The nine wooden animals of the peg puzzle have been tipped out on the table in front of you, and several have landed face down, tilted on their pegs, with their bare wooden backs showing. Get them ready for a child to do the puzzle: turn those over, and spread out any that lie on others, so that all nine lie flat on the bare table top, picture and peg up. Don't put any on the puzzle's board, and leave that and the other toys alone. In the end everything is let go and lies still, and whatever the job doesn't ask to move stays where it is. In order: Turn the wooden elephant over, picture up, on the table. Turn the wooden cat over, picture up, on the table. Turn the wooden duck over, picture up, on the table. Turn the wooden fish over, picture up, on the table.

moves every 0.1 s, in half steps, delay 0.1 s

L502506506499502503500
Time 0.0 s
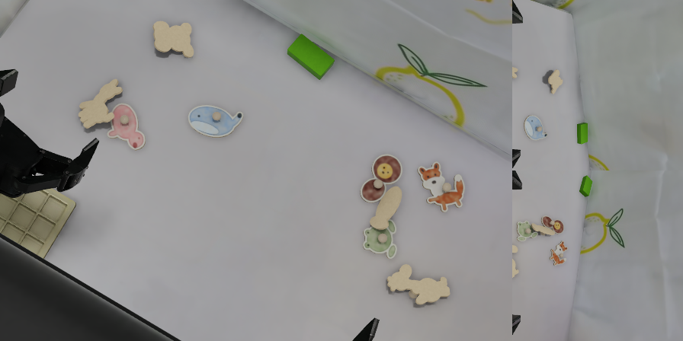C579 R543705250531556577593502462108e490644134 L448705310553555564576504435107e371646209

L506514513498504504500
L513530530496510508490e474530572
L520542542494516512490e472542600
L522544553496518515482
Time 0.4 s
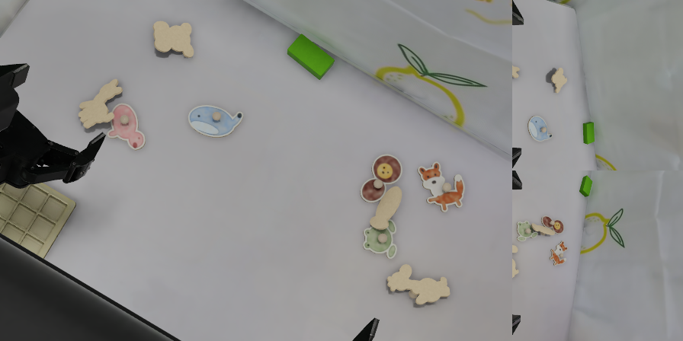C579 R543705250531556577593502462108e490644134 L450709312553559561574504432106e369649215

L525546553493518515487
L521538544494514512492
L520536547495514511488
L525546546494516512490
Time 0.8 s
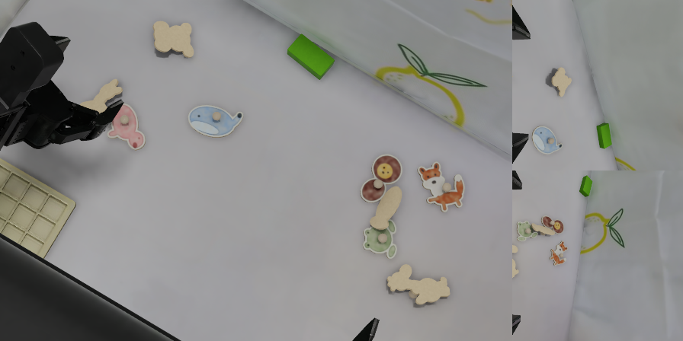C579 R543705250531556577593502462108e490644134 L453718322553567552564508424087e369658233

L519538545496514512493
L521538544495514513488
L520542542494516512489
L518536543495514511492
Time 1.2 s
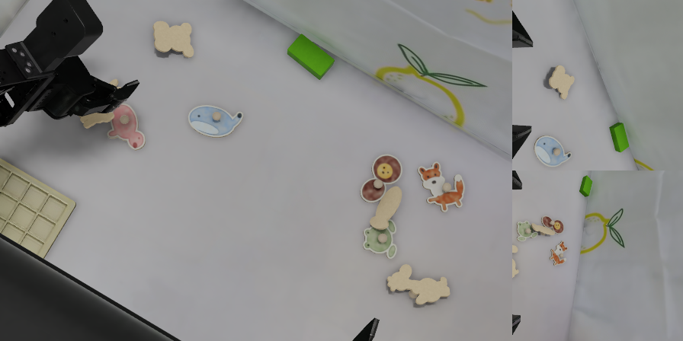C579 R543705250531556577593502462108e490644134 L457727330552574543555509417075e372663249

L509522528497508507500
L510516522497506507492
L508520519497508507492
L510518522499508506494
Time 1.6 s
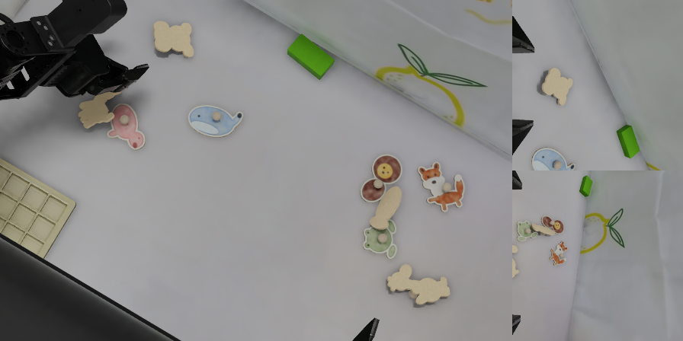C579 R543705250531556577593502462108e490644134 L460733336550579536548510413063e376664260

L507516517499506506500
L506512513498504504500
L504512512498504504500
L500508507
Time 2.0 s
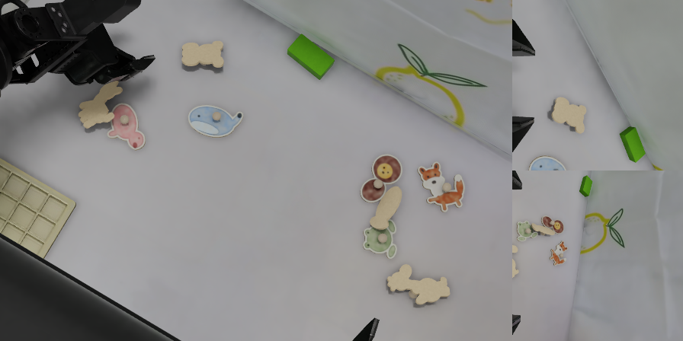C579 R543705250531556577593502462108e490644134 L461736339549581533544510411060e378665266

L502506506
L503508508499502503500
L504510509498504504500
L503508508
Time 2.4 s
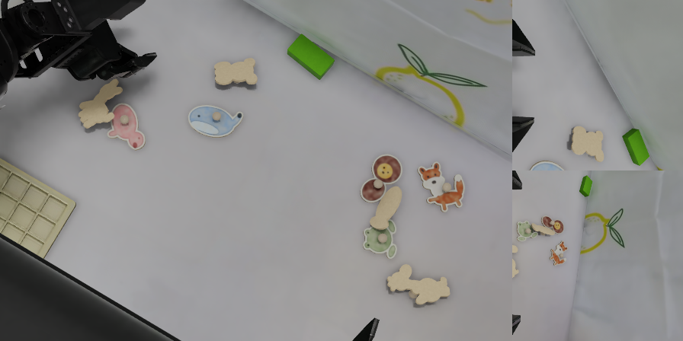C579 R543705250531556577593502462108e490644134 L462738341548582532543510410060e379665268

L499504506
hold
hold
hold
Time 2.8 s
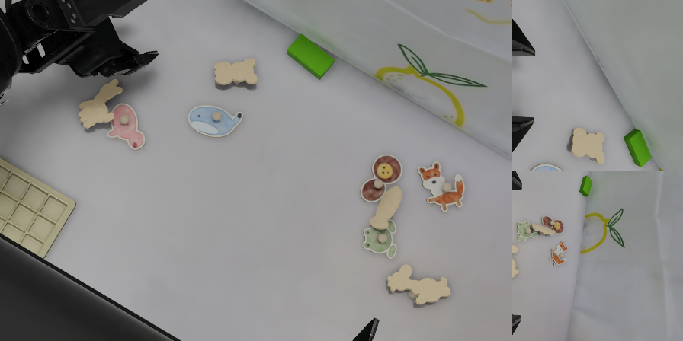C579 R543705250531556577593502462108e490644134 L462738342548582531542510410060e380665269

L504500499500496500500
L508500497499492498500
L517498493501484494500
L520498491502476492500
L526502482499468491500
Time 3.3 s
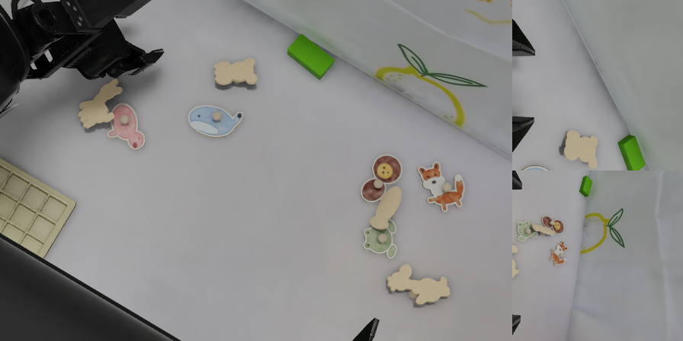C579 R543705250531556577593502462108e490644134 L464738341546581536549510414060e383667266

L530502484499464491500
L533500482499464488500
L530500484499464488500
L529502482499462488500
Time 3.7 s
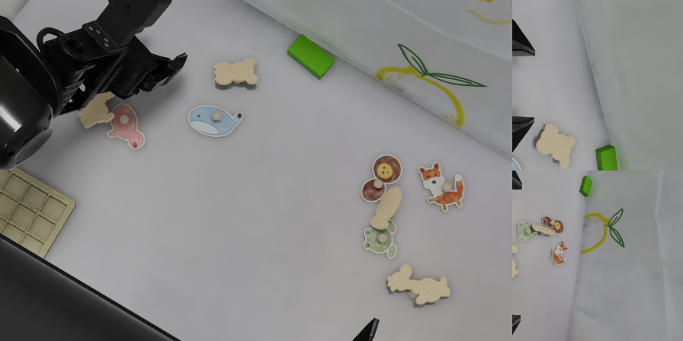C579 R543705250531556577593502462108e490644134 L470738339541578547570507429060e394672254

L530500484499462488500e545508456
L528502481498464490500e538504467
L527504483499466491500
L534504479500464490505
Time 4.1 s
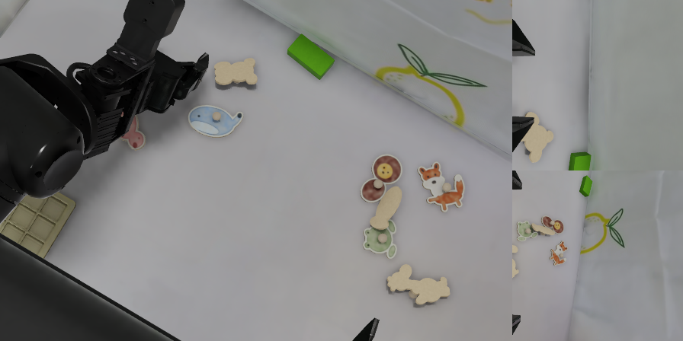C579 R543705250531556577593502462108e490644134 L476738336533575558586501450060e403674245

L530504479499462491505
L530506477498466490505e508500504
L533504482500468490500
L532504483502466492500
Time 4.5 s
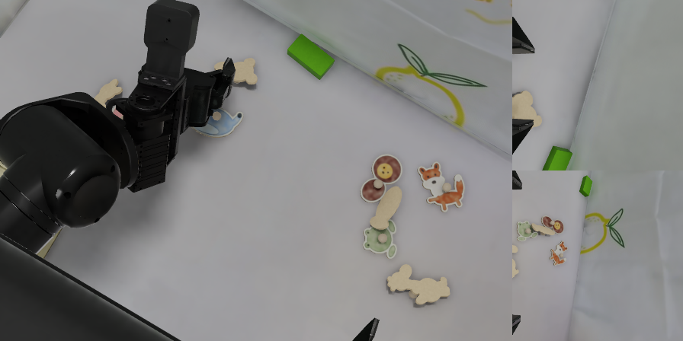C579 R543705250531556577593502462108e490644134 L482738333521573565597494475065e410675242

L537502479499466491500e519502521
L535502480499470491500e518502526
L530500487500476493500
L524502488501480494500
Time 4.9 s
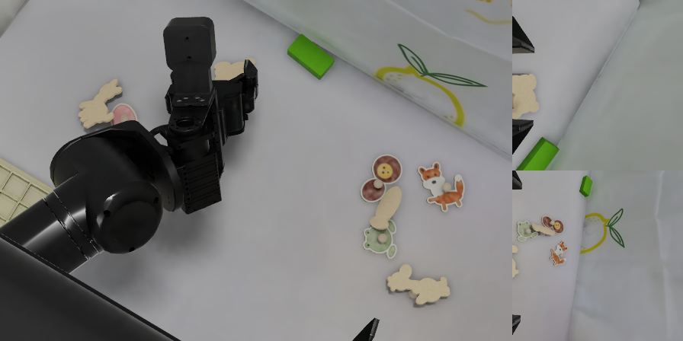C579 R543705250531556577593502462108e490644134 L488738330509571569599488499065e413675245

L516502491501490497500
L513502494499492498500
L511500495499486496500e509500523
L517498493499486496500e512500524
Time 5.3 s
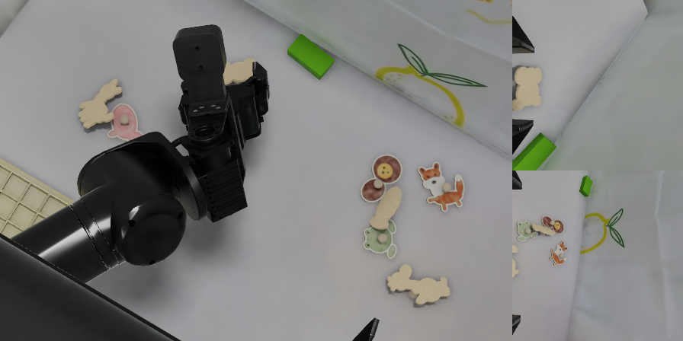C579 R543705250531556577593502462108e490644134 L490739328504571570598485510065e417675247

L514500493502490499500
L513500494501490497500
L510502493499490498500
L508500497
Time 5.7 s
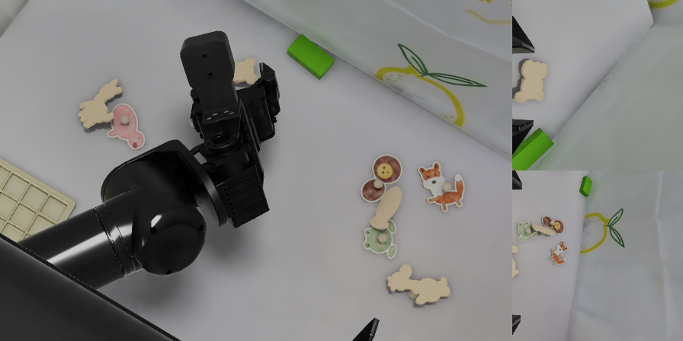C579 R543705250531556577593502462108e490644134 L492739327499571571597483518065e419675250

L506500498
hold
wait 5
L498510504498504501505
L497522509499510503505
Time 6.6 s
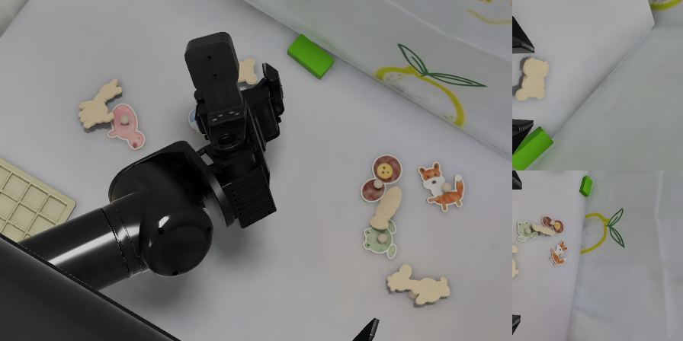C579 R543705250531556577593502462108e490644133 L493739327499571570597483519066e420675252

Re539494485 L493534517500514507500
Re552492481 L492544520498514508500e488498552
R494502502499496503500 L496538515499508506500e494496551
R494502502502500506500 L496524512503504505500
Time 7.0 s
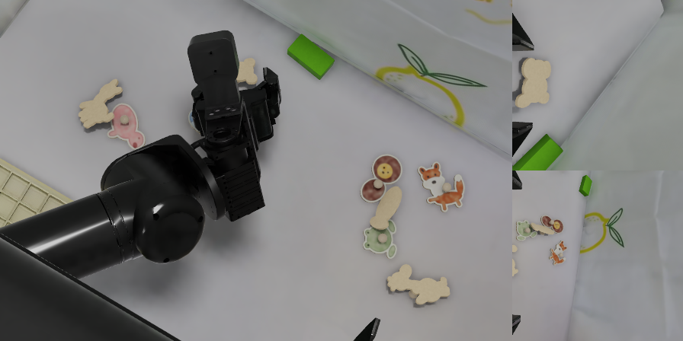C579 R542705250530556577593502463108e495644132 L492746329502573569598486512070e419675257

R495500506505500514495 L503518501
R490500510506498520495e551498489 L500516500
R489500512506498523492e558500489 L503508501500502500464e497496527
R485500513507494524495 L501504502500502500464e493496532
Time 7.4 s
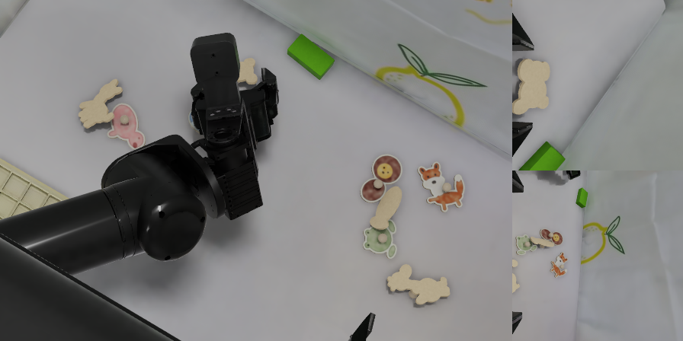C579 R540705252523556580592514464104e497644132 L492750330501572569599487511065e420674260

R485500513509496528493 L502500506503502501474
R486502512508498529495 L501500502500500500481
R488502514507498527492e539508500 L500494500500500500481
R488502514507496527494e546506500 L500486500500502500481e486496522
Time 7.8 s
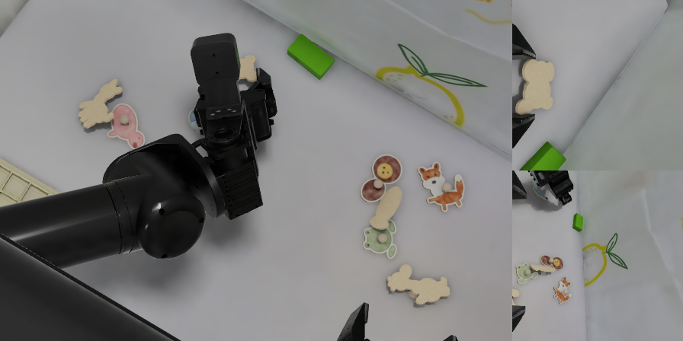C579 R535705255509553584588535469096e500646132 L493750330502572569599487511054e419674264

R486504512507494527492 L499470498500502500490e473496528
R486504512507496527495 L501452502503502498490
R488502514505496528492 L510446486498500487490
R488502514505498528495 L507450471492498481490
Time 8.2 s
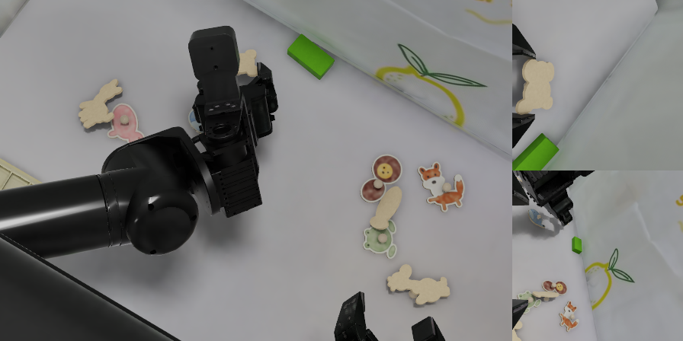C579 R531705257495548588580555475088e504648134 L493743330503572569598485511054e415673266

R489502515507498527492 L506454457489496474490
R485504513507496527495e539510507 L512456450486496466490
R488504514507496527492e542508508 L512462443485496464490e451500478
R486504512505494528495 L508460445487496463490e452498477
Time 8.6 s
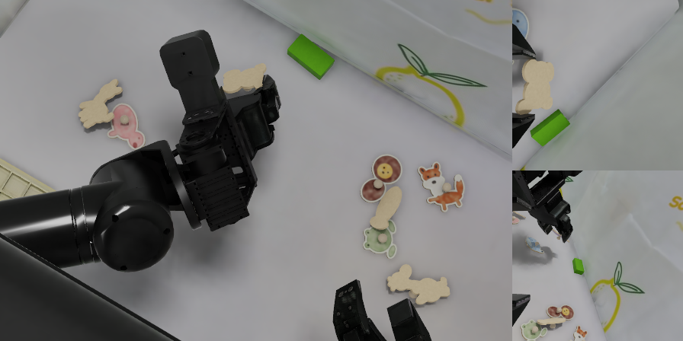C579 R527704261484539591567571481079e507651136 L496734321517576563593466516054e406674262

R486506512505494528492 L512460443487496463490
R486506512504496527494 L511462439485496464490
R485506513504496527492 L512460443487496463490
R485504513505496528495 L508460445487494463490
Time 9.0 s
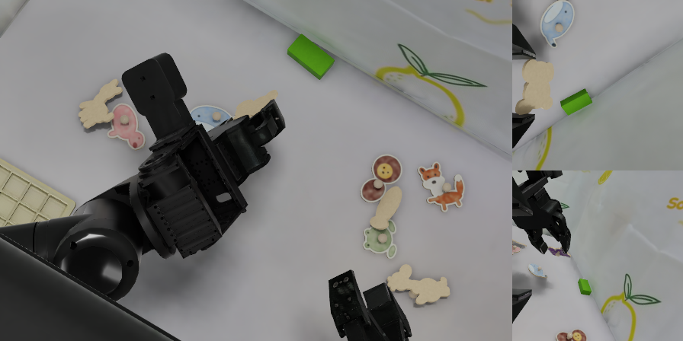C579 R524705263475531592554583487072e510654139 L499726311534575556582447522054e399674257

R486504512505496528493 L507460444485494464490
R486504512505496528495 L509460443485496464490
R486506512503494529492e534512518 L508460445485496464490
R488506514502494528494e535512519 L508460445485494464490
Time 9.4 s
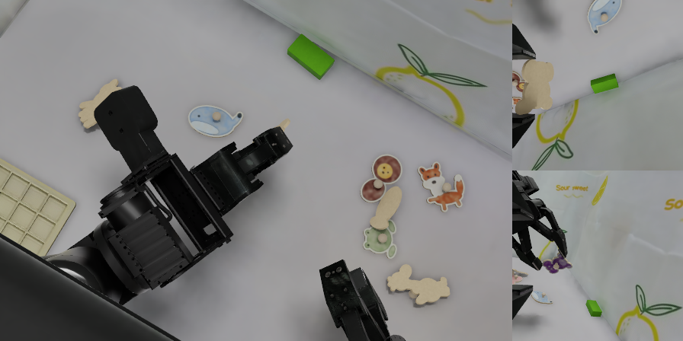C579 R519704266466516593533594496063e511658144 L502717298554568549561428532054e392672248

R496508505500496514500 L502476467492496481490
R496508505499496513495 L503482469493498483490e483492490
R495506506500496517495 L509474467491498477490e482492488
R495504506501496516500 L506476459491498480490
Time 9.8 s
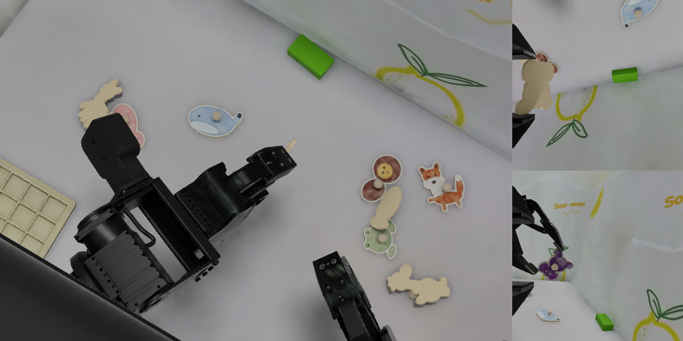C579 R516704268462507592520598501057e514660147 L504711291564561547547421539054e388671243

R501506502498498508500 L501486477495498489490
R501508502497498507500 L502488482495500489490
R501506502497498509500 L503484483495498486490
R501506502497498509500 L500488483498498490490
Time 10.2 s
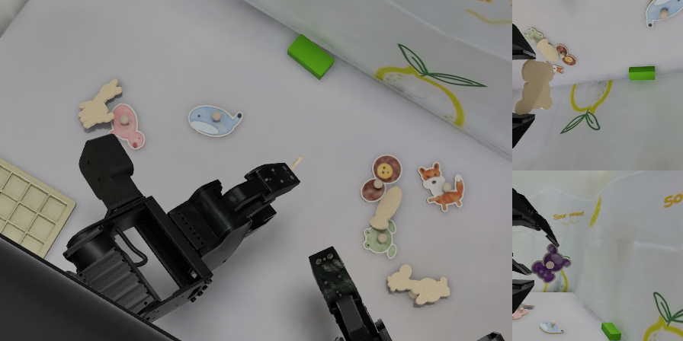C579 R515704270460501592512599504054e514662149 L505707286570556545538418543054e386669240

R503506501497498507500e526496499 L500492486497498492490
R502506499496498505500e528496498 L503490486497500492490e492498503
R503508498497498502500 L502490489497500492490e495498506
R506508498497498502500 L503492491498500494490
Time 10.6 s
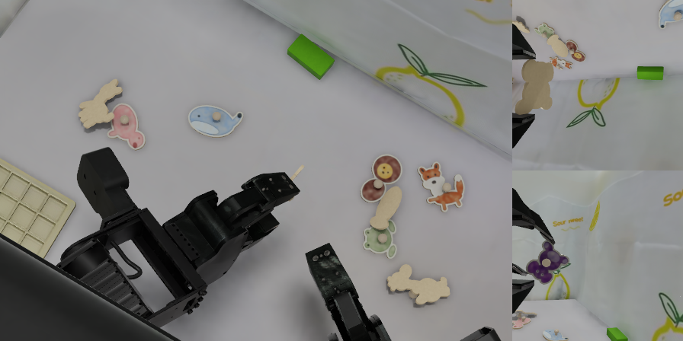C579 R513704270459498591506600505054e516663150 L505705283573553544532417546054e385669239

R506510498495498503500 L502490492498500494490
R504508499496498505500 L500492490498500494490
R506508498 L500496493
R508506497 L499500496
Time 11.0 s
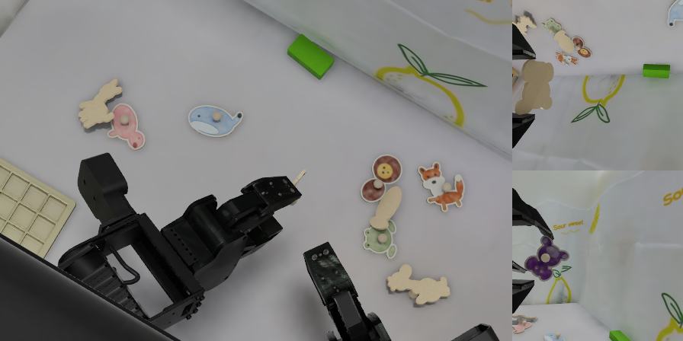C579 R513704271459496591503600506054e516663151 L506704281575550544529416547054e384668239

R507506495
R507506495494500499500
R507506495494500499500
R507506495
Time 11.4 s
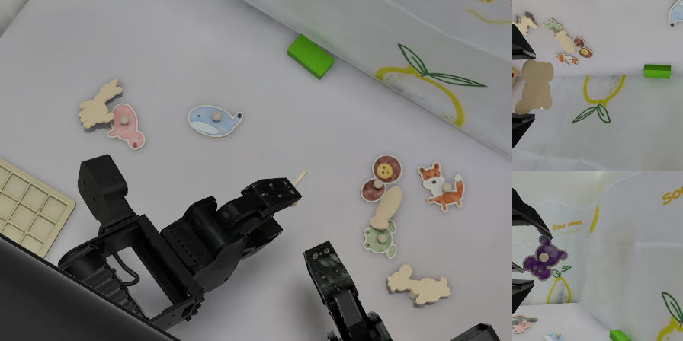C579 R513704271459496591503600506054e517663152 L506704281575550544529416547054e384668238

R505504497
R502504499
R502502499
hold
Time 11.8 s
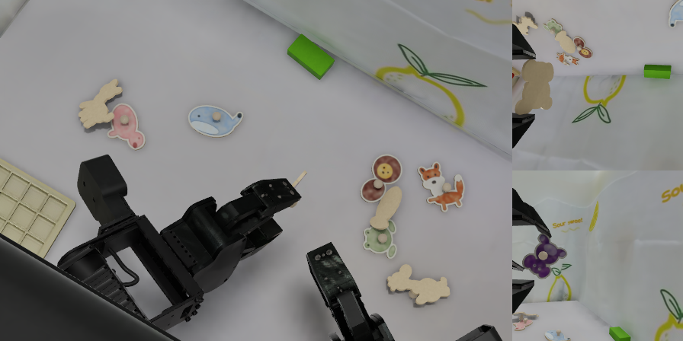C579 R514704271459497591503600505054e517663151 L506704281575550543529416547054e384668238

hold
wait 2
R497500509500500500486
R493500522500500500486
R490498534500500500474
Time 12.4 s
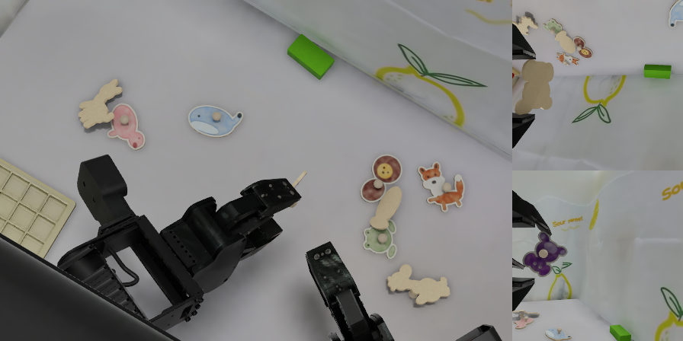C579 R514705271459498591503600504047e517663152 L506704281575550543529416547054e384668238

R487498538500500500481
R488498532503500501488
R492498520
R495496518e513502508
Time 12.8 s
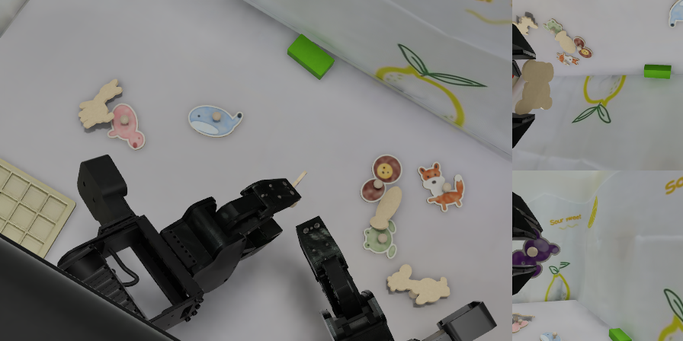C579 R511705277459498591503600504025e517665156 L506704281575550543529416547054e384668238

R494496519e515502507
R491498516
R493500515
R498498511
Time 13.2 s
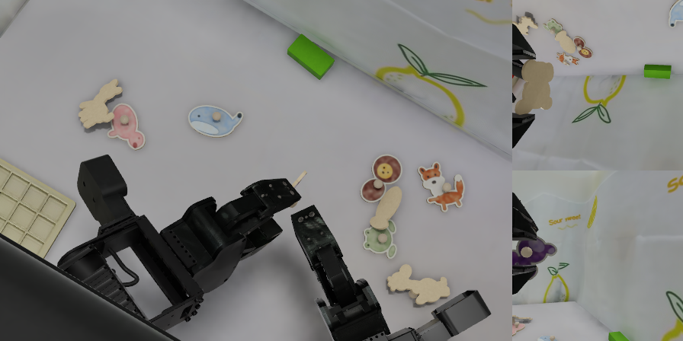C579 R510705280459498591503600504025e518666157 L506704281575550543529416547054e384668238

R496498512
R495498513
R495498511e511500505
R498498508500500500475e516498501
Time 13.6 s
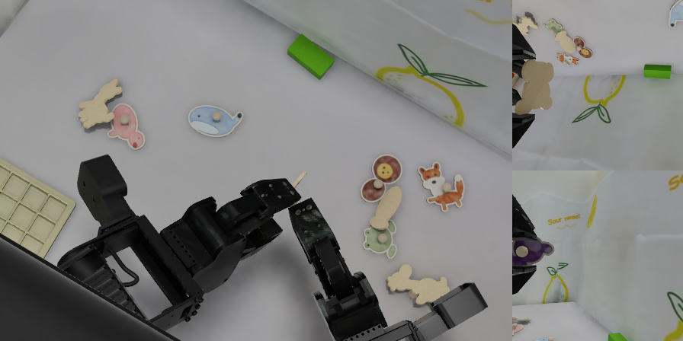C579 R510705282459498591503600504025e518667158 L506704281575550543529416547054e384668238

R498500504499498498475
R498498504500500500486
R499498503500500500491
R499498503500500500491
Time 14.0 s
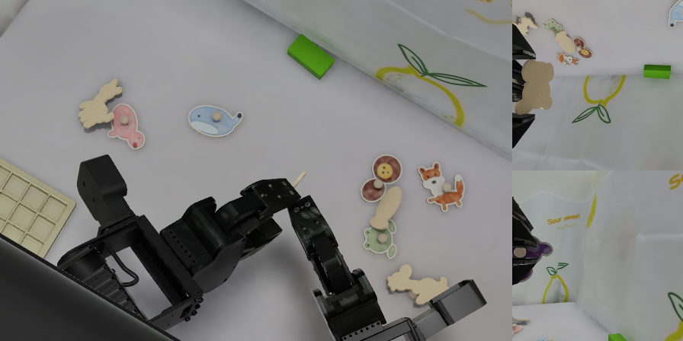C579 R509705282459498591503600504010e520666158 L506704281575550544529416547054e383668238

R499498503502500499491
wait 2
L499498498500500500516
L499498498500500500516
R507500495 L494498499498500501513
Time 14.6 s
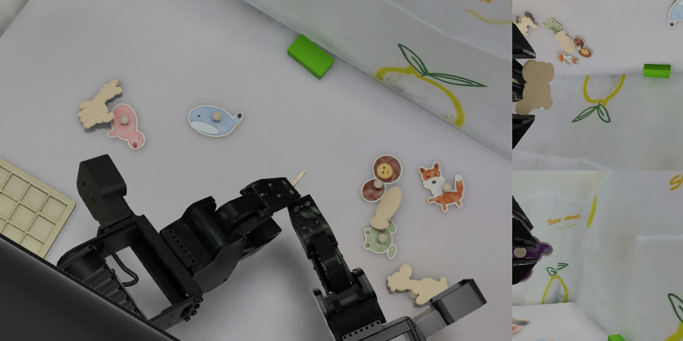C579 R509705282459498591504600504010e520666158 L506704281575550544528416547060e383668238

R513500491 L488500504
R523506481496500498491 L476502512501498504500
R529510472494500495491 L466504521503498508500
R526518475488500486491 L454514532503496518500
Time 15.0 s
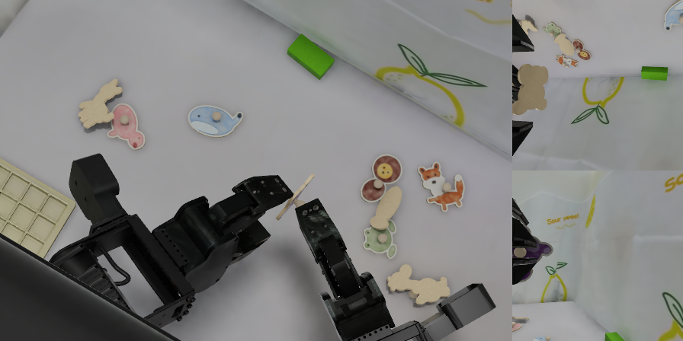C579 R512705281459499591505600503010e521666157 L503704281574551543530417547068e381667239

R519524482484498480491 L446524538504494527500
R510528490480498475491 L446530542506492530500
R505530497479498470491 L446534545506492533500
R501516497487498482491 L464524532504496524500
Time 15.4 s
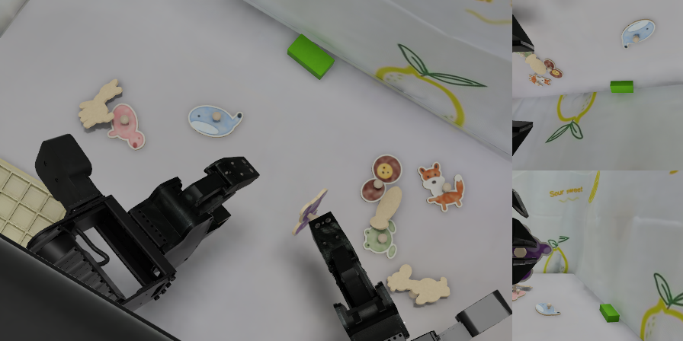C579 R516711278459517590520597490007e524663154 L493709288561563547544423546068e379666241

R499516498486498483500 L465522534504496524505
R499528498480498475500 L454532539504494531505
R500500500500500500500 L500500500500500500500
R500500500500500500500 L500500500500500500500
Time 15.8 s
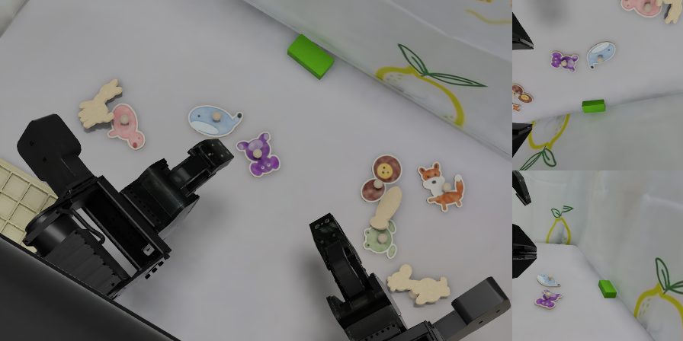C579 R516714278462530587533593482000e524663154 L486714293550571550555430546072e380667244

R506514498493500493500 L487508502500500507500
L491504511
L497500507
L499500506
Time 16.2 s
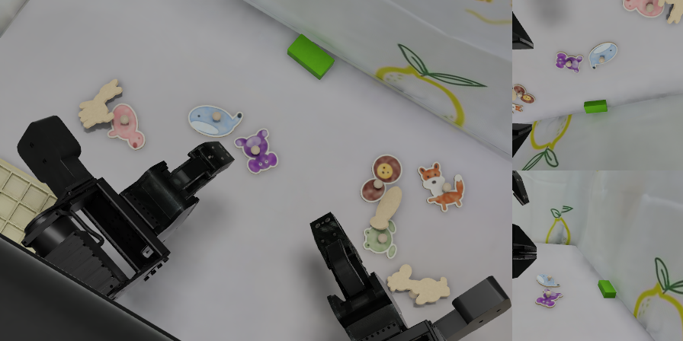C579 R516715279462532587534592480000e524663154 L485714292549572549556431546072e380667244

L499500506
R497502502498498497514 L492502510501498504500
R495506503497496492506 L489506512501496509500
R489510512494492485505 L476516522504496517500
R487516519491488480500 L466524528503496522500
R482516527489484474505 L456530538505494528500
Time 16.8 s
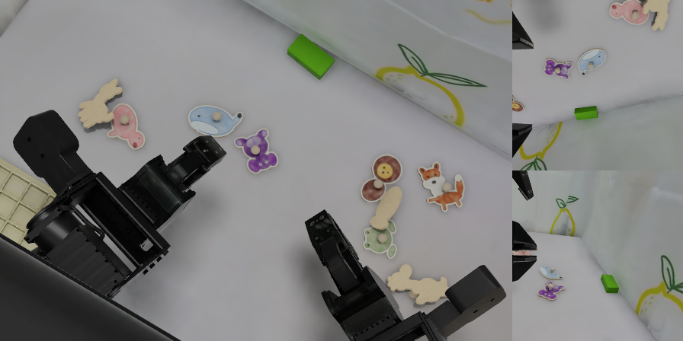C579 R515717280462539584542588478005e526664156 L482717295541576551561436546072e380667245

R482520530488484469505 L450532544507494534500
R486508522495490482500 L471520528505496521500
R485508520493490483507 L472518529504496519505
R483522524489486474506 L458528534505494528505
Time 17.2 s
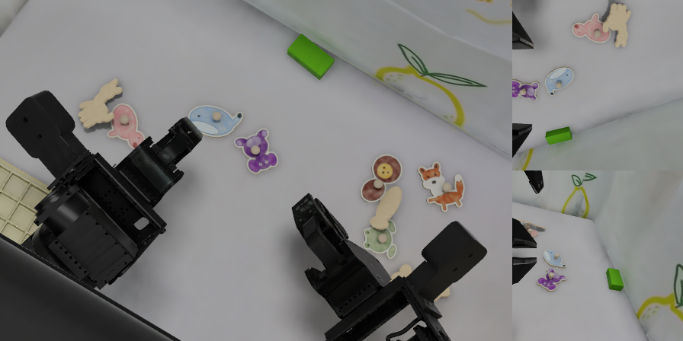C579 R512721284462552576558577476010e529666162 L473722302525580555571447546073e382668248

R484506523496488483505 L472518529504496519500e512504499
R484508523493488483507 L471520525504496519500e512506496
R483522524486486473506 L454530532505494528500
R484508523495490482500 L468522524502496520500
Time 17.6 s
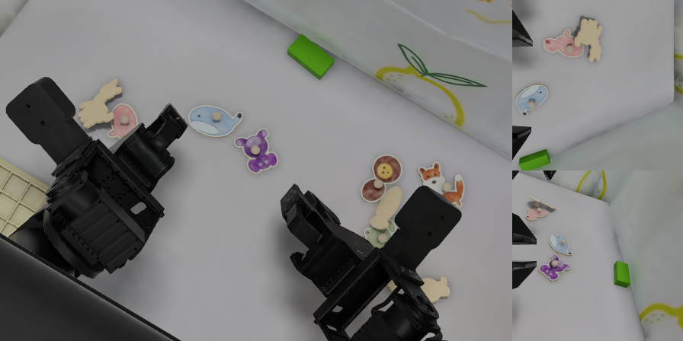C579 R509725287465564568572565476018e531668169 L466727308509581558578458547077e384669249

R486508525495490482507 L471518528504496519500
R484522526487486475506 L459528536505494528500e522508497
R483508524494490485500 L469522526502496520500e519508489
R486508525495488482506 L467520526502494520500
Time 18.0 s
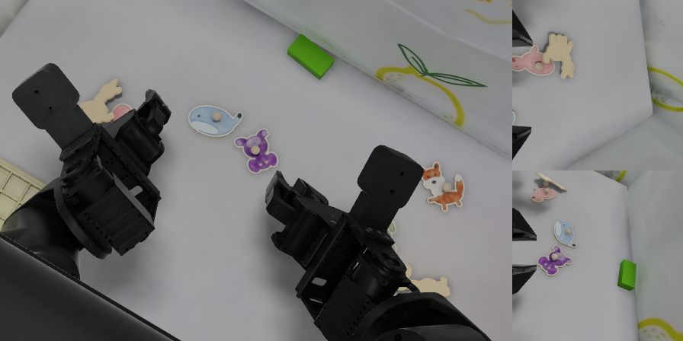C579 R507729291470573561582552478024e531670177 L459731313495580560582469548077e387670250

R484522523489486474506 L454528532506494530500
R483508524493490483500 L471520525504496519500
R484510523493490483507 L476518522501496516505
R486518522488486476506 L471520525502496520505e524508493
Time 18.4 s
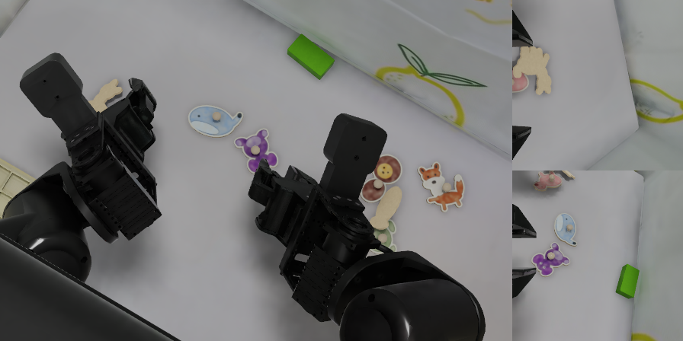C579 R504731295476580555590539482030e531671186 L452736318481576562585481550077e390671251

R482508523493488483500 L478514520503496515500e521506488
R486508525493490483506 L486510507501496509500
R487516519491490480506e506494554 L488508504500498507500
R482512523493488483500e508492553 L492506506
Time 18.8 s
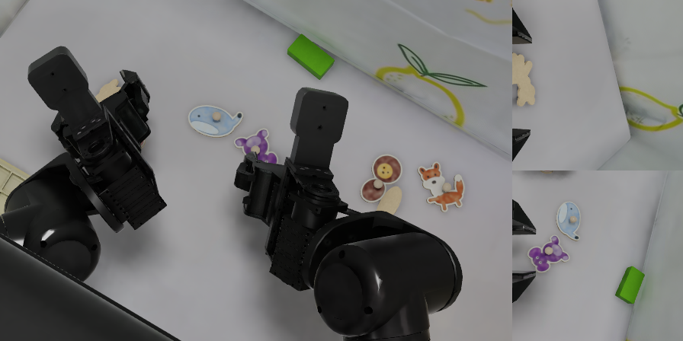C579 R501735299486587547597522488038e529672197 L448739322471573562585490551081e393672250

R493508515496492491500 L496502505499498503500
R494504512496496491500 Le509502489
R494506509495496489500 Le507502485
R488506511496494491500e507492531
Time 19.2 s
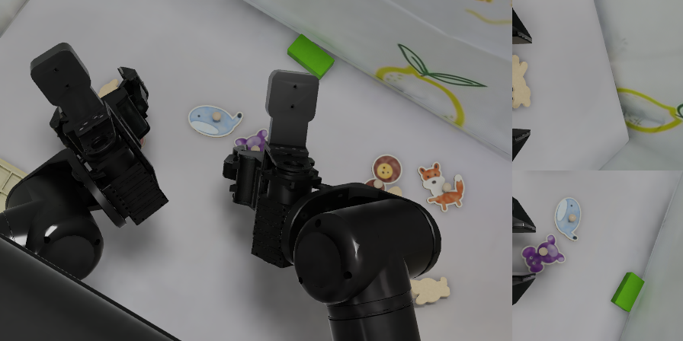C579 R500737301491590542599513492041e530671204 L447739323469572562585491552081e394673250

R494508512496494491500e513490532
R497506509497494492500
R495504511497496492505
R491504508497496492505
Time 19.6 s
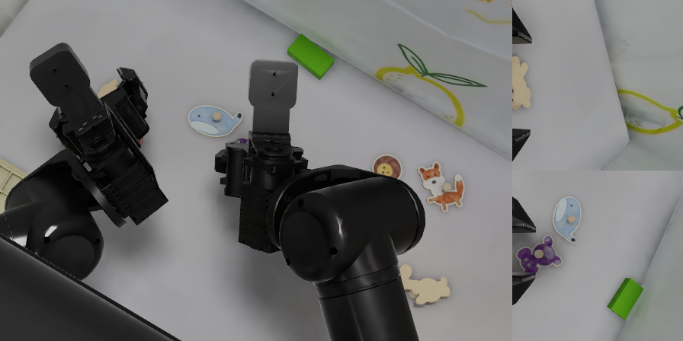C579 R499738303495592540600507495041e531669209 L447739323469572562585492552081e394673249

R495502506e505494518
Re510494508
R504502502
hold
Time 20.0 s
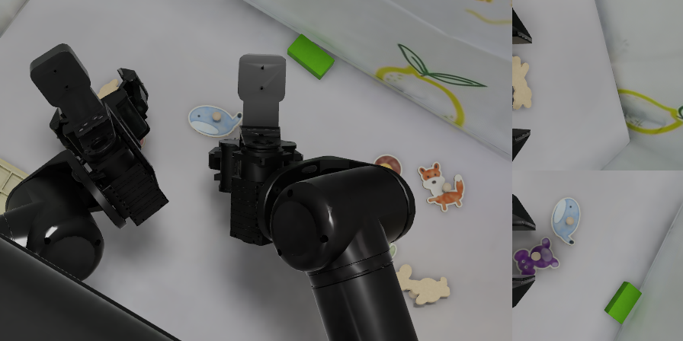C579 R498739304497592539600504497045e531668212 L447739323469572562585491552081e394673249

hold
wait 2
R499510506499500498493 L496510505504500502500
R501520512499500496493 L492520513508500504500
R501532516500500493483 L487534516510500508500
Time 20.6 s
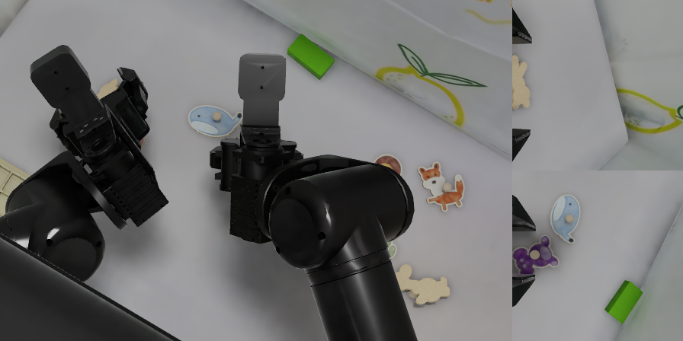C579 R498740305498592538600503497042e530668213 L447740323469571563585491552081e395673249

R501538519500498493486 L488538521510500508500
R498534511499498496491e505490525 L492538510505500507500
R501528504e511490516 L498530504
R506522498 L501520502
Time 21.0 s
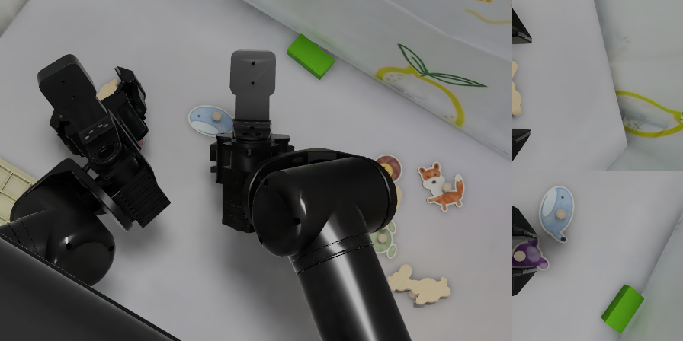C579 R497747308501592539600501497027e529667217 L445747326466566567585492551081e400674249

R508518497 L499514503
R504510499500500500473 L499508503500500500464
R503506501500500500473 L499506503500500500464e498500518
R503502501500500500484 L501502502500500500474e498500518
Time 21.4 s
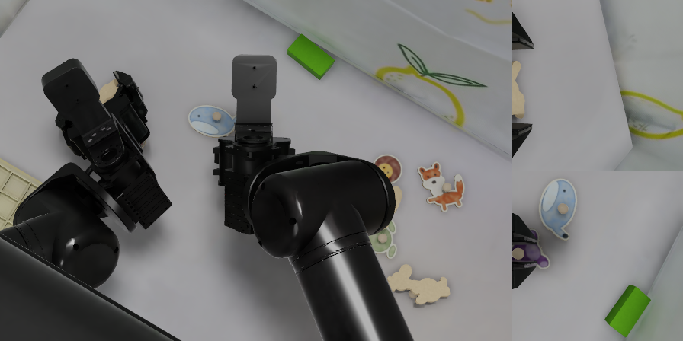C579 R498750308501592538600500497014e530666218 L445750326466566567585492551062e401674250

R502502499499500498490e509494506 L501500504501500502492
R502496499499500498490e513494505 L499492503
R506490498499500498490 L500486500
R505476497 L502470499501502497500
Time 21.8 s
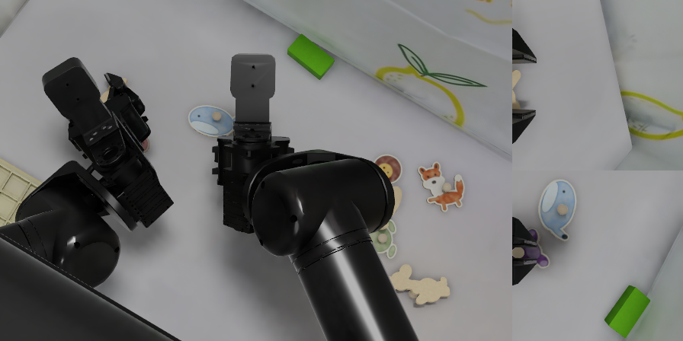C579 R498749308501593538600500497011e531666219 L445749326466566567585492552046e401674252

R505466497503500501490 L501460497
R507474493 L510456493497502492500
R511488485503500501490 L521458488495504489500
R510508486e524496488 L528468481493506483500
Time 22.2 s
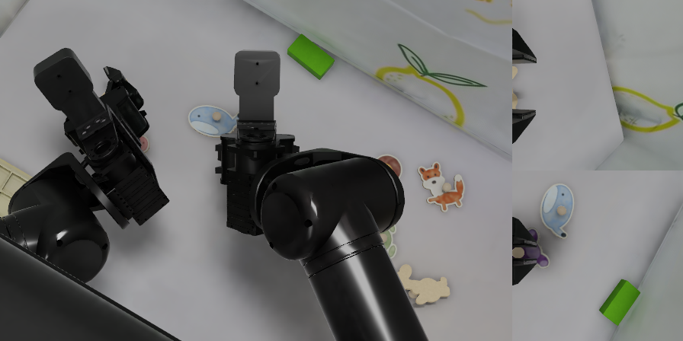C579 R499744307501592540600500497011e534666217 L447742326469568566585489551046e396673252

R508524487502502499490e520496494 L536476478491508477500
R506528491 L539480475490510475500
R504526495 L539480475490510475500
R502518499 L541480474490508475500e482494481
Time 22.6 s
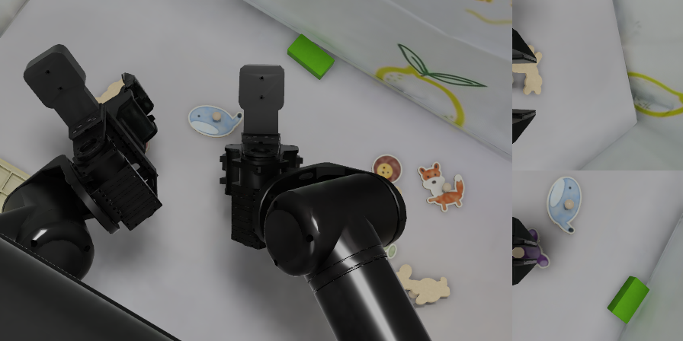C579 R501748305502591541600499497011e536665215 L454737321485576563585478547046e391672250

R498510501 L539480475490508475500e484494480
R498502501501500502517 L536480475490506475500
R500498500500500500517 L537480477490508475500
R501490497500500500514 L537480477490508475500
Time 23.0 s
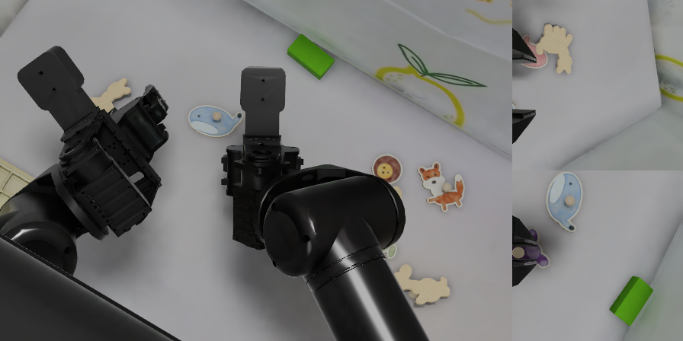C579 R501749305502591541600500497017e536665216 L463733316503582557583466544046e387670247

R499484498500500500505 L537478479492508474500
R502468499e522492500 L537478477490508475500
R502454496e527490496 L536480478491508477500
R506444491509500506500 L538480478490508475500
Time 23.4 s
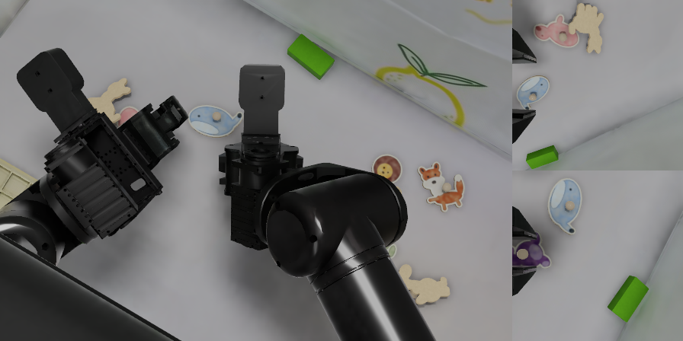C579 R500746305502591541600500497026e537665215 L471729311520584551578455543046e384669246

R506442484515502511500 L537480477490508475500
R510454466521506517500 L536478478493508476500
R509460460526508521500 L536480478491508477500
R512468448528508522507 L536482478490508475500
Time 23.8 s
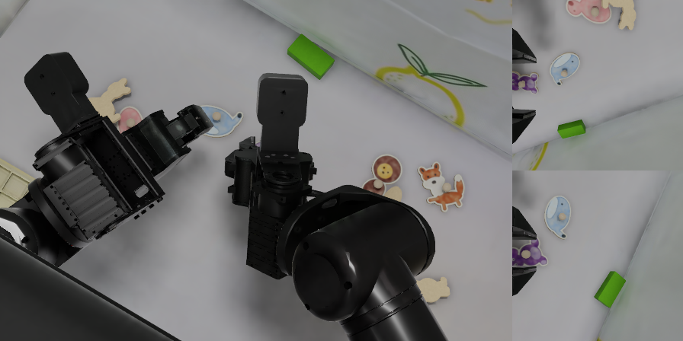C579 R502733302495584553599509495027e546664203 L480724306541581543570442542046e381668246

R510466447529506524507 L537480479490508475500
R511468446528506522508 L534480476491508477500
R510468447528508522505 L536480478491508477500
R510470447527508525505 L536482478490508475500
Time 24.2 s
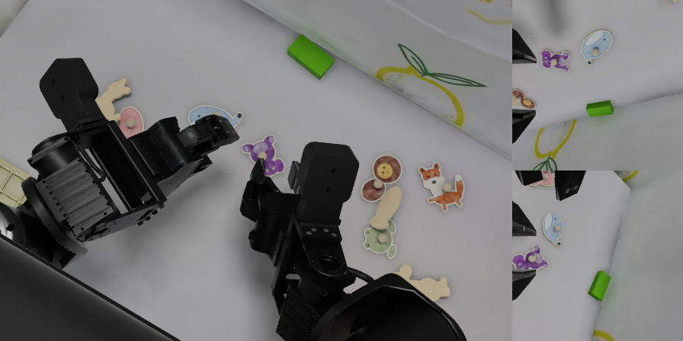C579 R504724294485568572596527495035e552661182 L489720301558574534561433542046e380667246

R510470444527508525500 L537480479491508477500
R513470445528508522505e492476418 L536482478491508477500e503502493
R511472446528508522500e485480425 L537482479490508475500e505502494
R512472448526510523506 L534484479488508476500
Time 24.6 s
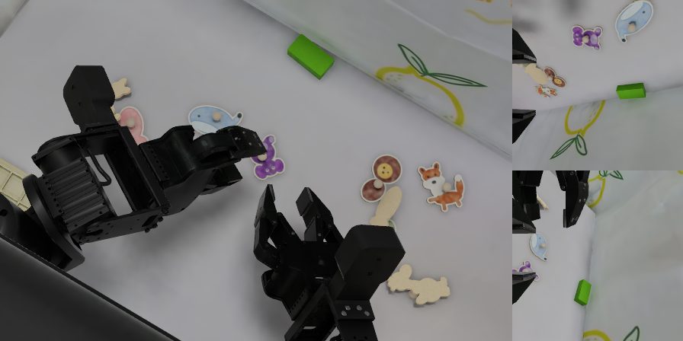C579 R506715285478546586590544499040e553656166 L497715296573564525550425544046e380667245

R514474446526510523500 L537482479491508477500
R513476452525508522505 L535482483492506479500
R512484458520506518500 L530486484492506481500
R512488468515506514500 L525490487494506485500
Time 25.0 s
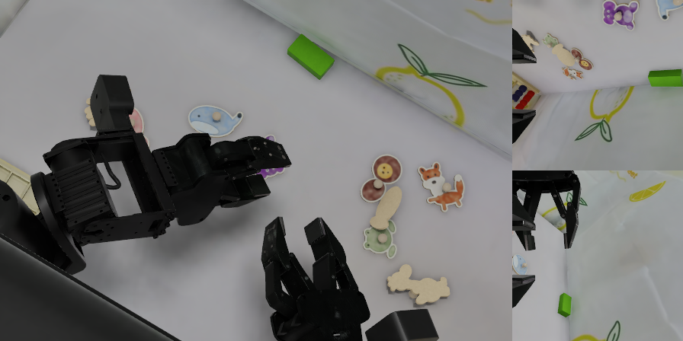C579 R508708277477523595582557506045e549653156 L505711291584552517539421547046e381668246

R509498482507506510500 L514496495497502492500
R507498485506504508500 L511496495497502495500
R507490485508504509500 L513494491497504492500
R507494485506504508500 L514494493497504492500
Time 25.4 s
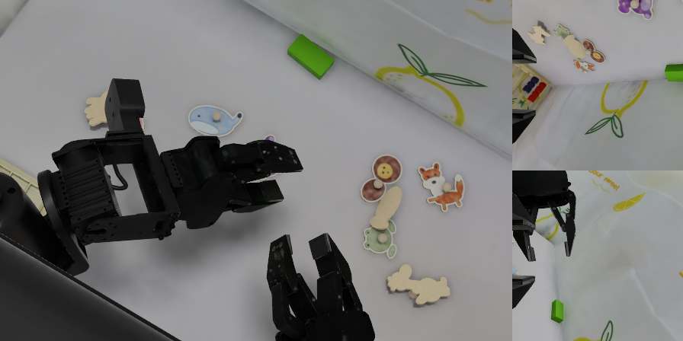C579 R509705273478514596578561509046e547653154 L508709290588546514535420548046e382668247

R505494487506504508500 L510498493497502495500
R506494488507504507500 L510496493498502494500
R504500492503504505500 L508498494
R505500494503504505500 L508498494498502497500
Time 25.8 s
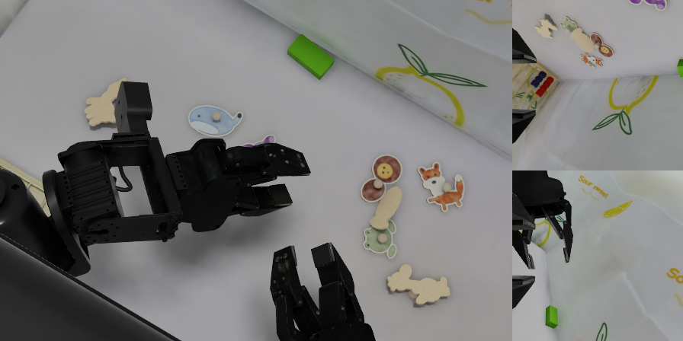C579 R510703270478507597576564512046e545653152 L510708288590542512532419549046e382668247

R506494491505504507500 L510496493497502495500
R506498491503504505500 L508498494
R505502497 L503500498
R504504499
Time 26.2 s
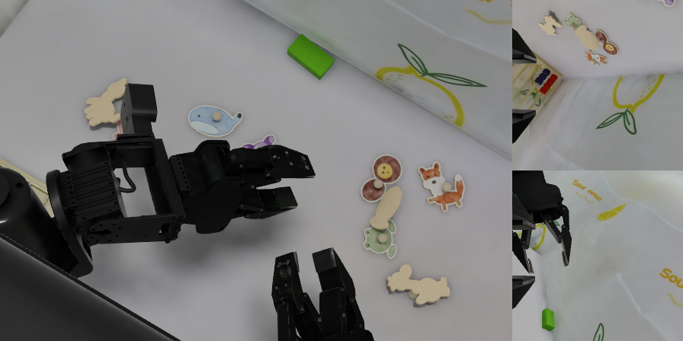C579 R510702269479504598574565513046e544653151 L511708288591540510530419550046e383669247

R503502501
hold
R503502501
hold
hold
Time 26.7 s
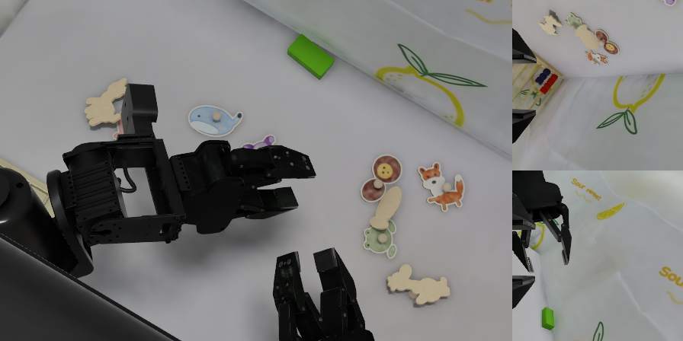C579 R511702269480504598574566513046e544654151 L511707288591540510530419550046e383669248

hold
L495506503501500504500
L489508508503500508500
L473516517506500515500
L460522523507498524500
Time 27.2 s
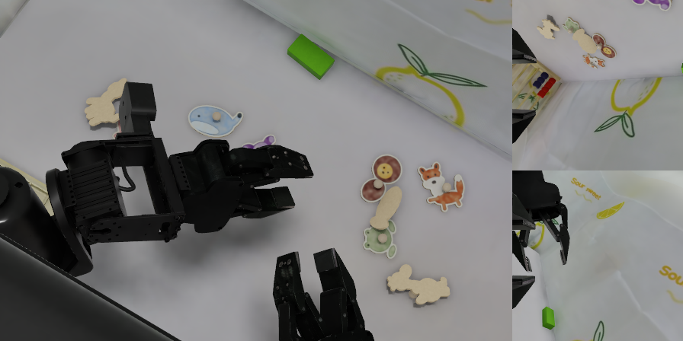C579 R511703269480504598574566512046e544654151 L510708288590543510533419549046e383669248

L447528529510498532507
L442528533510498535507
L439530535511498536508
L441530534511498536505
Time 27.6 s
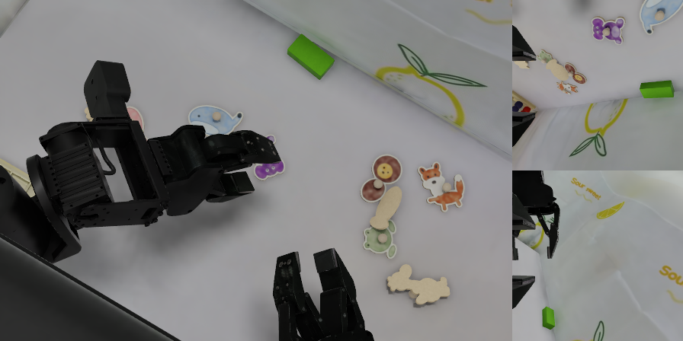C579 R511703269480504598574566512046e544654151 L499715294576563515552427544052e379667250

L441530534510498535507
L444528534511498534505
L442528536512498535507e502500506
L444528534511498536505e505502507
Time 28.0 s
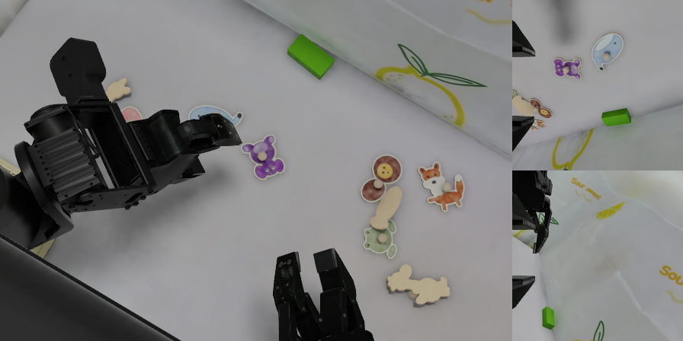C579 R511703269480504598574566512046e544654151 L486722301557580521570440540059e378666253

L444530534510498535507
L444530534510498535505
L441532534511498536507
L442530536511498536505
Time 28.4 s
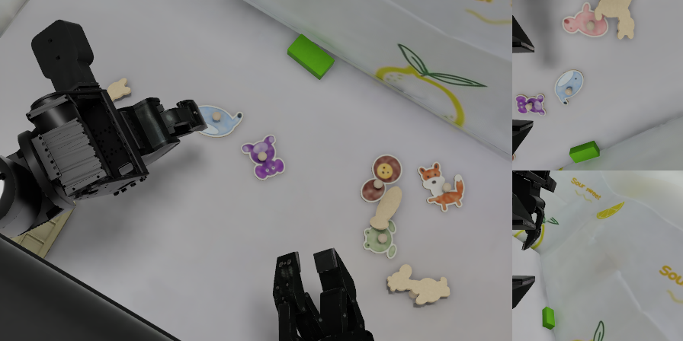C579 R511703269480504598574566512046e544654151 L474729307534590528583458537067e379667255

L442532533511500536507
L442530533511500536505
L467518518505500521500
L473516517504500517505e510504500
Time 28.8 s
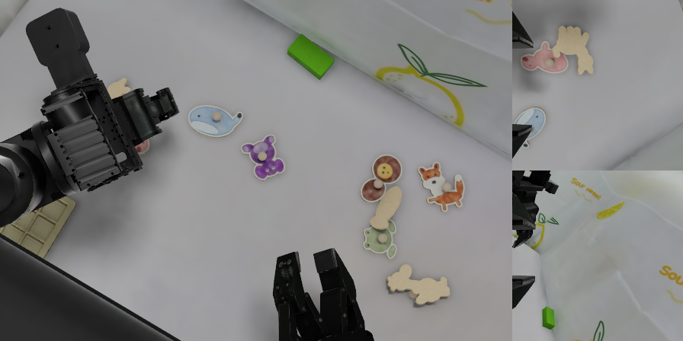C579 R511703269480504598574566512046e544654151 L463735314511593534591477535074e380667259

L463520521506498523500e512506499
L463520521506498523500
L482510513504500512500
L484508509504500509500
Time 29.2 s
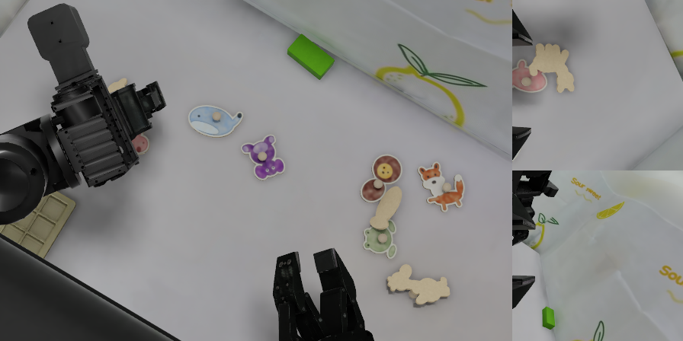C579 R511703269480504598574566512046e544654151 L456738317498593538593488535078e382668260

L481508511504500512500
L482510510502498510500
L485508510503500508500
L487506506503500508500
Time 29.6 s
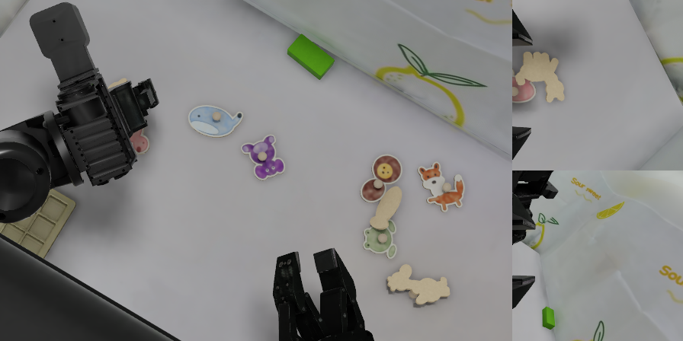C579 R511703269480504598574566512046e544654151 L453740319491591540593494535078e383668261

L489504505503500508500e509504492
L489506505502500506500e509506492
L488508504500498507500
L486506505500498507500
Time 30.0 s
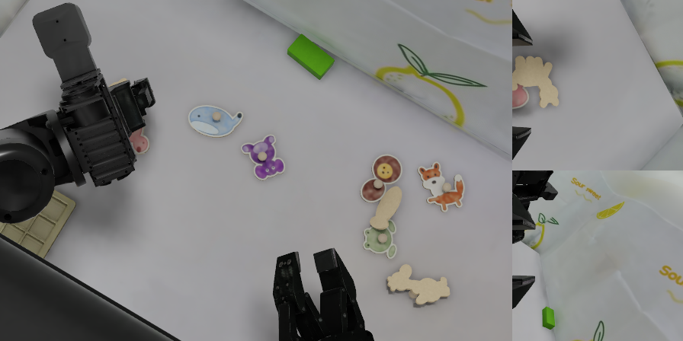C579 R511703269480504598574566512046e544654151 L451741320487590541594498535078e384669260

L495502503
hold
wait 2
L498510508
L496520515
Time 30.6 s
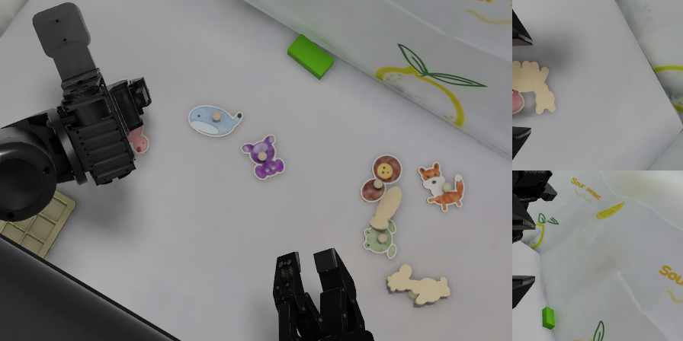C579 R511703269480504598574566512046e544654151 L450742321485590541594500535078e385669260

L494532523
L494540526
L495536518
L497530507
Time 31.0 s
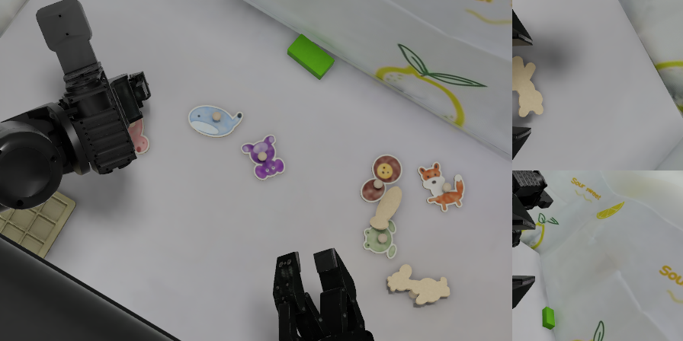C579 R511703269480504598574566512046e544654151 L449748325484590541594500535078e387670262

L501522502e514506488
L502516499e512506486
L499510498500498500467
L497508499500500500467
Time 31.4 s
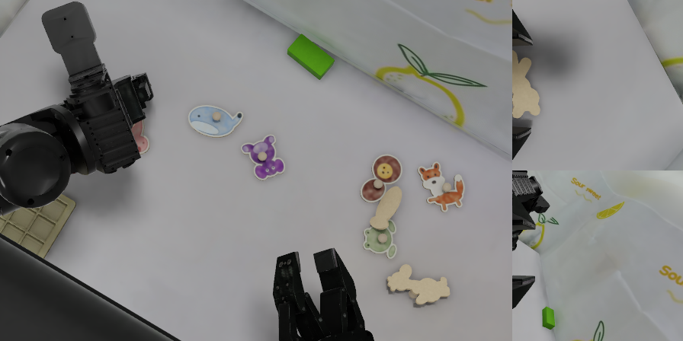C579 R511703269480504598574566512046e544654151 L449752325484590541594500535073e389671261

L500504500500500500476
L499502498500500500481
R501500497498498501500 L499496498499500498481
R501500497498496504500 L499490498499500498481
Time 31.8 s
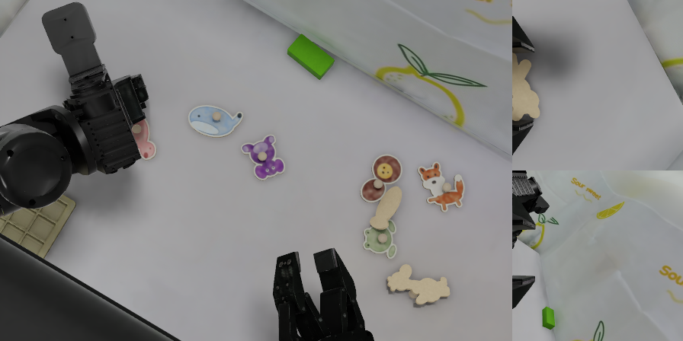C579 R511703269480504598574566512046e544653151 L449753325484590541594500535065e389671260

R498500494495494511500 L499470498
R496502491493494515500 L502456496501500497490
R494502487493490517500 L517450483498500487490
R494502487492490520500 L525448470496500481490
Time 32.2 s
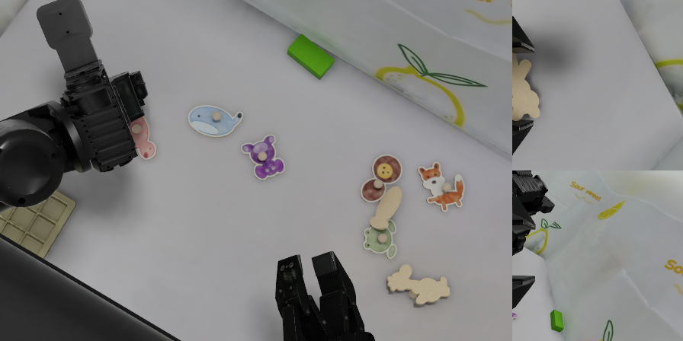C579 R510703268476506597568573512046e547652151 L450746324487590541594498535065e387670259

R498500490492490520500 L535456459496502473490e477494460
R495500489494490519500 L540462453496502469490e480494453
R497500492496494512500 L531476457494500477490
R496500491495494513500 L531476461494500477490
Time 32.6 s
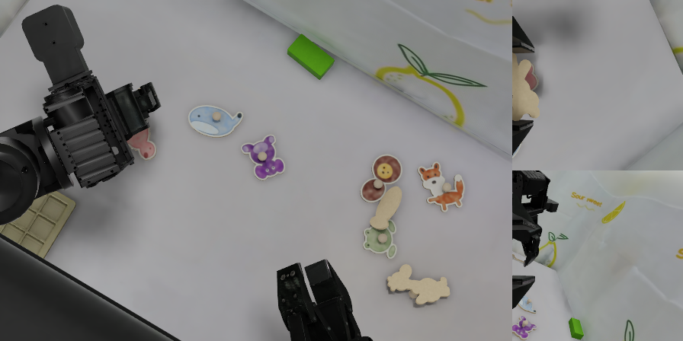C579 R510703266469506595556582513046e550649151 L457738316504592538592482534065e382668253

R495500489494492516500 L541470457494500470490
R499500491495492513500 L533474460495500475490
R497500492495492513500 L534474457496500476490
R499500491493492515500 L541470454497500471490
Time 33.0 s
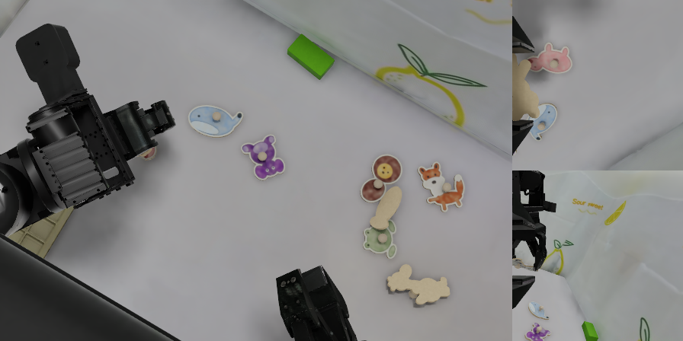C579 R509704264464507593546588512046e553647151 L465732309521591535588467535065e380667248

R499500491494494512500 L536474458495502475490
R499498491496494512500 L532476456493502476490
R497498492496492515500 L541468454494502470490e491490460
R500500493495494513500 L532474458495500475490e495492462
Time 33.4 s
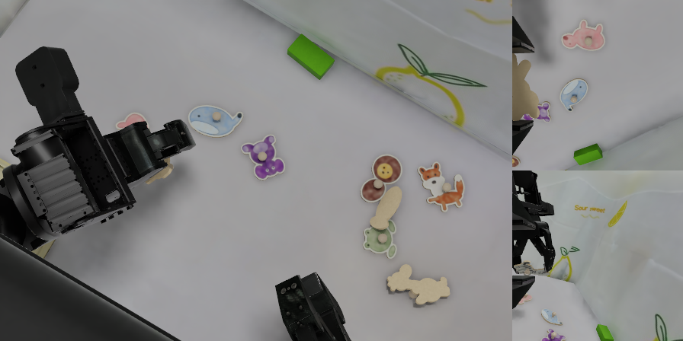C579 R508704262459506591536593510046e555645151 L474727300539587531580451535065e377665242

R500500493495494513500 L532474458495500475490
R499500491494492516500 L540470455495500472490
R500500493496492512500 L535476459494500477490
R502502492495494511500 L535476456493502476490
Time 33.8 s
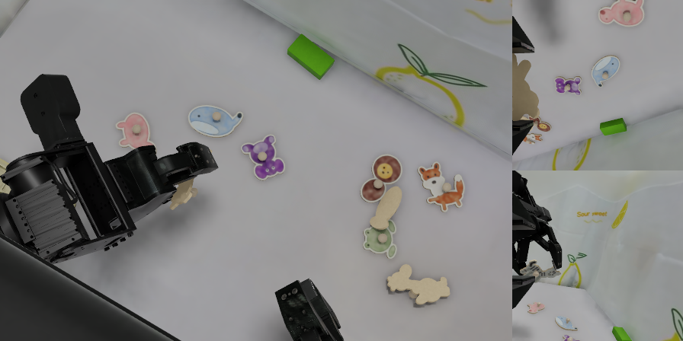C579 R507704261454505589526596508046e557643152 L481721292555579528570438536065e376663235

R500502490493492515500 L540468453494502470490
R502500492495494513500 L532474456496500476490
R503500493495494513500 L534474454493500476490
R499502491495492513500 L538472457493502473490
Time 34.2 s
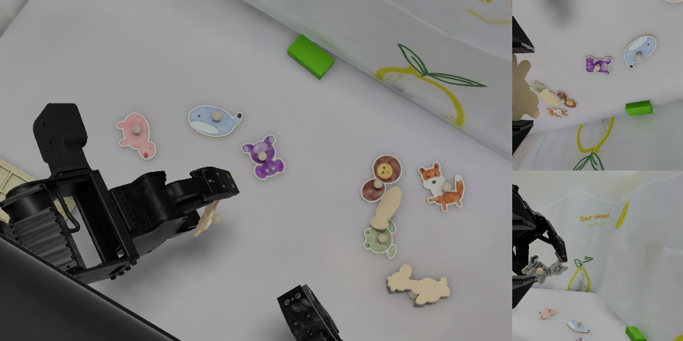C579 R507704259450503586515599505046e559643153 L489715284569568525557428538065e375662231

R500502493495494511500 L535476459496502476490
R501500494497496507500 L517488476496500488490
R501500494497496507500 L514490478496500491490e493498505
R501502494497496507500 L517486479496500488490e493498507
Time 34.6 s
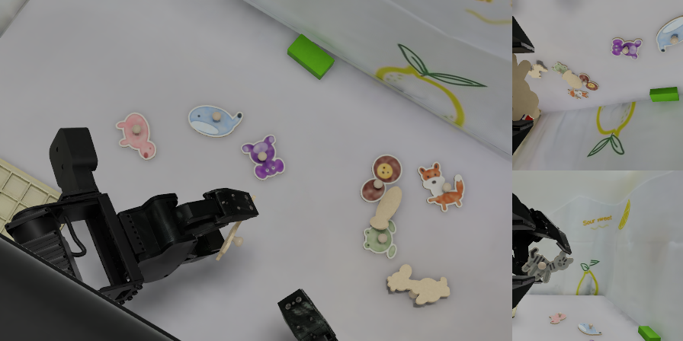C579 R506704258447502585509600503046e559642154 L494711278577559523548422540065e375661228

R499502496497498507500 L518488477496502488490
R499500496496498505500 L513490484498502490490
R499500496498498504500 L510492486500502493490
R501500497498498504500 L508494487498500494490
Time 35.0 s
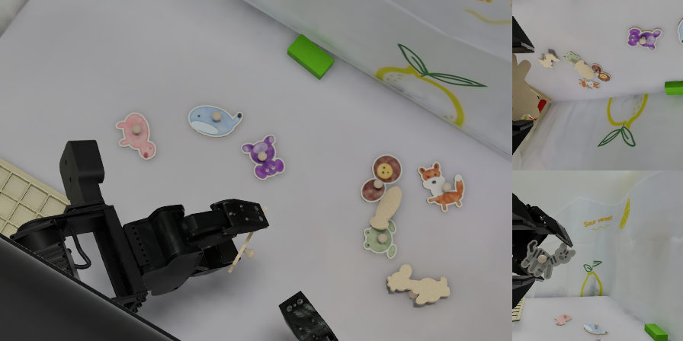C579 R506705258445501584504600501046e560642154 L497709274582553522542419541065e374661229

L506498491
R501500497 L506498491499500496490
R499500496499498503500 L508494490499500496490
R499500496 L506494488498500494490e496500508
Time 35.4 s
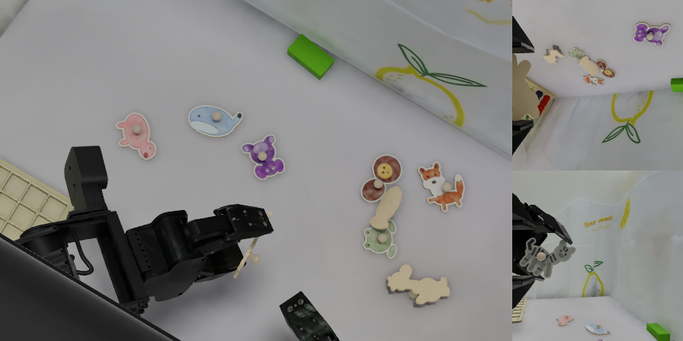C579 R506704257445501583503600501046e560642155 L499708273584550521539418541065e374661229

R501500497499498503500 L506496491e495500511
L502500496
hold
hold
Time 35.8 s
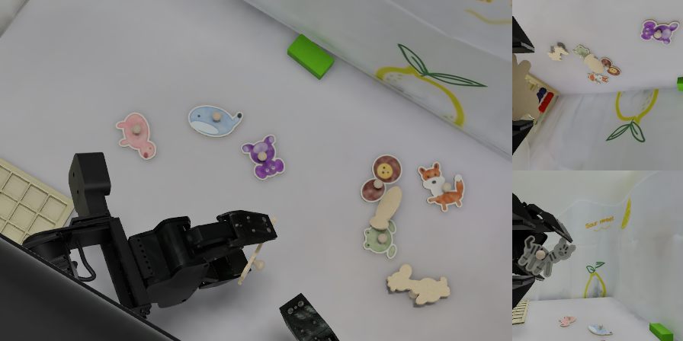C579 R506704257444500583501600500046e560642155 L500707271585548521537417542065e374661229

hold
R494500509498500501493
R488502518498500501493
R482500527501500502478
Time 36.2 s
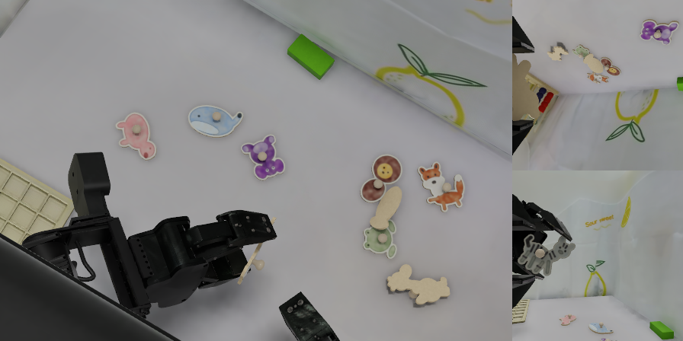C579 R506705258444501583501600499043e560643155 L500707271585548521537417542065e374661230

R481500528501500502482
R484500526500500500488
R489500515
R489498512
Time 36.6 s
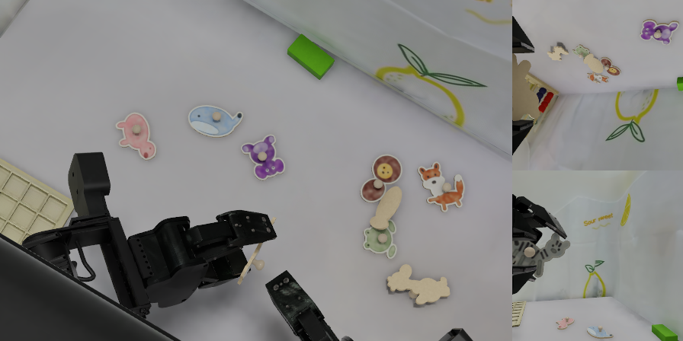C579 R503705262444501583501600499024e558646157 L500707271585548521537417542065e374661230

R489500512
R490498514
R491500511
R489500512
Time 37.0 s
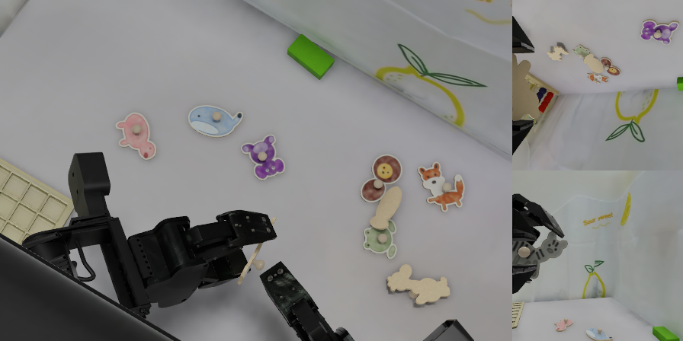C579 R502705265444501583501600499024e557647158 L500707271585548521537417542065e374661230

R489500512
R493498507
R495498503503498501476
R495500503501498502476
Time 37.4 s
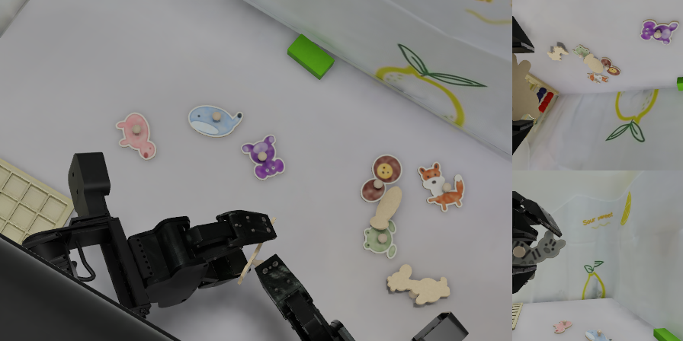C579 R500705266444501583501600500019e557649159 L500707271585548521537417542065e374661230

R496500505500500500487
R497500502500500500490
R497498502500500500490
R497498502500500500490
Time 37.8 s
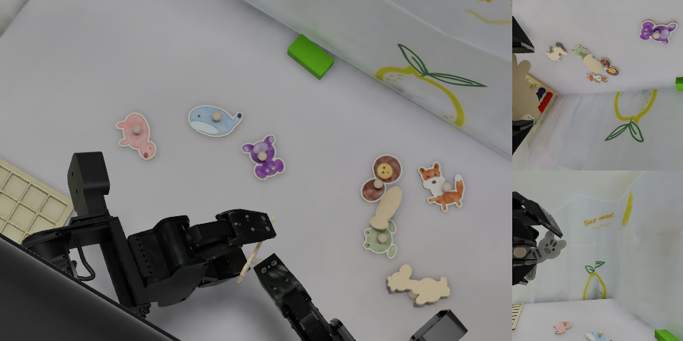C579 R500705267443500582501600500011e557649159 L500707272585548521537417542065e374661230

hold
hold
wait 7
L501498497500502500516
L499496496500502500516
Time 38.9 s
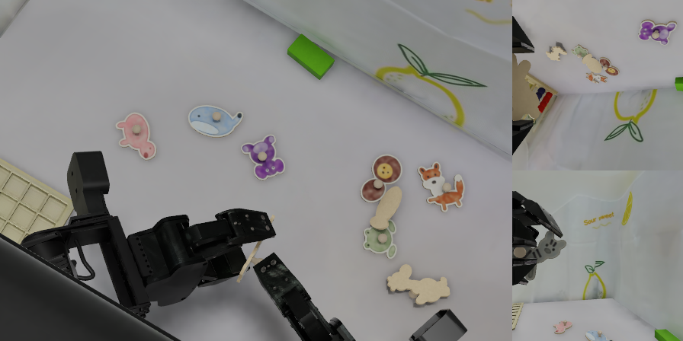C579 R500705267443501582501600500011e557649159 L500707272585548521537417542066e374661230

R507500495 L494496499500500500512
R516502491 L484502509
R530508487498500497490 L475502513
R539510483495502493490 L471500518
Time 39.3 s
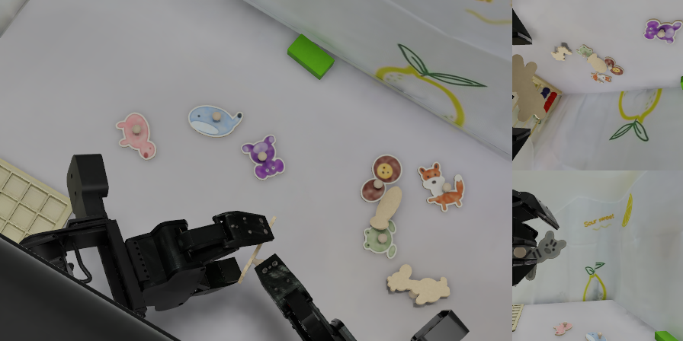C579 R501705266443500582500600500011e557648159 L499706270586548520537417542079e373660230

R538518488490502482490 L474500515
R531526496486500476490 L480500514
R521526505485500471490 L488500511
R515528511483502468490 L492502510
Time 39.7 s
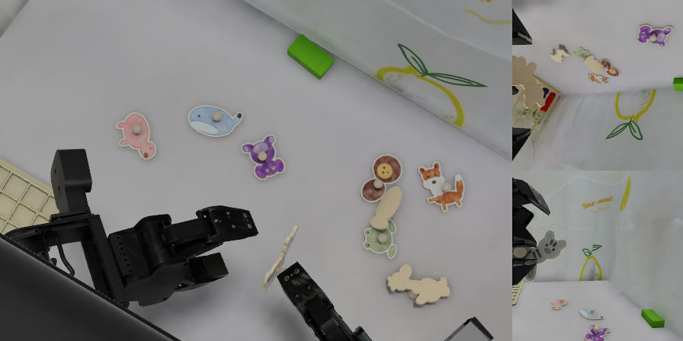C579 R507709264444512582511599493011e560644158 L496705271586548520537417542079e369658231

R510526515482502467490 L494502509
R511528516482500467490 L494504509
R511526516483500468490 L494504509
R511528516484500467490 L494504509
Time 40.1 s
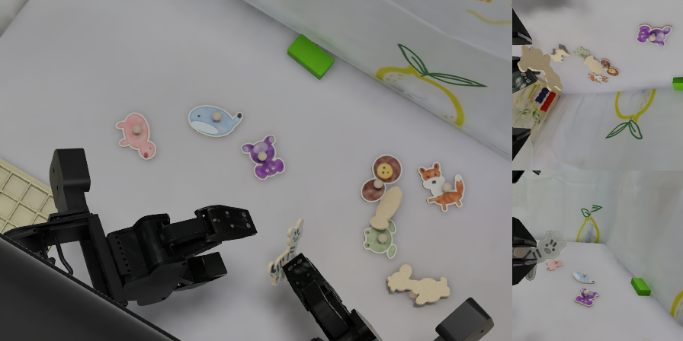C579 R509716267451537579534592479011e562643158 L495705271586548520537417542079e369658231

R507528517483500468490 L496502505
R508526519483502468490 L498502504
R508526519483500468490e485526513
R505526518483500468490e481530518
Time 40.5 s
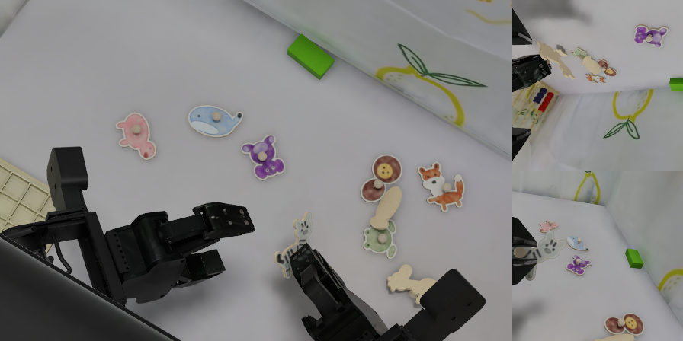C579 R511724270465561571558574465011e561646161 L495705272585548521537417542079e369658231

R508526519483502468490
R505526518483500468490
R505528518483500468490
R508528519483500468490
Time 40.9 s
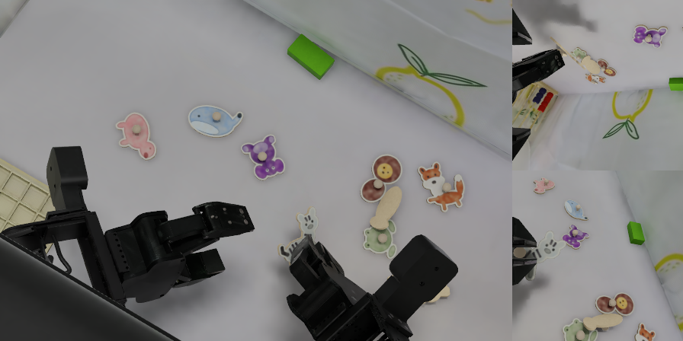C579 R513730273483577562573552455011e557653167 L495706272585548521537417542079e369658231

R508530519482500467490
R508528519482500467490
R505530518481500469490
R506530520481500469490
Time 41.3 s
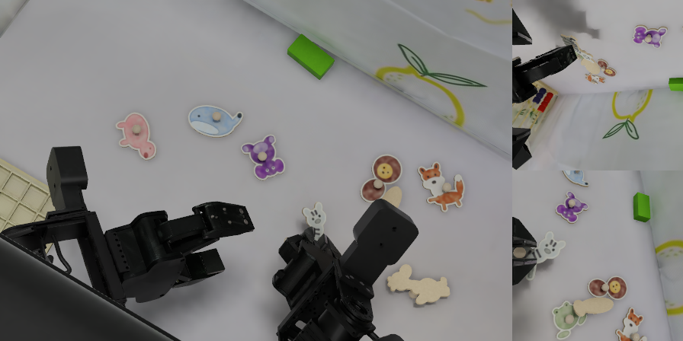C579 R515736276504587550582526449011e552660176 L495706273585548521537417542079e369658231

R508530519484500470490
R507530517485498471490e459528546
R504534509489498481490e464522532
R503534508493502490490
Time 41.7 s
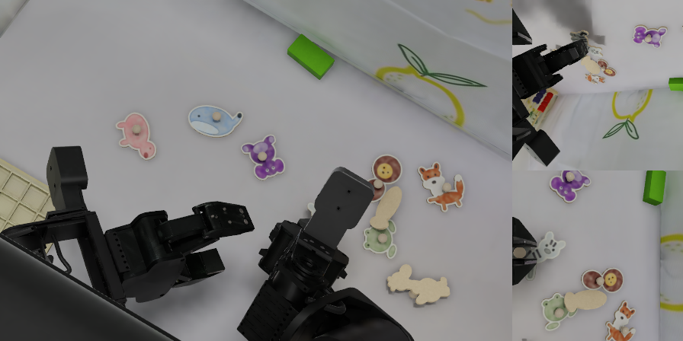C579 R517743279522589540585502448011e545665186 L495706273585548521537417542079e369658231

R506532501495502493490
R501528502
R502520499
R503514498
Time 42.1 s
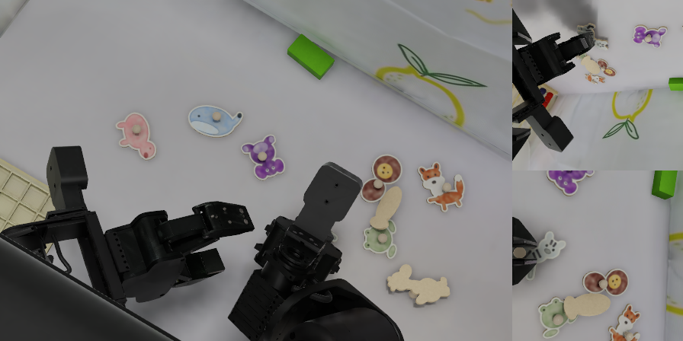C579 R517748280525589537585498447011e542667188 L495706273585548521537417542079e369658231

R502506499500500500517
R502500499500500500517
R502492499500500500514
R502486499500500500505
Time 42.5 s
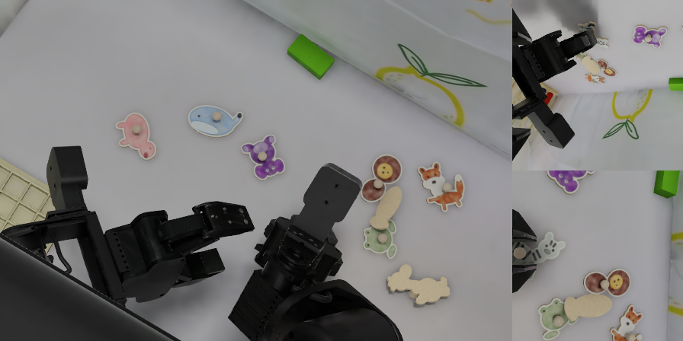C579 R517749280525589537585498447024e541668189 L495706273585548521537417542079e369658231

R505472497
R509460496
R526460489503494498510
R542464480508490497510
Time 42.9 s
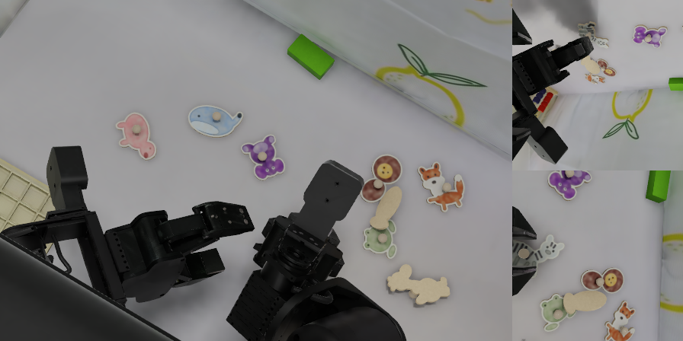C579 R516744279525589537585498447027e543667188 L495706273585548521537417542079e369658231

R560482471511490495526
R565496464514488493521e539464437
R560506461510488493513e532466441
R559508459509488496524
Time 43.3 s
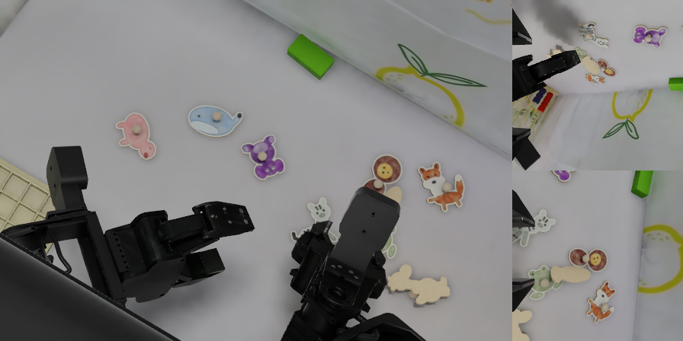C579 R526738275524585547589500455051e552661179 L495706273585548521537417542079e369658231

R565506460514488495522
R565510457511488492515
R539510468504492495500
R532508473503494498516
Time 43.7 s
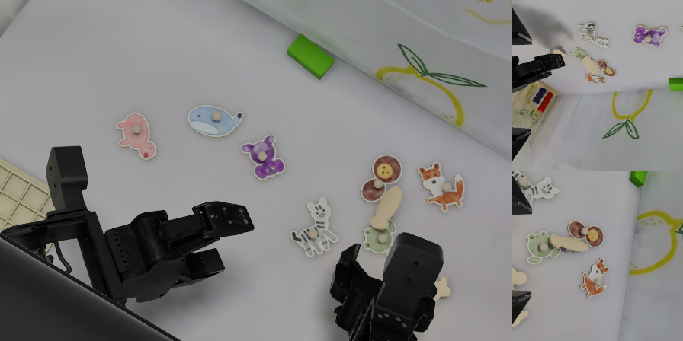C579 R539739268522579558593500464075e558652169 L495706273585548521537417542079e369658231

R533504477506494498516
R535510473504494495511
R527508479505496497500
R523506481503496498500
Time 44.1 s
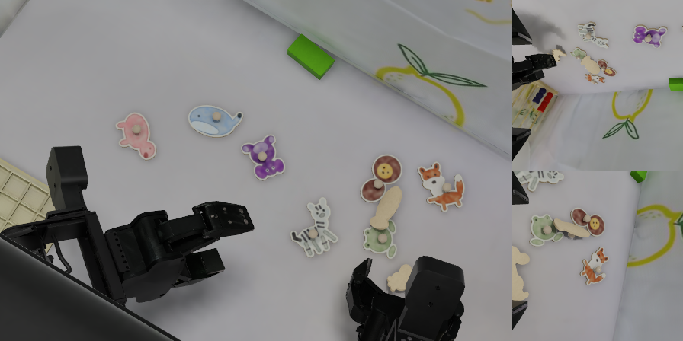C579 R544740265521575562595500468090e561648165 L495706273585548521537417542079e369658231

R519506482
R514506488
R510504490502498499505
R515504490502496499505
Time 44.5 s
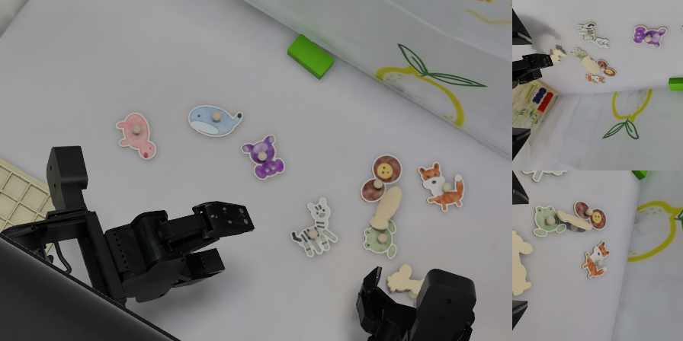C579 R547740264520574564595500469091e562647164 L495706273585548521537417542079e369658231

R517506486
R517504486501498497500
R510504490
R506506491
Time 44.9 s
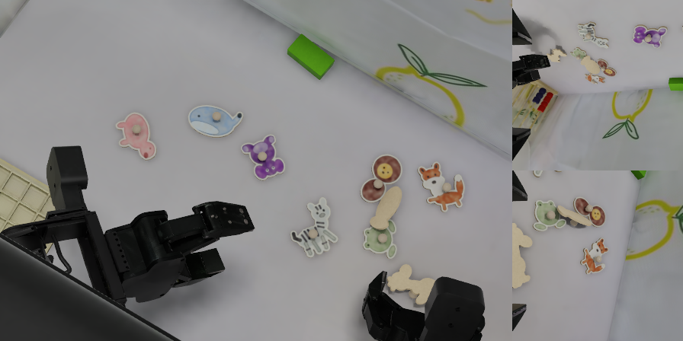C579 R549740262520573565596500471095e562645163 L495706273585548521537417542079e369658231

R504502495
R502502496
R504502495
R502502496
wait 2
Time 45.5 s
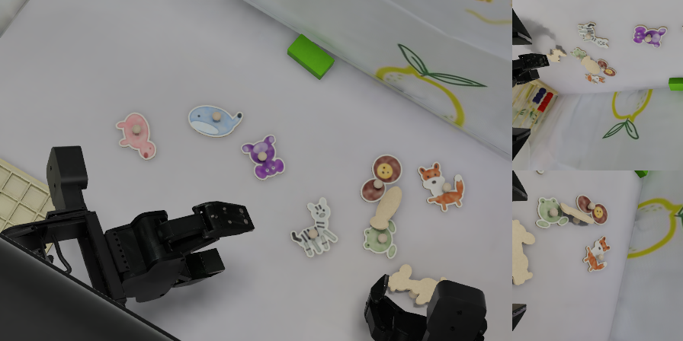C579 R549741262520573565596499471095e562645163 L495706273585548521537417542079e369658231

hold
R502510506501498502500
R504520512502496506500
R503530522502494506500
R508536529503494505500
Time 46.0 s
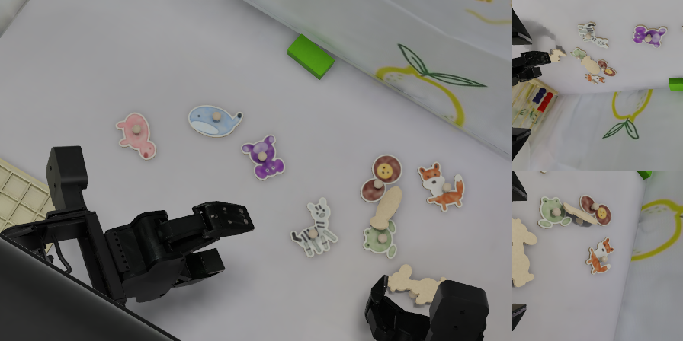C579 R549743262517573566596502473095e562646163 L495706273585548521537417542079e369658231

R505532521502496503500
R504526509
R500518507
R499514506
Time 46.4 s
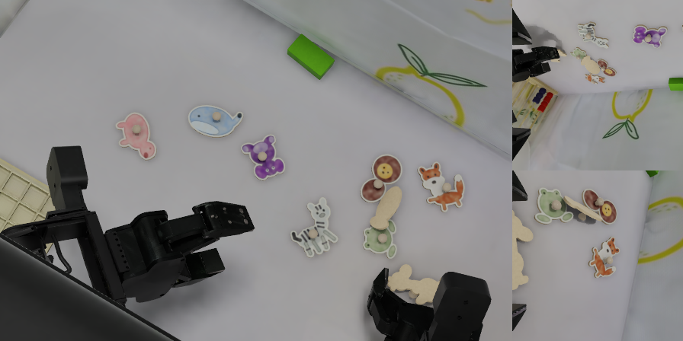C579 R551750265513573567597504476095e560650166 L495706273585548521537417542079e369658231

R499506506503500501464
R499502506503500501464
R498502504500500500473
R497502502500500500480
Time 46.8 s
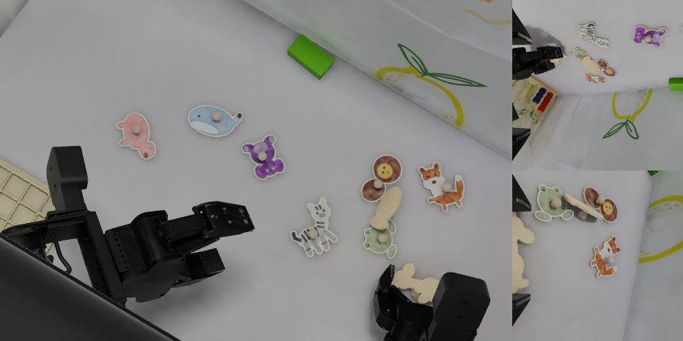C579 R551751265513573568597505476079e559651167 L495706273585548521537417542079e369658231

R497496502500500500480 L498500501502500499500
R497488502498500501480 L497498499505500497500
R497470502 L494498502511500492500
R501456504 L490498500515500490500
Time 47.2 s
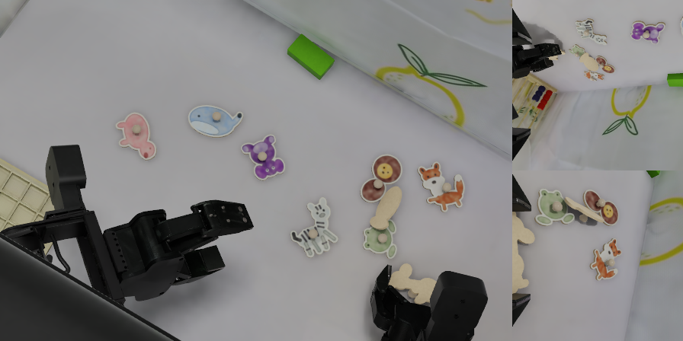C579 R550751265513573567597505476079e559651167 L494705273586547522536416540079e369657231

R490446510503504508490 L486500500519500489495
R478444513503508515490 L484498501522500490495
R461446517504510524490 L483500500522498490494
R450448520505512528490 L484498501522498487500
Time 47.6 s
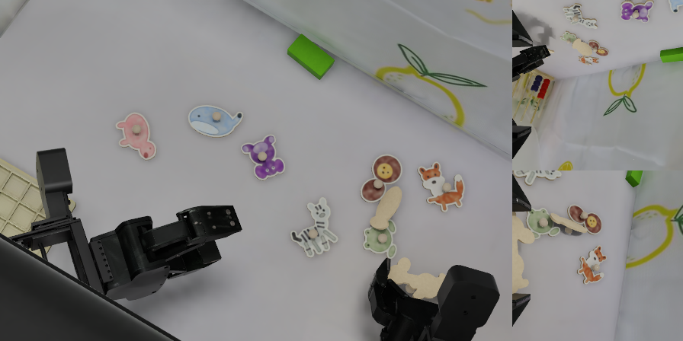C579 R546740267510574567595513472079e562646164 L492704274590533529526407525075e366655231

R469468514504508517490e492502489 L489502498511500492500
R469470514505508518490e488506489 L490502500513500494500
R451464517505512528490 L490496502519500489500
R463470516504510519490 L489502498513500494500
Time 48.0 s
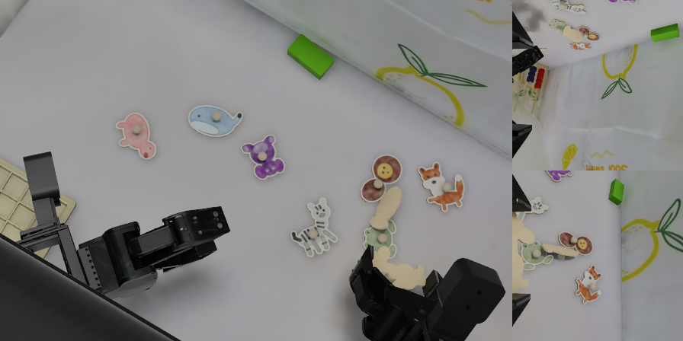C579 R538734269503573568590529466079e561646162 L490702275592522534519403513073e365654231

R464468518504510519490 L489502498513500494493
R453460520505512528490 L488496501519498489493
R464468515504508519490 L492502498511498492495
R464468515504510519490 L493500497511500492500
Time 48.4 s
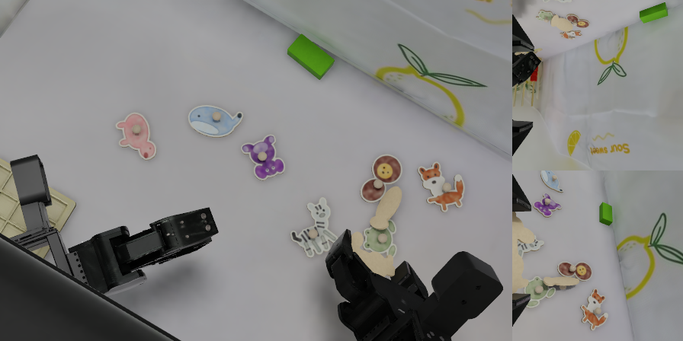C579 R530727272496571570581543460079e560647162 L488702276592512536513401501067e365654230

R452460521505514528490 L490494500519500489500
R463468516504508519490 L493500500514500493500
R464470515504508519490 L493500500513498491494
R453460520505514528490 L490494502518498487494e514506488
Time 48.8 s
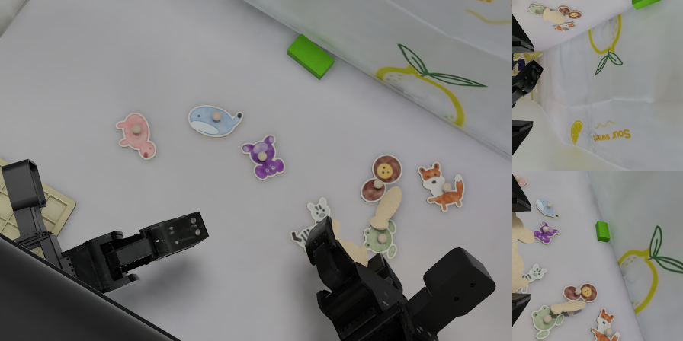C579 R523721275490569572571556456079e558649161 L486701276593502537506401490066e366655230

R464470515504510519490 L493500500511500492500
R463470513504508519490 L491498504514498493500
R455460519505514528490 L491494504521498488500
R464468515502510520490e471520493 L493498505511498492500
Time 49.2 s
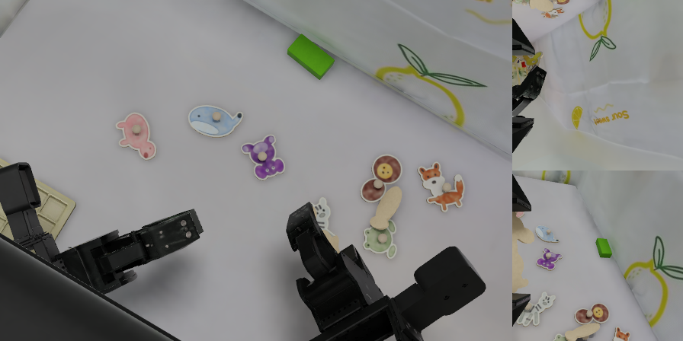C579 R514715278485565574556567452079e555652161 L484700277592491538499402478062e368656229

R463468513502508520490e467520491 L493500505511500492494
R455458519505514528490 L490494502521500488494
R464470515505510521490 L492498503514498493500
R468474513503508518490 L493498505511498492500
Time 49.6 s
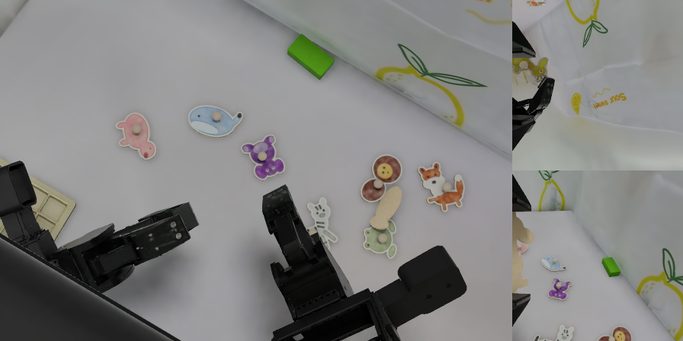C579 R506708281480561577541577450079e548656159 L482700277591480536493406467057e370658229

R466470514502510520490 L492494503515498490500
R461466515505510521490 L493498505514498493500
R479482508504506512490 L497500502508500497500
R480484506502504510490 L497498502507500495494
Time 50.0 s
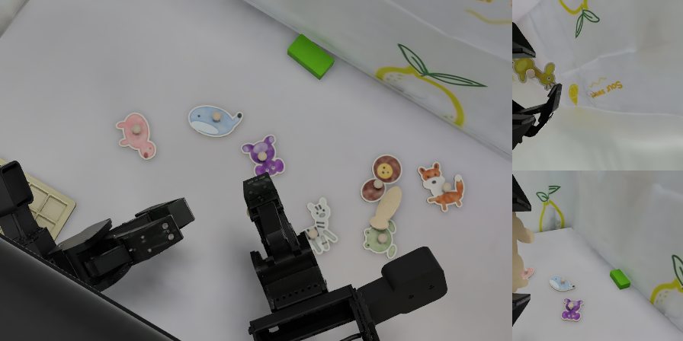C579 R500703283478556579528582450079e543659159 L480699278590472535488410459056e373659229

R481482508501504512490 L496496501508500494495
R481482508501504512490 L497500502507500495500
R486486507501504509490 L497498502507500495500
R486488505500504507490 L498498501505498497500
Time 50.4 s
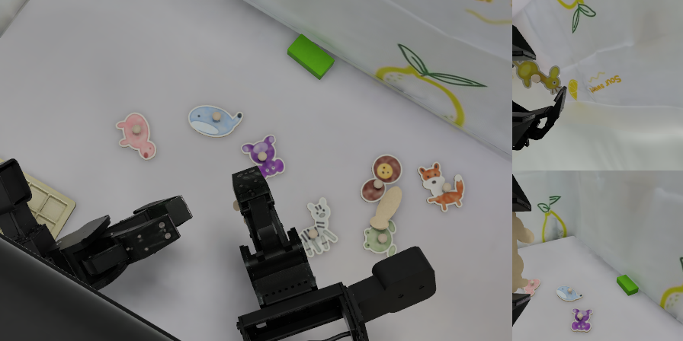C579 R497701285476554580521584450079e541660160 L479699278589468533485412454052e374660229

R488490504502504506490 L498498501503498498500
R488490504502504506490 L500498500503500498500
R489490505502502506490 L498498501505500497500
R489488505502502506490 L498498501505500497500
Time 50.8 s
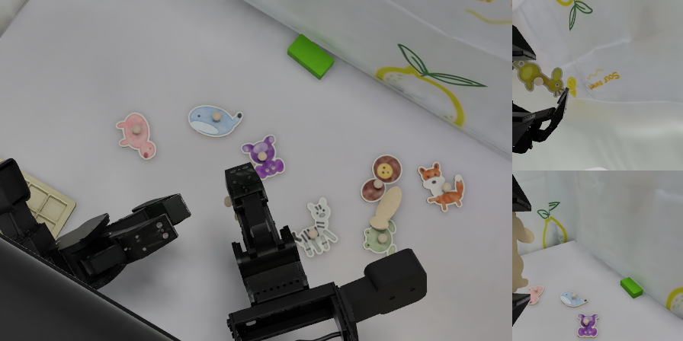C579 R495699285476553581516585450079e539661159 L479698278588465533484414452052e375661229

R493492505 Le500502510
R497496502 Le497502509
L502500496
hold
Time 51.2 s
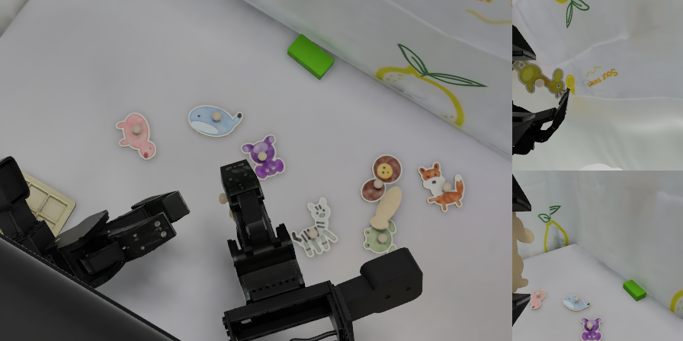C579 R494698286475552582514585450079e538662160 L479698279588464532483415450052e375662231

hold
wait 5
L509496506500500500488
L518494509500500500488
L528490512502500499475
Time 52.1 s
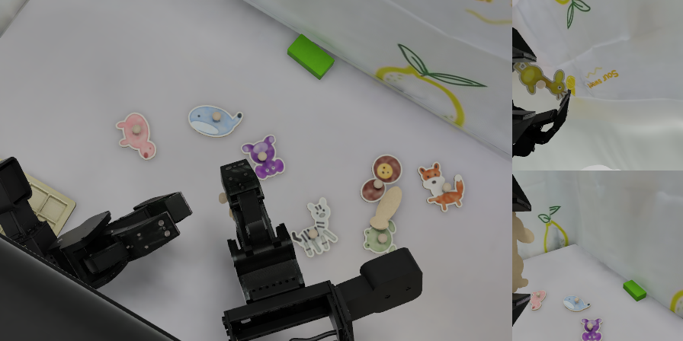C579 R493698286475552582514586450079e538662160 L480698279588464532484415451045e375662231

L532488512502500499481
L530488511500500500488
L516492506
L512492504
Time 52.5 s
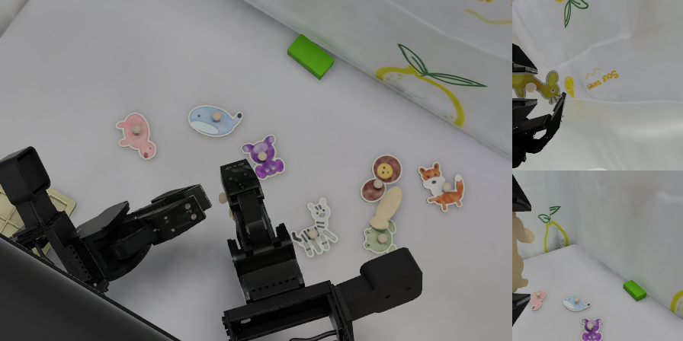C579 R493698286475552582514586450079e538662160 L485697281588465533484415450024e378664232

L515492504
L518490505e505506514
L514492503e503506515
L511494502
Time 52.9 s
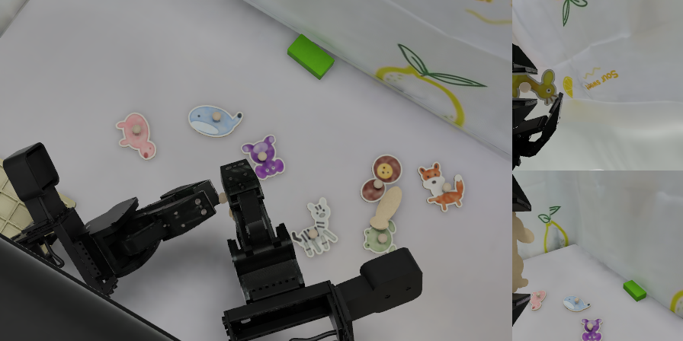C579 R493698286475552582514586450079e538662160 L487696282588465533484415450024e378664233

L512494504
L509494503
L506494501501500497476
L506496501501500497476
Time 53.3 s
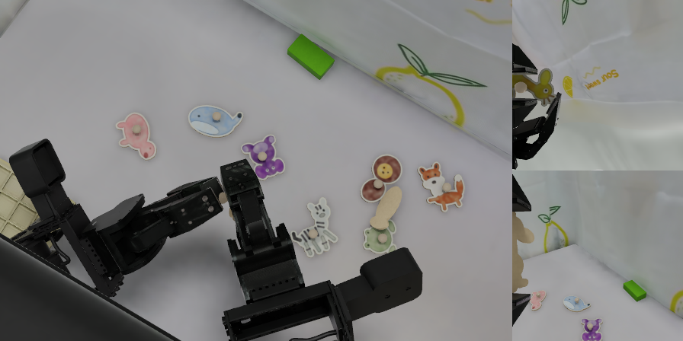C579 R493698286475552582514586450079e538662160 L489695283588465533484415450018e379665234

L504498499500500500487
L503498501500500500491e497500509
L502498499500500500491e497500509
L502498499500502500491
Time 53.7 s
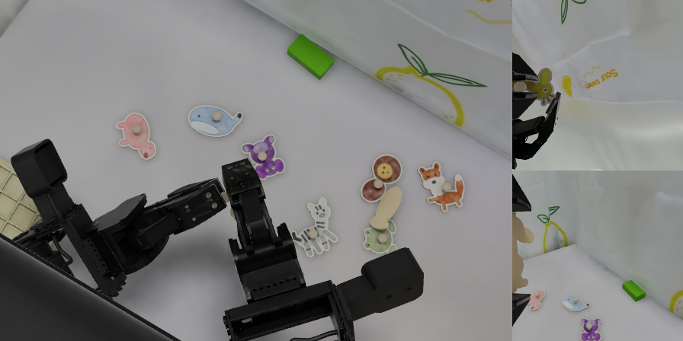C579 R494698286475552582514586450079e538662160 L489695283587464533484415450010e379665235

hold
hold
hold
hold
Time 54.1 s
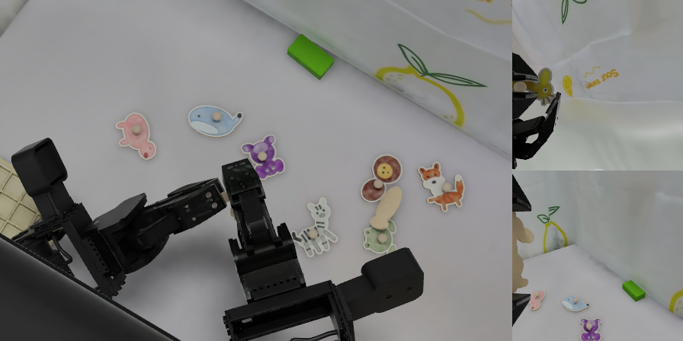C579 R494698286475552582514586450079e538662160 L489695283588464532484415450010e379665236

hold
hold
hold
R499498498500500500516
R499498496500500500516
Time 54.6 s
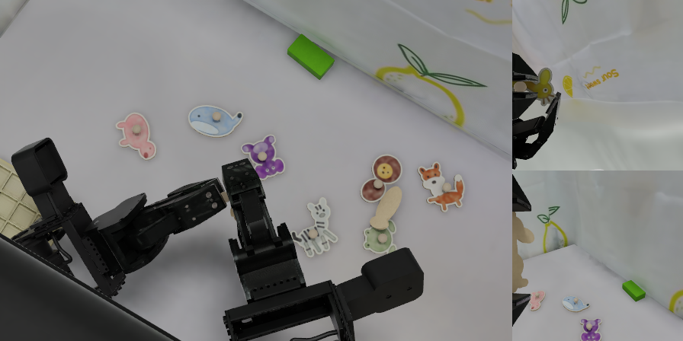C579 R494698286475552582514586450079e538662160 L489695283588465532484415450010e379665236

R507496495500500500513 L497500499
R522496497 L490504502
R540494494501498497500 L485508503501498504491
R551492493499496496500 L481512504500498507491
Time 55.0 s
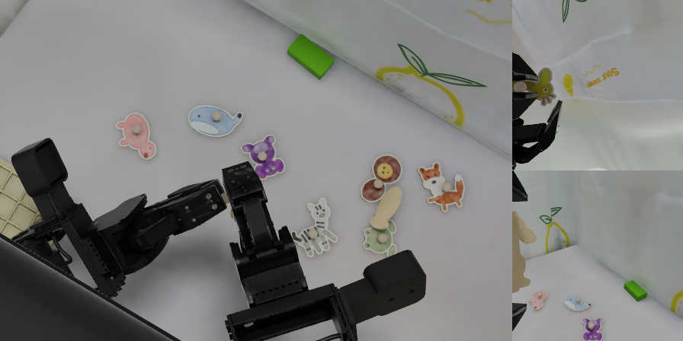C579 R494697285474552581514586450094e540660159 L489695283588464532484415450010e378665236

R557498497502490489500 L483522504501500519491
R554504501506484484500 L488532504502500528491
R548518503505478479500 L493534505501500533491
R542524505506474477500 L499538503499500537491
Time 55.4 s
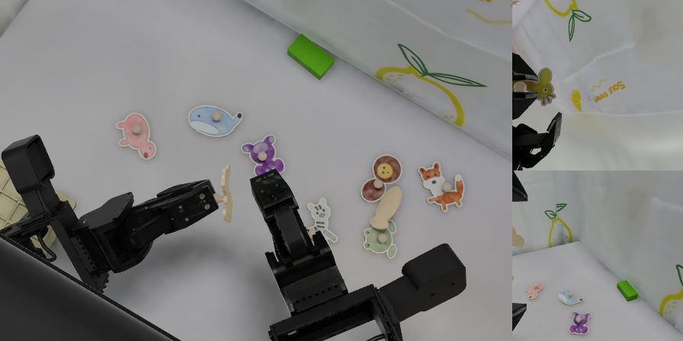C579 R502698283468552579525585454094e549655159 L487700283592478532497414450010e374663237

R542526508507472475500 L501536504502500538490
R540526509507472475500 L501534504502500538491
R540526509507472475496 L501534504502500538491
R538526510507470475500 L499534503502500538491
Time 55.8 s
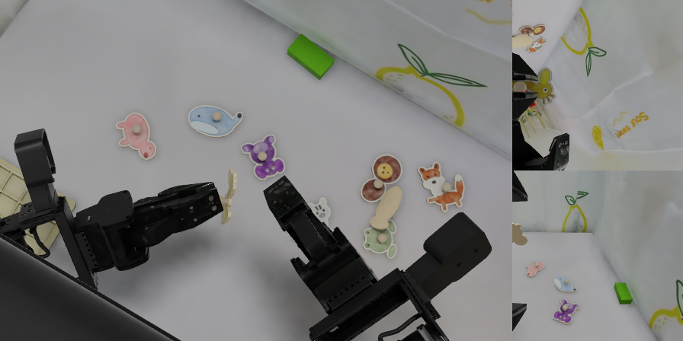C579 R507703283460554574546582466094e558650164 L488708284595505532522417449010e369660240

R540526509507470475500 L501536504502500538491
R540524509507472475500 L502534503502500538491
R540524509507472475500 L505532504502500538490
R538524510507472475500 L505532504502500538491
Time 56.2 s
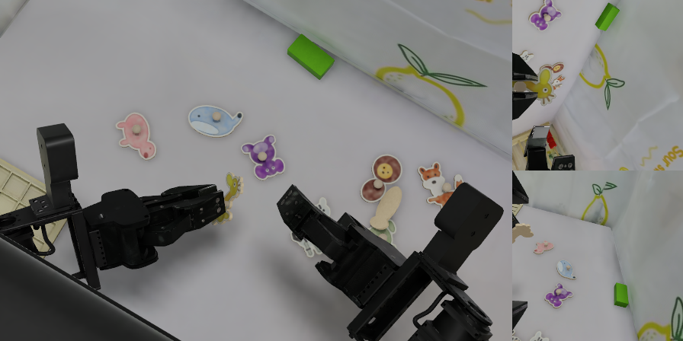C579 R512709283452558566565574482091e563648170 L488717285589532533545427449010e367659244

R538524510507472475500e512498531 L505532504502500538491
R537524511508472477500e510500532 L505530504502502538490
R535520515508472477495 L506530505502502535490
R534522513507472478495 L506530508502500535491e530522508
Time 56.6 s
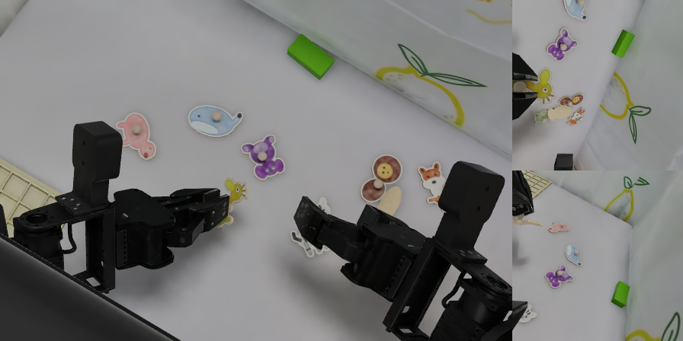C579 R518715283448563557578563502090e566647176 L488725285576556533564444448010e369661248

R531520513507472478495 L507532507502500538491e539528504
R532522512508472477500 L508530509502500538491
R532520512508470477500 L510528510502500535490
R531522510508470477500 L509532506501500536491
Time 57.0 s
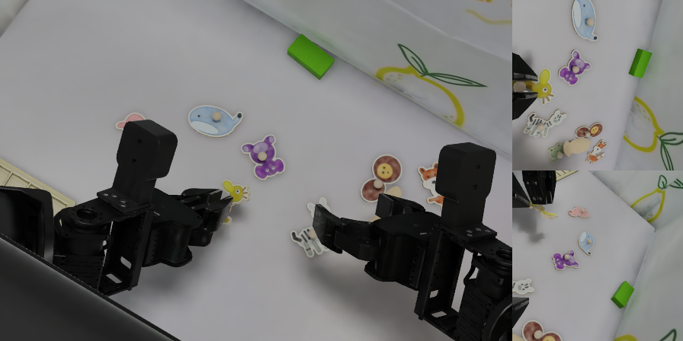C579 R523721283446569548584549522085e568646183 L489732286557575533577465447010e377666250

R531522513508470477500 L507534507502500538490
R530522511507470478500 L510532508502500538491
R528520512507470478500 L509534506501500533490
R530520511510470479500 L509534506501500529491
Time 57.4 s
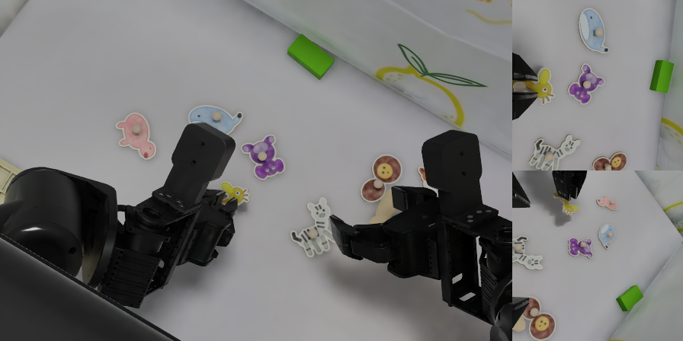C579 R528727284448576539583535543085e570645189 L489739287534588534584489447010e390671252

R530522511510470479495 L505536504500498522490
R528524509507470478495 L507534503500498514491
R527522511507470478495 L500532500498500508491
R527520511510470479500 L500528500e505500521
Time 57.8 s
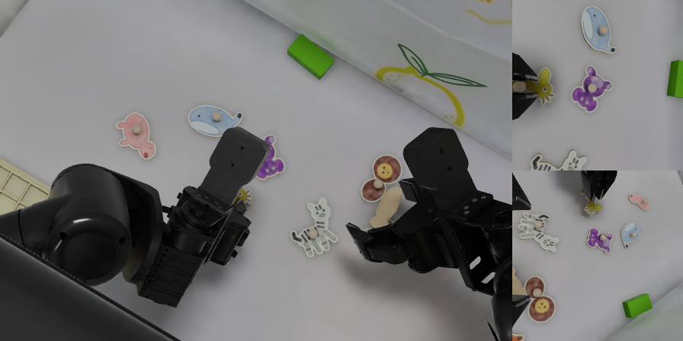C579 R533733284452582531575520563081e571644194 L490746287521591535585501447010e399674253

R526520509508472480500e497502517 L500520500e498498521
R522516507506476484500 L497512499
R516512509506482488500 L499508498
R512506506504490492500 L497506499
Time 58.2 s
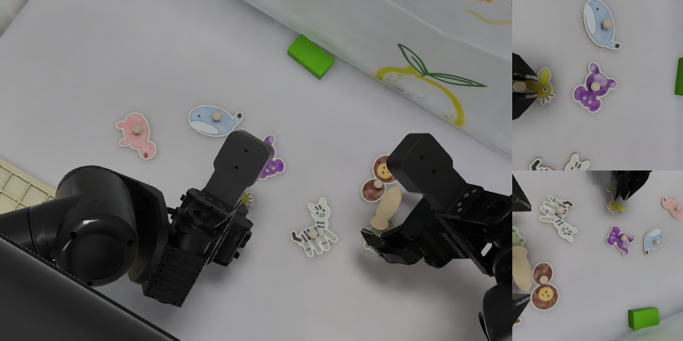C579 R538737285458587526564508577079e570644197 L490749287521592535585501447010e400674256

R510502508503492493500 L497504502
R511504509504490492500 L497504502e495498518
R511504509504488492500 L497504502e495498521
R511506505503488493500 L496504501
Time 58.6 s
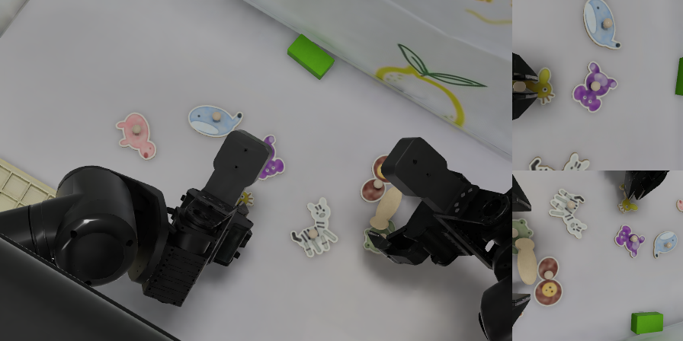C579 R540739285461589524558504581079e570644199 L491749287521592534585500447010e399674257

R507500507504492495500 L496504501
R507500507504494495500 L497502499
R507500507504492495500 L497502499
R506500508503494498500
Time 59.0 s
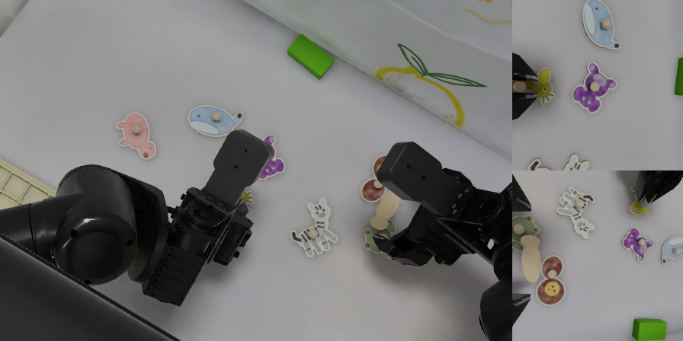C579 R541740285463590523554501584079e570643200 L490749287521591535585501447010e399674258

R503496508
R502494506
R502494506
R503496505
R503496505
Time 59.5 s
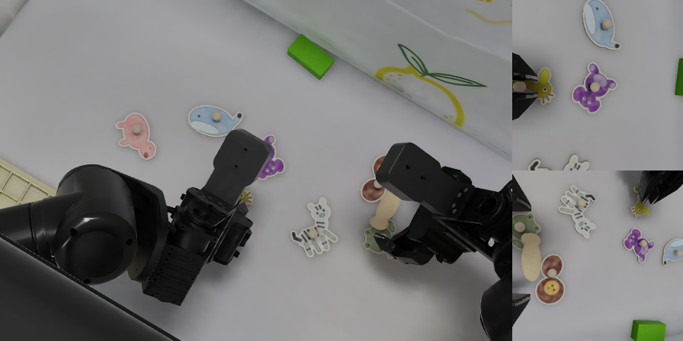C579 R541741285463590523552500585079e570643200 L490749287521592534585501447010e399673258

R502498503
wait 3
R496510505 L499500498500500500517
R491520508 L499498498500500500517
R482532513 L502490499500500500514
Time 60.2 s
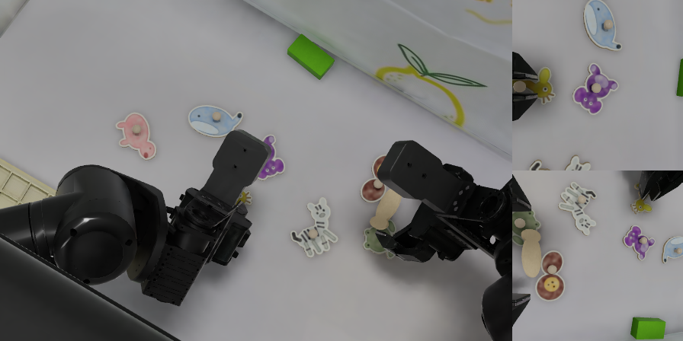C579 R542741287463590523552499585079e569644201 L490750287520592534585501447017e399673258

R477542509 L506478501
R482540503 L507462503
R491532497 L505450504
R497524495 L505446504501498494500e484496509
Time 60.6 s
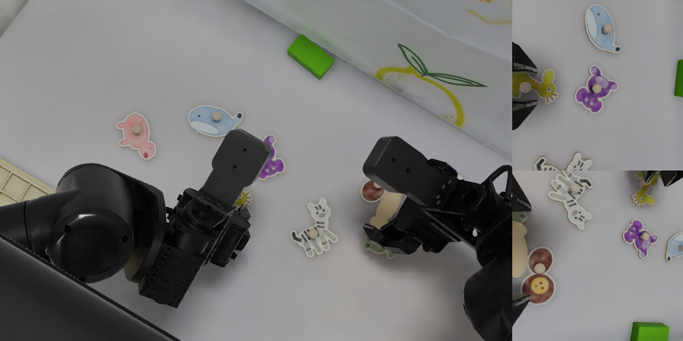C579 R539747289463590524552499585079e566647205 L489747287519592534585502447026e398673258

R495520496 L505448504500498490500e481494508
R495514496498500501460 L504460502499498488500
R495510496498500501460 L504470499498496487500
R495506496500500500471 L503478501497494485500
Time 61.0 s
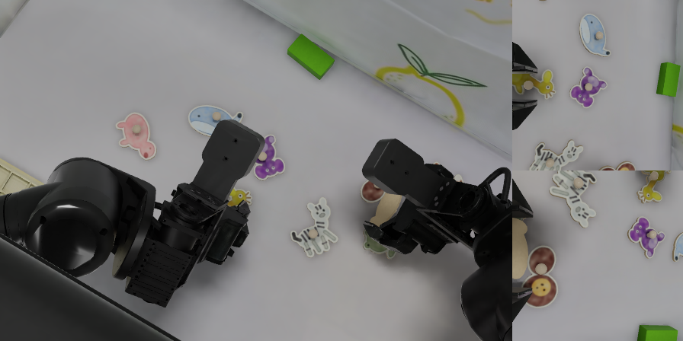C579 R539750289463590523552499585064e565649206 L490737287524591534585496448026e394672259

R494504495500500500481 L504480499497494482500
R494498495498500501481 L503480501499494484500
R495492493498500501481 L502480499497496485500
R498474497 L503480501497496485505
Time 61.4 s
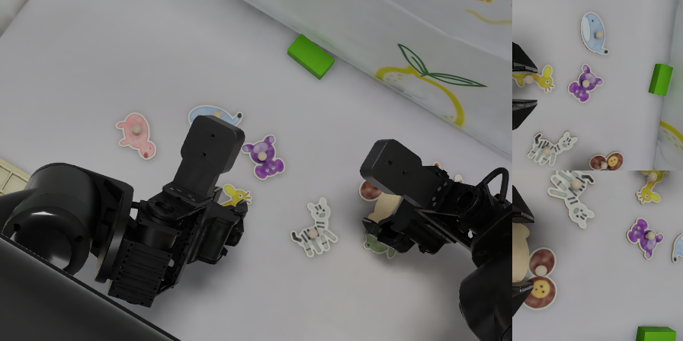C579 R538750289463590523552499585059e565648206 L490734286532589532586486451026e389671257

R500458500499502503490 L501480502497494485505
R498452504500506510490 L503480501497494485505
R494456502499510516490 L501480502497496485500
R488466501498516521490 L501478502499496484500
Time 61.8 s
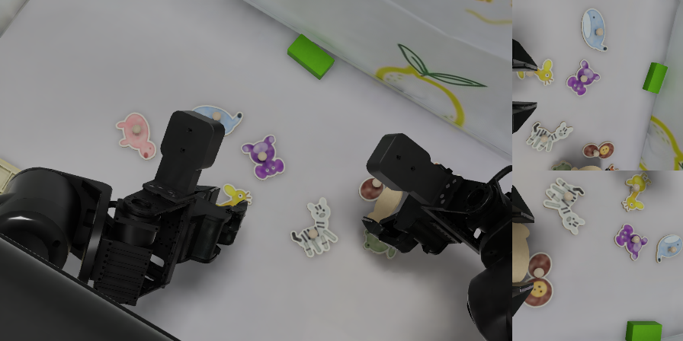C579 R537743288459588523555503584059e567646203 L490731285540586531586476455031e385669256

R483476500498518528490 L501478502499494484500
R482482495496520532490 L502480499497494485500
R485484496496520532490 L502480499497496485500
R485484496496520532490 L503480501497496485500
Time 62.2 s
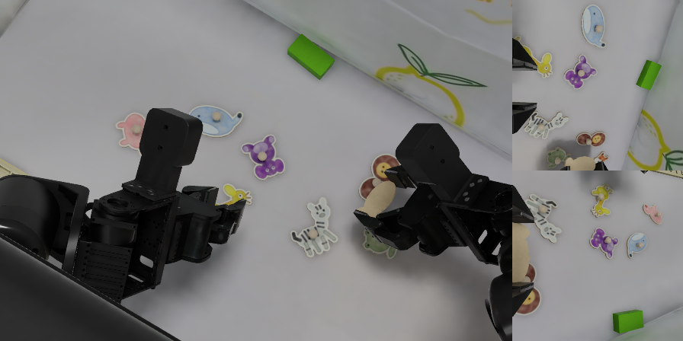C579 R534737288445579528563517576059e568647200 L490728285548582531584467458032e380668254

R483484497496522532490 L501480502497496485500
R483484497494522531490e485520479 L501478502497494485500
R482484495496520532490 L500478500499494484500
R481482496497520534490 L502478499497496482505
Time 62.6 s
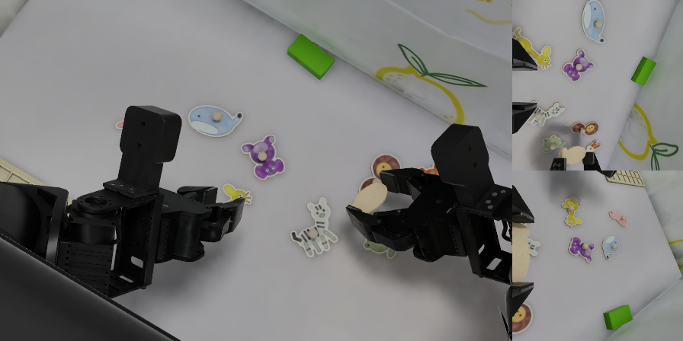C579 R530733288433565534567535566059e566649196 L490725285555578530582457462032e377666252

R481484496496520532490 L500480500497496485505
R480484499496520532490 L501480502497494485505
R478482500496520532490 L503478501497494485500
R479482498496520532490 L500480500497496485500
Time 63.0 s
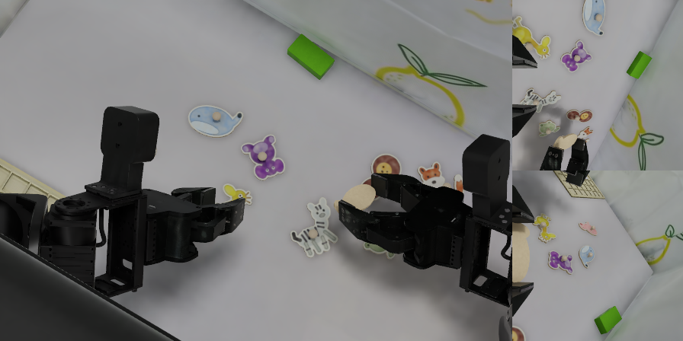C579 R527729288424549543565552555059e563652193 L490722284562572530578448465037e373664249

R479482498497520534490 L501478502497496485500
R481484496495520535490 L501480502497494485500
R481484496494520533490 L503478501499494484500
R481484496496520532490 L500480500497496485500
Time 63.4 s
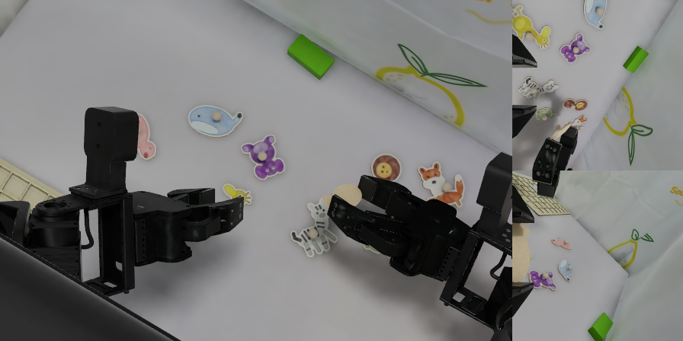C579 R523725288422532553558569544059e560655189 L490718284568566531573439469038e370662247

R479486498496520532490 L500480500497496485500
R479484498496520532490 L499478503499494484500e492492479
R479484498496520532490 L500478500497494485500
R479482498494520533490 L501478502497494485505
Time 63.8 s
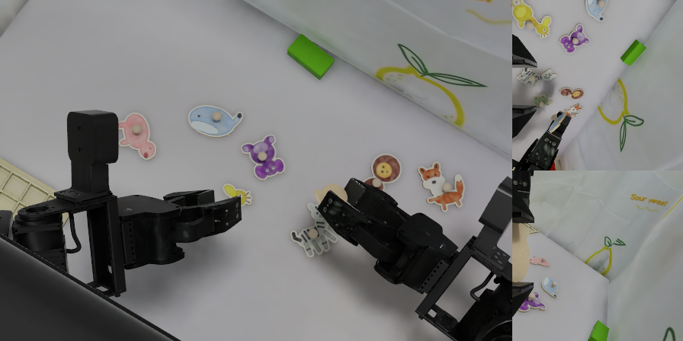C579 R519721288425515564546582534059e556658185 L490715283574560531567431473038e368660244

R479482498495520535490 L504478502499494484505
R479482498497520534490e463522472 L503478501497494485505
R478484496496520532490e459520470 L501480502497496485500
R479482498494522533490 L502478503497496485500
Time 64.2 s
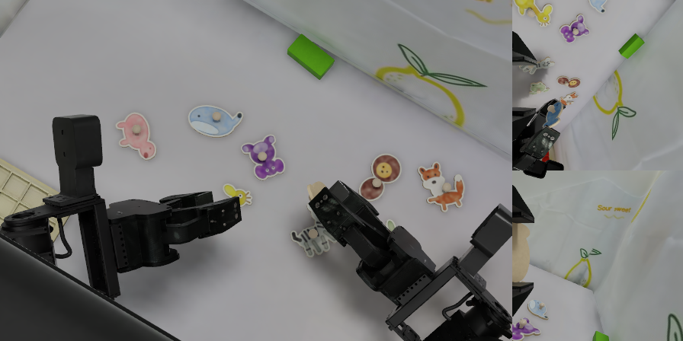C579 R516718288431502573531591527059e551661181 L490713282578554532562425476042e367659241

R481482496495520535490 L499480503497494485500
R478482496497520534490 L500478500497494485500
R479482498496520532490 L500480500497494485500
R478482496496520532490 L501480502499494484500
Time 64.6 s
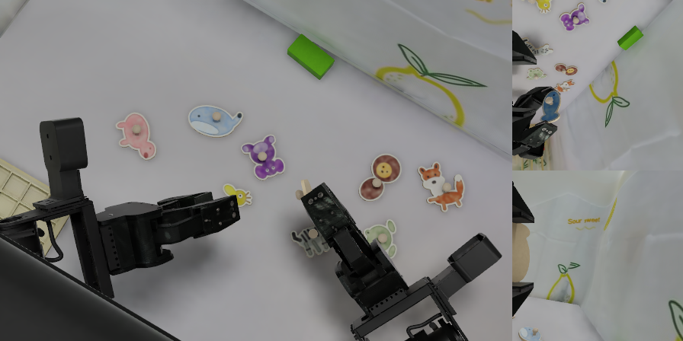C579 R513713288446488583510598520059e543665175 L490709282583545533553418480043e366657239

R481482496497520534490 L499480503497494485500
R481482496495520535490 L501480502497494485500
R481482496495520535490 L502478503497494485500
R481482496497520534490 L501480502497494485505
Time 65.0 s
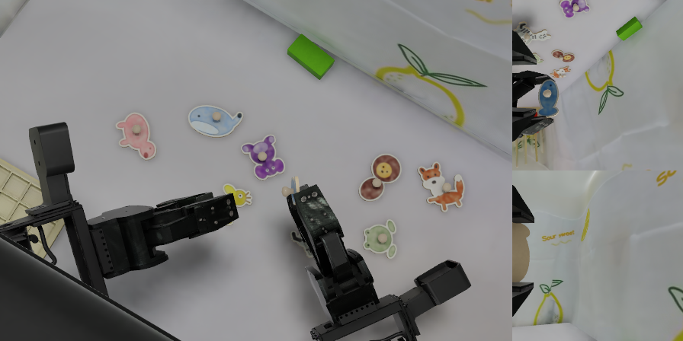C579 R509709288463480591488598517059e535667170 L490705281586537535545412484043e365656236

R481482496496520532490 L499480503497494485505
R482484498496518529490 L499482503498496487505
R483486497497516527490 L499482503499496488500
R489490498496512519490 L501486504499496491500
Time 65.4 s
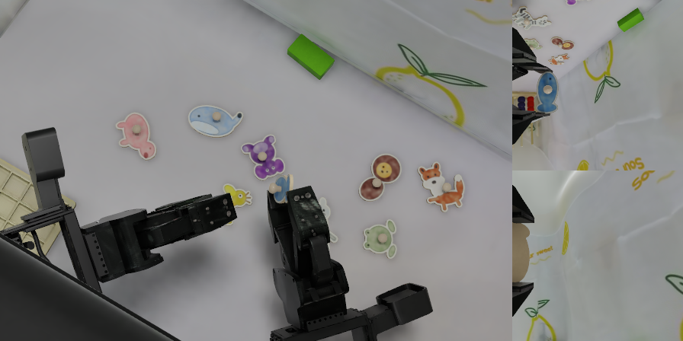C579 R506706287480476595470594518059e526668166 L490702281588530536537408487048e365655234

R493492497498508511490 L499490503498496494500
R497496499499504506490 L501492504
L501494504
L502494506
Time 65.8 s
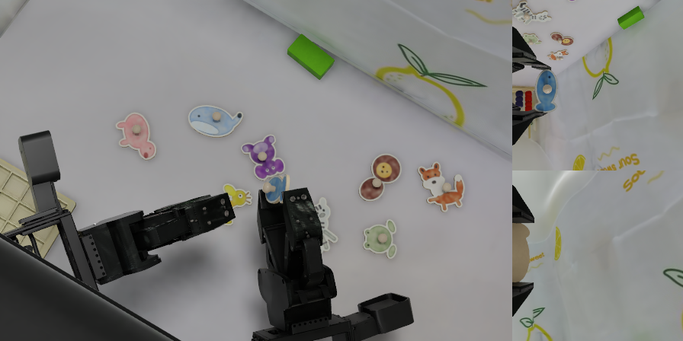C579 R505705287486476596464592518059e523668164 L490702281588528537535407489049e365655233

L502494506
L501494504
L502496503
L501496502
hold
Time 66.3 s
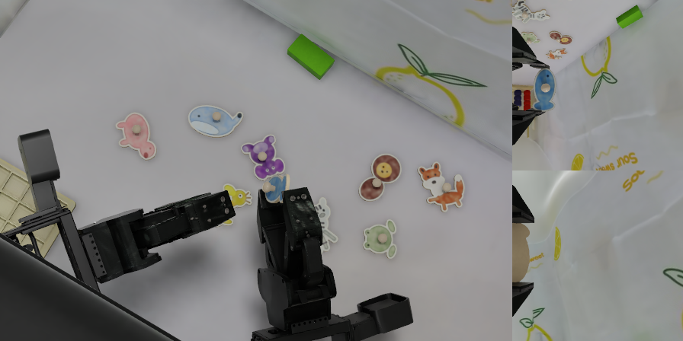C579 R505705287487476596464591518059e522668164 L490701281588528538534407489049e365655233

hold
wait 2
L509502506500500500491
L518504512500500500491
L527508518500502500477
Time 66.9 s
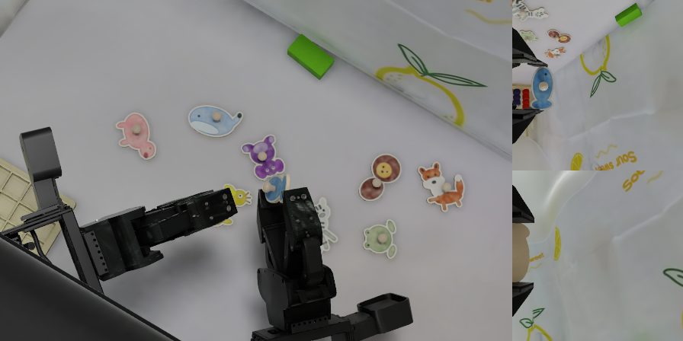C579 R505705287487476596464591518059e522668164 L491701282588527538534407488045e366656233

L530510515500502500481
L526508513500500500488
L516506506
L514506503
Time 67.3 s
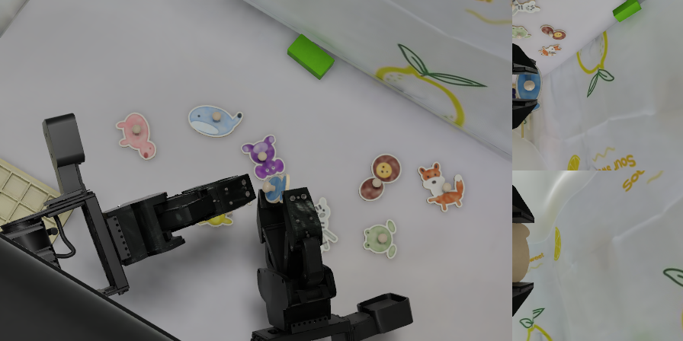C579 R505705287487476596464591518059e522668164 L496702286589527538533407488024e370660235

L514506503
L515506504
L514506503
L514506503
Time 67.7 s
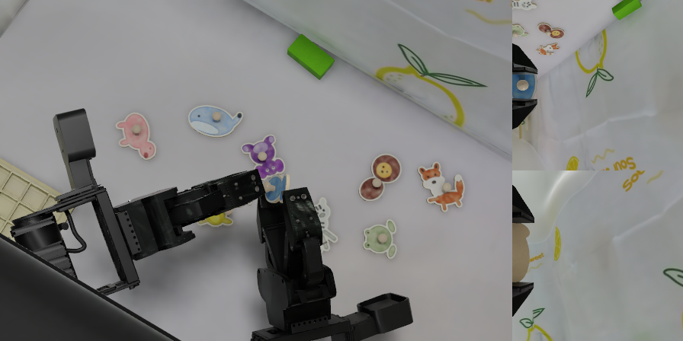C579 R505705287487476596464591518059e522668164 L498703287588527538533407488024e373662236

L513506501
L510506500
L506504498500500500476
L505504497500500500476
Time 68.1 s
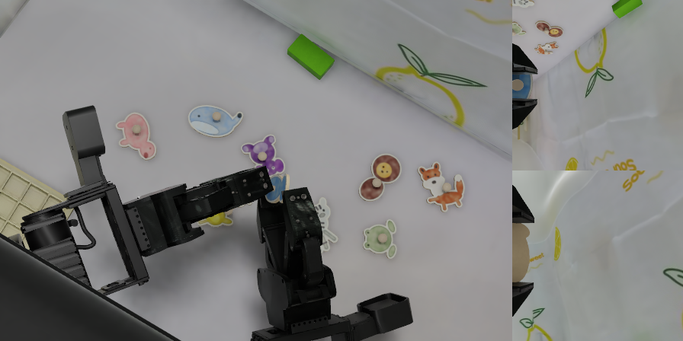C579 R505705287487476596464591518059e522668164 L500703288588527538533407488019e374663236

L503502498498502501487
L503502498498502501490
L502500496500502500490
L502500496500500500490
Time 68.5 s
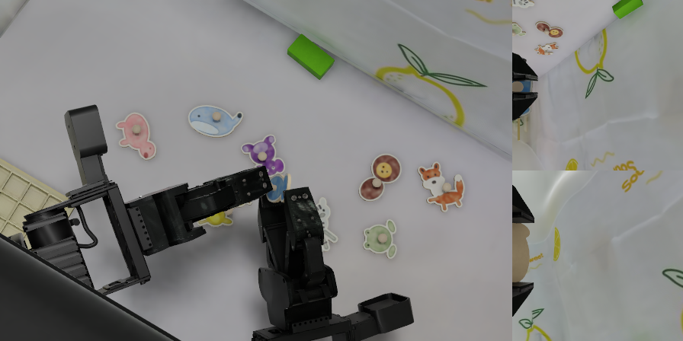C579 R505705287487476596463591518059e522668164 L500704288588527538534407488011e375663236

L502500496
L502502496
hold
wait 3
R499500498500498500516
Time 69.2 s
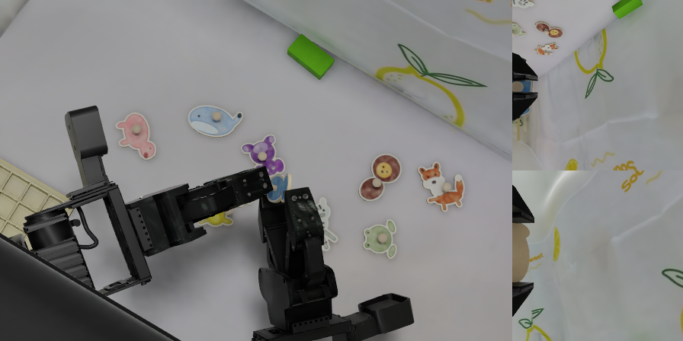C579 R505705287487476596464591518059e522668164 L501704288588527538534407488011e375663236

R499500496500498500516
R507504495500500500513 L497498499
R523506494 L490496510
R541514481 L481500511501500504490
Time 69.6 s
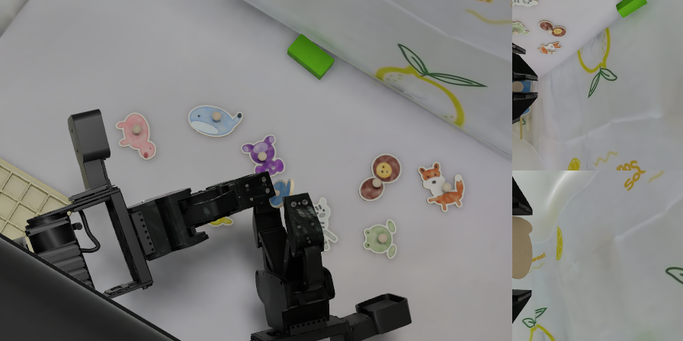C579 R504705286486476596463591518073e523668163 L501704287589527537533406488011e375663236

R558518472 L476504512503500508490
R565518460 L476512514505498514490
R563514454 L476518514503498518490
R555514452 L479516515503500518490
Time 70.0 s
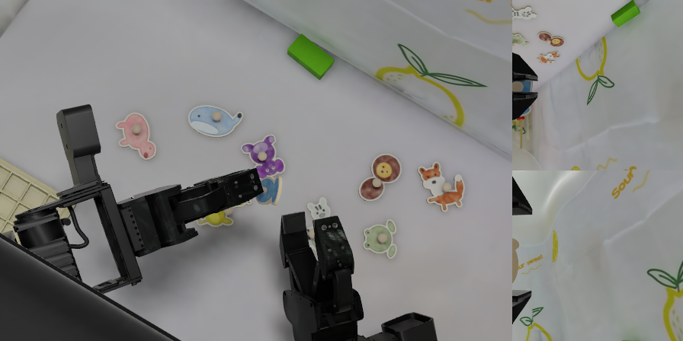C579 R512708281486475596463591518074e527667162 L498705288587531537538408487011e373662237

R549512449 L481520518504500519490
R549508441 L484524519506498523490
R551510437 L485526520504498524490
R536508460 L490514514502500513490
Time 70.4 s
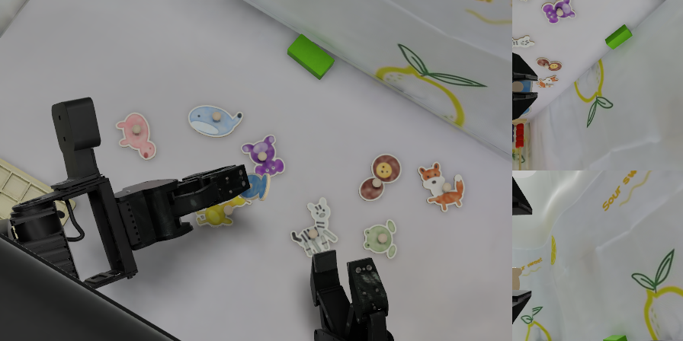C579 R521710269486475596463591518074e533662156 L494711290580545538554417486011e372662239

R535506463e506488484 L490512514505500514490
R543504450e508484480 L485522517505500521490
R553510436 L485524520504500524490
R536508460 L491514516505500514490
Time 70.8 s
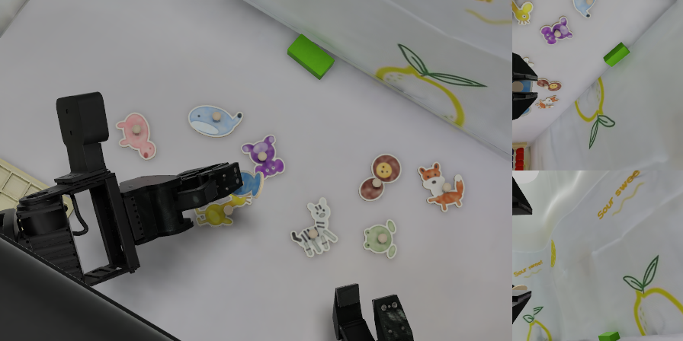C579 R528711259486475596463591518074e535659153 L492715292574555539564425485011e372662241

R534506462 L489518515504500517490
R542504449 L481532518504500527490
R541508454 L487524519503500522490
R529504472 L485526520504500524490
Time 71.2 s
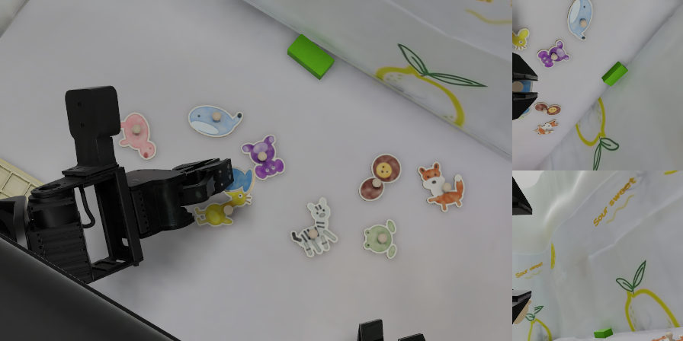C579 R534712250486476596463591518074e538656150 L489720294565565540574435483011e374664243

R524500478 L479538522506500533490e524514510
R519502485 L480540524506498537490e531518510
R513500494 L481540528507498534490
R509498499 L482538527507500534490
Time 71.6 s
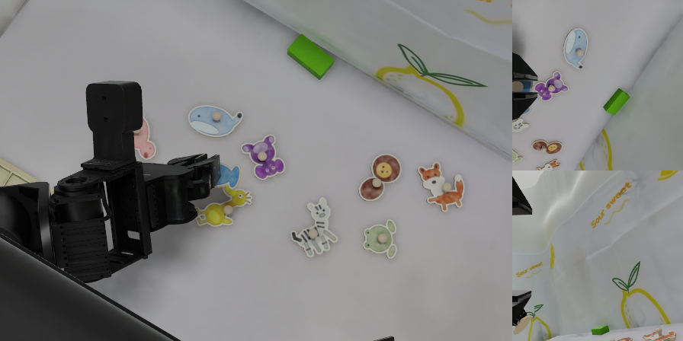C579 R536713247486476596463591517074e540654149 L485728297548577542588456481011e379667246

R510498500 L478540525506500537490
R510498500 L481538525505500535490
R510498500 L481540525505500535490
R508498502 L483540524506498533490
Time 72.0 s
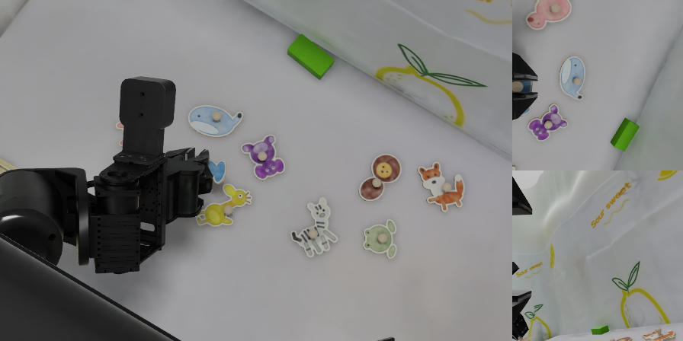C579 R537713246486476596463591517074e540654149 L480737301526586545596481479011e386670250

R506498501 L485538520505498528490
L489536515504500519490
L492534513502500510490
L494530509
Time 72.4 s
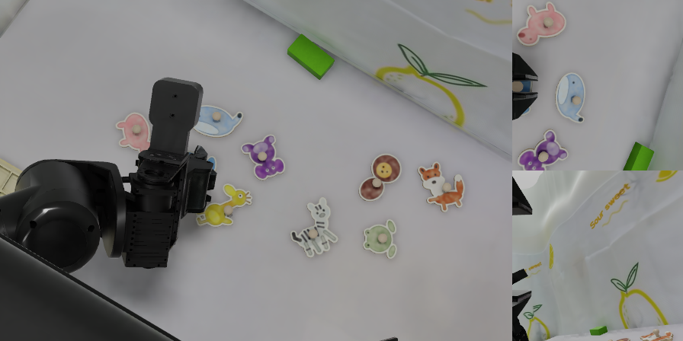C579 R537713246487476596463591518074e540654149 L477745303511588547598499479011e393672253

L497524507
L499516506
L499510506
L499502506500498500517e499498516
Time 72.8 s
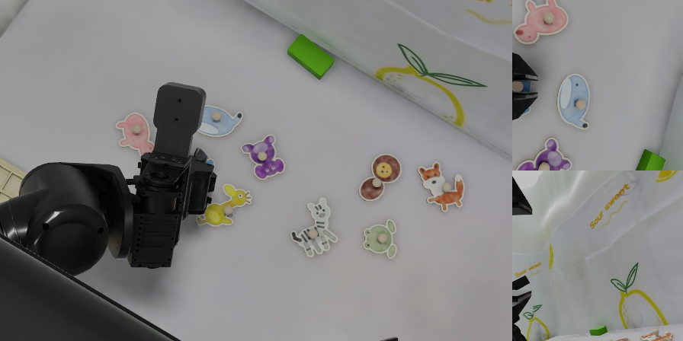C579 R537713246487476596463591518074e540654149 L477749304510588547598500479011e394673253

L498500504500498500517e495498518
L495492506501500502514
L496484508
L496466508
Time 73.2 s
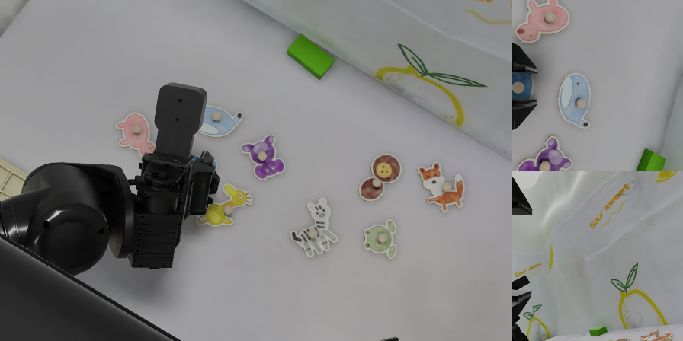C579 R537713246487476596463591518074e540654149 L477749303510588547598500479026e393672255

L496454508
L485440503509498499507
L475434495513496498507
L478458493506496498505
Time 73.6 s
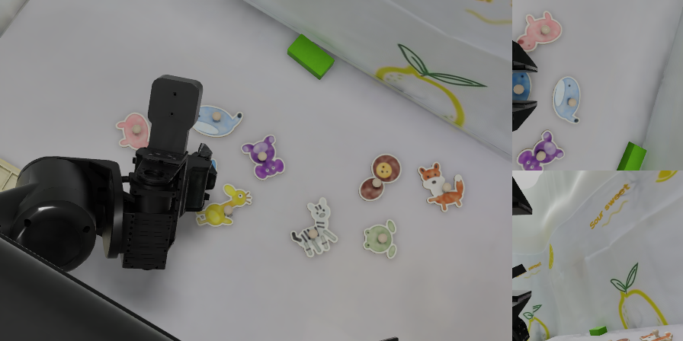C579 R537713246487476596463591518074e540654149 L476738303510586550598501480030e390671255

L473460489510496498513
L460448489518494497512
L458452478515496497508e455480453
L458452478516496499515e458478446
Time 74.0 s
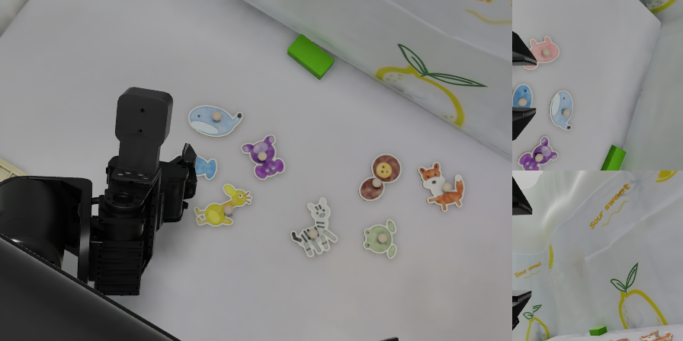C579 R537713246487476596463591518074e540654149 L471728301510580559598501482043e382668251

L455450480518494497514
L457452481517494496509
L471472483510498498500
L476478487509498499510e480484465
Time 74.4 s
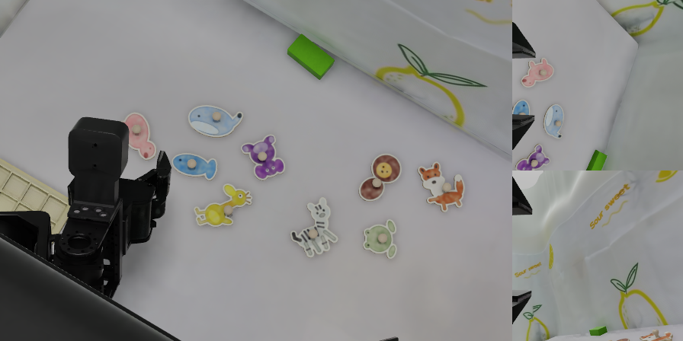C579 R537713246487476596463591518074e540654149 L463719297510573568599500485056e375664243

L477474492509496499510e484484460
L476478490506496498507
L479480495507498500500
L483484497507498500500
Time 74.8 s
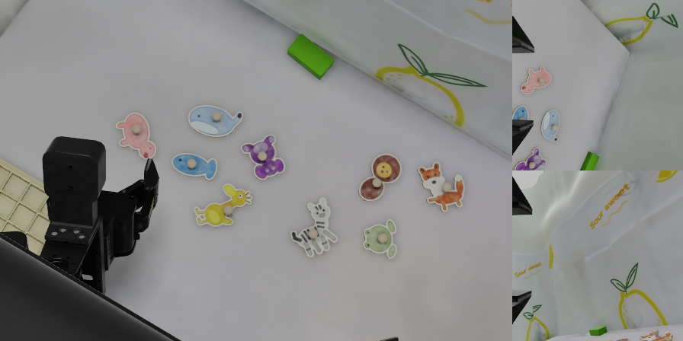C579 R537713246487476596463591518074e540654149 L460714295510568572599500487065e371661237

L488488496e495488472
L490494500e498492470
L488494501503498501500
L488490501
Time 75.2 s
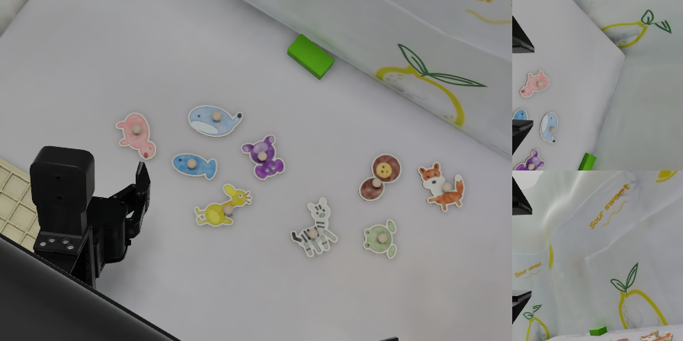C579 R537713246487476596463591518074e540654149 L458712294510566574599500487066e370659233

L489488498504498499500
L489488498
L492494498e500492478
L494498502e501494480
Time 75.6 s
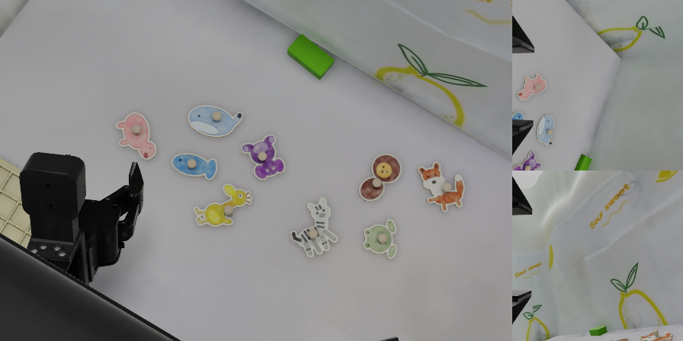C579 R537713246487476596463591518074e540654149 L457710293510564576599500487066e369658232

L493500505
L496498505
L498498504
L498500504
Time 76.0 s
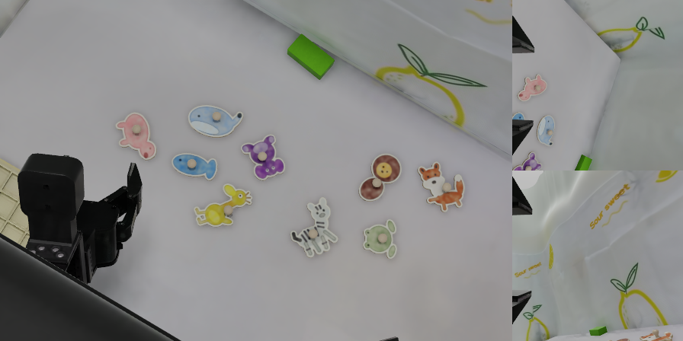C579 R537713246487476596463591518074e540654149 L456710293509565576599500488066e369657230

L498500504
hold
hold
hold
hold
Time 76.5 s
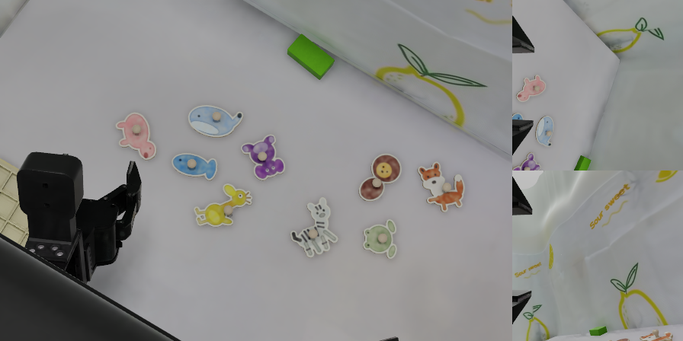C579 R537713246487476596463591518074e540654149 L456710294509564576599500488066e369657230

hold
hold
hold
hold
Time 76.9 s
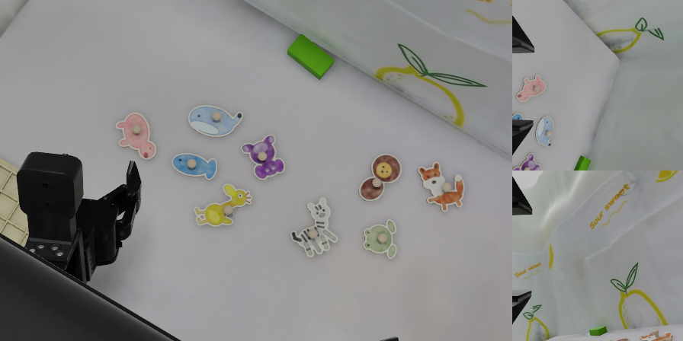C579 R537713246487476596463591518074e540654149 L456710294509564576599500488066e369657230

hold
hold
hold
hold
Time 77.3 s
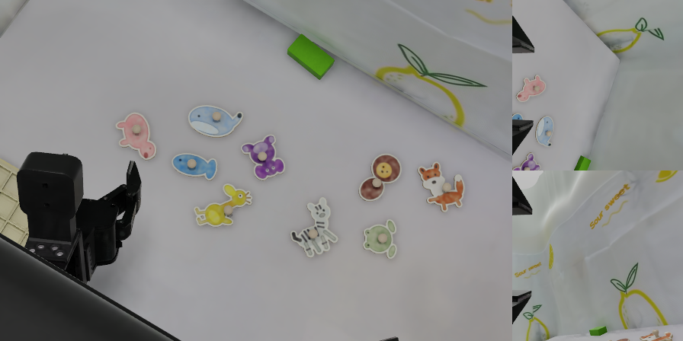C579 R537713246487476596463591518074e540654149 L456710294509564576599500488066e369657230

done
